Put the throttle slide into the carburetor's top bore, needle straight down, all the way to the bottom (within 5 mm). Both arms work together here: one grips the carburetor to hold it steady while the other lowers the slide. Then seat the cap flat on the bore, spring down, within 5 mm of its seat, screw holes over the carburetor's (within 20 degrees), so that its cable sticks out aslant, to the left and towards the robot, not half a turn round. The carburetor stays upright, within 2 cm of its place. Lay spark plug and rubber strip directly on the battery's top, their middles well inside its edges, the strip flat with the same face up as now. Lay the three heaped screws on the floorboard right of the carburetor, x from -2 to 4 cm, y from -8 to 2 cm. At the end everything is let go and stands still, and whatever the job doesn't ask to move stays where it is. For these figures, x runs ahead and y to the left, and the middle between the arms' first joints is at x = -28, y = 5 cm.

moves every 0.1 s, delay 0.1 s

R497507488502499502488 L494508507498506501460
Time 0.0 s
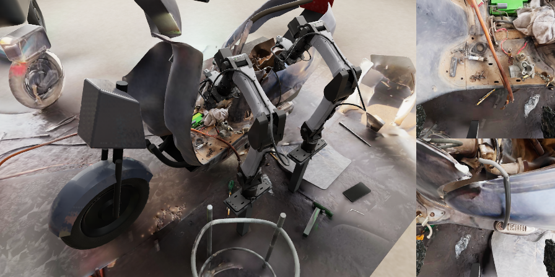C546 R582676537471589536577500563094 L506681475473591532577500564094

R493515475504497504488 L488517514496511501460
R492517468506497505493 L484521518495514501460
R491510466510497507500 L482522523496517502470
R490507470511498509500 L483520525497519503481
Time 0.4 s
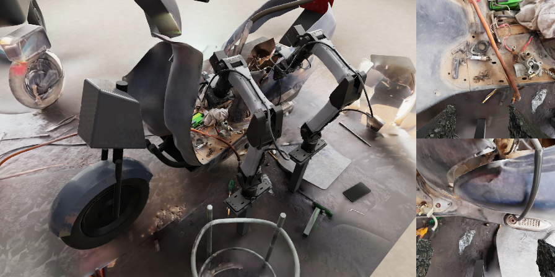C546 R581683529468588534574501567083 L503687477476593529581504558037

R490511472510499508500 L483518525498519503495
R488513474510500509500 L481521527497521503500
R487514475510501509500 L478525529496523503500
R490509485509503508500 L483520524497519502500
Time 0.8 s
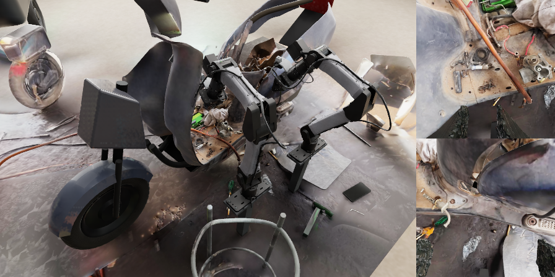C546 R577690516460584537569501573083 L497694484480594527590507542025

R489508490509504509500 L482521524497520502500
R487509492510504510500 L481521525497522503500
R488508493508503509500 L483517522498518503500
R486507494509504511500 L481518526498520503500
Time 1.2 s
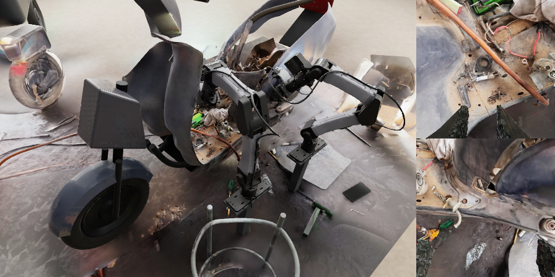C546 R573696508454579540565500576083 L492704489484596523597510524025

R482508495510504513500 L479516528499521503500
R484508495508503512500 L480510525500518503500
R483508496509504513500 L479513526500519503500
R479507496510504515500 L479514528499521503500
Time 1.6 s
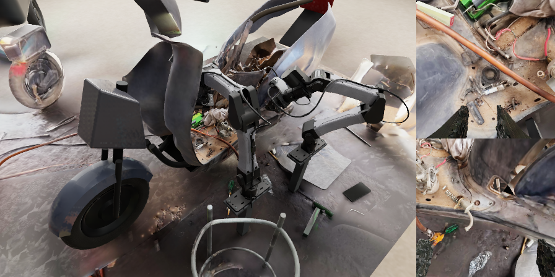C546 R569703503448574542562499579083 L487712495488597520599511506025

R481506495509503513500 L481510525500518503500
R480507494509504515500 L480515525499519502500
R477506494510504517500 L480516524498520502500
R479506493508503516500 L481512523498518502500
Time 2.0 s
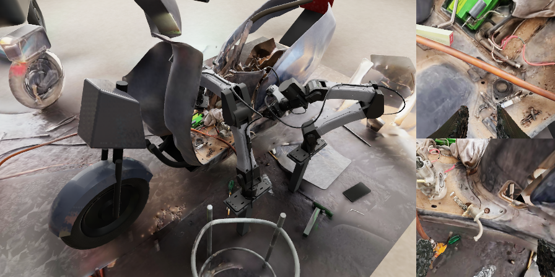C546 R563710498441567545559497581083 L482719502490598518599512488025

R478506494508504517500 L484518524497520502500
R476504493508504519500 L486522524495522501500
R480501494507503516500 L489516518496518501500
R481501497506504515500 L495521518494519500500
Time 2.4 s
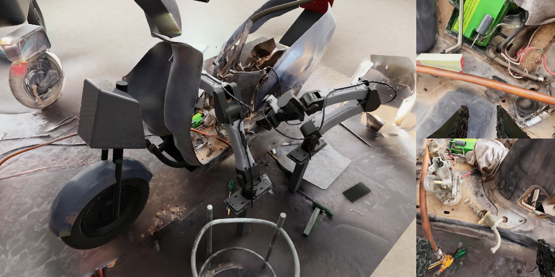C546 R558717493433558547555497583083 L476726510491598517594514470025

R479499498506504515500 L500524519493521501500
R483499498504503513500 L501518516494517501500
R483500498504503512500 L505525515492519500500
R482498498504503513500 L507527517490522501500
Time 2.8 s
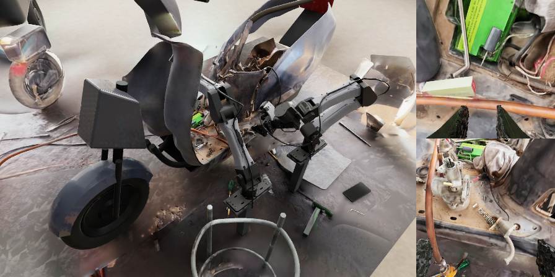C546 R553722490430551549555496583083 L473733517492599515588514455025

R486497499504502511500 L505520514492518501500
R485499499504502510500 L506526512490519501500
R484499500505502511500 L506528511488521501500
R487496500504501509500 L504521508490517501500
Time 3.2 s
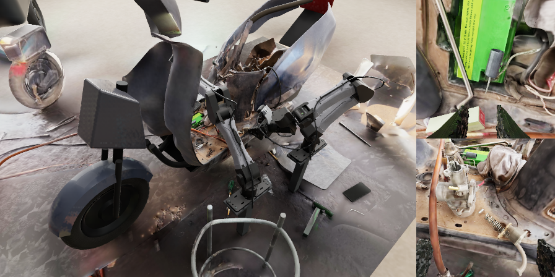C546 R549725489427546550556498583083 L473741525493599513578514439025

R487498500504501509500 L508515498490511500500
R485495500504501510500 L510507487491506498500
R483499500505501510500 L506499489493504499500
R483501501505501509500 L505499491495503499500
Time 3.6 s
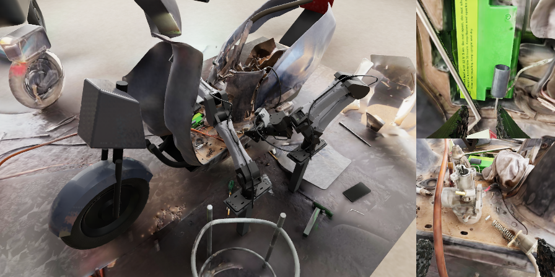C546 R545728489425542551556498583083 L473746527493599509571511431025

R483499501505502510500 L504499492495502500500
R482494502504502512500 L505503492495501499500
R483494502504502512500 L504503494496501499500
R484494503504502512500 L503502497
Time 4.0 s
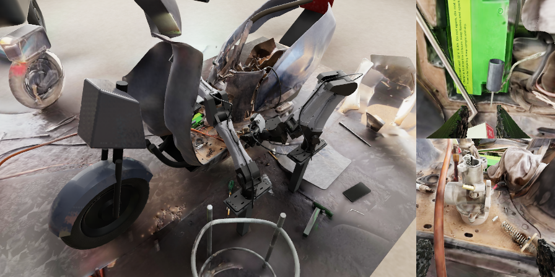C546 R540733488424538552555496584083 L474745526493600507570509429025

R484494502504502512500 L502502499
R486493503503502512500 L501502500
R488491504503503511500
R490489505503503511500
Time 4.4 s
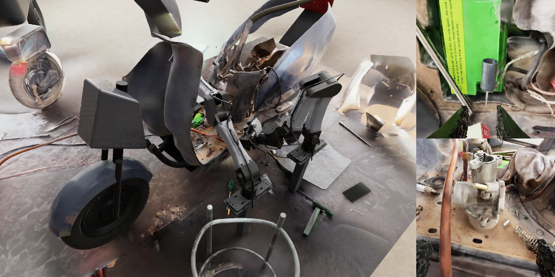C546 R536737487421533552553496584083 L475745525494600505570508429025

R491490506503504509500
R491492506503504508500
R491492506502503508500
R490491505502503508500
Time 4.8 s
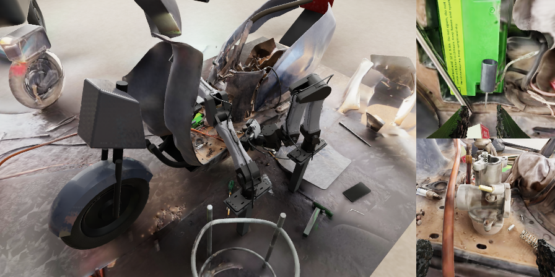C546 R534738487420529552554496584083 L475746525494600505570508429025

R491489505502503507500
R492487503501503506500
R495488504501503505500
R496490505501503504500
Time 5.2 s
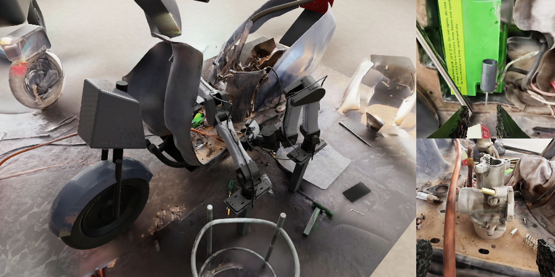C546 R532738487419527552554498584083 L475746525494600505570508429025

R497491505501503504500
R497491505501503504500
R497492504501503503500
R498495503501502502500
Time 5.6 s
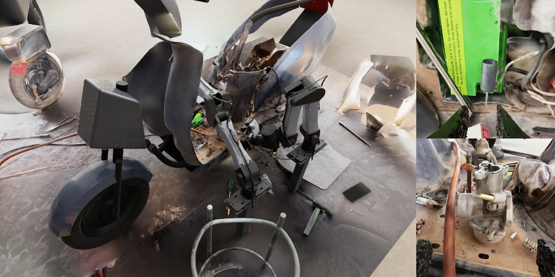C546 R532737487419525554555499584083 L475746525494600505570508429025

R500498502
R501499501
hold
hold
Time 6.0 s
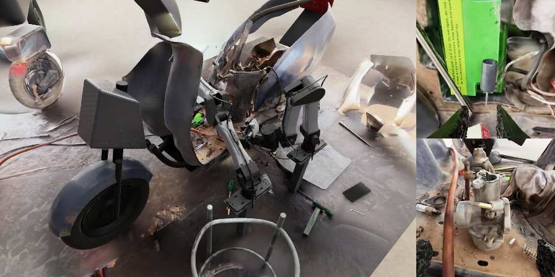C546 R531735488420523555556499583083 L475746525494600505570508429025

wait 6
L503507503500497500500
L505513505500495500500
L505514505500495500500
L507519503499495500500
L506521502499495500500
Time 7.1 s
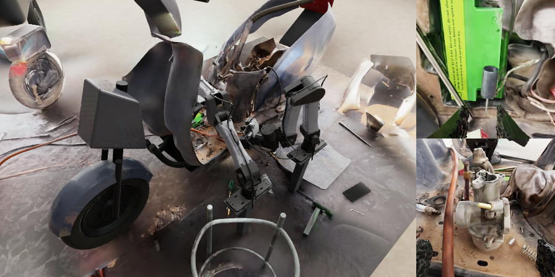C546 R531735488420523555556499583083 L476746527494600506571508430025

L505520501499495500500
L504514503500495500500
L503511504501496500500
L503511503500496500500
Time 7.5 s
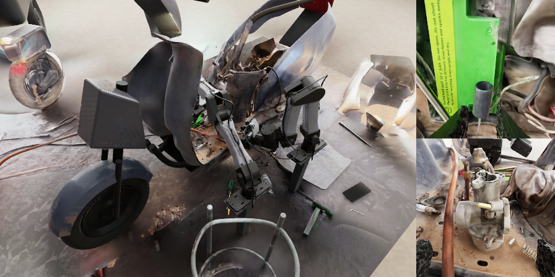C546 R531735488420523555556499583083 L478751527494600504573507432025

L504514502
L505516501
L504515500
L503513499
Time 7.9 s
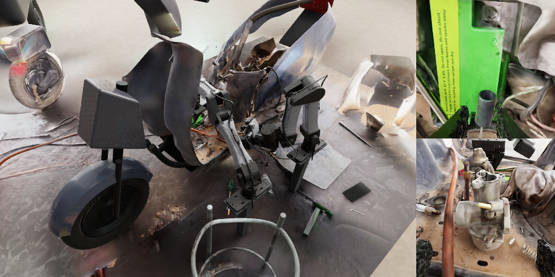C546 R531735488420523555556499583083 L478752529493600505574509433025

L502512498
L501511497
L501510497
L501510497
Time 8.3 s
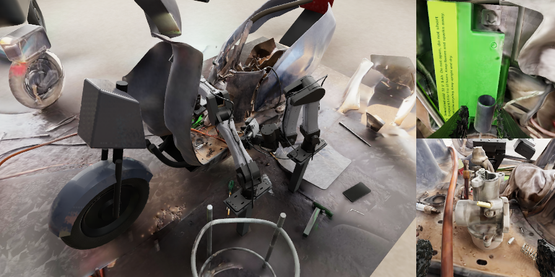C546 R532736488420523555556499583083 L479753529493600505574508434025

L501508497
L501505498
L500503499
hold
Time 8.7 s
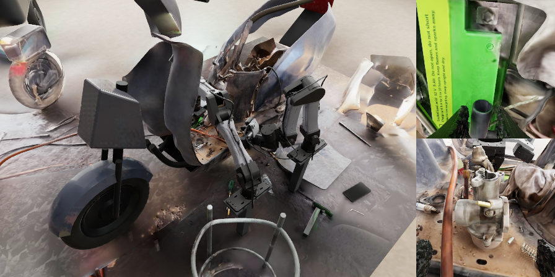C546 R532736488420523555556498583083 L479755528494600504575507434025

hold
hold
hold
hold
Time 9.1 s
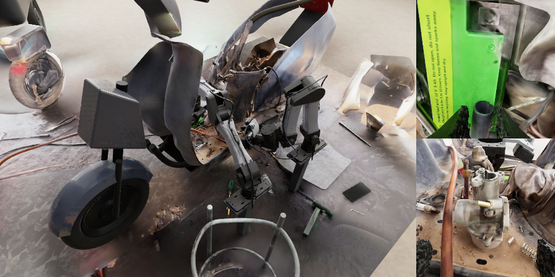C546 R532736488420523555556498583083 L479755528493600504575508435025

L500500500500500500495
L500500500500500500495
L500500500500500500490
L500500500500500500490
L500500500500500500491
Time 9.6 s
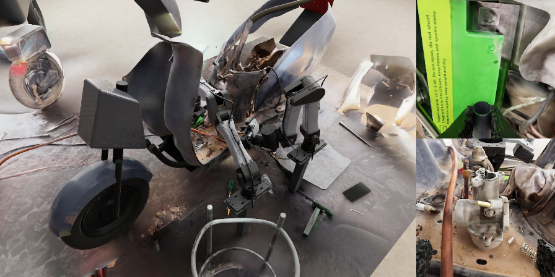C546 R532736488420523555556498583083 L479755528493600504575508435016

L500500500500500500492
L500500500500500500495
L500500500500500500495
L500500500500500500505
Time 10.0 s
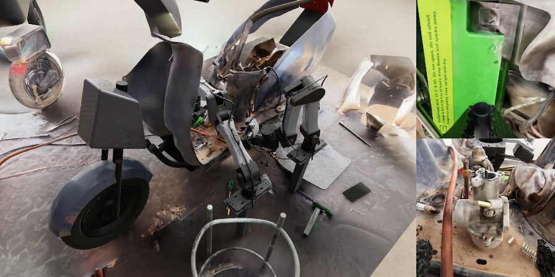C546 R532736488420523555556498583083 L479755528493600504575508435014

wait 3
L499495500501500500500
L497491500502500501500
L494485498
L492479496503499501500
L490470493503499501500
L489462491504499502500
L489462491504499502500
L490463491504499502500
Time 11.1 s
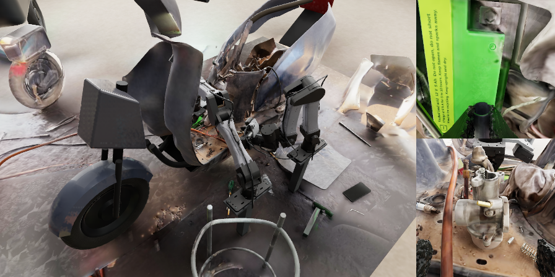C546 R532736488420523555556498583083 L478755528493600504576508435014

L492465493503500502500
L495469494503500501500
L496471495
L496471495
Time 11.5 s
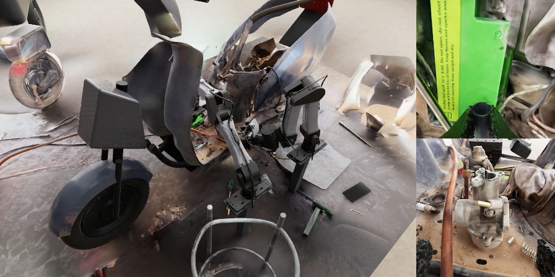C546 R532736488420523555556498583083 L477753527493600505576509436014

L496473495
L496478497
L498489498
hold
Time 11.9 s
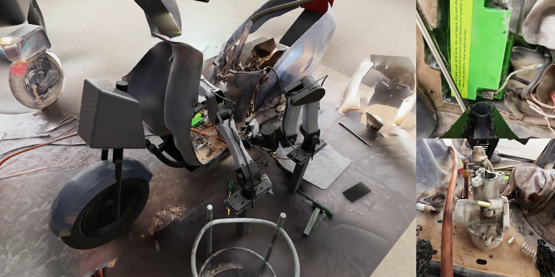C546 R532736488420523555556498583083 L476745526491599507576511436014

L501503502
L501502502
L500502503
L500502503
L500503503
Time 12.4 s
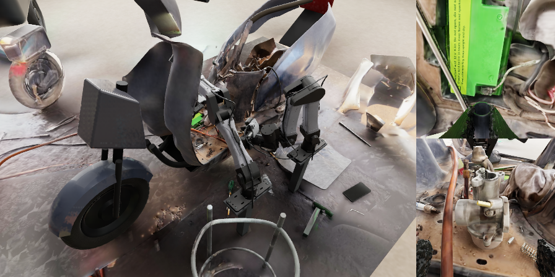C546 R532736488420523555556498583083 L476744526491599507576511436014

L501505501
L502506501
L502506500
L502505500
L497491498502499501500
L492477497505498503500
L487464495507497504500
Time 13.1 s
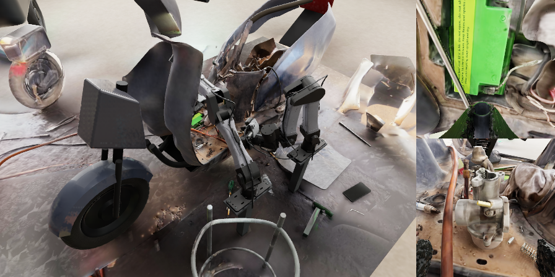C546 R532736488420523555556498583083 L475744526491599508576512436014

L486461495508497505500
L487450495511497505500
L490445495513497504500
L493450496513497503500
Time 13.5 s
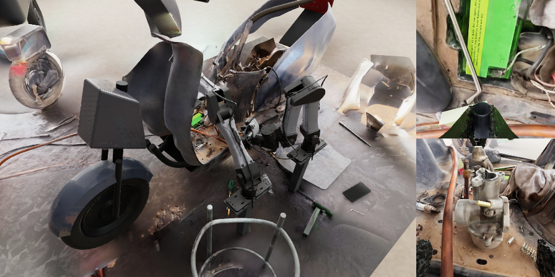C546 R532736488420523555556498583083 L472736524488599512577517439014

L507454498515499497500
L521459498517500492500
L520469502515501493500
L525469506519501491500
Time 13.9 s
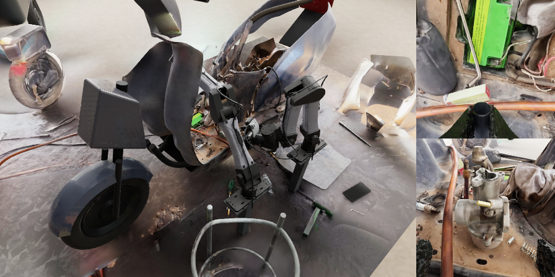C546 R532736488420523555556498583083 L475725521492598520578519441014

L529469509521500488500
L527474508519500489500
R494500502 L529468511522500488500
R489499505500502500500 L533466511524500487500
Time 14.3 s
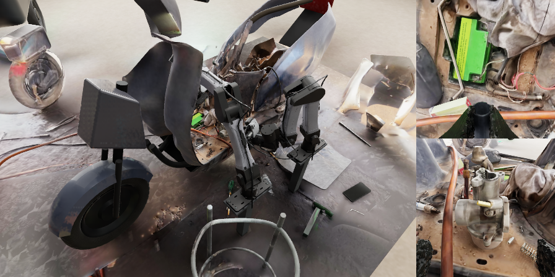C546 R532736488420523555556498583083 L484720520503595531580516442014

R488499505 L528470510521500488500
R485500507 L527469509523501487500
R485503508 L527470509525502485500
R484506510 L527476502526502482500
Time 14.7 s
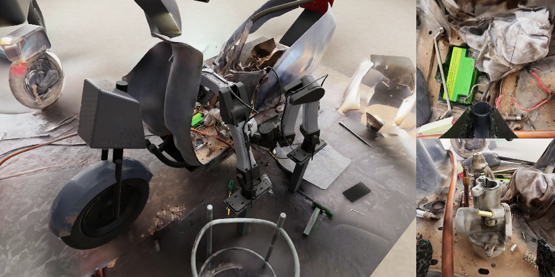C546 R529734490420522556558500582083 L494716519516588544582514444014

R483508509 L522475501528502481500
R483509508 L519474501529502481500
R483508508 L518474502530503481500
R482508508 L520473501531504481500
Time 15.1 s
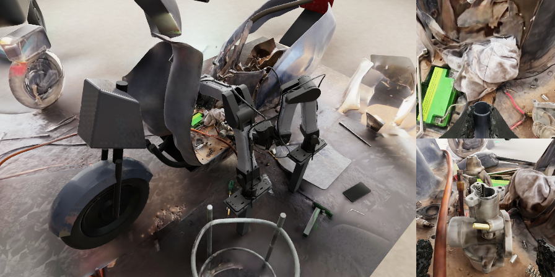C546 R525736493421523557558500581083 L501715515532575558584506447014

R482506508 L520472500531505481500
R481505508 L519471499531505482500
R481505508 L518469499530505483500
R485504506 L518471497528505485500
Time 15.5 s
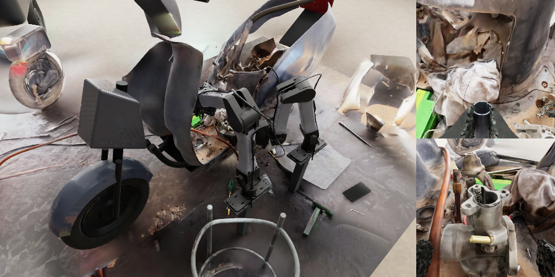C546 R522737496421524557558499581083 L506715512545554571585499447014

R490502503 L516471496527504487500
R493501501 L515475493524504490500
R494501501 L513478491522504492500
R494501501 L513481489520504494500
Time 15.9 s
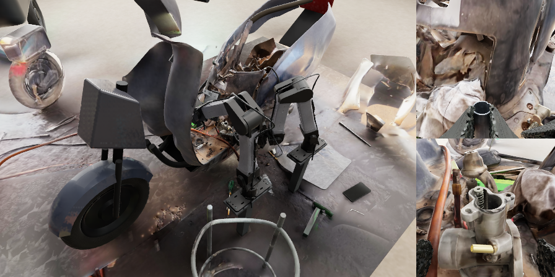C546 R520738496421525556558499582083 L512714510552534578584494447014

R494501502 L513484486519504495500
R495500502 L513486485517504496500
R496499501 L511486485516503498500
R498498500 L508484489514503500500
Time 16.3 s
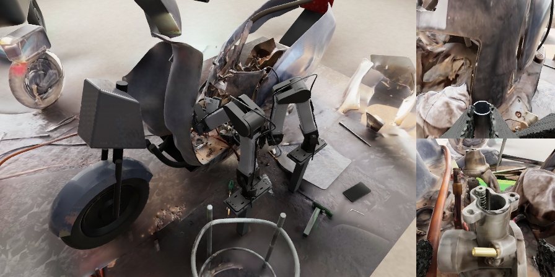C546 R519738497421524556558498582083 L515716506555521581583491446014

L507484490513503501500
L507485491512503502500
L508489490511503502500
L507489491509502502500
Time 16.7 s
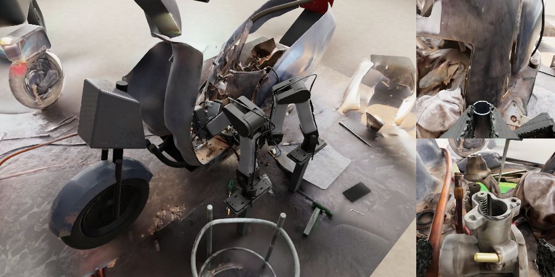C546 R518738497421523556558499582083 L517716504556515582583492445014

L506490491509502501500
L506492490508502501500
L507494489508502501500
L506495491507502501500
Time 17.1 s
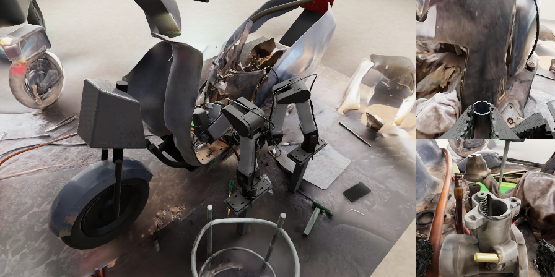C546 R518738497421523556558499582083 L518716502556511582583494444014

L505495493506502501500
L503495495505502501500
L503497495504502501500
L503499495503501501500
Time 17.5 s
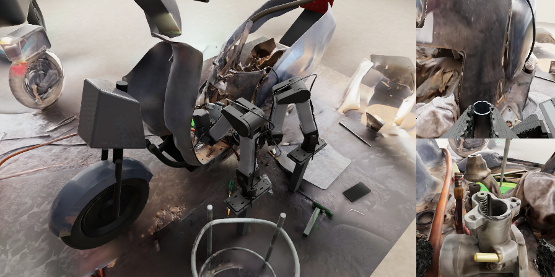C546 R518738497421523556558499582083 L519714501557508582582496443014

L503500495
L502499496
L501498498
L500498499
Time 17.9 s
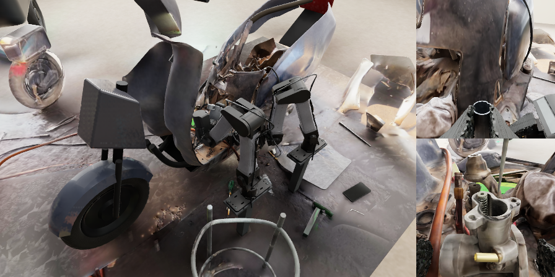C546 R518738497421523556558499582083 L520714500557507582582497443014

hold
hold
hold
hold
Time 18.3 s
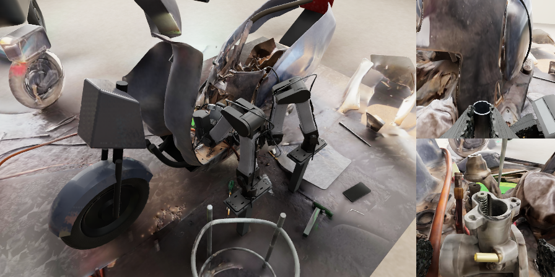C546 R518738497421523556558499582083 L520714500558506582582498442014

R500501500500500500492 L500501500500500500490
R500501500500500500492
R500501500500500500484
R500500500500500500484
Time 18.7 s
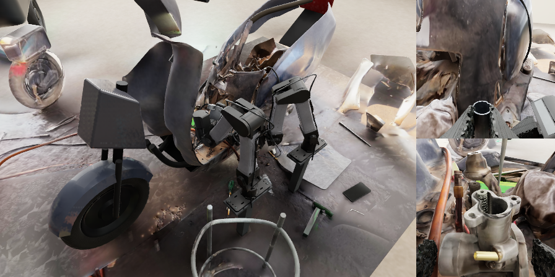C546 R519738497421524556558498582073 L520714500558506582582498442014

R499499500500500501484
R499499500500500501484
R499499500500500500484 L499506499
R500499500500500500492 L498511498
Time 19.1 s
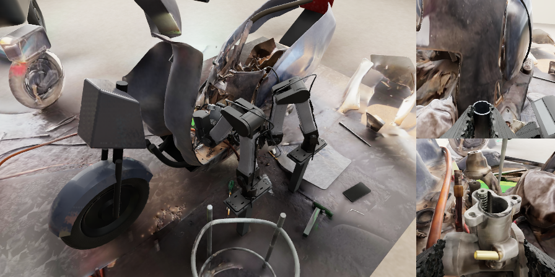C546 R519738497421524556558498582057 L520714500558506582582498442014

R500499500500500500492 L498515498
R500499500500500500492 L499513499
L500510500
L500504500502501502490
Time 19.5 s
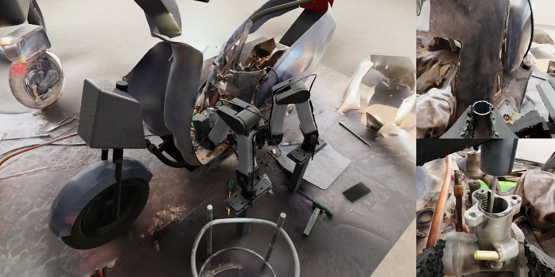C546 R519738497421524556558498582057 L519719499557507582582494443014

L500504500502501503490
L500504500502501503490
L500507500502500502490
L500508500
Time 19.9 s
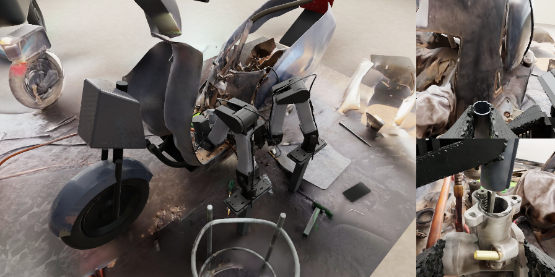C546 R519738497421524556558498582057 L519721499558507581582495443014

L500506500
hold
hold
hold
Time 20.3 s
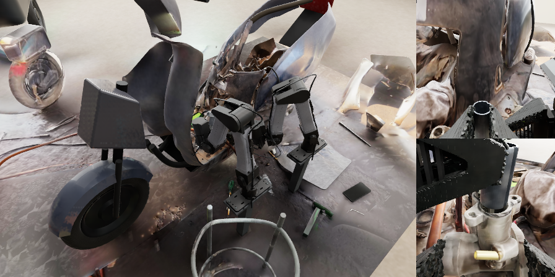C546 R519738497421524556558498582057 L519724499557507582582497443014

hold
hold
hold
L501500500
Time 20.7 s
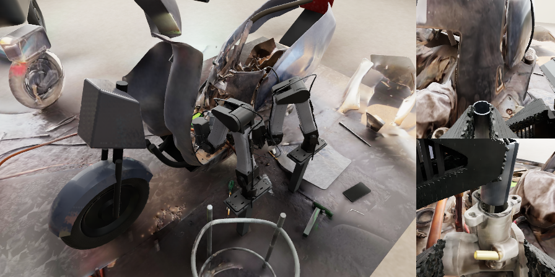C546 R518738497421524556558498582057 L519723499557506582582498443014

hold
L502500499
L502499499
L502500499
hold
L501501500
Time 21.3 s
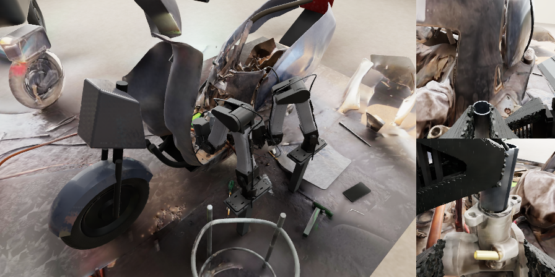C546 R518738497421524556558498582057 L520724499557506582582497443014

L501502500
L501503501
L501504501
L501503501
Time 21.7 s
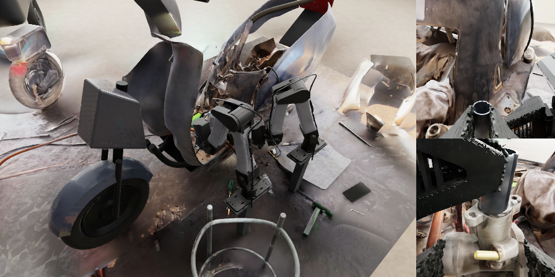C546 R518738497421524556558498582057 L520724499557506582582497443014

L501502501
hold
hold
hold
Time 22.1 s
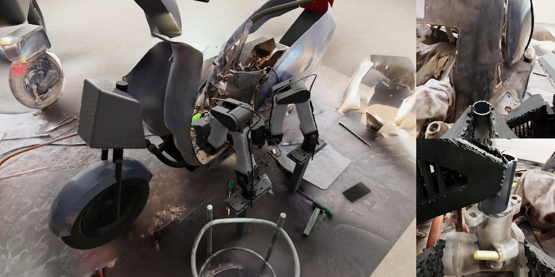C546 R518738497421524556558498582057 L520725499557506582582497443014

L502500500500500500514
L502501500500500500507
hold
hold
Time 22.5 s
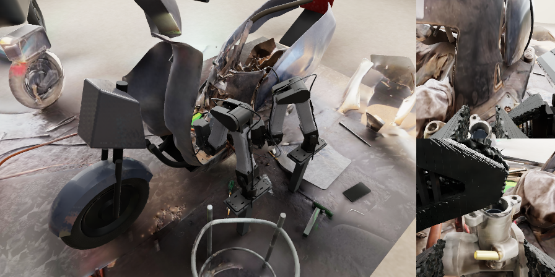C546 R518738497421524556558498582057 L520725499557506582582497443022

L500495500
L500490500499500501500
L499488499498499502500
L499486499497499502500
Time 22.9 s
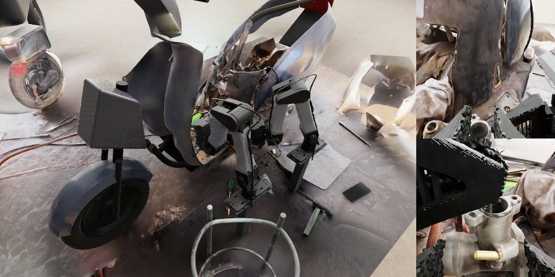C546 R518738497421524556558498582057 L520724498557506582582497443021

L497488500496498503500
L496491502495497503500
L495492503494497504500
L495493502493496505500
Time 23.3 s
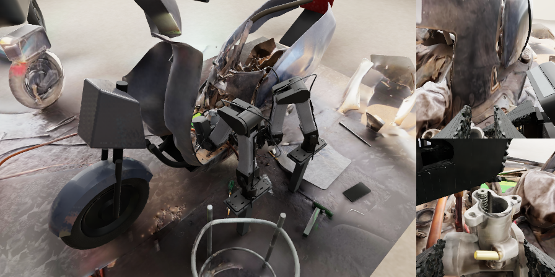C546 R518738497421524556558498582057 L521722498557510582582496443021

L495493501492496506500
L495494500492496506500
L495494500491496506500
L496495499490496506500
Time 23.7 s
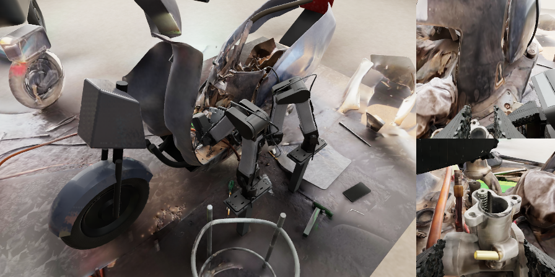C546 R518738497421524556558498582057 L519720498553518583584496446021

L496493498488495508500
L497491497487495509500
L498490496485495510500
L499490495483495510500
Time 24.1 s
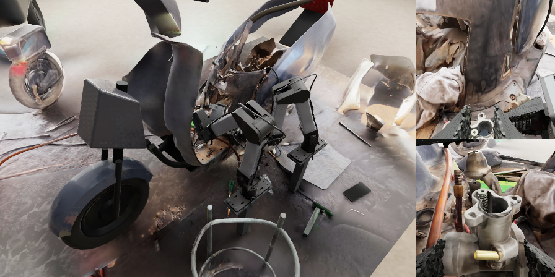C546 R518738497421524556558498582057 L517719498547530583587497451021

L500494494487496507500
L501496494491498505500
L502498495495499503500
L502494497497501503500
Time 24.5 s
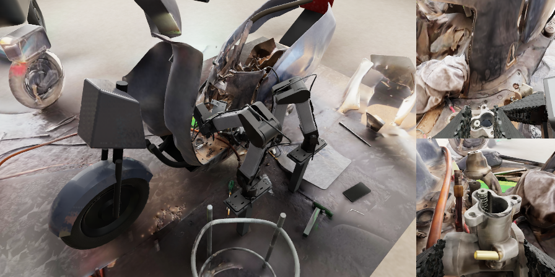C546 R518738497421524556558498582057 L517719497542542581590496456021

L502491499500501503500
L503489500501502503500
L502489500501501502500
L501491501
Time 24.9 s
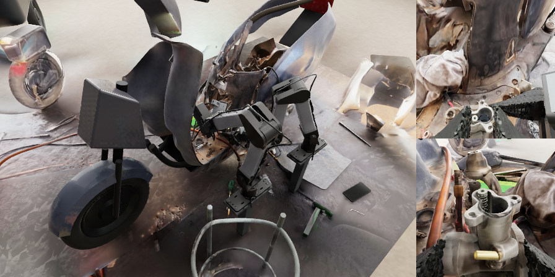C546 R518738497421524556558498582057 L517719496541544580590496456021

L501496500
hold
hold
hold
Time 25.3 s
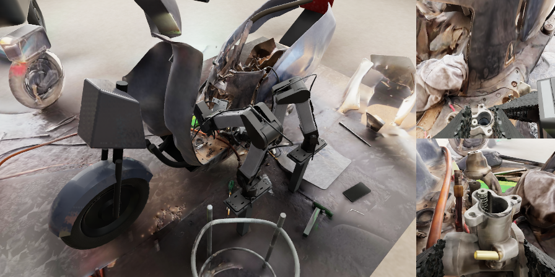C546 R518738497421524556558498582057 L517717496541544580589497455021

hold
R500500500500500501526 L500500500501500500505
R500500500500500501526 L500500500500500500505
R500500500500500501516
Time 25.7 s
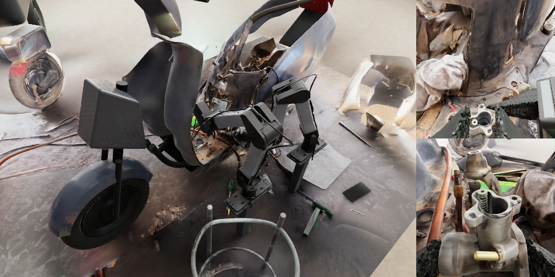C546 R518738497421524556558498582074 L517717496541544580589497455024

hold
hold
R500502500
R501503500
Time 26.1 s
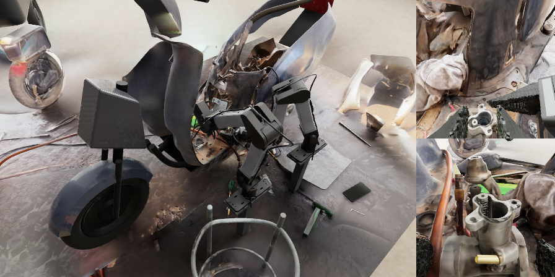C546 R518738497420523556558499582082 L517717496541544580589497455025

R501503500
R510501493
R519499487
R527495483
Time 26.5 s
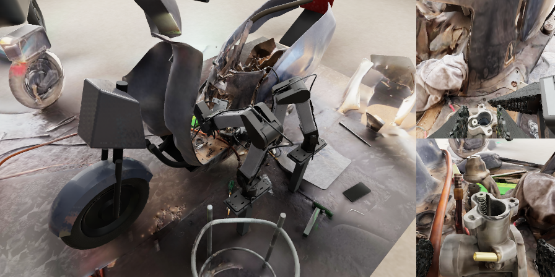C546 R520738496421523556557498582082 L517717496541544580589497455025

R528487481499502501500
R528483487498503500500
R530486493497504497500
R529492499497504494500
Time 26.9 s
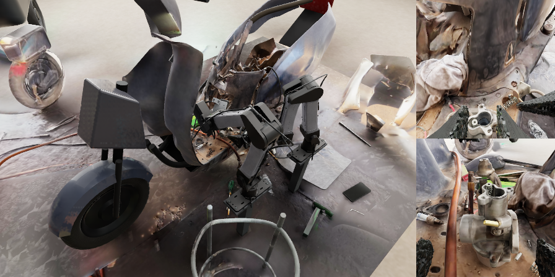C546 R528733489419522554555500583082 L517717496541544580589497455025

R529499501497504490500
R527505503498503488500
R527507503499502487500
R526509503499502486500
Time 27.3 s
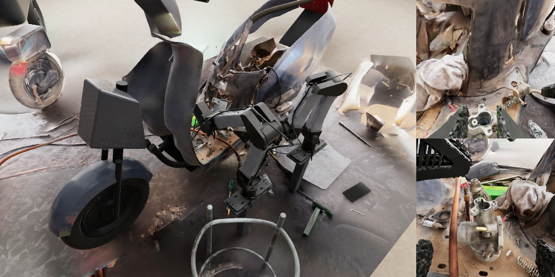C546 R534725489419523554556505583082 L517717496541544580589497455025

R526509502499502485500
R526508502499502486500
R526507502499502486500
R525504503499502487500
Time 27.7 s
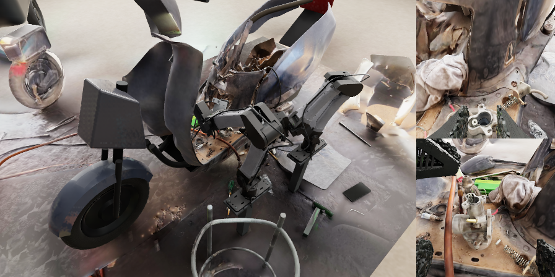C546 R540723489420529553556504583082 L517717496541544580589497455025

R524501504499502487500
R522496504498502488500
R521492504497502488500
R522491506496502488500
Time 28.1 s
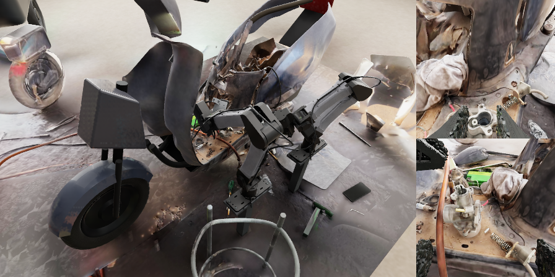C546 R546720490423536553557503582082 L517717496541544580589497455025

R524491507496502487500
R525492509495502486500 L508488503499498502500
R525492512495503486500 L515476507498496504500
R523493512495503486500 L518468508498494505500
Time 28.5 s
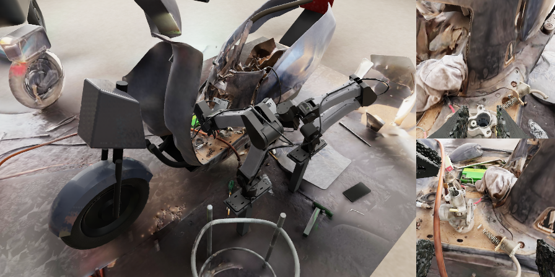C546 R551715492426542552559503581082 L519716497541545579589498455025

R526489514493503485500 L519475509496490505500
R529484517492503485500 L519489509493486505500
R525486513493502487500 L512500506492487503500
R527486512492501486500 L508508505493485503500
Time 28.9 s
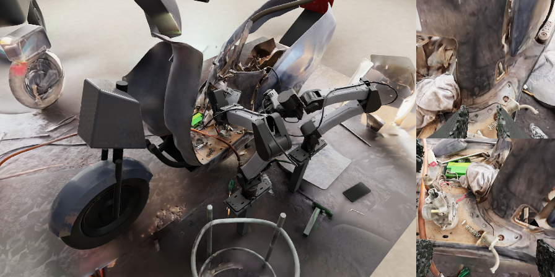C546 R557708498433551554564504577082 L529707500536549580590506456025

R529487512492500483500 L506514505493483504500
R527486512493500486500 L507515504494486504500
R527484510492499485500 L509516505495485505500
R528486509490498483500 L508516506496483507500
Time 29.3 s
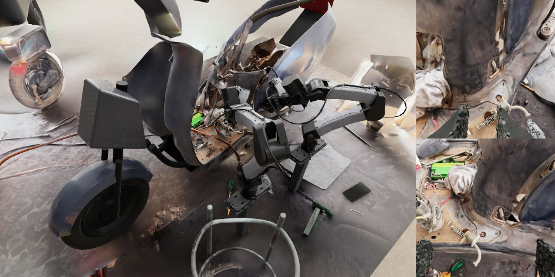C546 R564700505440558554569505572082 L536709500527556578593507463025

R522491505492497485500 L505512505498486506500
R521490503491496486500 L504511505499484507500
R523491502490495486500 L504512505499482508500
R528485511489498486500 L512516502499482509500
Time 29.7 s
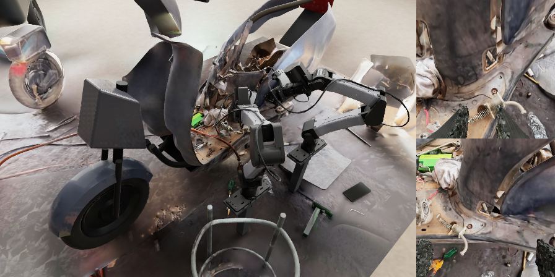C546 R570695510448567552572502569082 L542714500517563576595511470025

R527483511489497488500 L513519500499481509500
R525488509489495488500 L510521500499478510500
R524491508488494489500 L510522500499477511500
R523493508488494490500 L508530500498476511500
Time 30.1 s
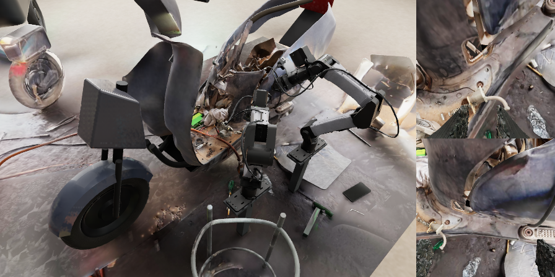C546 R579688520459575552578500563082 L553720498505568573595519476025

R521493508489494492500 L504534500499476511500
R516494503490493494500 L498529502501478509500
R513494501491493495500 L492526503503481507500
R511495500491493496500 L488521505505483505500
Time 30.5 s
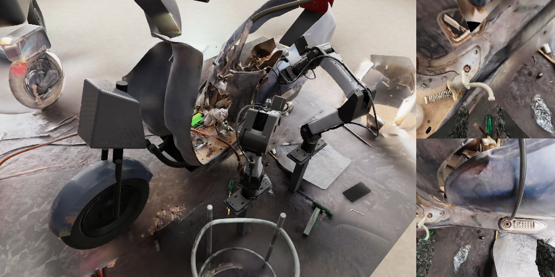C546 R586686528466582546579498561082 L559731496488573567595529486025

R510494499493495497500 L488520505505486504500
R508495498493495498500 L491519505504489504500
R506497495493496499500 L492516504504491503500
R505497495493496499500 L493513504504492502500
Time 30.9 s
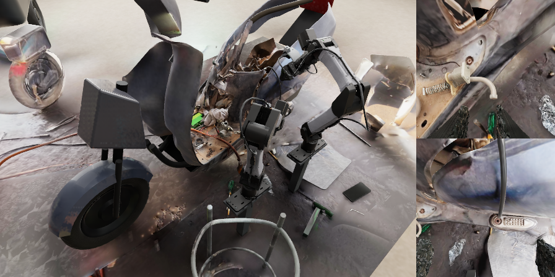C546 R590684532469585543578497562082 L558736497479573566594533494025

R504497494494497499500 L493512503504493502500
R503497495494497500500 L493513503504493503500
R503497495494498500500 L493514502503494503500
R503497496494498500500 L493514501503494503500
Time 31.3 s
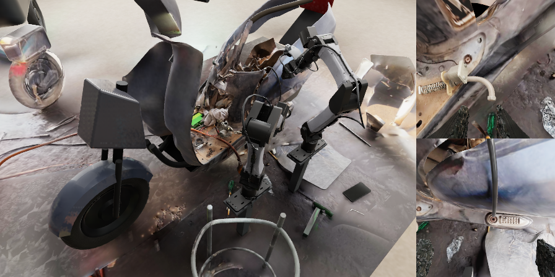C546 R592683533470586542578497562082 L558739497477572565594533496025

R502497493494498500500 L493510501503494503500
R500498491495498501500 L493507501503495502500
R499499490495498501500 L493505501503495502500
R499499490495498501500 L492505501503495502500
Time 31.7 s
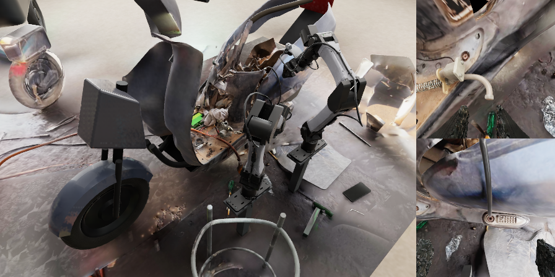C546 R592683535471586541578497562082 L559741497476572565594534497025

R499499490495498501500 L492505501503495502500
R499499490495498501500 L492505501503495502500
R499500491496498501500 L493504501503496502500
R499501494496499501500 L495502501502498501500
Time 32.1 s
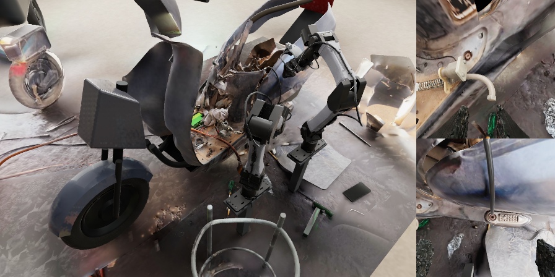C546 R592682533470587540578498563082 L557742497473571565594535500025

R500502496 L498500501
hold
hold
hold
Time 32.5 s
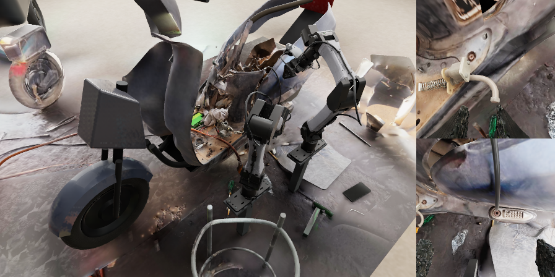C546 R592683532469588536577501564082 L557742498472570566593535502025

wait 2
L499509503500499502494
L499516507501499503494
L499516507501499503500
L499512508502499503500
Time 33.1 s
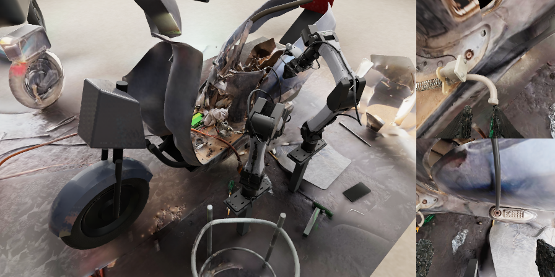C546 R592683532469588536577501564082 L556746498470570565593537502020

L500506510504499502500
L500507510504499502500
L500504508503500502500
L499503506
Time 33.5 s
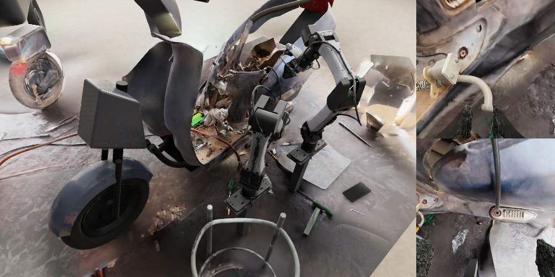C546 R592683532469588536577501564082 L556750500468568566592539505020

L499503506
L499505505
L499507504
L498507504
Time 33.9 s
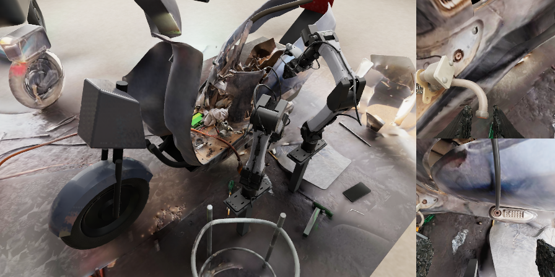C546 R592683532469588536577501564082 L557751501468567567592539505020

L498505504
L498502503
L498500503
L498500502
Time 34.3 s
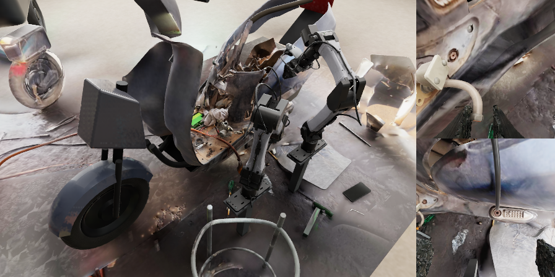C546 R592683532469588536577501564082 L557753501468567567592539505020

L497500501
L497500501
L497500501
hold
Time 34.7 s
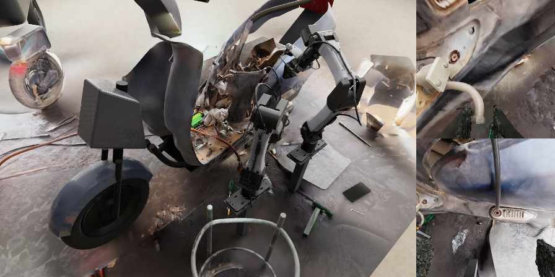C546 R592683532469588536577501564082 L557753502468567567592539505020

hold
hold
hold
L500500500500500500480
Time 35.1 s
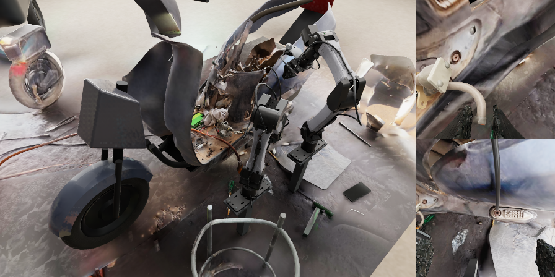C546 R592683532469588536577501564082 L556753502468567567592540504020

L500500500500500500480
L501500500500500500491
L500500500500500500491
L500500500500500500491
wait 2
L501493499
L502486498
L504473496
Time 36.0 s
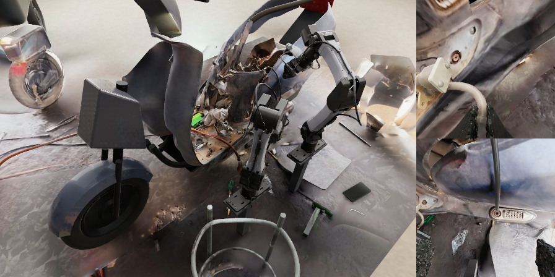C546 R592682532469588536577501564082 L556753502468567567591540504010

L505461494
L505463498
L506473500
L504486499
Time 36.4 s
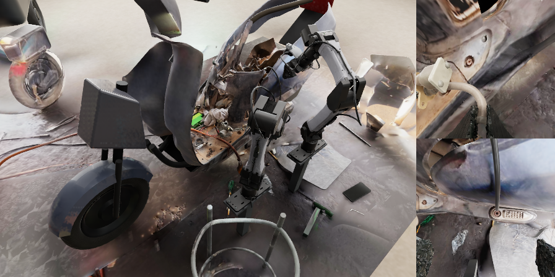C546 R592682532469588536577501564082 L556746501468567567591540504010

L504490498
L505488500
L505487502
L504487503
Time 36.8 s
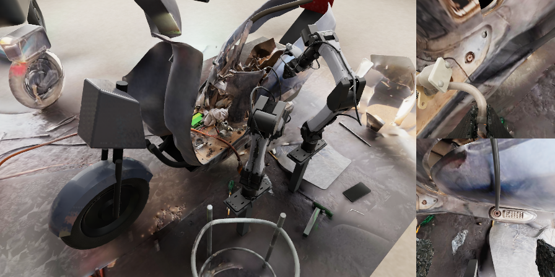C546 R592682532469588536577501564082 L556746500467568566591541503010

L502489503503499499491
L501493502
L501498501
hold
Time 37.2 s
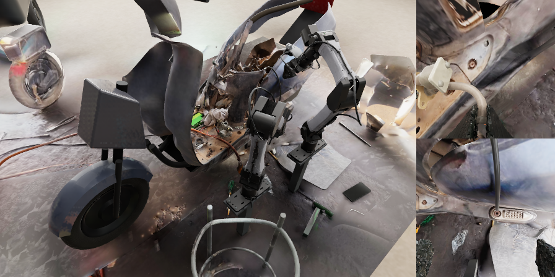C546 R592682532469588536577501564082 L557743500467567567591540505010

hold
L499484505501500492491
L497468510503500484491
L497454514505501476491
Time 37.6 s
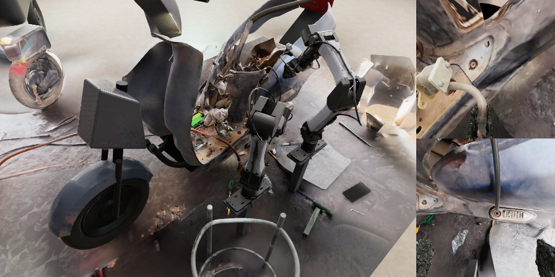C546 R592682532469588536577501564082 L557741501468567567592539505010

L496452515505501472491
L499461510502503471491
L502469505500505471491
L501478499500506470491
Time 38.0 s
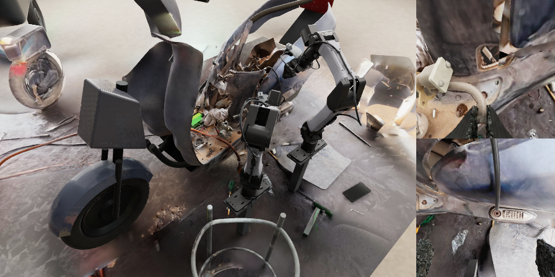C546 R592682532469588536577501564082 L553723507482565573598514512010

L500481495501507470491
L499483491502507469491
L500485490503508468491
L500487488504508468491
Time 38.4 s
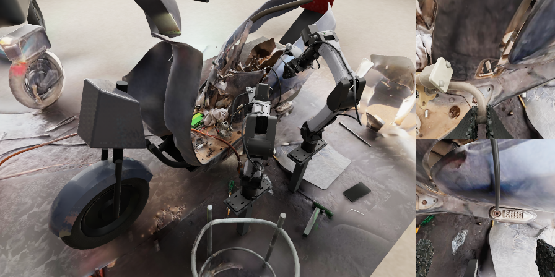C546 R592682532469588536577501564082 L548714506498565576598487514010

L501491486504509468491
L503493485504510468491
L504490487505510468491
L504486488506510468491
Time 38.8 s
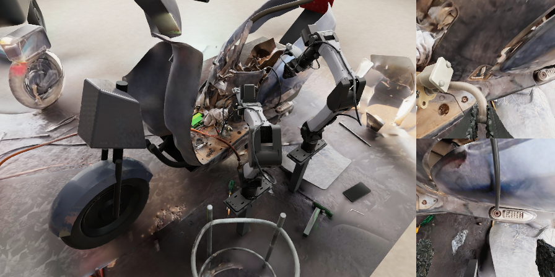C546 R592682532469588536577501564082 L542708502513558580590459515010

L504483488507510468491
L501482488509511468491
L499482488510511468491
L492485488511511469491
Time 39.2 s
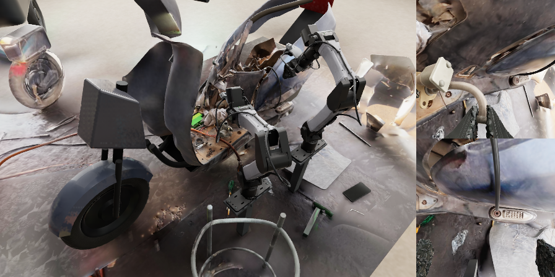C546 R592682532469588536577501564082 L536704499527549583574434515010

L487486488513511471491
L481489488513512472491
L481493489513513473491
L490494490512513479491
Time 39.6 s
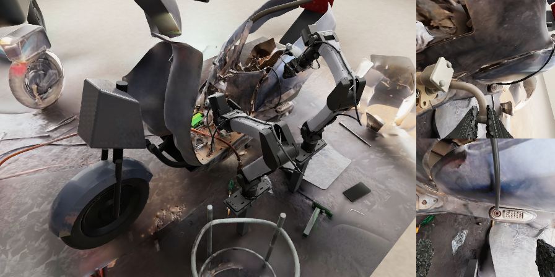C546 R592682532469588536577501564082 L525702496535534587552415512010

L496496489512513483491
L498497490512513486491
L498500491510511489491
L503507492508510492491
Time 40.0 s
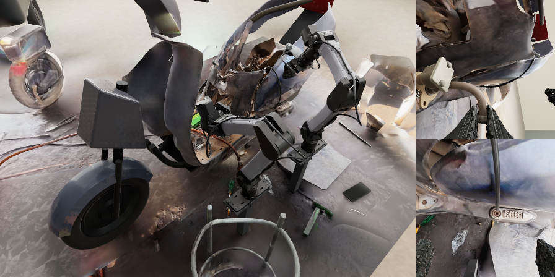C546 R592682532469588536577501564082 L519701494542522588537407506010

L508508492507510496491
L508511493506509497491
L507509493506508498491
L507509493506508498491
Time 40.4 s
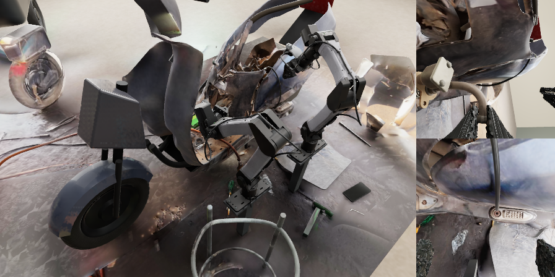C546 R592682532469588536577501564082 L519703494544519588533406503010

L507509493505508498491
L507511493505507498491
L508512493505507498491
L508512492505507499491
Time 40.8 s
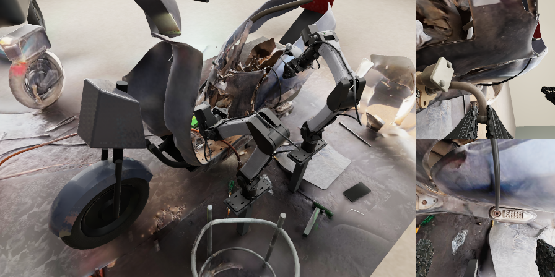C546 R592682532469588536577501564082 L518706494545518588533405502010

L507508493505507499491
L507505493505507499491
L508504493505507499491
L508504492504507499491
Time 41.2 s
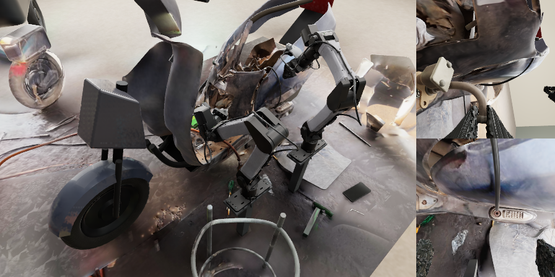C546 R592682532469588536577501564082 L518707494545517588533406502010

L508505492504507498491
L508505492504507498491
L508503493504507499491
L507499495504506500491
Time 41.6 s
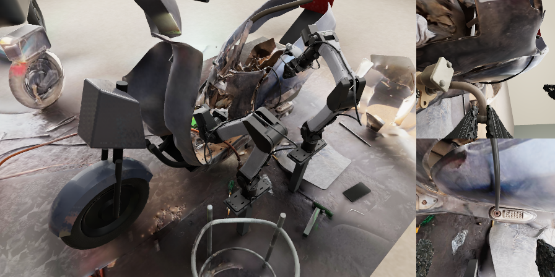C546 R592682532469588536577501564082 L519709493547516587531405501010

L506496497504504501491
L504498498502503500491
L502500499
hold
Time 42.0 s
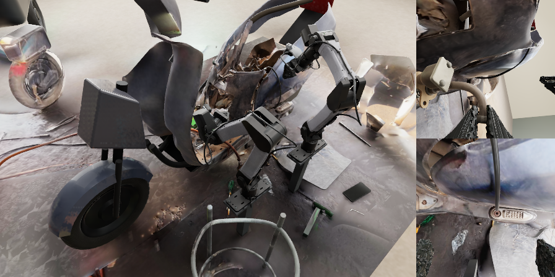C546 R592682532469588537577501564082 L520708492550513585532405496010

hold
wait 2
L500505500
L501510500499498501491
L501514500
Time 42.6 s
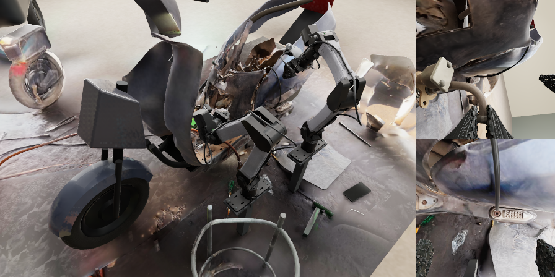C546 R592682532469588537577501564082 L521708492551513585531405496010

L502515501499497502491
L500511502499497502491
L499508503500497502491
L498508503500497502491
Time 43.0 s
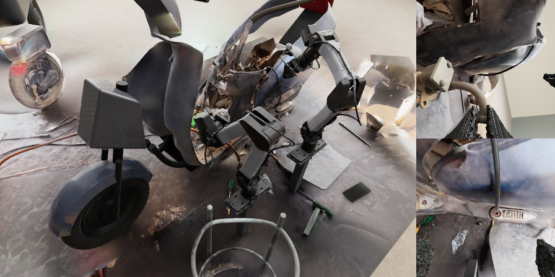C546 R592682532469588537577501564082 L521712491551513585531405496010

L498510503
L498510503499497501491
L498509503
L498509502
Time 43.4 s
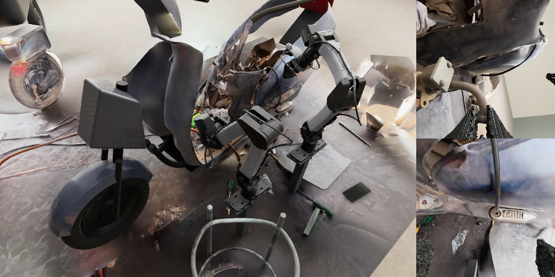C546 R592682532469588537577501564082 L521714491550513585532405496010

L498507502
L498505502
L499504502
L499504502
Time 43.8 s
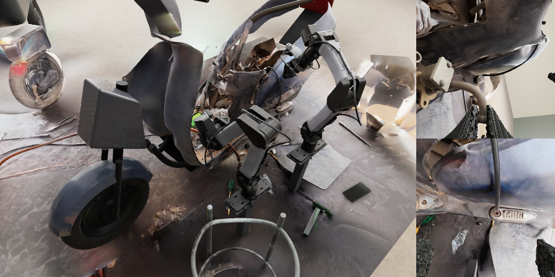C546 R592682532469588537577501564082 L521715491550513586532405496010

L499504502
L499504502
L499503502
L499502502
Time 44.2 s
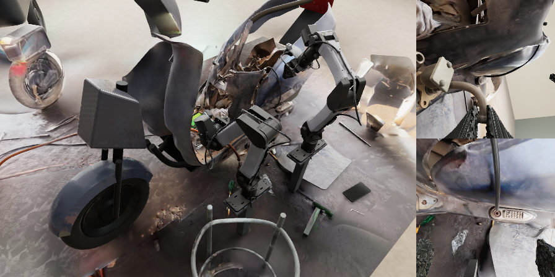C546 R592682532469588537577501564082 L521715492549514586533406496010

hold
hold
hold
hold
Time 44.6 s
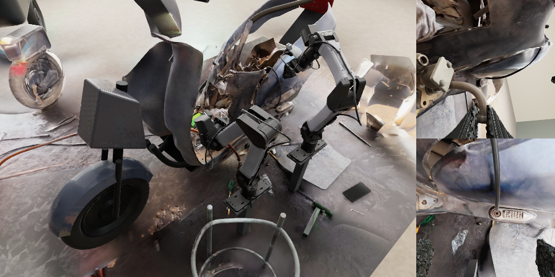C546 R592682532469588537577501564082 L520716492548514587533406497010

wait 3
L502501500
L503501500
L503501500
L503501499
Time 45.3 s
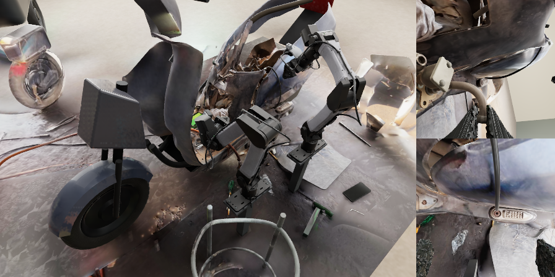C546 R592682532469588537577501564082 L521716492548514587533406497010

L502501499
L502501499
L502501499
L502501499
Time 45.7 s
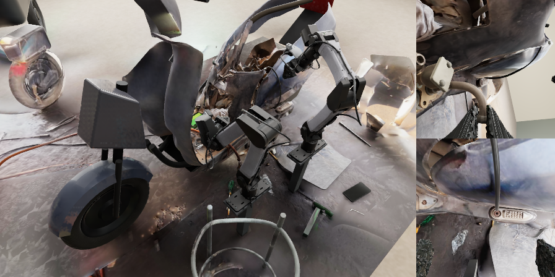C546 R592682532469588537577501564082 L521716492548514587534406497010

L502501499
L501501499
hold
hold
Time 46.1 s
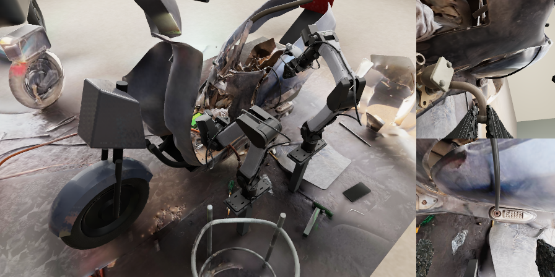C546 R592682532469588537577501564082 L521716492548514587534406497010

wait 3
L501501499499500499537
L501501499499501499537
L500500500499501500524
L499497501
L498495502502500502500
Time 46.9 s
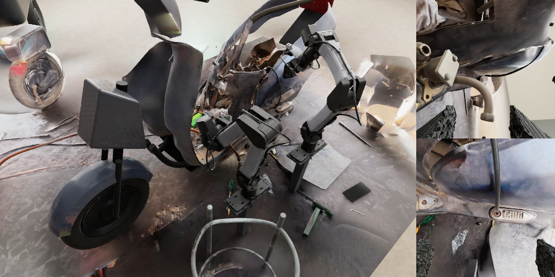C546 R592682532469588537577501564082 L522717492548516586531405500045

L497493502503500503500
L497493502503500503500
L497493502503500503500
L497494502503500503500
L497495502503500503500
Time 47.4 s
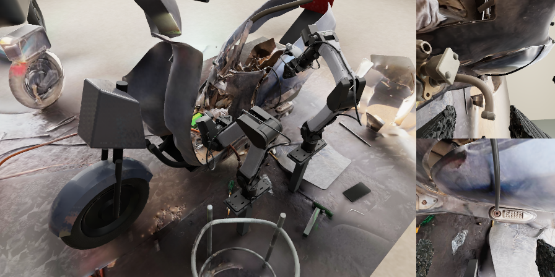C546 R592682532469588537577501564082 L522717492549516586531405500045

L501497498500500504500
L504499494498500505500
L507503490494499506500
L509510488490498505500
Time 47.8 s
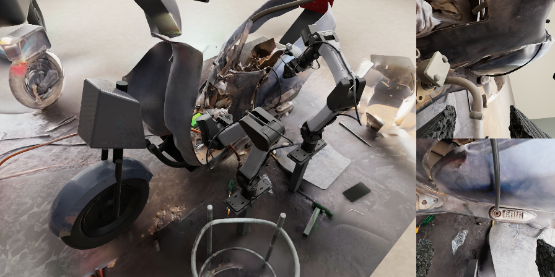C546 R592682532469588537577501564082 L523715491548516586537407497045

L508515487487498504500
L507517488485498504500
L504517489482498505500
L503517488480497506500
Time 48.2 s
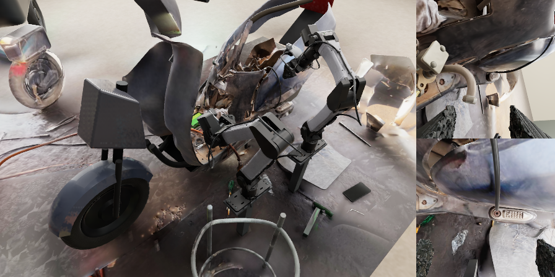C546 R592682532469588537577501564082 L524715489544526586545411504045

L502517487477497509500
L502519485475497510500
L501520483473496512500
L500521481471495512500
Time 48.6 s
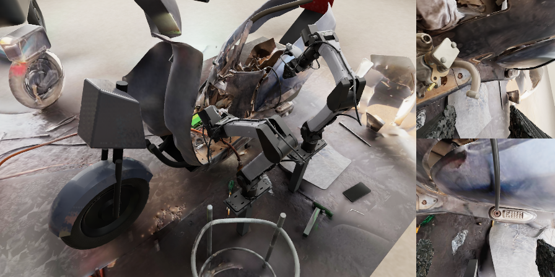C546 R592682532469588537577501564082 L523715487538544581556419518045

L496522479471495513500
L492522477471495514500
L482525474470494514500
L476528471470494515500
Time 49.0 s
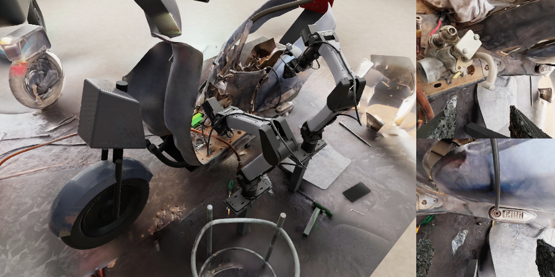C546 R592682532469588537577501564082 L521716485526566571567435535045

L469532470469494515500
L466534468469495514500
L463533467470495514500
L462530467471496515500
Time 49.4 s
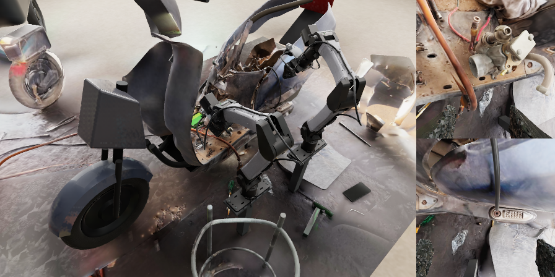C546 R592682532469588537577501564082 L512722480511583554575457551045

L460528466471495516500
L460526466471495516500
L460530468472495515500
L461533470474495514500
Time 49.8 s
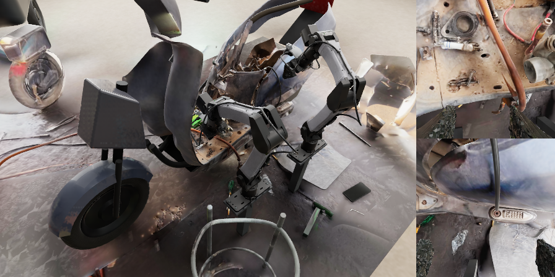C546 R592682532469588537577501564082 L501728474494593535579483559045

L468530474478495511500
L472527481483496509500
L475524487487496508500
L477524489489496507500
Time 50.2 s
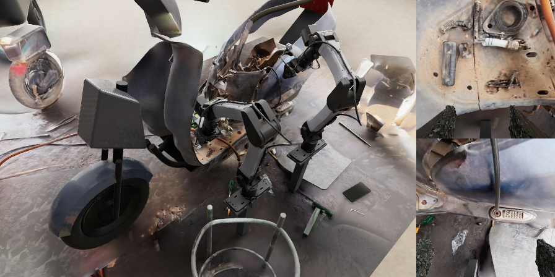C546 R592682532469588537577501564082 L493735469484597518579501562045

L480523490490496505500
L483521489491496504500
L487520489492496503500
L489519489493497503500
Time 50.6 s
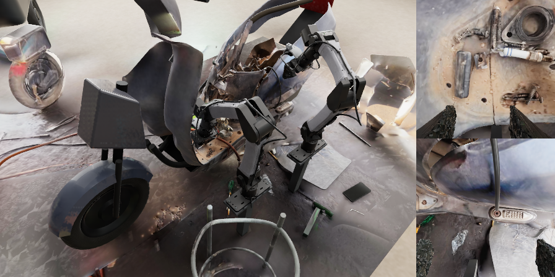C546 R592682532469588537577501564082 L488739469479597513578509562045

L490519489493497502500
L491521487492497502500
L492522486491496501500
L495520486492496500500
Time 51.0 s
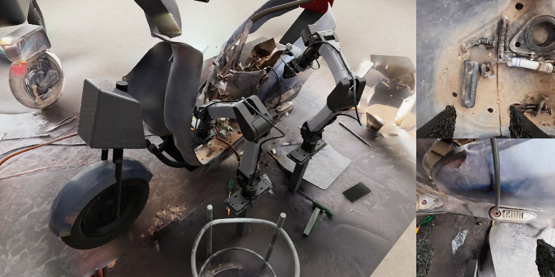C546 R592682532469588537577501564082 L485740470476596512577512562045

L497518485492497500500
L498516486493497499500
L499515485493497499500
L500515485493497499500
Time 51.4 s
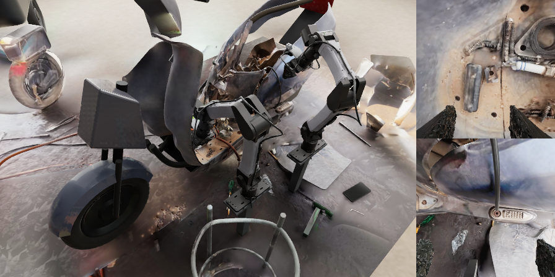C546 R592682532469588537577501564082 L484741470475596511577514562045

L500515486494497499500
L501514487494497498500
L501510490496498499500
L501504495
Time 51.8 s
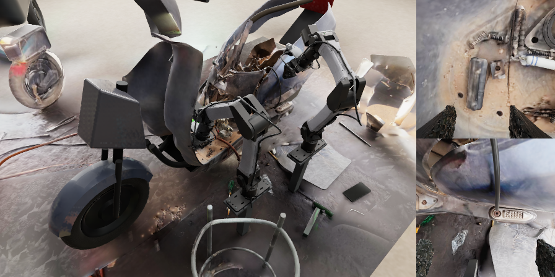C546 R592682532469588537577501564082 L484744467475597506576516563045

L501501497
hold
hold
hold
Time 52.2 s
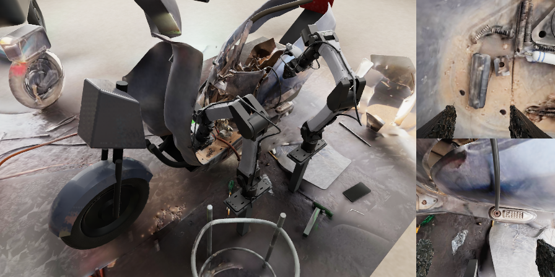C546 R592682532469588537577501564082 L484745466475597504576517563045

L497507500501499500488
L494513500501499500488
L492517499500500499494
L493514501
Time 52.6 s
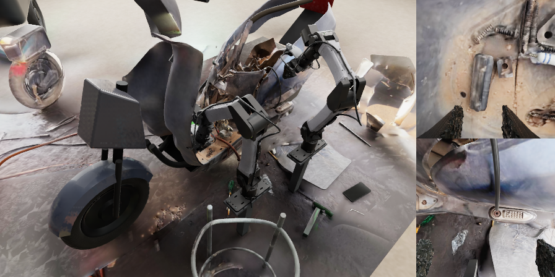C546 R592682532469588537577501564082 L483747465475597504575517564034

L494512503
L496510504
L497511503
L498511502
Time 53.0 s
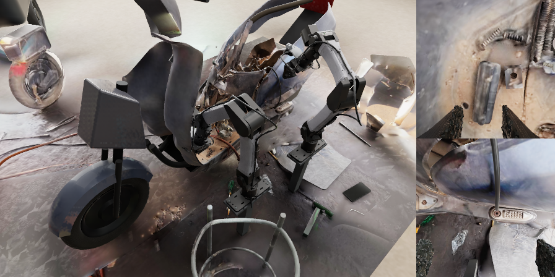C546 R592682532469588537577501564082 L481750465475597503575517564033

L499511502
L500511503
L501511503
L501508503
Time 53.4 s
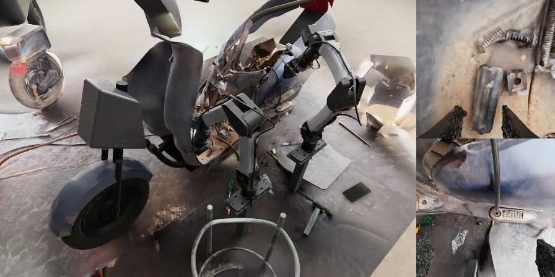C546 R592682532469588537577501564082 L481753465475597503575517564033

L501505503
L500503503
L501503502
L501503502
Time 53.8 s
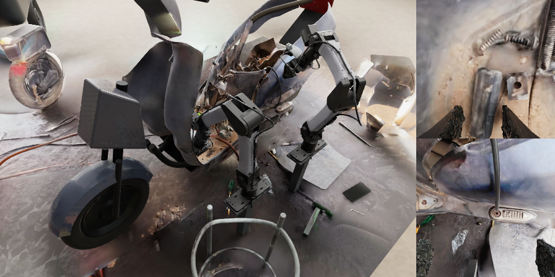C546 R592682532469588537577501564082 L481754465475597504575517564033

L502501502
L502501501
hold
L501501501501500500495
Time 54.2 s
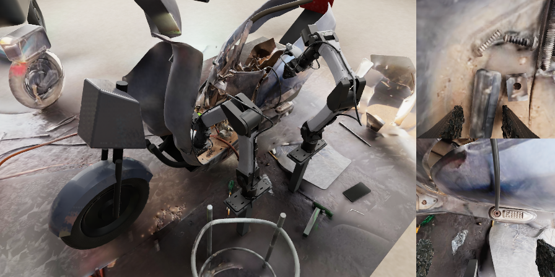C546 R592682532469588537577501564082 L481754465475597504576518563033

L501501501501500500495
L501501500500499500490
L501501499500499500490
L500500499500499500490
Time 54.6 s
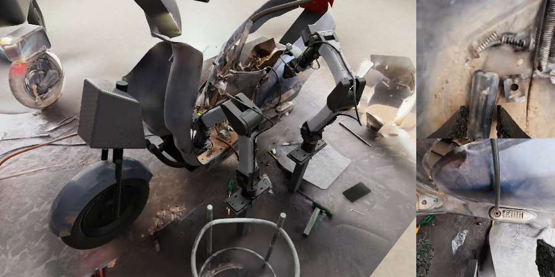C546 R592682532469588537577501564082 L481755466475597505576517563023

L501500499500500500490
L501500499500500500490
L500500499500500500490
L500500499499500500495
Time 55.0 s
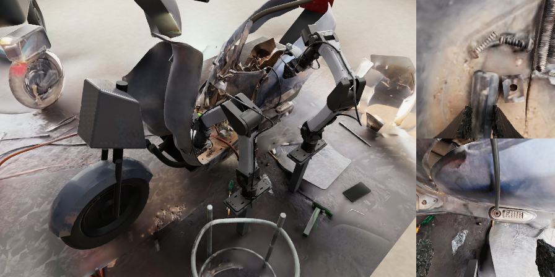C546 R592682532469588537577501564082 L481755466475597505576516563019

L501500499499500500495
L500500499500500500495
L500500499500500500505
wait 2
L502496498
L503491497
L505485497
L508478497
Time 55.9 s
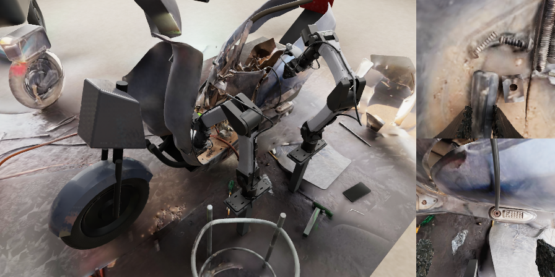C546 R592682532469588537577501564082 L481754466475597505576516563019

L511470499
L514465500
L511471501
L506477503
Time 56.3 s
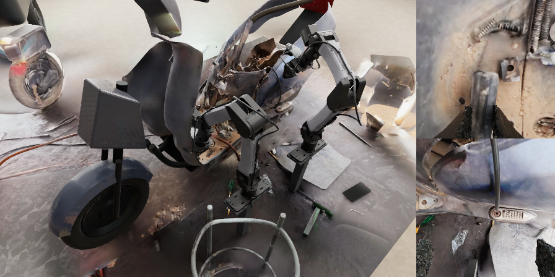C546 R592682532469588537577501564082 L484750464476597505576516563019

L501482504
L499483505
L497482507
L497484506
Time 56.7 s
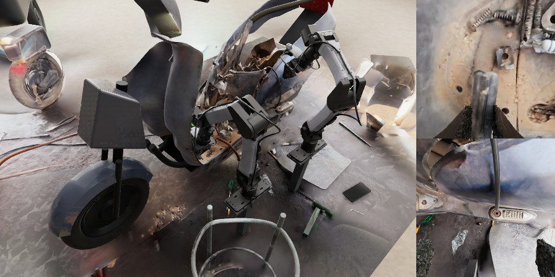C546 R592682532469588537577501564082 L485748464477597504576516563019

L498490503
L500497500
hold
hold
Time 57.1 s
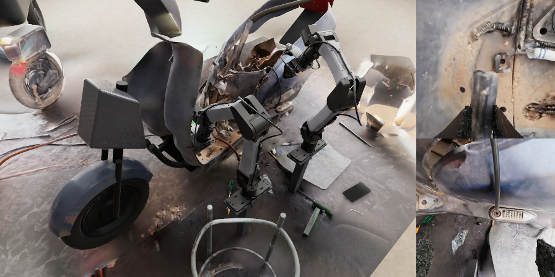C546 R592682532469588537577501564082 L485745465475597505576516564019

hold
hold
L507483511500505500500
L515465521501510499500
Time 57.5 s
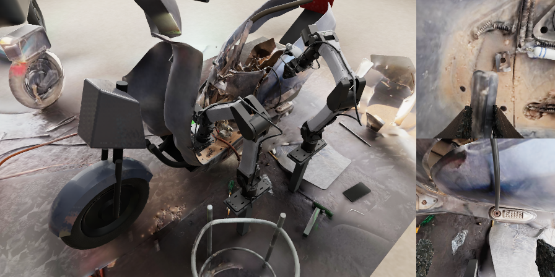C546 R592682532469588537577501564082 L485744465475597505576516563019

L513463533502512498500
L508471536501512497500
L506487530499510495500
L504502531497510493500
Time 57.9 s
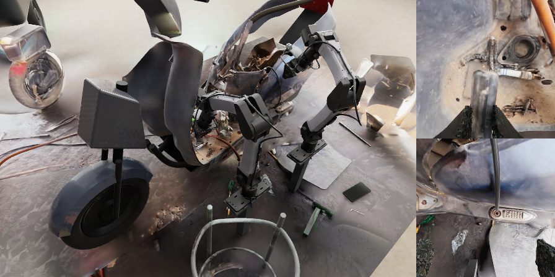C546 R592682532469588537577501564082 L486731478472595512581517556019

L502509533496510492500
L499509539497511493500
L500508531499509494500
L501508531499510494500
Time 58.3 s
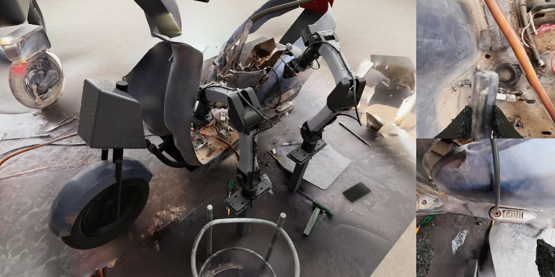C546 R592682532469588537577501564082 L483729489475596513585516550019

L501509534499511493500
L498509543499512493500
L502512531499510494500
L505516529499513493500
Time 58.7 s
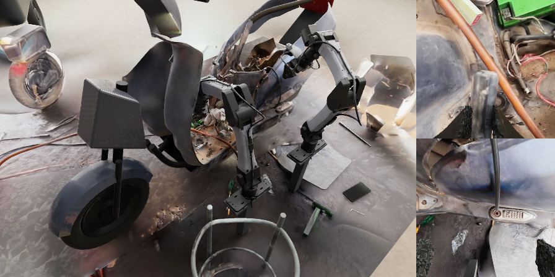C546 R592682532469588537577501564082 L480728501477596516589514543019

L507518531498516493500
L506519537499517493500
L508523541500520492500
L511525540500522492500
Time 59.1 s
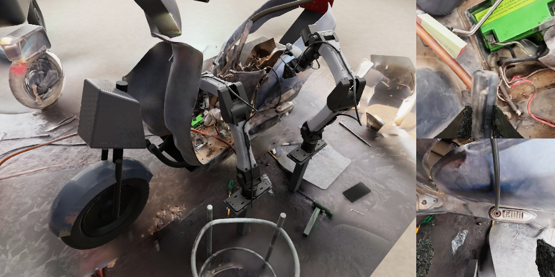C546 R592682532469588537577501564082 L480729511481596518594512533019

L510524535500521492500
L512526536500522492500
L513527538500523491500
L512526534500521492500
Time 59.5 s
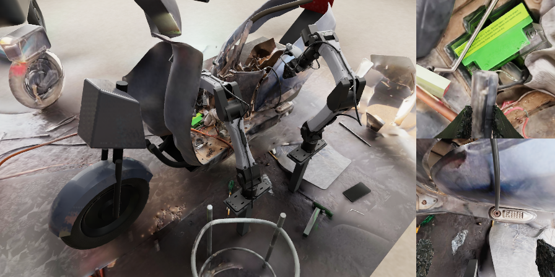C546 R592682532469588537577501564082 L480733523487597523598509516019

L513533531499520492500
L514537527498519492500
L512534520498515492500
L512538512498511492500
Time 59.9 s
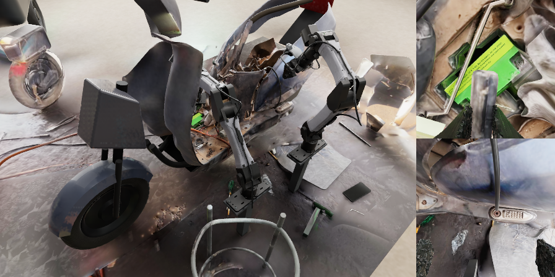C546 R592682532469588537577501564082 L480737534493596526600507500019

L511538506498508493500
L509537507499506494500
L509537506498505494500
L509538506499505494500
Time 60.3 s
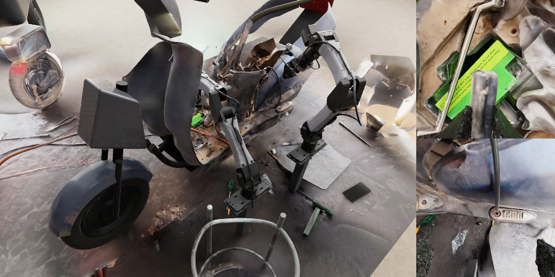C546 R592682532469588537577501564082 L481742535496597524600505495019

L508536507500505495500
L507533508501504495500
L507534507501504495500
L507534506500504495500
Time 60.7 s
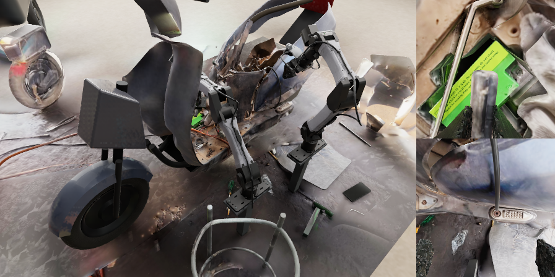C546 R592682532469588537577501564082 L481745536497597524600505495019

L508535504500504495500
L508535504500504495500
L508535504500504495500
L507530505500504495500
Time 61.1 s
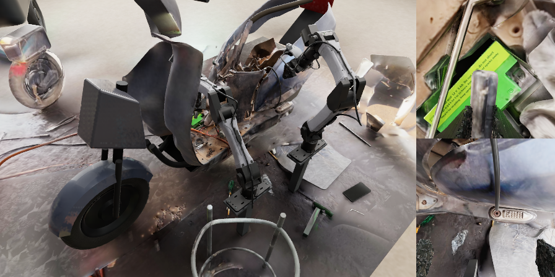C546 R592682532469588537577501564082 L482748536497597524600505495019

L508528505500504495500
L508528504500504495500
L508525504500504495500
L507525504501504495500
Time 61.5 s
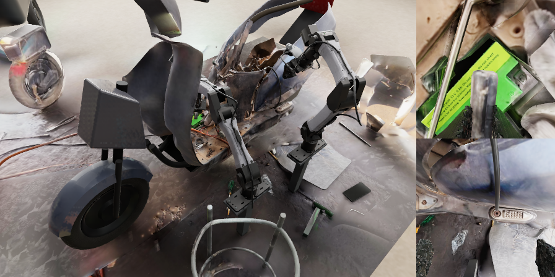C546 R592682532469588537577501564082 L482749536497597524600505494019

L508525504500504495500
L507522502500503496500
L505515501500502497500
L503506501
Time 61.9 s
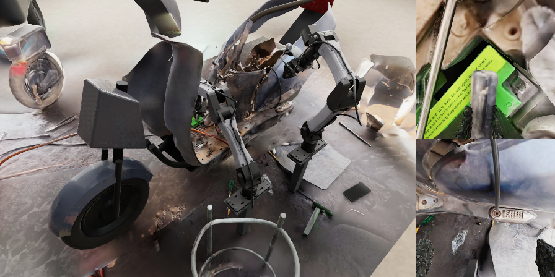C546 R592682532469588537577501564082 L483755537500597524600501492019

L501501501
L501501501
hold
hold
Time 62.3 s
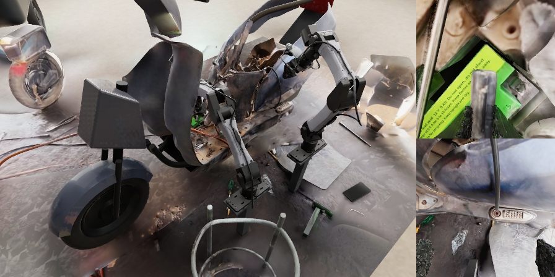C546 R592682532469588537577501564082 L483756537501597524600501491019

hold
hold
L501500501500500499514
L502500501500500499506
hold
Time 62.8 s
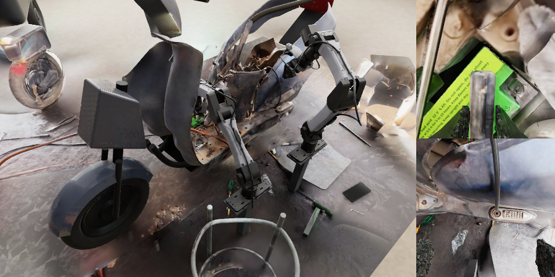C546 R592682532469588537577501564082 L484756537502597525600500491025

L499500498
L498500497
L498500497
L498500498
L498500498
L498499498
L499485498500499502500
L501471498501499502500
L499451501506500504500
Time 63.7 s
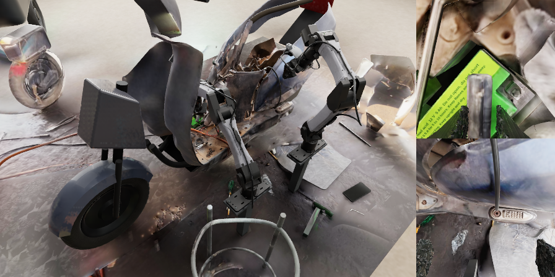C546 R592682532469588537577501564082 L484756538503597525600500490024

L497432504511500506500
L495421494514502508500
L496430493512502507500
L496437482511504507500
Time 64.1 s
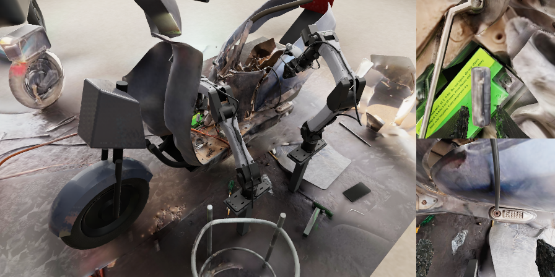C546 R592682532469588537577501564082 L485746536501596529599502490024

L495454475509506506500
L497466462505508504500
L493464460506509504500
L491465475508507504500
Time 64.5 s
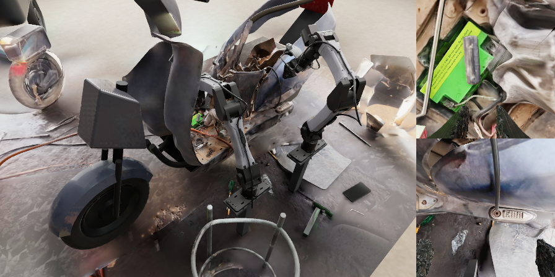C546 R592682532469588537577501564082 L487738526501596529599504484024

L494466475509508504500
L498468472508510504500
L500470463506511503500
L497470474507508503500
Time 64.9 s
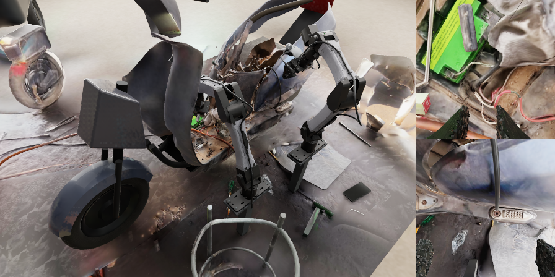C546 R592682532469588537577501564082 L486735516501596529597505477024

L498475472507511503500
L502482466505514502500
L503486462504515502500
L502487461504518503500
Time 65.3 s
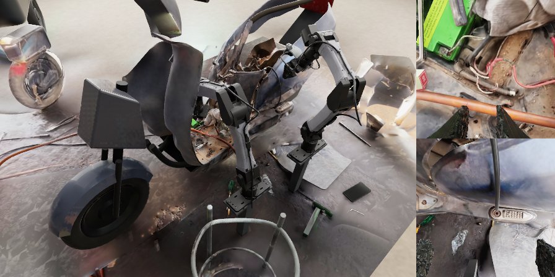C546 R592682532469588537577501564082 L486733505503596528594506467024

L503489460504520503500
L505491464503520503500
L506496464503521503500
L507498466503521503500
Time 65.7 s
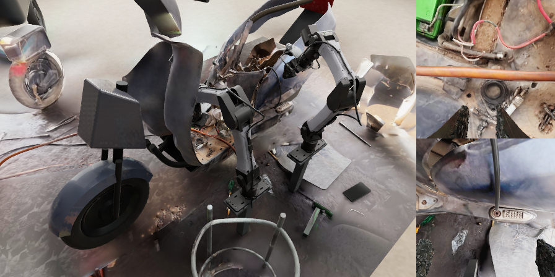C546 R592682532469588537577501564082 L486734493506596527588507452024

L507499467502519502500
L505501478503516502500
L505502487504513502500
L506503492504510502500
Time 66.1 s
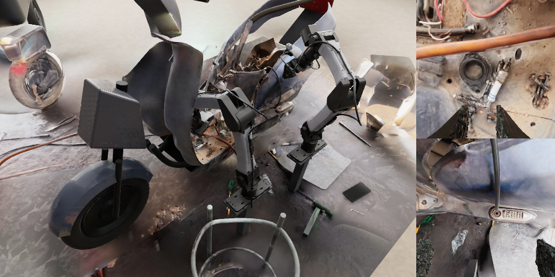C546 R592682532469588537577501564082 L487738484510597522578506438024

L503501496505508502500
L500499499506505502500
L499498500506504502500
L500499499505503501500
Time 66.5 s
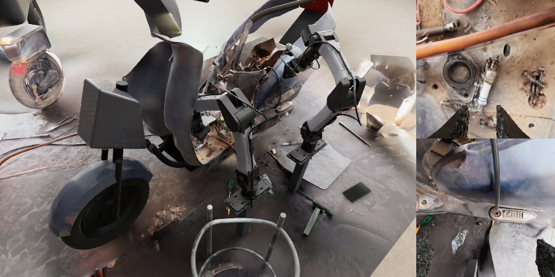C546 R592682532469588537577501564082 L489742482511597521573506432024

L500500498505503501500
L500501498504503501500
L500500498504502500500
L499497499504501500500
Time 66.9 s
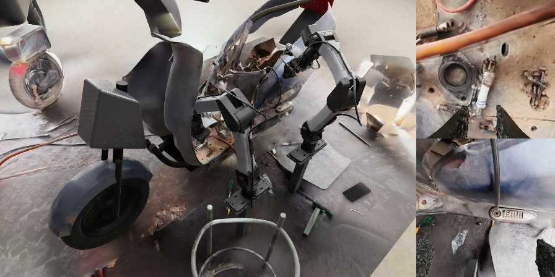C546 R592682532469588537577501564082 L489744482511597521571507430024

L500496498504501500500
L500496498503500500500
L501496498503500499500
L500495499503500500500
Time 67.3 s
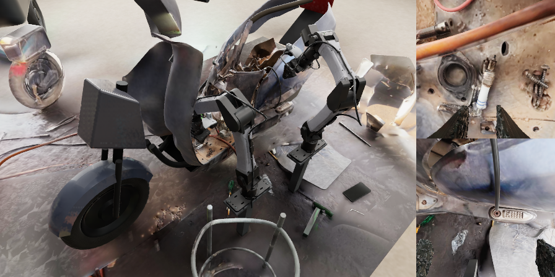C546 R592682532469588537577501564082 L489744482511597522570508429024

L500494500503500500500
L501494501
L500494502
L500496501
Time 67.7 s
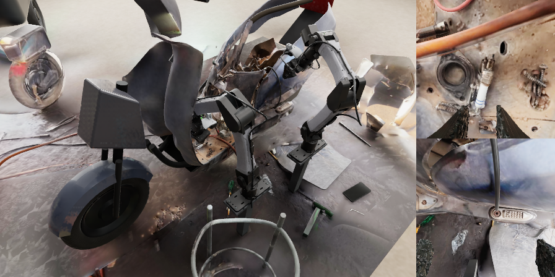C546 R592682532469588537577501564082 L489744482512596524570509429024

hold
hold
hold
L498506498498507504495
L496510496496513507495
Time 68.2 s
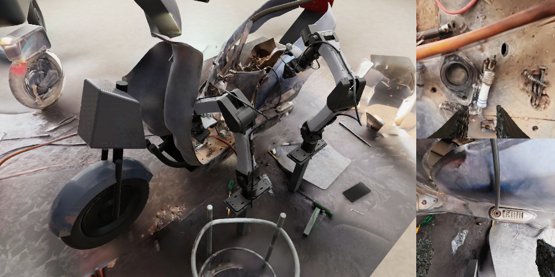C546 R592682532469588537577501564082 L489743482511596524570510429023

L495510496495513507493
L494513495494513508495
L493515494493512508500
L494517494493512508500
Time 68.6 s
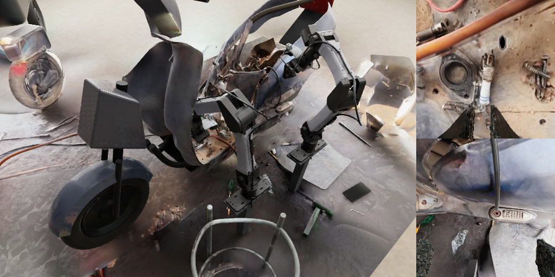C546 R592682532469588537577501564082 L488744481509597523561513422015

L495517494493510507500
L497519495493508505500
L498519497493506504500
L499520498493505504500
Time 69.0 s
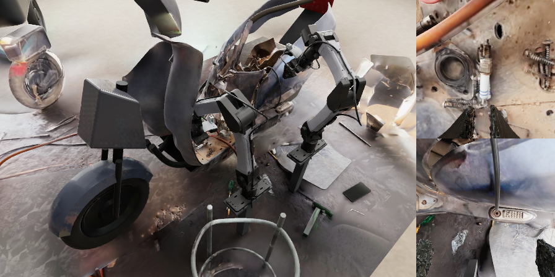C546 R592682532469588537577501564082 L486746480505598521554515417015

L500519497493504502500
L500516497494503502500
L500514497494502501500
L500513497494501501500
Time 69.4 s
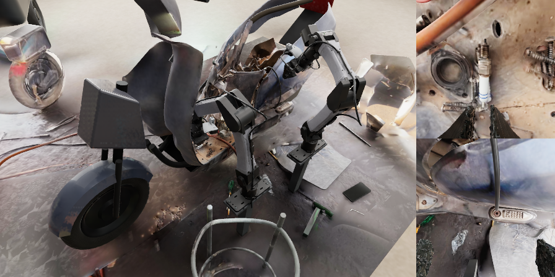C546 R592682532469588537577501564082 L486747480504598520551516415015

L500513497494501501500
L500513497494501501500
L501510497495501500500
L500506498497501500500
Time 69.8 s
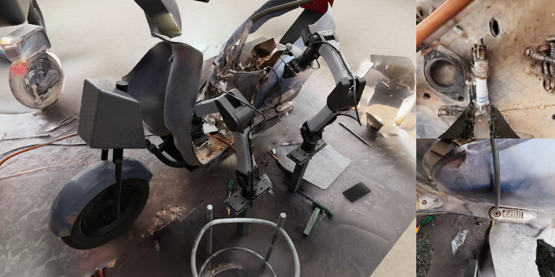C546 R592682532469588537577501564082 L486750480503598517550513414015

L499502499
hold
hold
hold
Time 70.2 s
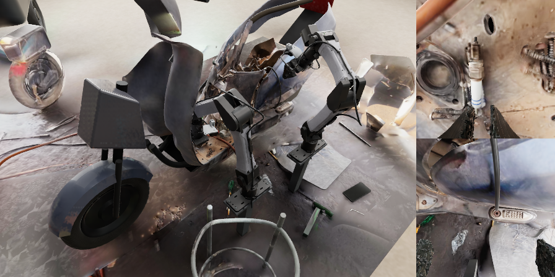C546 R592682532469588537577501564082 L486751480503599515549511414015

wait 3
L500498501
L500498501
L500498501
L500500502
L500501502
L500503503
L500504504
L500504505
L499504505
L499504505
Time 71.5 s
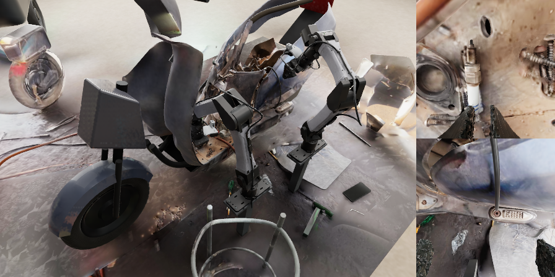C546 R592682532469588537577501564082 L486752480504599514549510413015

L499506505
L500506504
L500505503
L501504502
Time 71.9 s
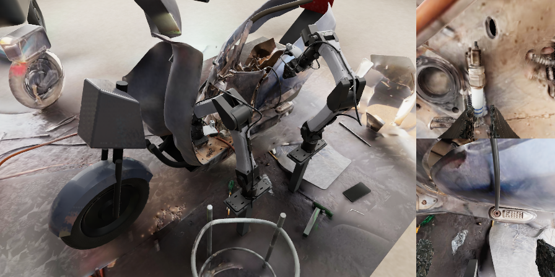C546 R592682532469588537577501564082 L486753480504599515549511413015

L500502502
L500502502
L500502501
L500502501
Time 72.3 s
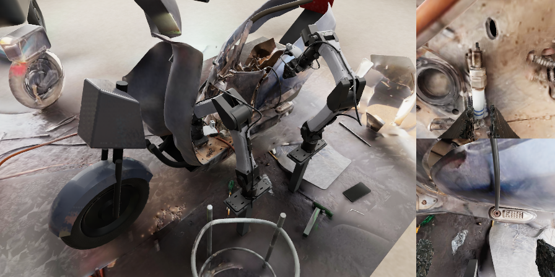C546 R592682532469588537577501564082 L486753481504599515548511413015

L501502500
L502502499
L502502498
L502503498
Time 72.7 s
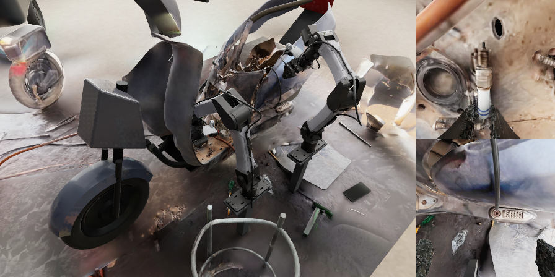C546 R592682532469588537577501564082 L486753481503599516549513413015

L502502498
L502501498
L501501498
L501501499
L501501499500500500494
L501501499500500500494
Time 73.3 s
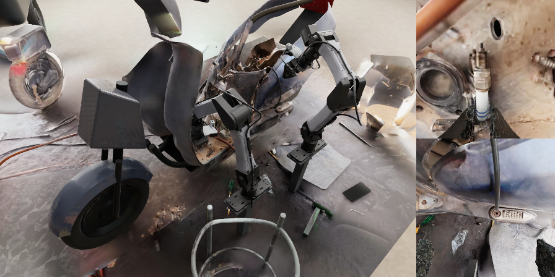C546 R592682532469588537577501564082 L486753481503599516549512414014

L502501498499500500492
L503501497499500499494
L503501497499500499495
L503501497499500499495
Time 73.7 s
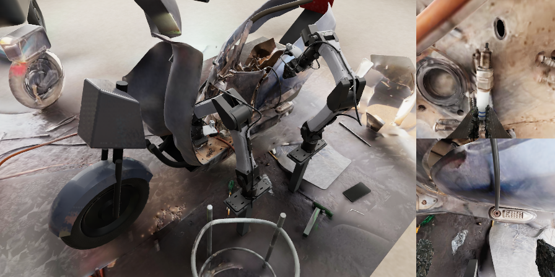C546 R592682532469588537577501564082 L486753482502599516549513414008

L503501497499500499495
L502501497499500499504
L502501497
L501496497498498500500
L500491496498495500500
L499489495497490502500
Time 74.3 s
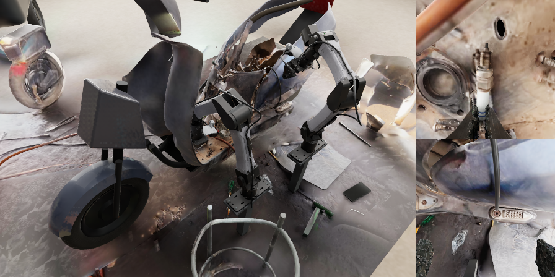C546 R592682532469588537577501564082 L486753482502599516550513414008

L497486494496485504500
L495481493495482505500
L493477493495480506500
L488465494497484507500
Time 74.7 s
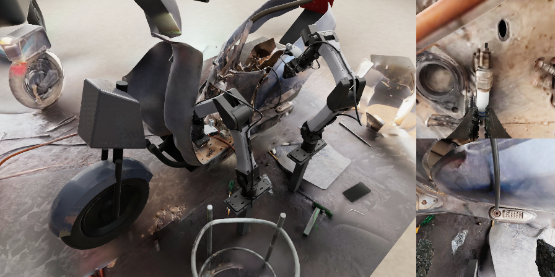C546 R592682532469588537577501564082 L486753480500599512560510421008

L485454496499488507500
L484456501501493507500
L485463504502496506500
L488474502502497505500
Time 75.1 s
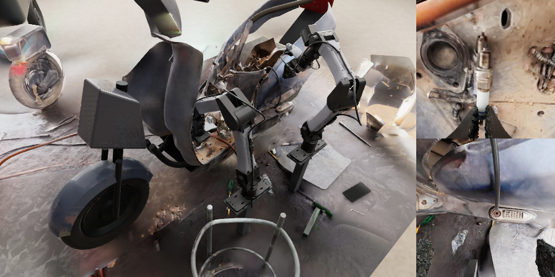C546 R592682532469588537577501564082 L485747478497600508568508427008

L490478501502498504500
L489479503503498505500
L488479504503499505500
L489480505503499505500
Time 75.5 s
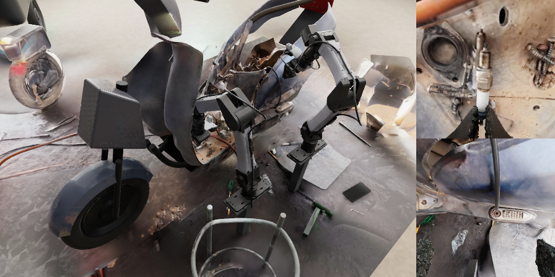C546 R592682532469588537577501564082 L485746478497600507569507428008

L492486504502500504500
L496494501
hold
hold
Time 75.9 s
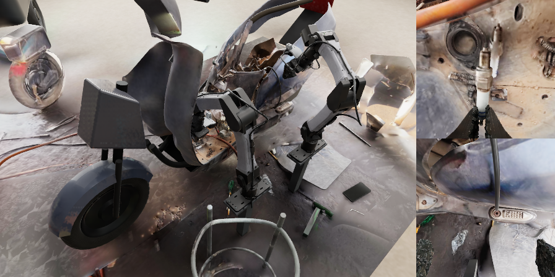C546 R592682532469588537577501564082 L483741479493599509568512428008

hold
hold
L507484510501492499500
L515467519502484498500
L513465531503478497500
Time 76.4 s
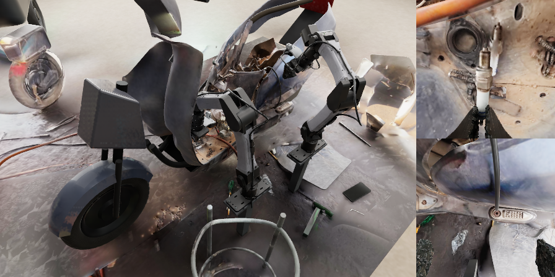C546 R592682532469588537577501564082 L483739480492599509571512431008

L514473537503476495500
L510490525500480494500
L505508524497479492500
L502517528496479492500
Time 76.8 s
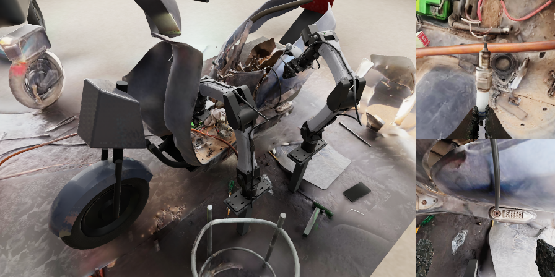C546 R592682532469588537577501564082 L484726492489598514583517447008

L500515532497481493500
L497516536499482495500
L496518536499482495500
L495521536499483495500
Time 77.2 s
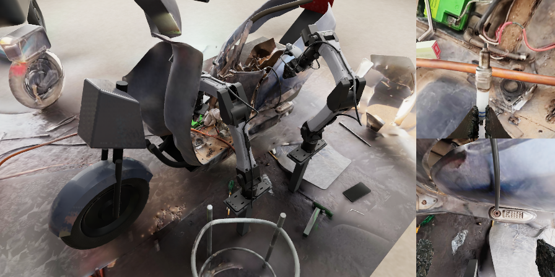C546 R592682532469588537577501564082 L481728502491599513592513463008

L495526537498484495500
L495529537498485495500
L495531537498486495500
L496538534498487495500
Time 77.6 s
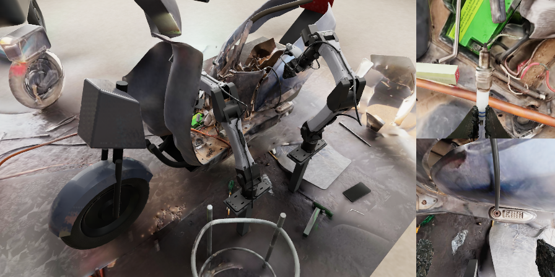C546 R592682532469588537577501564082 L477731515491599513597512478008

L498542531498489495500
L502539523497492496500
L505539517497495496500
L507537511497497497500
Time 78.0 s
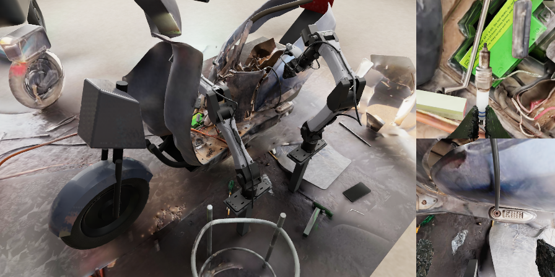C546 R592682532469588537577501564082 L474740524492599512599510489008

L506536509498498498500
L505533510
L506534509
L506537509
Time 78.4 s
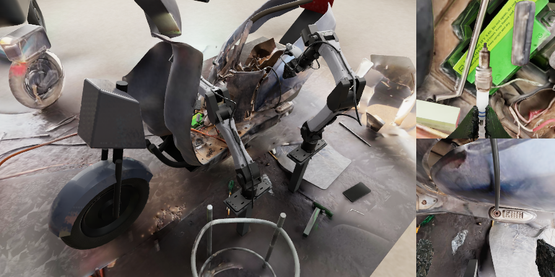C546 R592682532469588537577501564082 L474743524493599511599508492008

L506538509
L505538509
L505534508
L505534507
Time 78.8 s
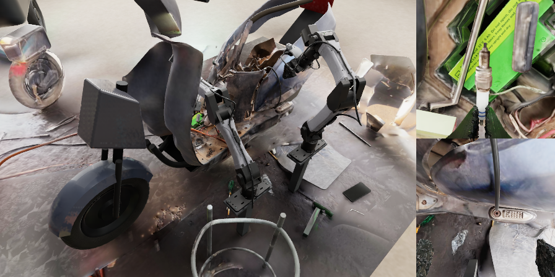C546 R592682532469588537577501564082 L474746525493599511599508492008

L506534507
L506533507
L506531507
L506529507
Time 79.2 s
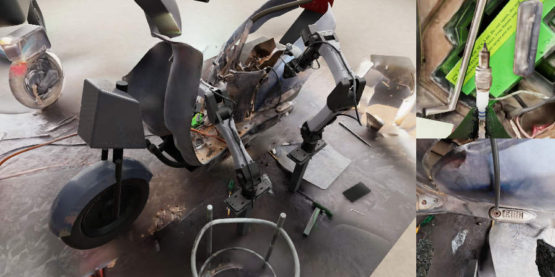C546 R592682532469588537577501564082 L474748525493599511599508492008

L506528506
L506528506
L506524504
L503514503
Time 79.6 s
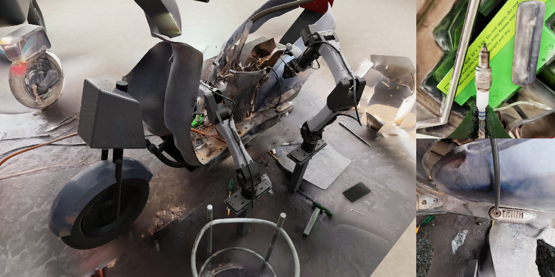C546 R592682532469588537577501564082 L475753526494599509599507491008

L500503503
L498500502
L499499502
hold
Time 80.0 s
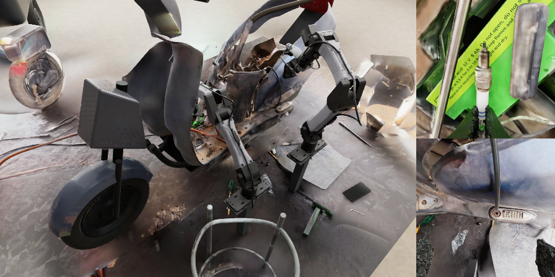C546 R592682532469588537577501564082 L476756527494599510599507491008

hold
hold
hold
L500500498499500499514
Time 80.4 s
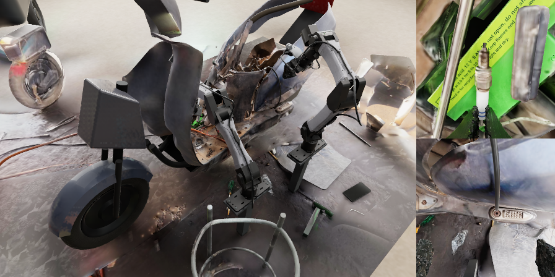C546 R592682532469588537577501564082 L475756527493599510599507491008

L500500498499500499508
hold
hold
hold
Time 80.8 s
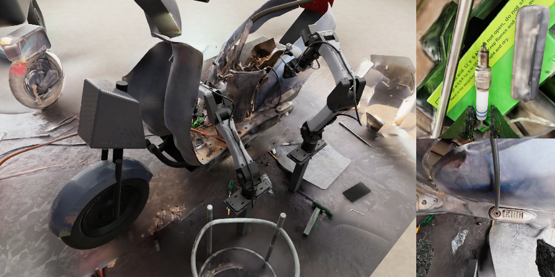C546 R592682532469588537577501564082 L476756527494599510599507491016

hold
hold
hold
hold
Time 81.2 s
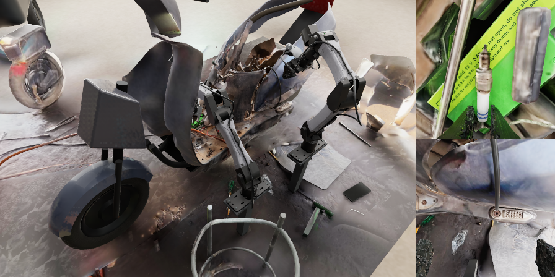C546 R592682532469588537577501564082 L475756527493599510599507491016

L502484499501500500500
L504471499502501501500
L502452502507501503500
L500435505512500506500
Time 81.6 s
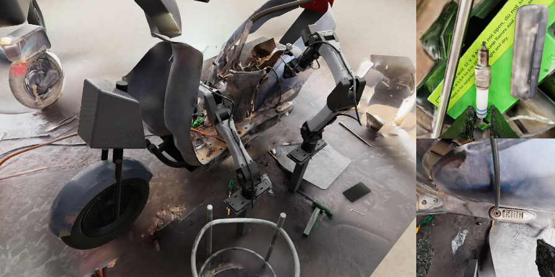C546 R592682532469588537577501564082 L476755527494599509599507491016

L504423495514499507500
L510421483514497506500
L515438473510495504500
L515456471508494502500
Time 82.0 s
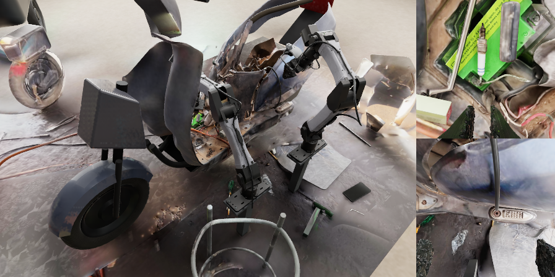C546 R592682532469588537577501564082 L478738522491598515599510493016

L515470469506493500500
L510479479505494500500
L511479479506494501500
L512478475506493500500
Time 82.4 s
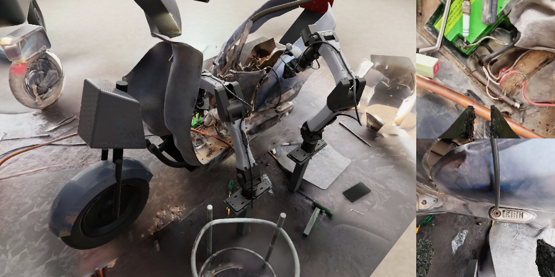C546 R592682532469588537577501564082 L484732512492599514600509497016

L516477465505492499500
L510477476506493501500
L510480474506492500500
L512487469504491499500
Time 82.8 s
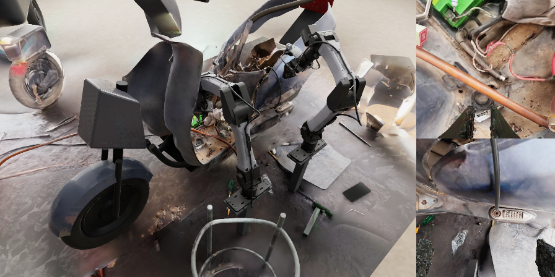C546 R592682532469588537577501564082 L489729502492599513600507503016

L515491461503490497500
L510489471505491499500
L511489471505491499500
L514492468504491498500
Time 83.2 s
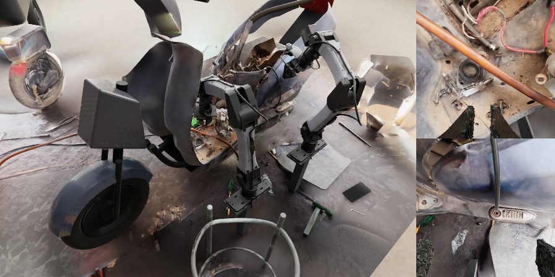C546 R592682532469588537577501564082 L493728491494599510599505511016

L517495462503490497500
L515507467503490497500
L513517474503490498500
L509521483504492498500
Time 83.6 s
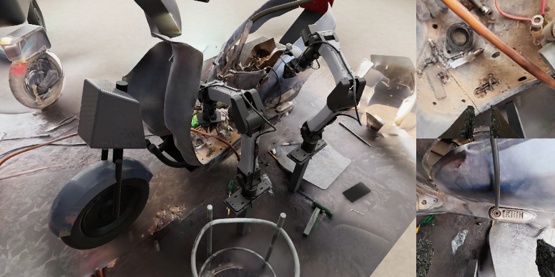C546 R592682532469588537577501564082 L499729480497600507598501519016

L503521495505494500500
L498516504508495502500
L497514508508496503500
L498513507507497502500
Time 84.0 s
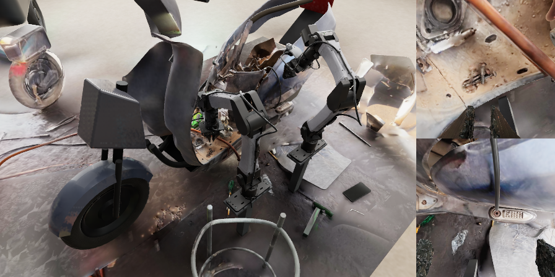C546 R592682532469588537577501564082 L501738476500600505597499524016

L498512506507497502500
L499512505506498502500
L499512504505498501500
L499510504504498501500
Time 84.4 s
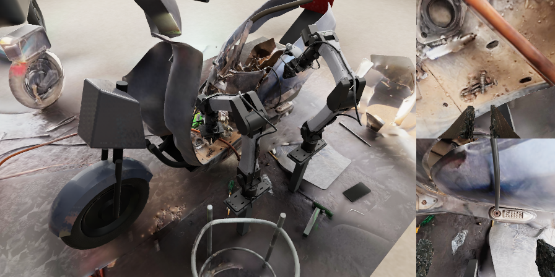C546 R592682532469588537577501564082 L501741476499600507597499525016

L500511504504498501500
L501512503503499500500
L501510502503499500500
L500507502503499500500
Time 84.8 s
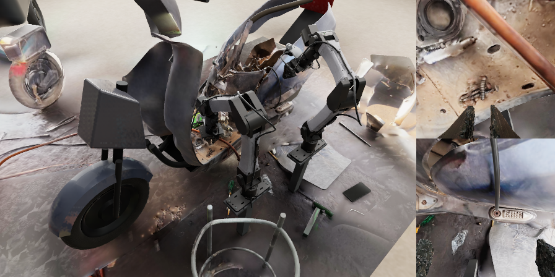C546 R592682532469588537577501564082 L501743477499600508596499526016

L501505502503499501500
L501504501503499501500
L502504501
L501504500
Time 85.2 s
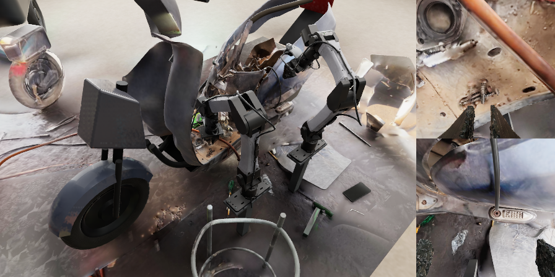C546 R592682532469588537577501564082 L501744477498600508596499527016

L501502501
L499499502
L499497503
L500496502
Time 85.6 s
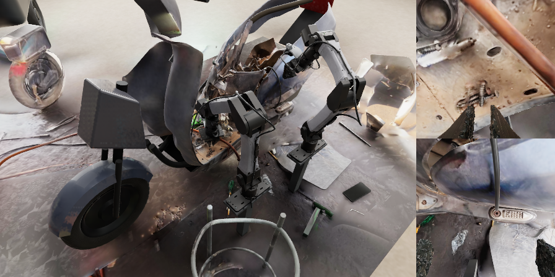C546 R592682532469588537577501564082 L501746477498600509596499527016

L500496501
L500496500
L500497500
hold
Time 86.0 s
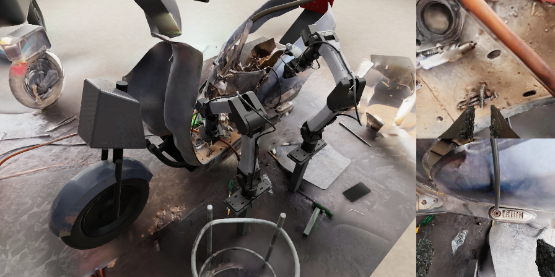C546 R592682532469588537577501564082 L501745477498599511596499527016

hold
hold
L499508502500500499507
L498514505500500499507
L497517507
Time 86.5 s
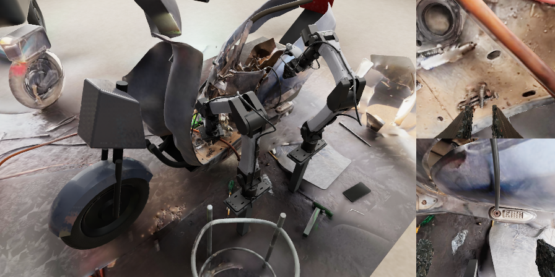C546 R592682532469588537577501564082 L501745478497599511596499527020

L497520507
L498521505
L498519504
L499518503
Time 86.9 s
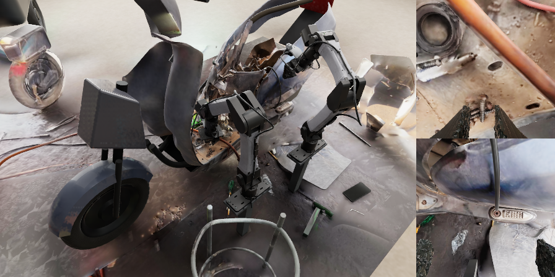C546 R592682532469588537577501564082 L500748479497599512596499527022

L499517502
L500517500
L500517500
L500517500
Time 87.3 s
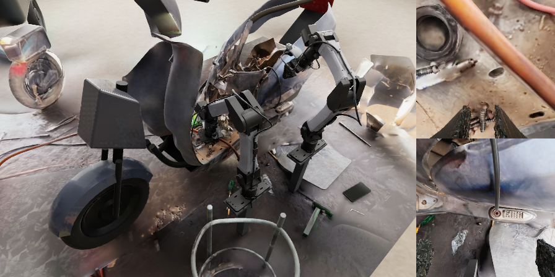C546 R592682532469588537577501564082 L500751480497599513596499527022

L500517500
L501514499
L501512499
L501510499
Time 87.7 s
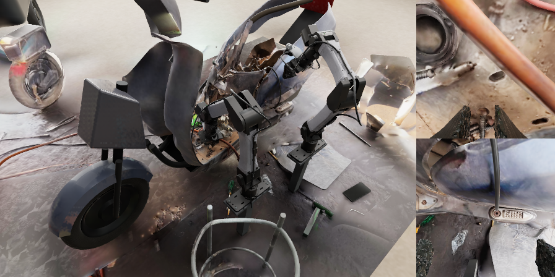C546 R592682532469588537577501564082 L500753480497599513596499527022

L501510499
L501510499497500499500
L501510499497500499500
L500509498
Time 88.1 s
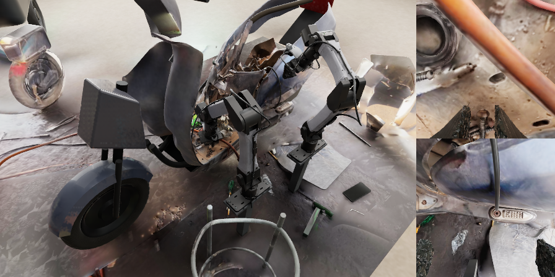C546 R592682532469588537577501564082 L500754480498599512596499527022

L499505499
hold
hold
hold
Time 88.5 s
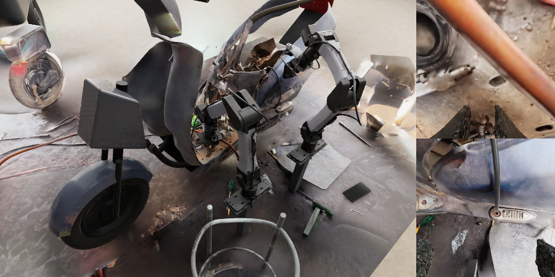C546 R592682532469588537577501564082 L500755480498599511596499528022

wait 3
L499500499500500500495
L499500498500500500495
L499500499500500500492
L500500499500501500492
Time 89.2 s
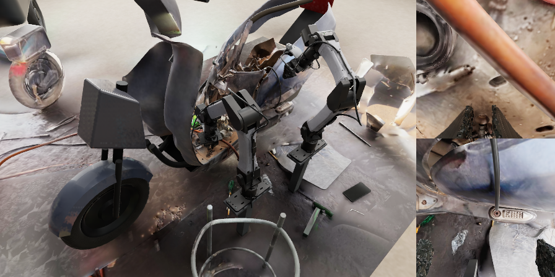C546 R592682532469588537577501564082 L500755480498599511596499528016

L500495500500501500493
L499491500500501500495
L500484499500501500495
L499478499500500501495
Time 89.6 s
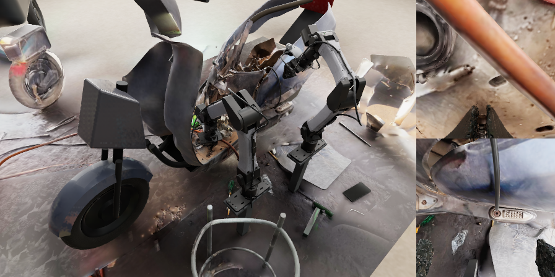C546 R592682532469588537577501564082 L500755480498599511596499528010

L500469497500500501495
L500460496501500501506
L500464497
L500473497
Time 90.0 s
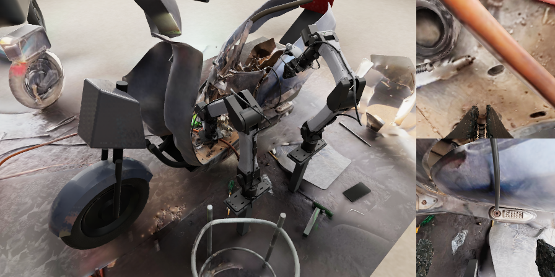C546 R592682532469588537577501564082 L500751479498599511596499528009

L500483497
L500486498
L499486499
L498486500
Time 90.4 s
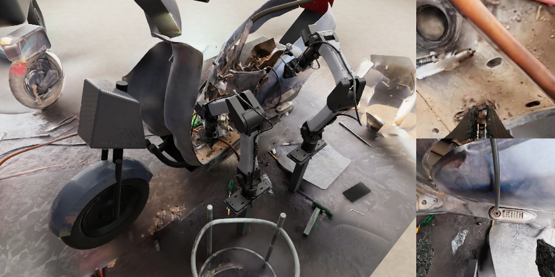C546 R592682532469588537577501564082 L501749478499599510596498528010

L498487501
L498490501
L499495500
hold
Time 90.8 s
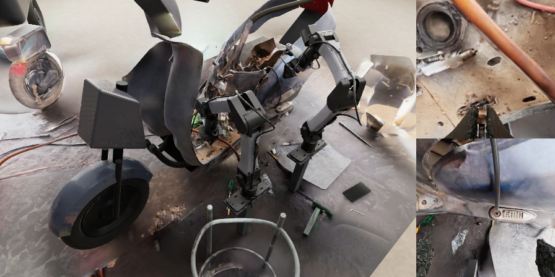C546 R592682532469588537577501564082 L500745479498599511596499528010

hold
hold
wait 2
L503478498
L506456495501498500500
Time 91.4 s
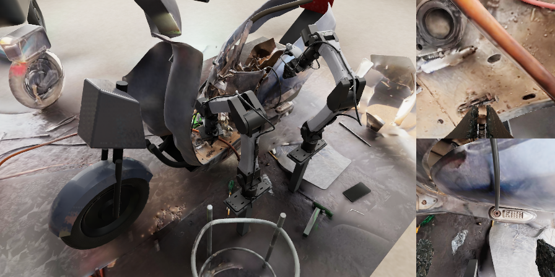C546 R592682532469588537577501564082 L500745478498599511596499528010

L511438493502497500500
L516433490501496500500
L528444490499493497500
L537454493498490495500
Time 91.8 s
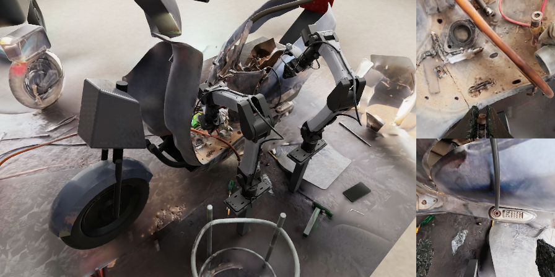C546 R592682532469588537577501564082 L500724479493598518595501530010

L543468500498487495500
L543477505499484496500
L539482508500482497500
L537486513501480498500
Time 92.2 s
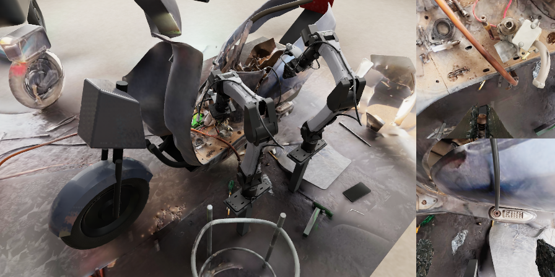C546 R592682532469588537577501564082 L513712482495598519593497537010

L535487517503479499500
L531490518504479499500
L528500522504479499500
L526510527503478500500
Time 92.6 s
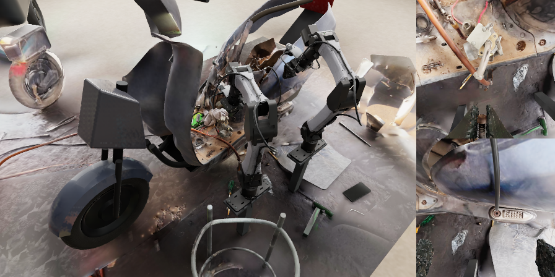C546 R592682532469588537577501564082 L525706487494597523586494550010

L526516531503479500500
L525520537504479500500
L523520542507479501500
L523519547509480502500
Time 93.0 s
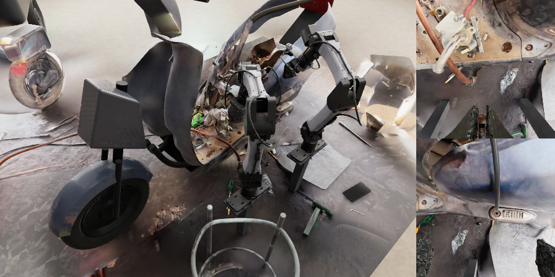C546 R592682532469588537577501564082 L534710492491598520577494564010

L515514538509484502500
L514517537509484502500
L515521538510482502500
L519527540509483502500
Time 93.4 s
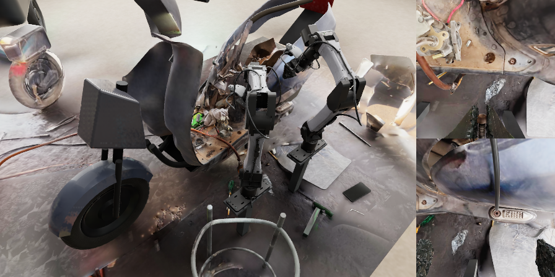C546 R592682532469588537577501564082 L540714500487597523567492574010

L518535540510482501500
L513539537511480501500
L509541533511480502500
L507549528509481502500
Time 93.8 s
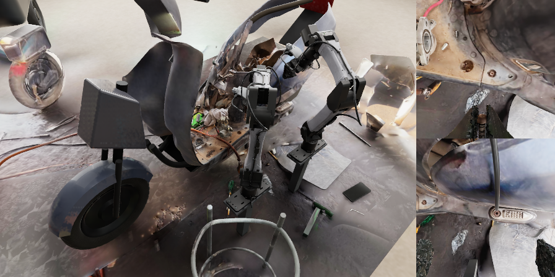C546 R592682532469588537577501564082 L544722509483595526555487583010

L507554525508482502500
L506551522507484502500
L504548518507487502500
L503543515506490502500
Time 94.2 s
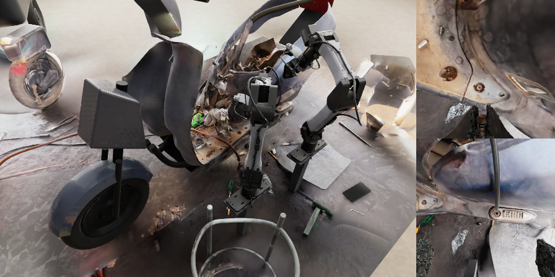C546 R592682532469588537577501564082 L546735515478593528542483589010

L502540511505493502500
L502534509504495502500
L502531506502497503500
L502529504502498503500
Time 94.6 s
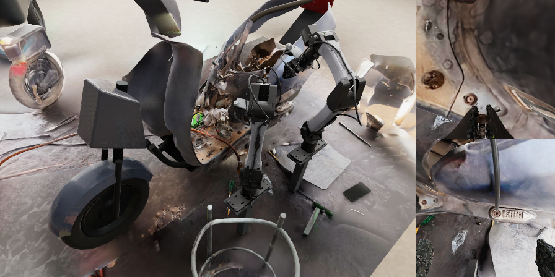C546 R592682532469588537577501564082 L546742517476592530536480591010

L502529503501498503500
L501529500500499503500
L501527500500499503500
L501527499499499503500
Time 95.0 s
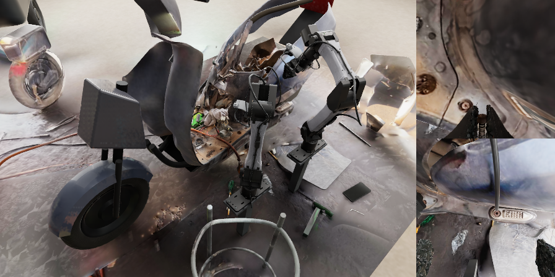C546 R592682532469588537577501564082 L546745518476592531535478591010

L501527499499499503500
L501527498499499503500
L501524497499499503500
L501522497499499503500
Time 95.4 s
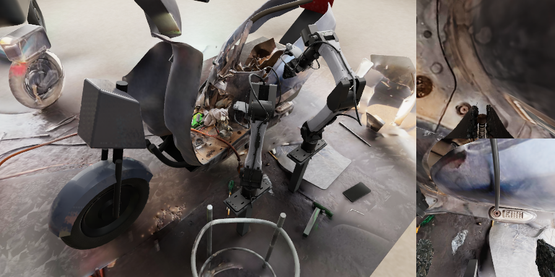C546 R592682532469588537577501564082 L546747519476592531535478591010

L501520497499499503500
L501520497499499503500
L501520496499499503500
L501520496499499503500
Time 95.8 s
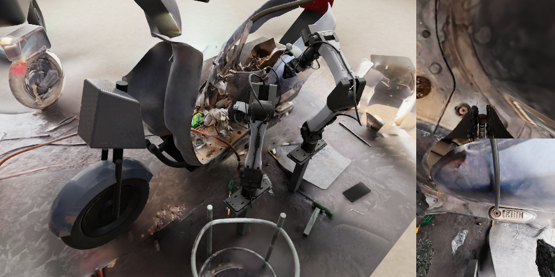C546 R592682532469588537577501564082 L546748519476592532535478591010

L501517496499499503500
L501509499
L500502501
L500502501
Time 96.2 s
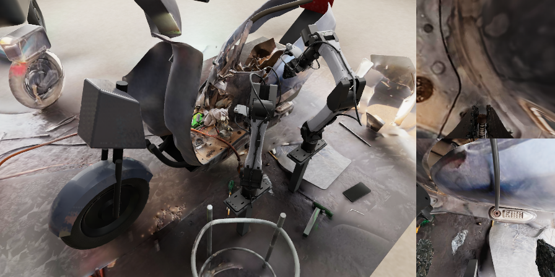C546 R592682532469588537577501564082 L546752518473591530535480592010

L500502500
L500502500
L500502499
L500502499
L500502499
L500502499
L500502499
L500502499
L500502499499501499514
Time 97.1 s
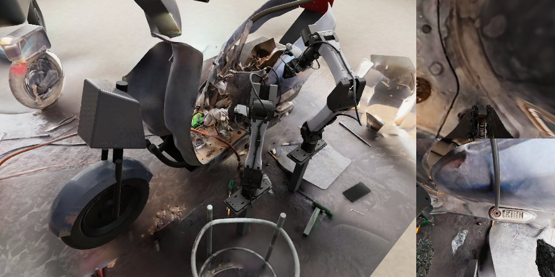C546 R592682532469588537577501564082 L546752518473591531535479591010

L500502499499501499507
hold
L500500498
L500500497
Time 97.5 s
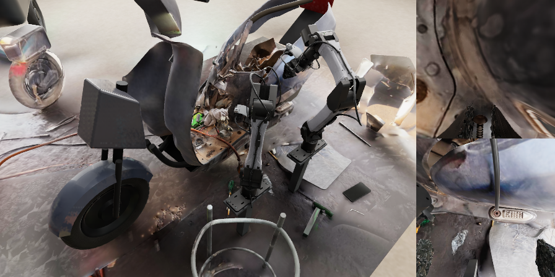C546 R592682532469588537577501564082 L546752519473591532535478591017

L501500497
L501501497
L502490495
L503480494
L502463490499500499500
L499446486499499499500
L497425484501497499500
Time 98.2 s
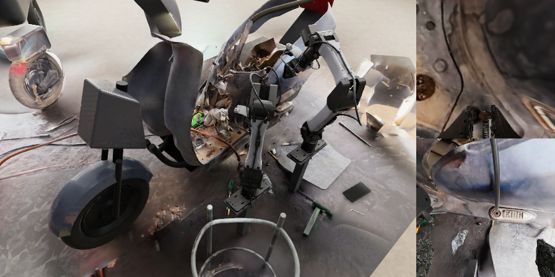C546 R592682532469588537577501564082 L546752516473592528535482592017

L495411485504496499500
L496428489504496499500
L491434481502495499500
L486437473499493498500
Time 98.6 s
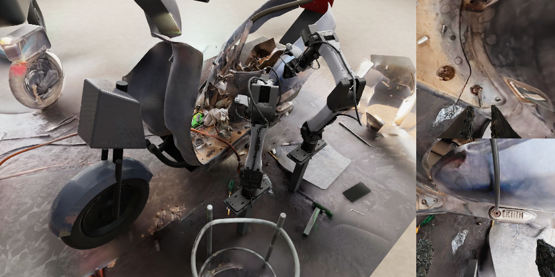C546 R592682532469588537577501564082 L546733514474592529533480592017

L477434464499489497500
L468430458501485495500
L463440455501483495500
L466451456500483495500
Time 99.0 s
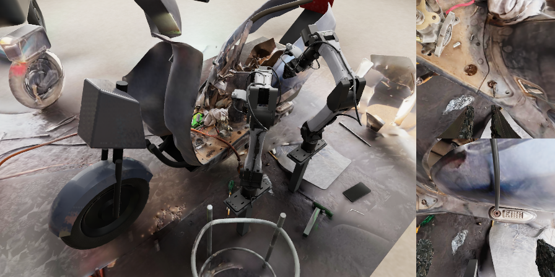C546 R592682532469588537577501564082 L540719505475594524525482595017

L471458459499485495500
L481466470501489496500
L479468471502488496500
L475470469502486496500
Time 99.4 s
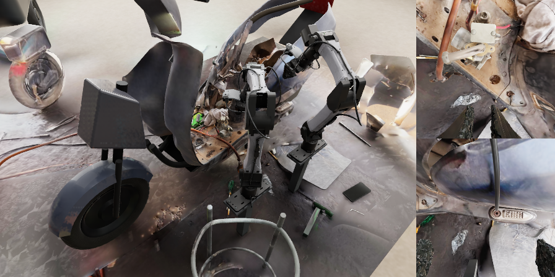C546 R592682532469588537577501564082 L531712495476596517511485598017

L473471469502486496500
L470480469502484495500
L470490472502484494500
L471496474502484495500
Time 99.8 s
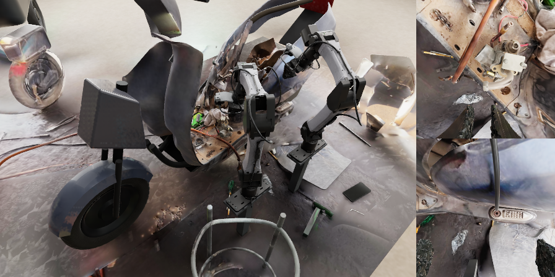C546 R592682532469588537577501564082 L522709488478597512495486599017

L472506474500484495500
L473510478500485495500
L473510481502485495500
L475516488503484496500
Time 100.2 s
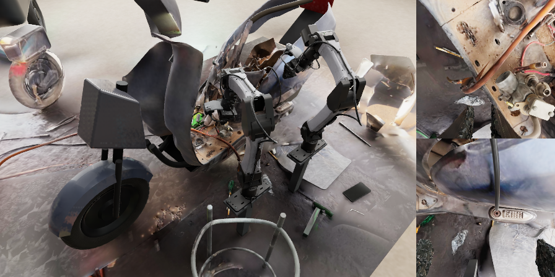C546 R592682532469588537577501564082 L512714480484599503477493597017

L479522494504483496500
L484522499504485497500
L489527505503484497500
L494532509503484497500
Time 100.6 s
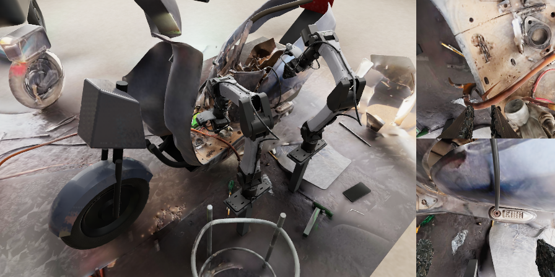C546 R592682532469588537577501564082 L506723475489599498462497592017

L497534510503483497500
L496523509504486498500
L495517510505487499500
L495514510505488500500
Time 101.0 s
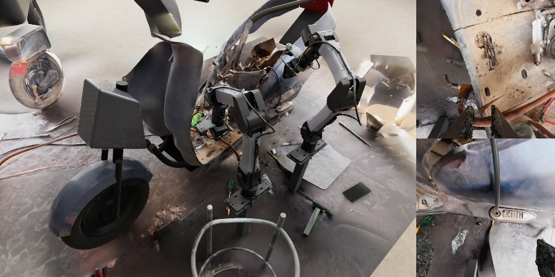C546 R592682532469588537577501564082 L507735476495600495451502587017

L497515507503489500500
L497514506502490500500
L497510506503491500500
L497507506503492500500
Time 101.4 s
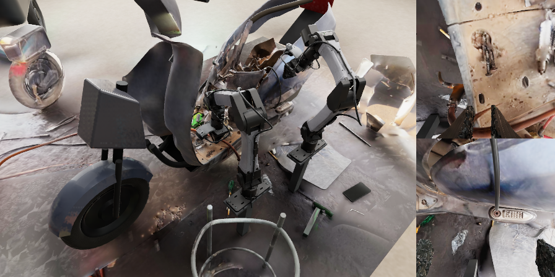C546 R592682532469588537577501564082 L507741477497600494444503583017

L497505505503493500500
L497505504502493500500
L497505503502493500500
L497505502502493500500
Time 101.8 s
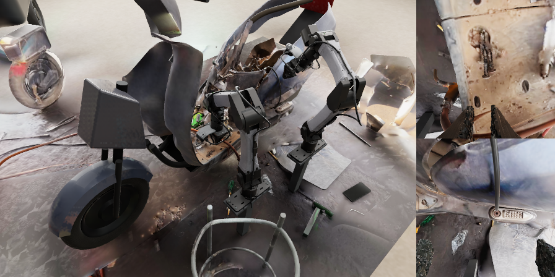C546 R592682532469588537577501564082 L507744478498600495441503581017

L497502502502494501500
L496500502502495501500
L496498502502496501500
L497497501501497501500
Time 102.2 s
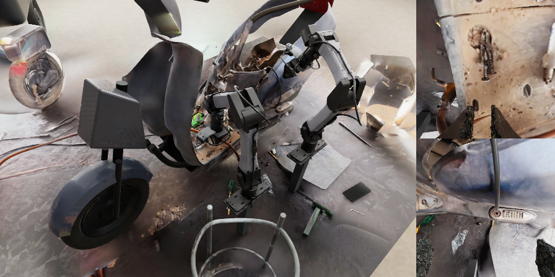C546 R592682532469588537577501564082 L507746478498600495439503579017

L497497501501497501500
L497496500501497501500
L497496500
L497497501
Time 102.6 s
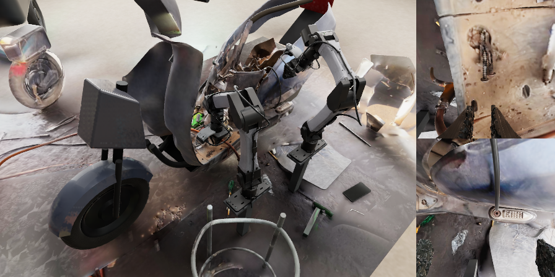C546 R592682532469588537577501564082 L507746478498600495438503578017

L498497501
L499497501
L499497501
L499497501
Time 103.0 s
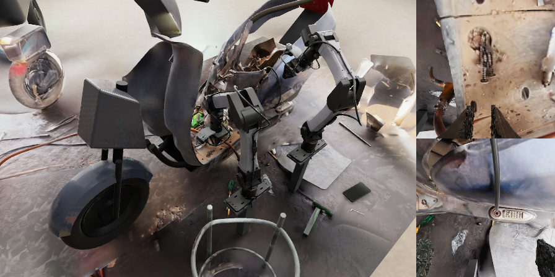C546 R592682532469588537577501564082 L507746478498600495436503577017

L499497501
L499497501
L499497501
L499497501
L499497501
L499497501
L498505500501500501506
L497512499501500500506
L497515498
L498518496
L500519496
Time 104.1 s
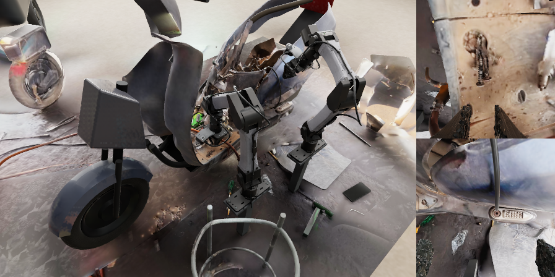C546 R592682532469588537577501564082 L505747478498600497435501576022

L501518497
L501518497
L501518496
L502519495497501499500
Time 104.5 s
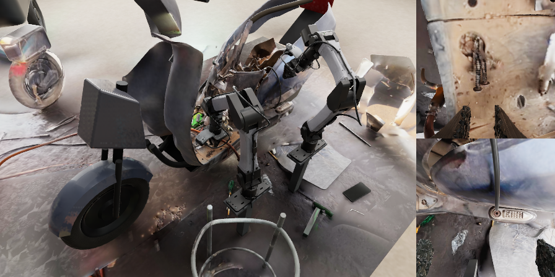C546 R592682532469588537577501564082 L505749479497600499435499576022

L503520495497501499500
L503521495496501498500
L503521495496501498500
L503519495496501498500
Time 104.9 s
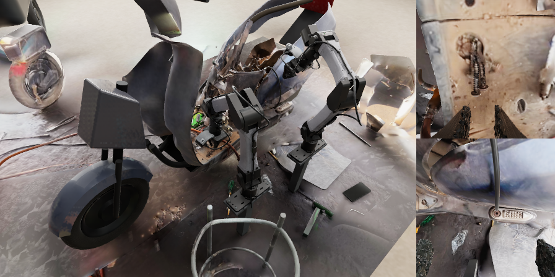C546 R592682532469588537577501564082 L505751479497600499435498576022

L503516494497501499500
L503515494496501499500
L503514493496502498500
L503513494496502498500
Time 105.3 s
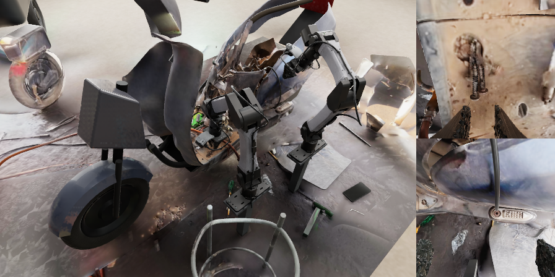C546 R592682532469588537577501564082 L505752479497600499435498576022

L503513494496501498500
L503511494497501499500
L502507496
L501503499
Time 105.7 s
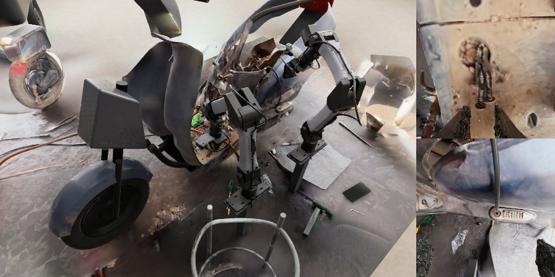C546 R592682532469588537577501564082 L505755477498600496435501576022

hold
hold
hold
hold
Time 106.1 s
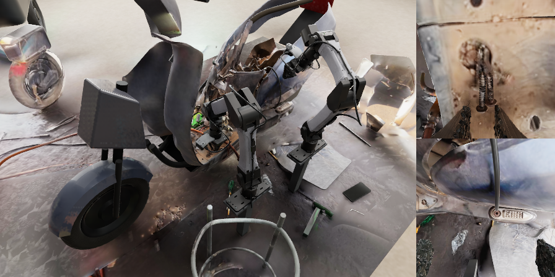C546 R592682532469588537577501564082 L505755477498600496435501576022

L500500499499500500495
L500500499499500500495
L500500499500500500492
L500499499500500500492
L499495499500500500493
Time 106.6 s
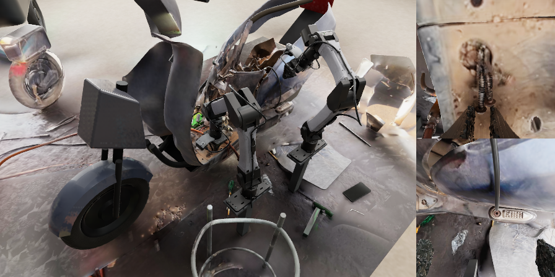C546 R592682532469588537577501564082 L506756477498600496435502576013

L499490500500500500495
L498484500500500500495
L498478499500500500495
L497469498500500500495
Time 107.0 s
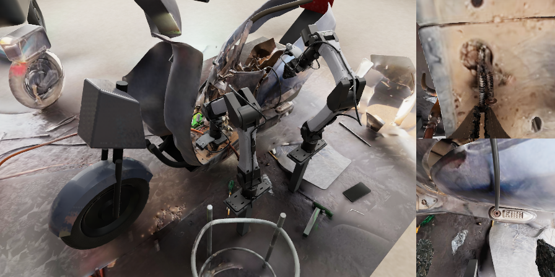C546 R592682532469588537577501564082 L506755477498600496436502577007

L497462497501500501495
L497466497501500501506
L498474496
L498483496
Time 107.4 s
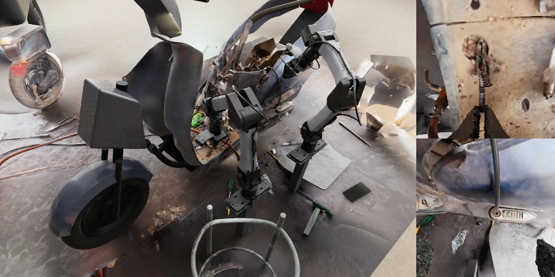C546 R592682532469588537577501564082 L505749478498600496437501577007

L498486496
L497486498
L497486499
L497488500
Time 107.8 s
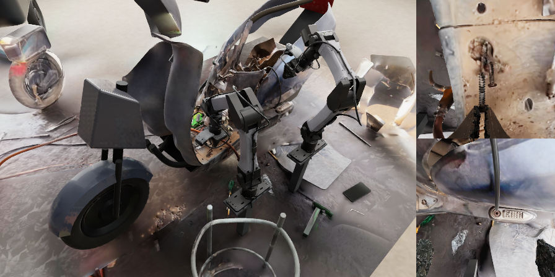C546 R592682532469588537577501564082 L505748477498600495436503577007

L499491500
L500496499
hold
hold
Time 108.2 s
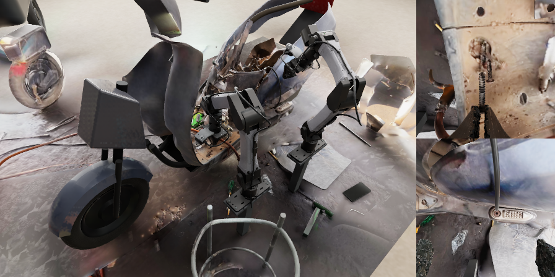C546 R592682532469588537577501564082 L505745477498600496436502577007

hold
hold
L499480500501507502500
L499460499502515504500
L500443498503521505500
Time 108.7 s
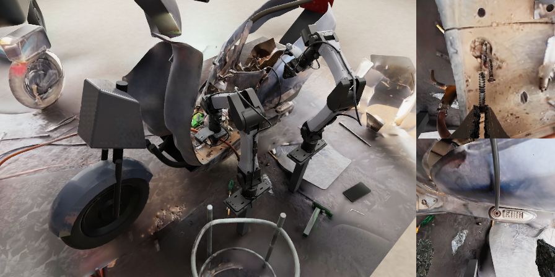C546 R592682532469588537577501564082 L505743477497600496438501579007

L502438496502524506500
L511445495499526505500
L518452496496527505500
L534461505496528504500
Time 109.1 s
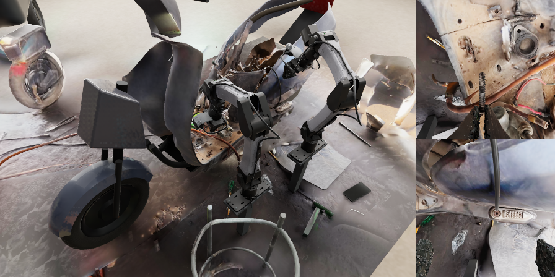C546 R592682532469588537577501564082 L503722478489599505456490589007

L544465512497528505500
L546474516498525505500
L542481517498521505500
L535486516499517504500
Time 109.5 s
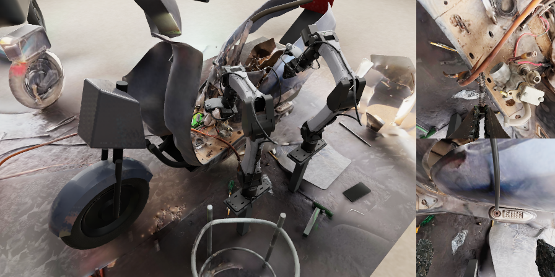C546 R592682532469588537577501564082 L517710483486599509484489598007

L532496521499516504500
L531506527498516505500
L529514530498515505500
L528519534499515505500
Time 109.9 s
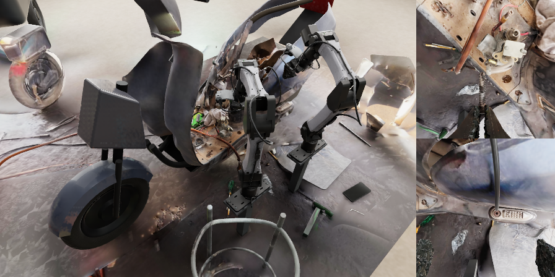C546 R592682532469588537577501564082 L527706488484598512503488599007

L526521539501515505500
L527521546504516505500
L520517540505512503500
L520520539506511503500
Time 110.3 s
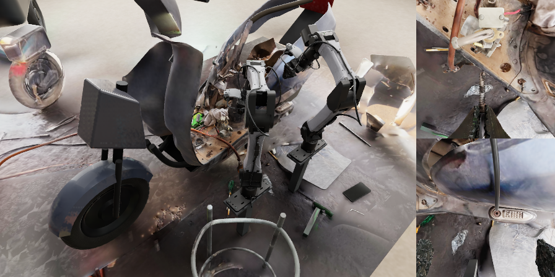C546 R592682532469588537577501564082 L535711495482598511518492598007

L522523541506511503500
L526527542505513503500
L524537539505511503500
L520542534506508502500
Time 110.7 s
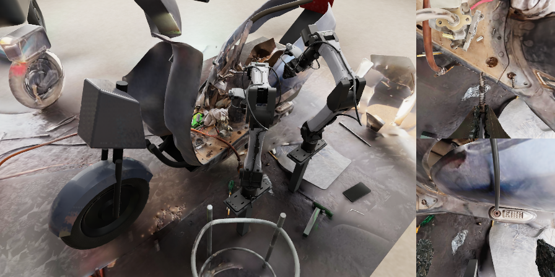C546 R592682532469588537577501564082 L541717502480597514529492595007

L516546528505506502500
L514554522503504501500
L513558520503503501500
L512556518504502500500
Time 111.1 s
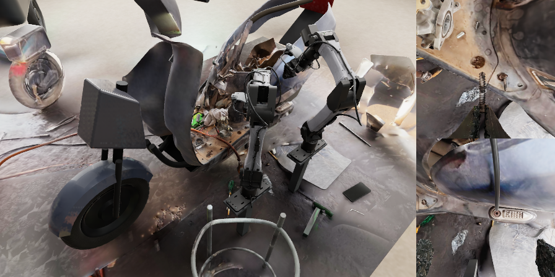C546 R592682532469588537577501564082 L544727506480597516533491594007

L510552518504502500500
L509546517504502500500
L508541516504501500500
L507536513504501500500
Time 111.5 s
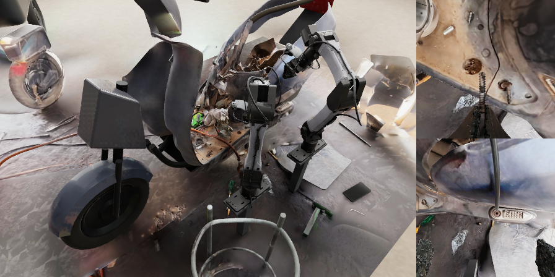C546 R592682532469588537577501564082 L545739508480597517534491594007

L507532511503501500500
L506530509
L506529507
L505529505
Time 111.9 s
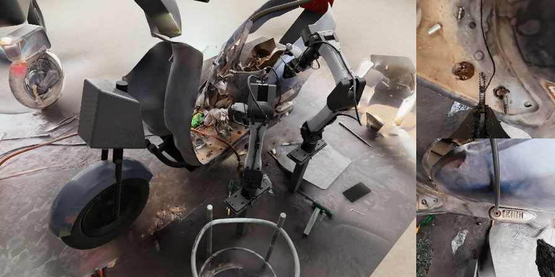C546 R592682532469588537577501564082 L545744510480596519534489593007

L505527504
L505526504
L505526504
L504526503
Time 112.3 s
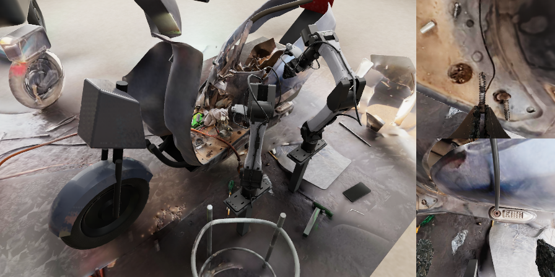C546 R592682532469588537577501564082 L545747510481596519534488593007

L504524502
L504522502
L504520502
L504520502
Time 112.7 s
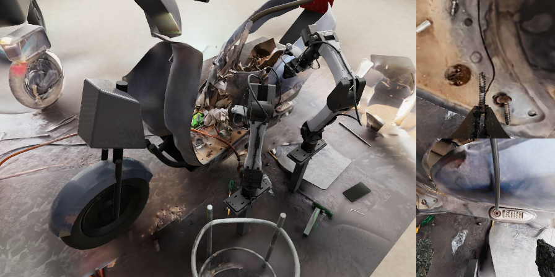C546 R592682532469588537577501564082 L545748511481596520534488593007

L504520501
L504520501
L504516500
L504508502
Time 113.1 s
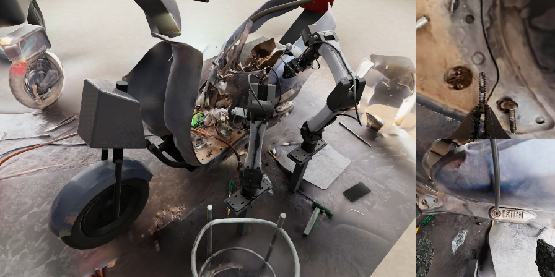C546 R592682532469588537577501564082 L545752510480596518534490593007

L503501504
L502501503
L502501501
hold
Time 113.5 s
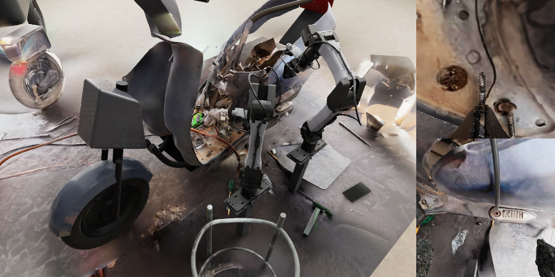C546 R592682532469588537577501564082 L546753511480596520535488593007

hold
hold
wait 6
L500501499500500500514
L500501499499500500507
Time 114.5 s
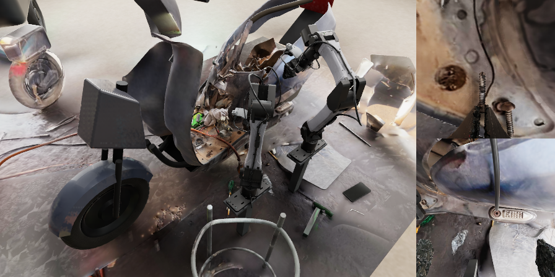C546 R592682532469588537577501564082 L546753511480596520535487593009

L500501498
L499502496
L500501496
L500501497
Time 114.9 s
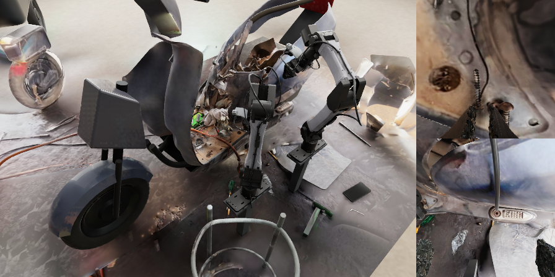C546 R592682532469588537577501564082 L546753512480596522535486593014

L500501497
L500491495
L501480493
L500463492
L500445493500499499500
L499423499503497498500
L498407503506496497500
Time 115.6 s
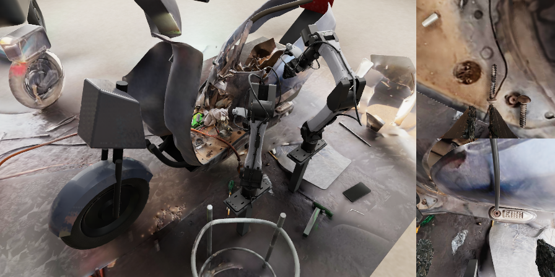C546 R592682532469588537577501564082 L546749508478597514535494593014

L498426502506496497500
L492433490504494497500
L486437480501492497500
L477433472502487495500
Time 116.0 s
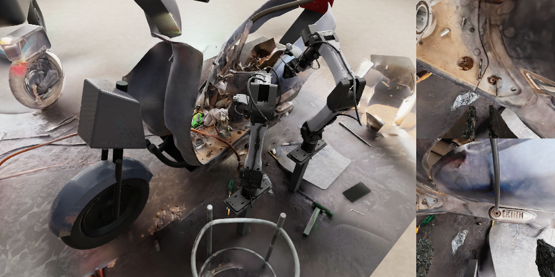C546 R592682532469588537577501564082 L546730509479596516533492594014

L467430465504482494500
L463439459504481494500
L467449460503482495500
L473456463503484495500
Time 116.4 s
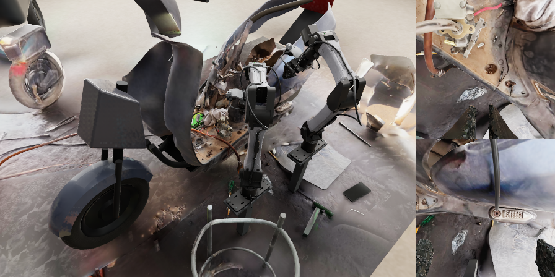C546 R592682532469588537577501564082 L536716500479597512518492598014

L482465474503488496500
L479469475505487495500
L474472474505484495500
L473474474506484495500
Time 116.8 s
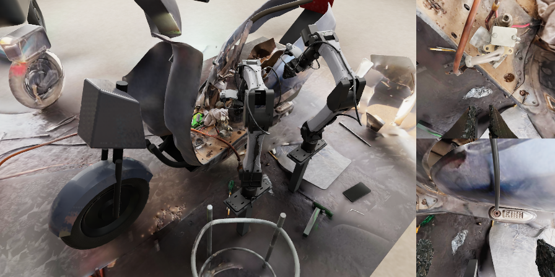C546 R592682532469588537577501564082 L529710492481598506505495600014

L472485474505483495500
L472497475504482495500
L474504478503483495500
L473508482504482496500
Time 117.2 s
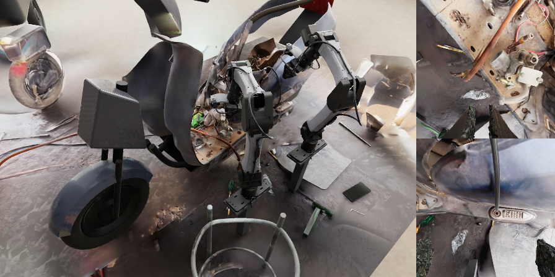C546 R592682532469588537577501564082 L519710484484599501487496599014

L472509487507482496500
L472508491508483497500
L474513497510482498500
L477518502510481498500
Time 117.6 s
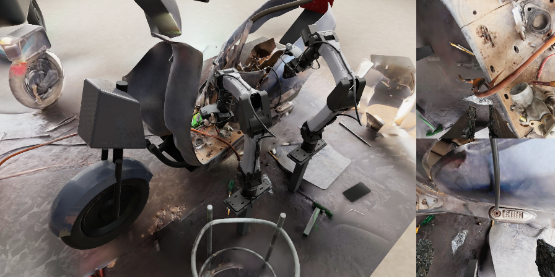C546 R592682532469588537577501564082 L510717476489599493469503595014

L481519504510482499500
L485523510510482499500
L490530514509482499500
L492534516507482499500
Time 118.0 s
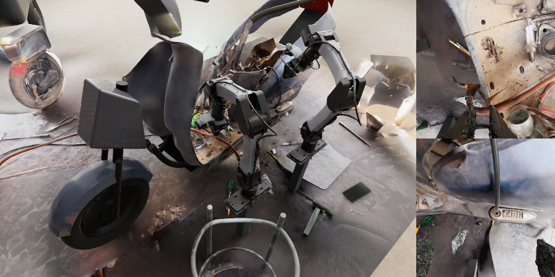C546 R592682532469588537577501564082 L506726473493599492454504589014

L492525516508485500500
L491519516509486500500
L491515515509487501500
L492515513507487500500
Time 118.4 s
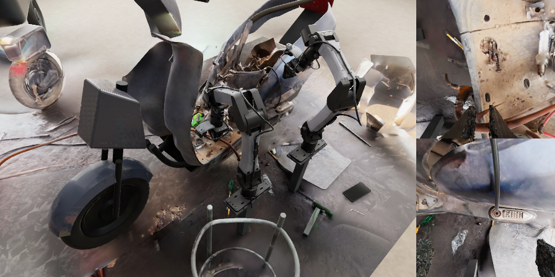C546 R592682532469588537577501564082 L506736475496600491443505582014

L494514512507489500500
L494510512507490500500
L494507511507491500500
L493505511506492500500
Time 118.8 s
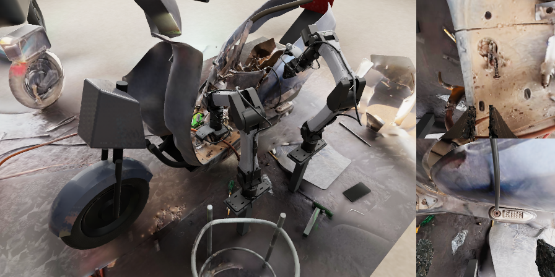C546 R592682532469588537577501564082 L505742476497600491437505578014

L494505509506493500500
L494506508506493500500
L495506507505493500500
L494503508505494500500
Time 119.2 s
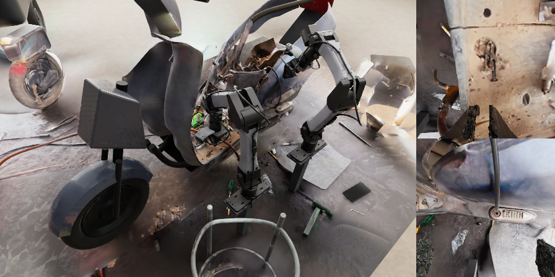C546 R592682532469588537577501564082 L505745476498600491434505575014

L494500508506495500500
L495497508506496501500
L495496507506496501500
L495496506505496501500
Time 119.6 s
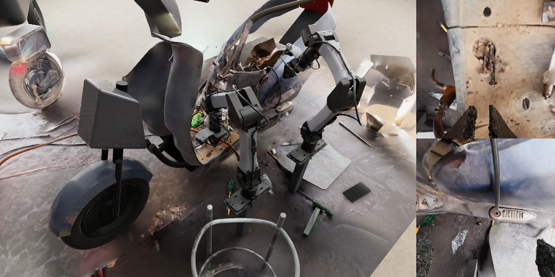C546 R592682532469588537577501564082 L505746477498600491433505574014

L495495506505497501500
L496495505505498500500
L497495504504498500500
L498495503503499501500
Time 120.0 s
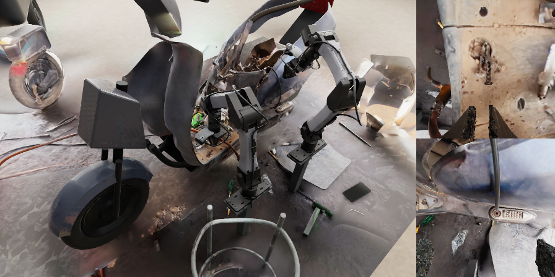C546 R592682532469588537577501564082 L504746477499600493431504572014

L499495503
L500495502
L500496501
hold
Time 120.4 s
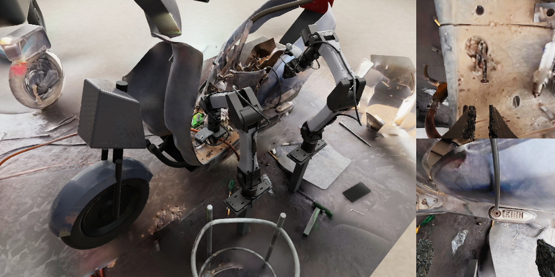C546 R592682532469588537577501564082 L504746478498600495430502572014

hold
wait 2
L498509498499500500509
L497515496500499500509
L496517496500499500505
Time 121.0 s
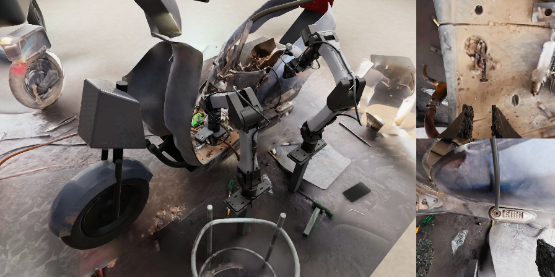C546 R592682532469588537577501564082 L504746478498600496430501572020

L495517497
L494515500
L495514500
L496514500
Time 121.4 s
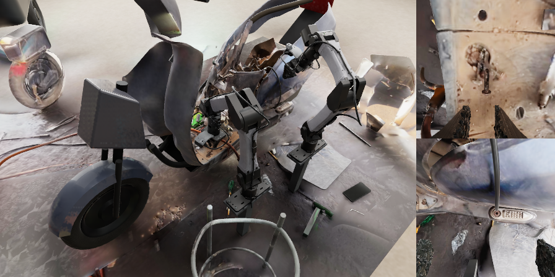C546 R592682532469588537577501564082 L503749477497600497429500571022

L497514499
L498515498
L498516497497500499500
L498517497497500498500
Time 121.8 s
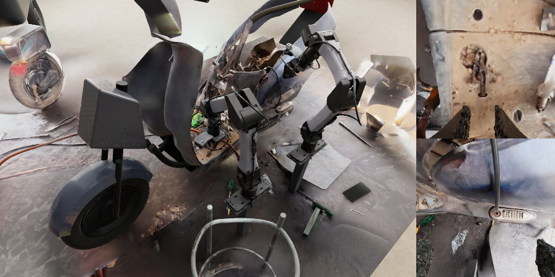C546 R592682532469588537577501564082 L503751477497600499429499570022

L498517498497500498500
L498514497497500499500
L499512497497500499500
L499510497497500499500
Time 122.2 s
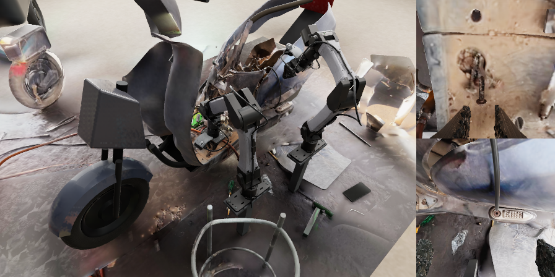C546 R592682532469588537577501564082 L503753477497600498429499570022

L499510497497501499500
L499510497497501499500
L499510497497501499500
L499508497497500499500
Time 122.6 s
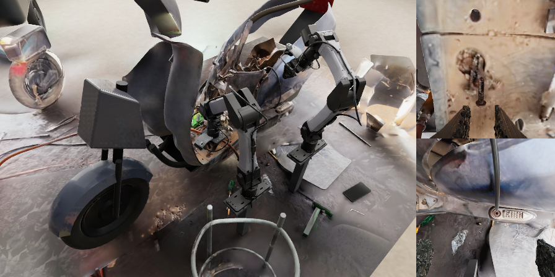C546 R592682532469588537577501564082 L503754477497600498429500570022

L499504497
L499501498
hold
hold
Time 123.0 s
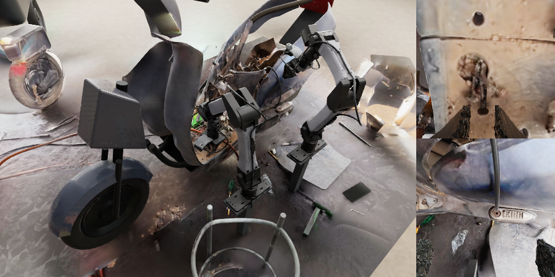C546 R592682532469588537577501564082 L503755477498600496429501570022

hold
L499500499500501500495
L499500499500501500495
L499500499500500500492
L500500499500500500492
L500496500500500500493
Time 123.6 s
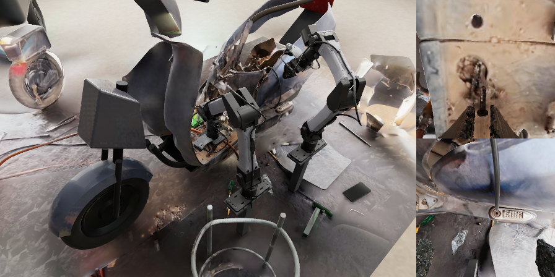C546 R592682532469588537577501564082 L502755477498600496429502570013

L499491500500500500495
L499485500500500500495
L498479499500500500495
L498470498500500500495
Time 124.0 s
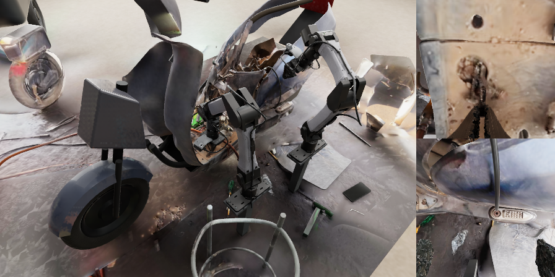C546 R592682532469588537577501564082 L502755476498600495429502570007

L497462498501500501495
L498466499501500501506
L499474498
L500482498
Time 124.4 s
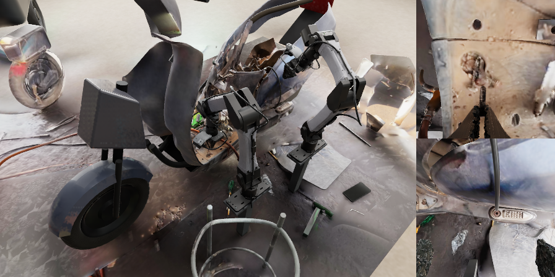C546 R592682532469588537577501564082 L501749476498600496429502570007

L501485498
L500485500
L499485501
L499487501
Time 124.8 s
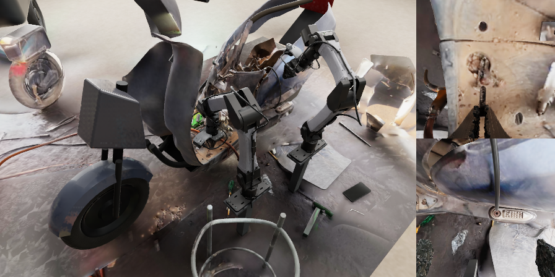C546 R592682532469588537577501564082 L502748476499600494429503570007

L499491501
L500496499
hold
hold
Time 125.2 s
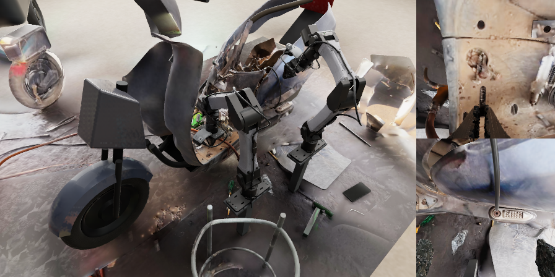C546 R592682532469588537577501564082 L502745476498600496429502570007

hold
hold
L502481501501508502500
L504462500501516504500
L506445500501523505500
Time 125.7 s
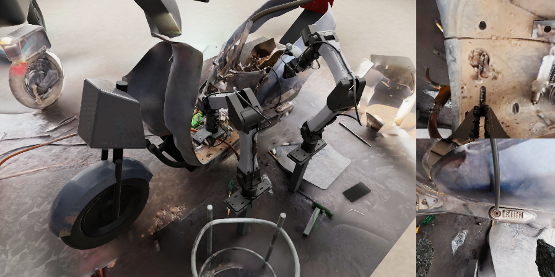C546 R592682532469588537577501564082 L502743476498600496431501572007

L508439498500526506500
L516445497497528505500
L522452496494529505500
L533460503494530505500
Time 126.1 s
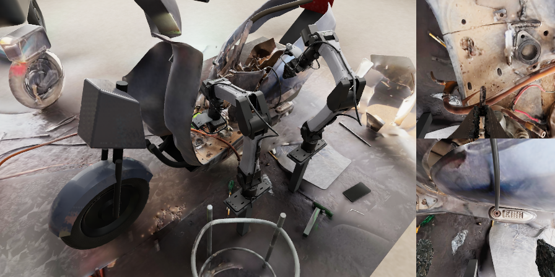C546 R592682532469588537577501564082 L503723478490599503449492586007

L541465509495529505500
L543473513496526505500
L539478514496522505500
L533483514497518505500
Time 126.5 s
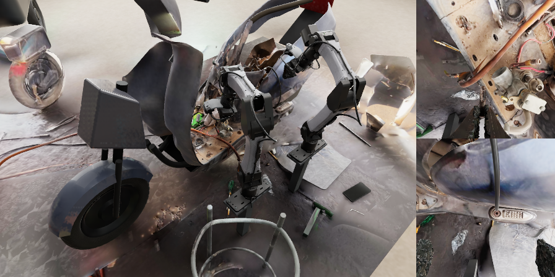C546 R592682532469588537577501564082 L516710482486599505478492597007

L531493519497518505500
L531505524496518505500
L528512526495517505500
L527517531496516505500
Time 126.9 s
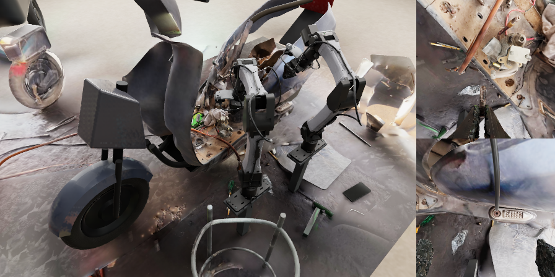C546 R592682532469588537577501564082 L526706488483598508497491600007

L525519534498516505500
L526523538500517505500
L518519532501513504500
L519520537503513504500
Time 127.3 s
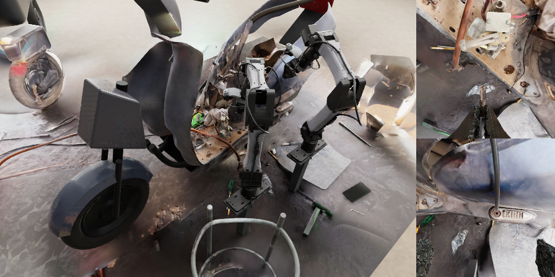C546 R592682532469588537577501564082 L534710494481598506514497599007

L521521541504514504500
L525525544505516504500
L522536539504514503500
L516543532505511503500
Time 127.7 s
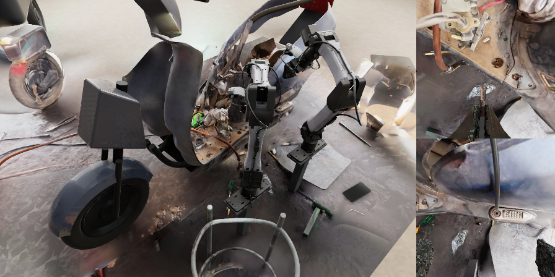C546 R592682532469588537577501564082 L540715501479597509527497596007

L511546525504508503500
L508553518502506502500
L506556516503504502500
L504559513503503501500
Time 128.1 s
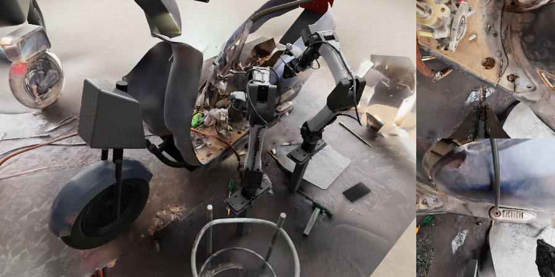C546 R592682532469588537577501564082 L542726504478597511533497594007

L504545513503503501500
L504542515504502501500
L503539515505502501500
L502542512503502501500
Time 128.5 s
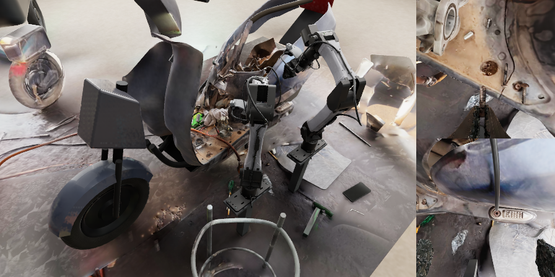C546 R592682532469588537577501564082 L542736504478597511534497594007

L502539510
L502535510
L502531509
L502529508
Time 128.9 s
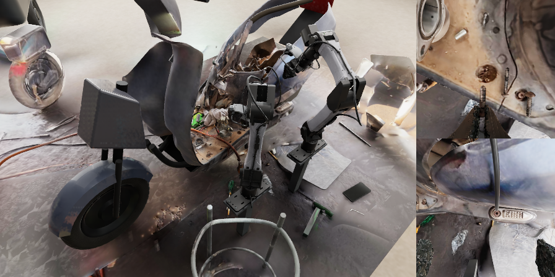C546 R592682532469588537577501564082 L542743505478597512535496594007

L502528507
L502527506
L501527505
L501527504
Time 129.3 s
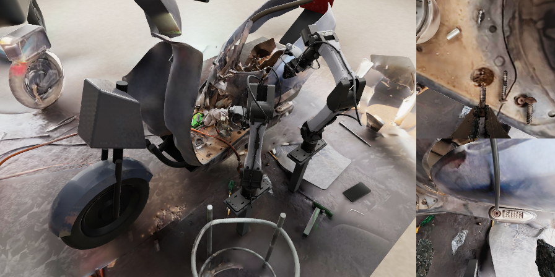C546 R592682532469588537577501564082 L542747506479597513535495594007

L501526503
L502523502
L501521502
L501519502
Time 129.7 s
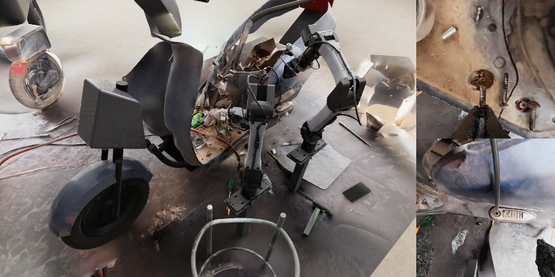C546 R592682532469588537577501564082 L542749506479597513535495593007

L501519502
L501519501
L501519501
L501515501
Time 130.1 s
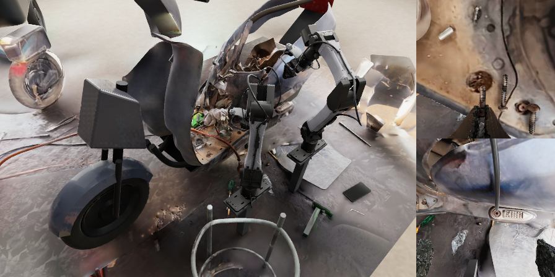C546 R592682532469588537577501564082 L542751506478597513535495593007

L501508503
L501502504
L500502501
hold
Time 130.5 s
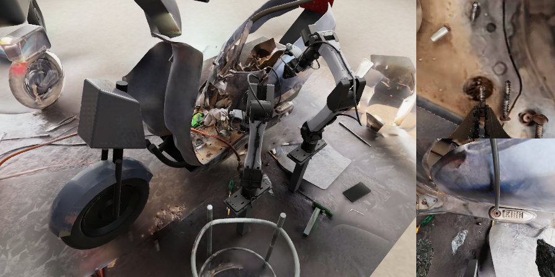C546 R592682532469588537577501564082 L542753507478597514536495593007

hold
hold
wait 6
L501501499500500500514
L501501498500500500507
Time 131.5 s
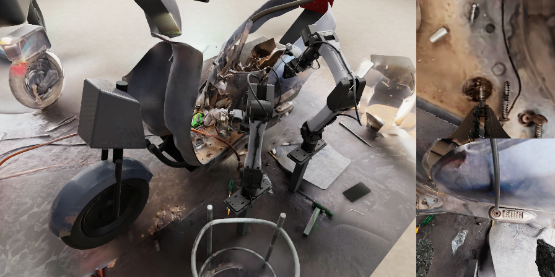C546 R592682532469588537577501564082 L542754507477596514536495593009

L500501498
L501501496
L502500497
L502500497
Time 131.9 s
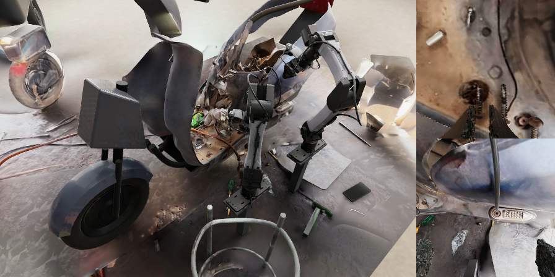C546 R592682532469588537577501564082 L542754508477596515536494593014

L502500497
L502487497
L503473496
L504453494
L507434494
L509415498503500498500
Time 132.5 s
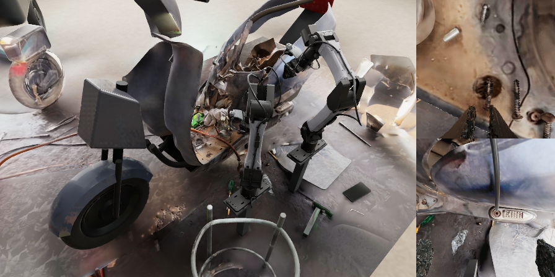C546 R592682532469588537577501564082 L542751505476596511536499593014

L508430500504499498500
L507432493502498498500
L503435486501499502500
L501425485503501505500
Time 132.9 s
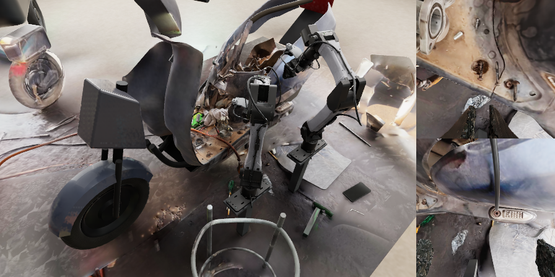C546 R592682532469588537577501564082 L544733506476596513537497593014

L493422484507503511500
L483423482509504517500
L476427480509505522500
L473429481510507525500
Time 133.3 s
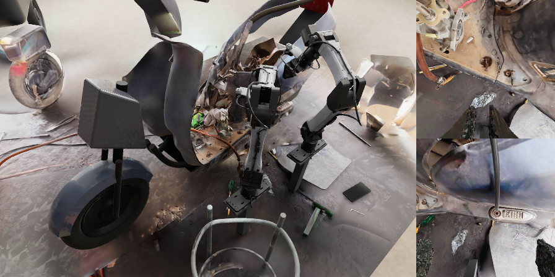C546 R592682532469588537577501564082 L544716502469594517542497591014

L472428483511508527500
L471426483512508528500
L476440489510505521500
L482455493508503514500
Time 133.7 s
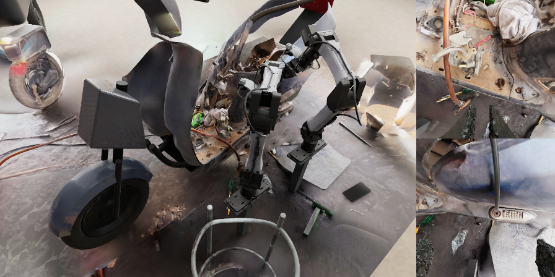C546 R592682532469588537577501564082 L539702497452584526550502587014

L487467497506501508500
L491473498506500505500
L493474499507500504500
L493474499507500503500
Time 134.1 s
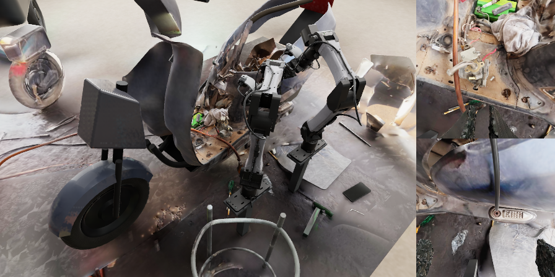C546 R592682532469588537577501564082 L536699496446580527551505586014

L495477499506500502500
L497484499504500501500
L498493499
hold
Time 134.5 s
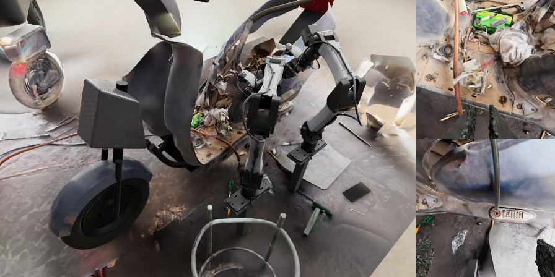C546 R592682532469588537577501564082 L535692496444577532551501586014

L501502501
L501502501
L501502501
L501502501
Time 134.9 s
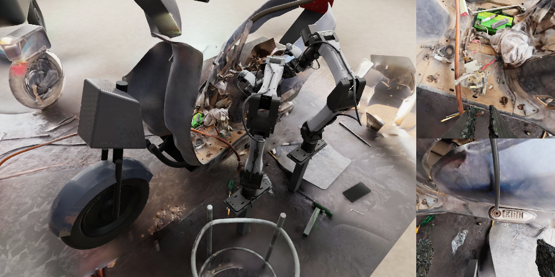C546 R592682532469588537577501564082 L535692496444577532551502586014

L501502501
L501502501
L501502501
L501502501
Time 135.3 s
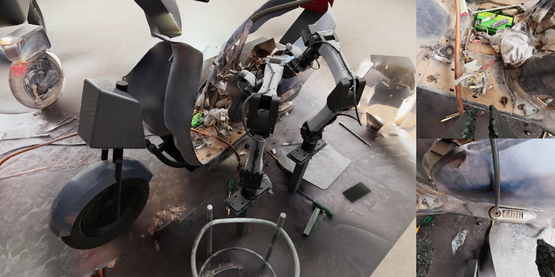C546 R592682532469588537577501564082 L535692496444577532551502586014

L501502501
L501502501
L501502501
L501502501
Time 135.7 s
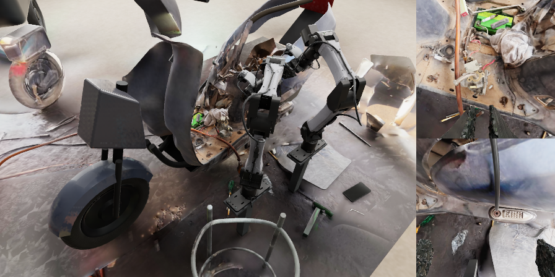C546 R592682532469588537577501564082 L535692496444577532551502586014

L501502501
L501502501
L500502501
L501502501
L501502501
done
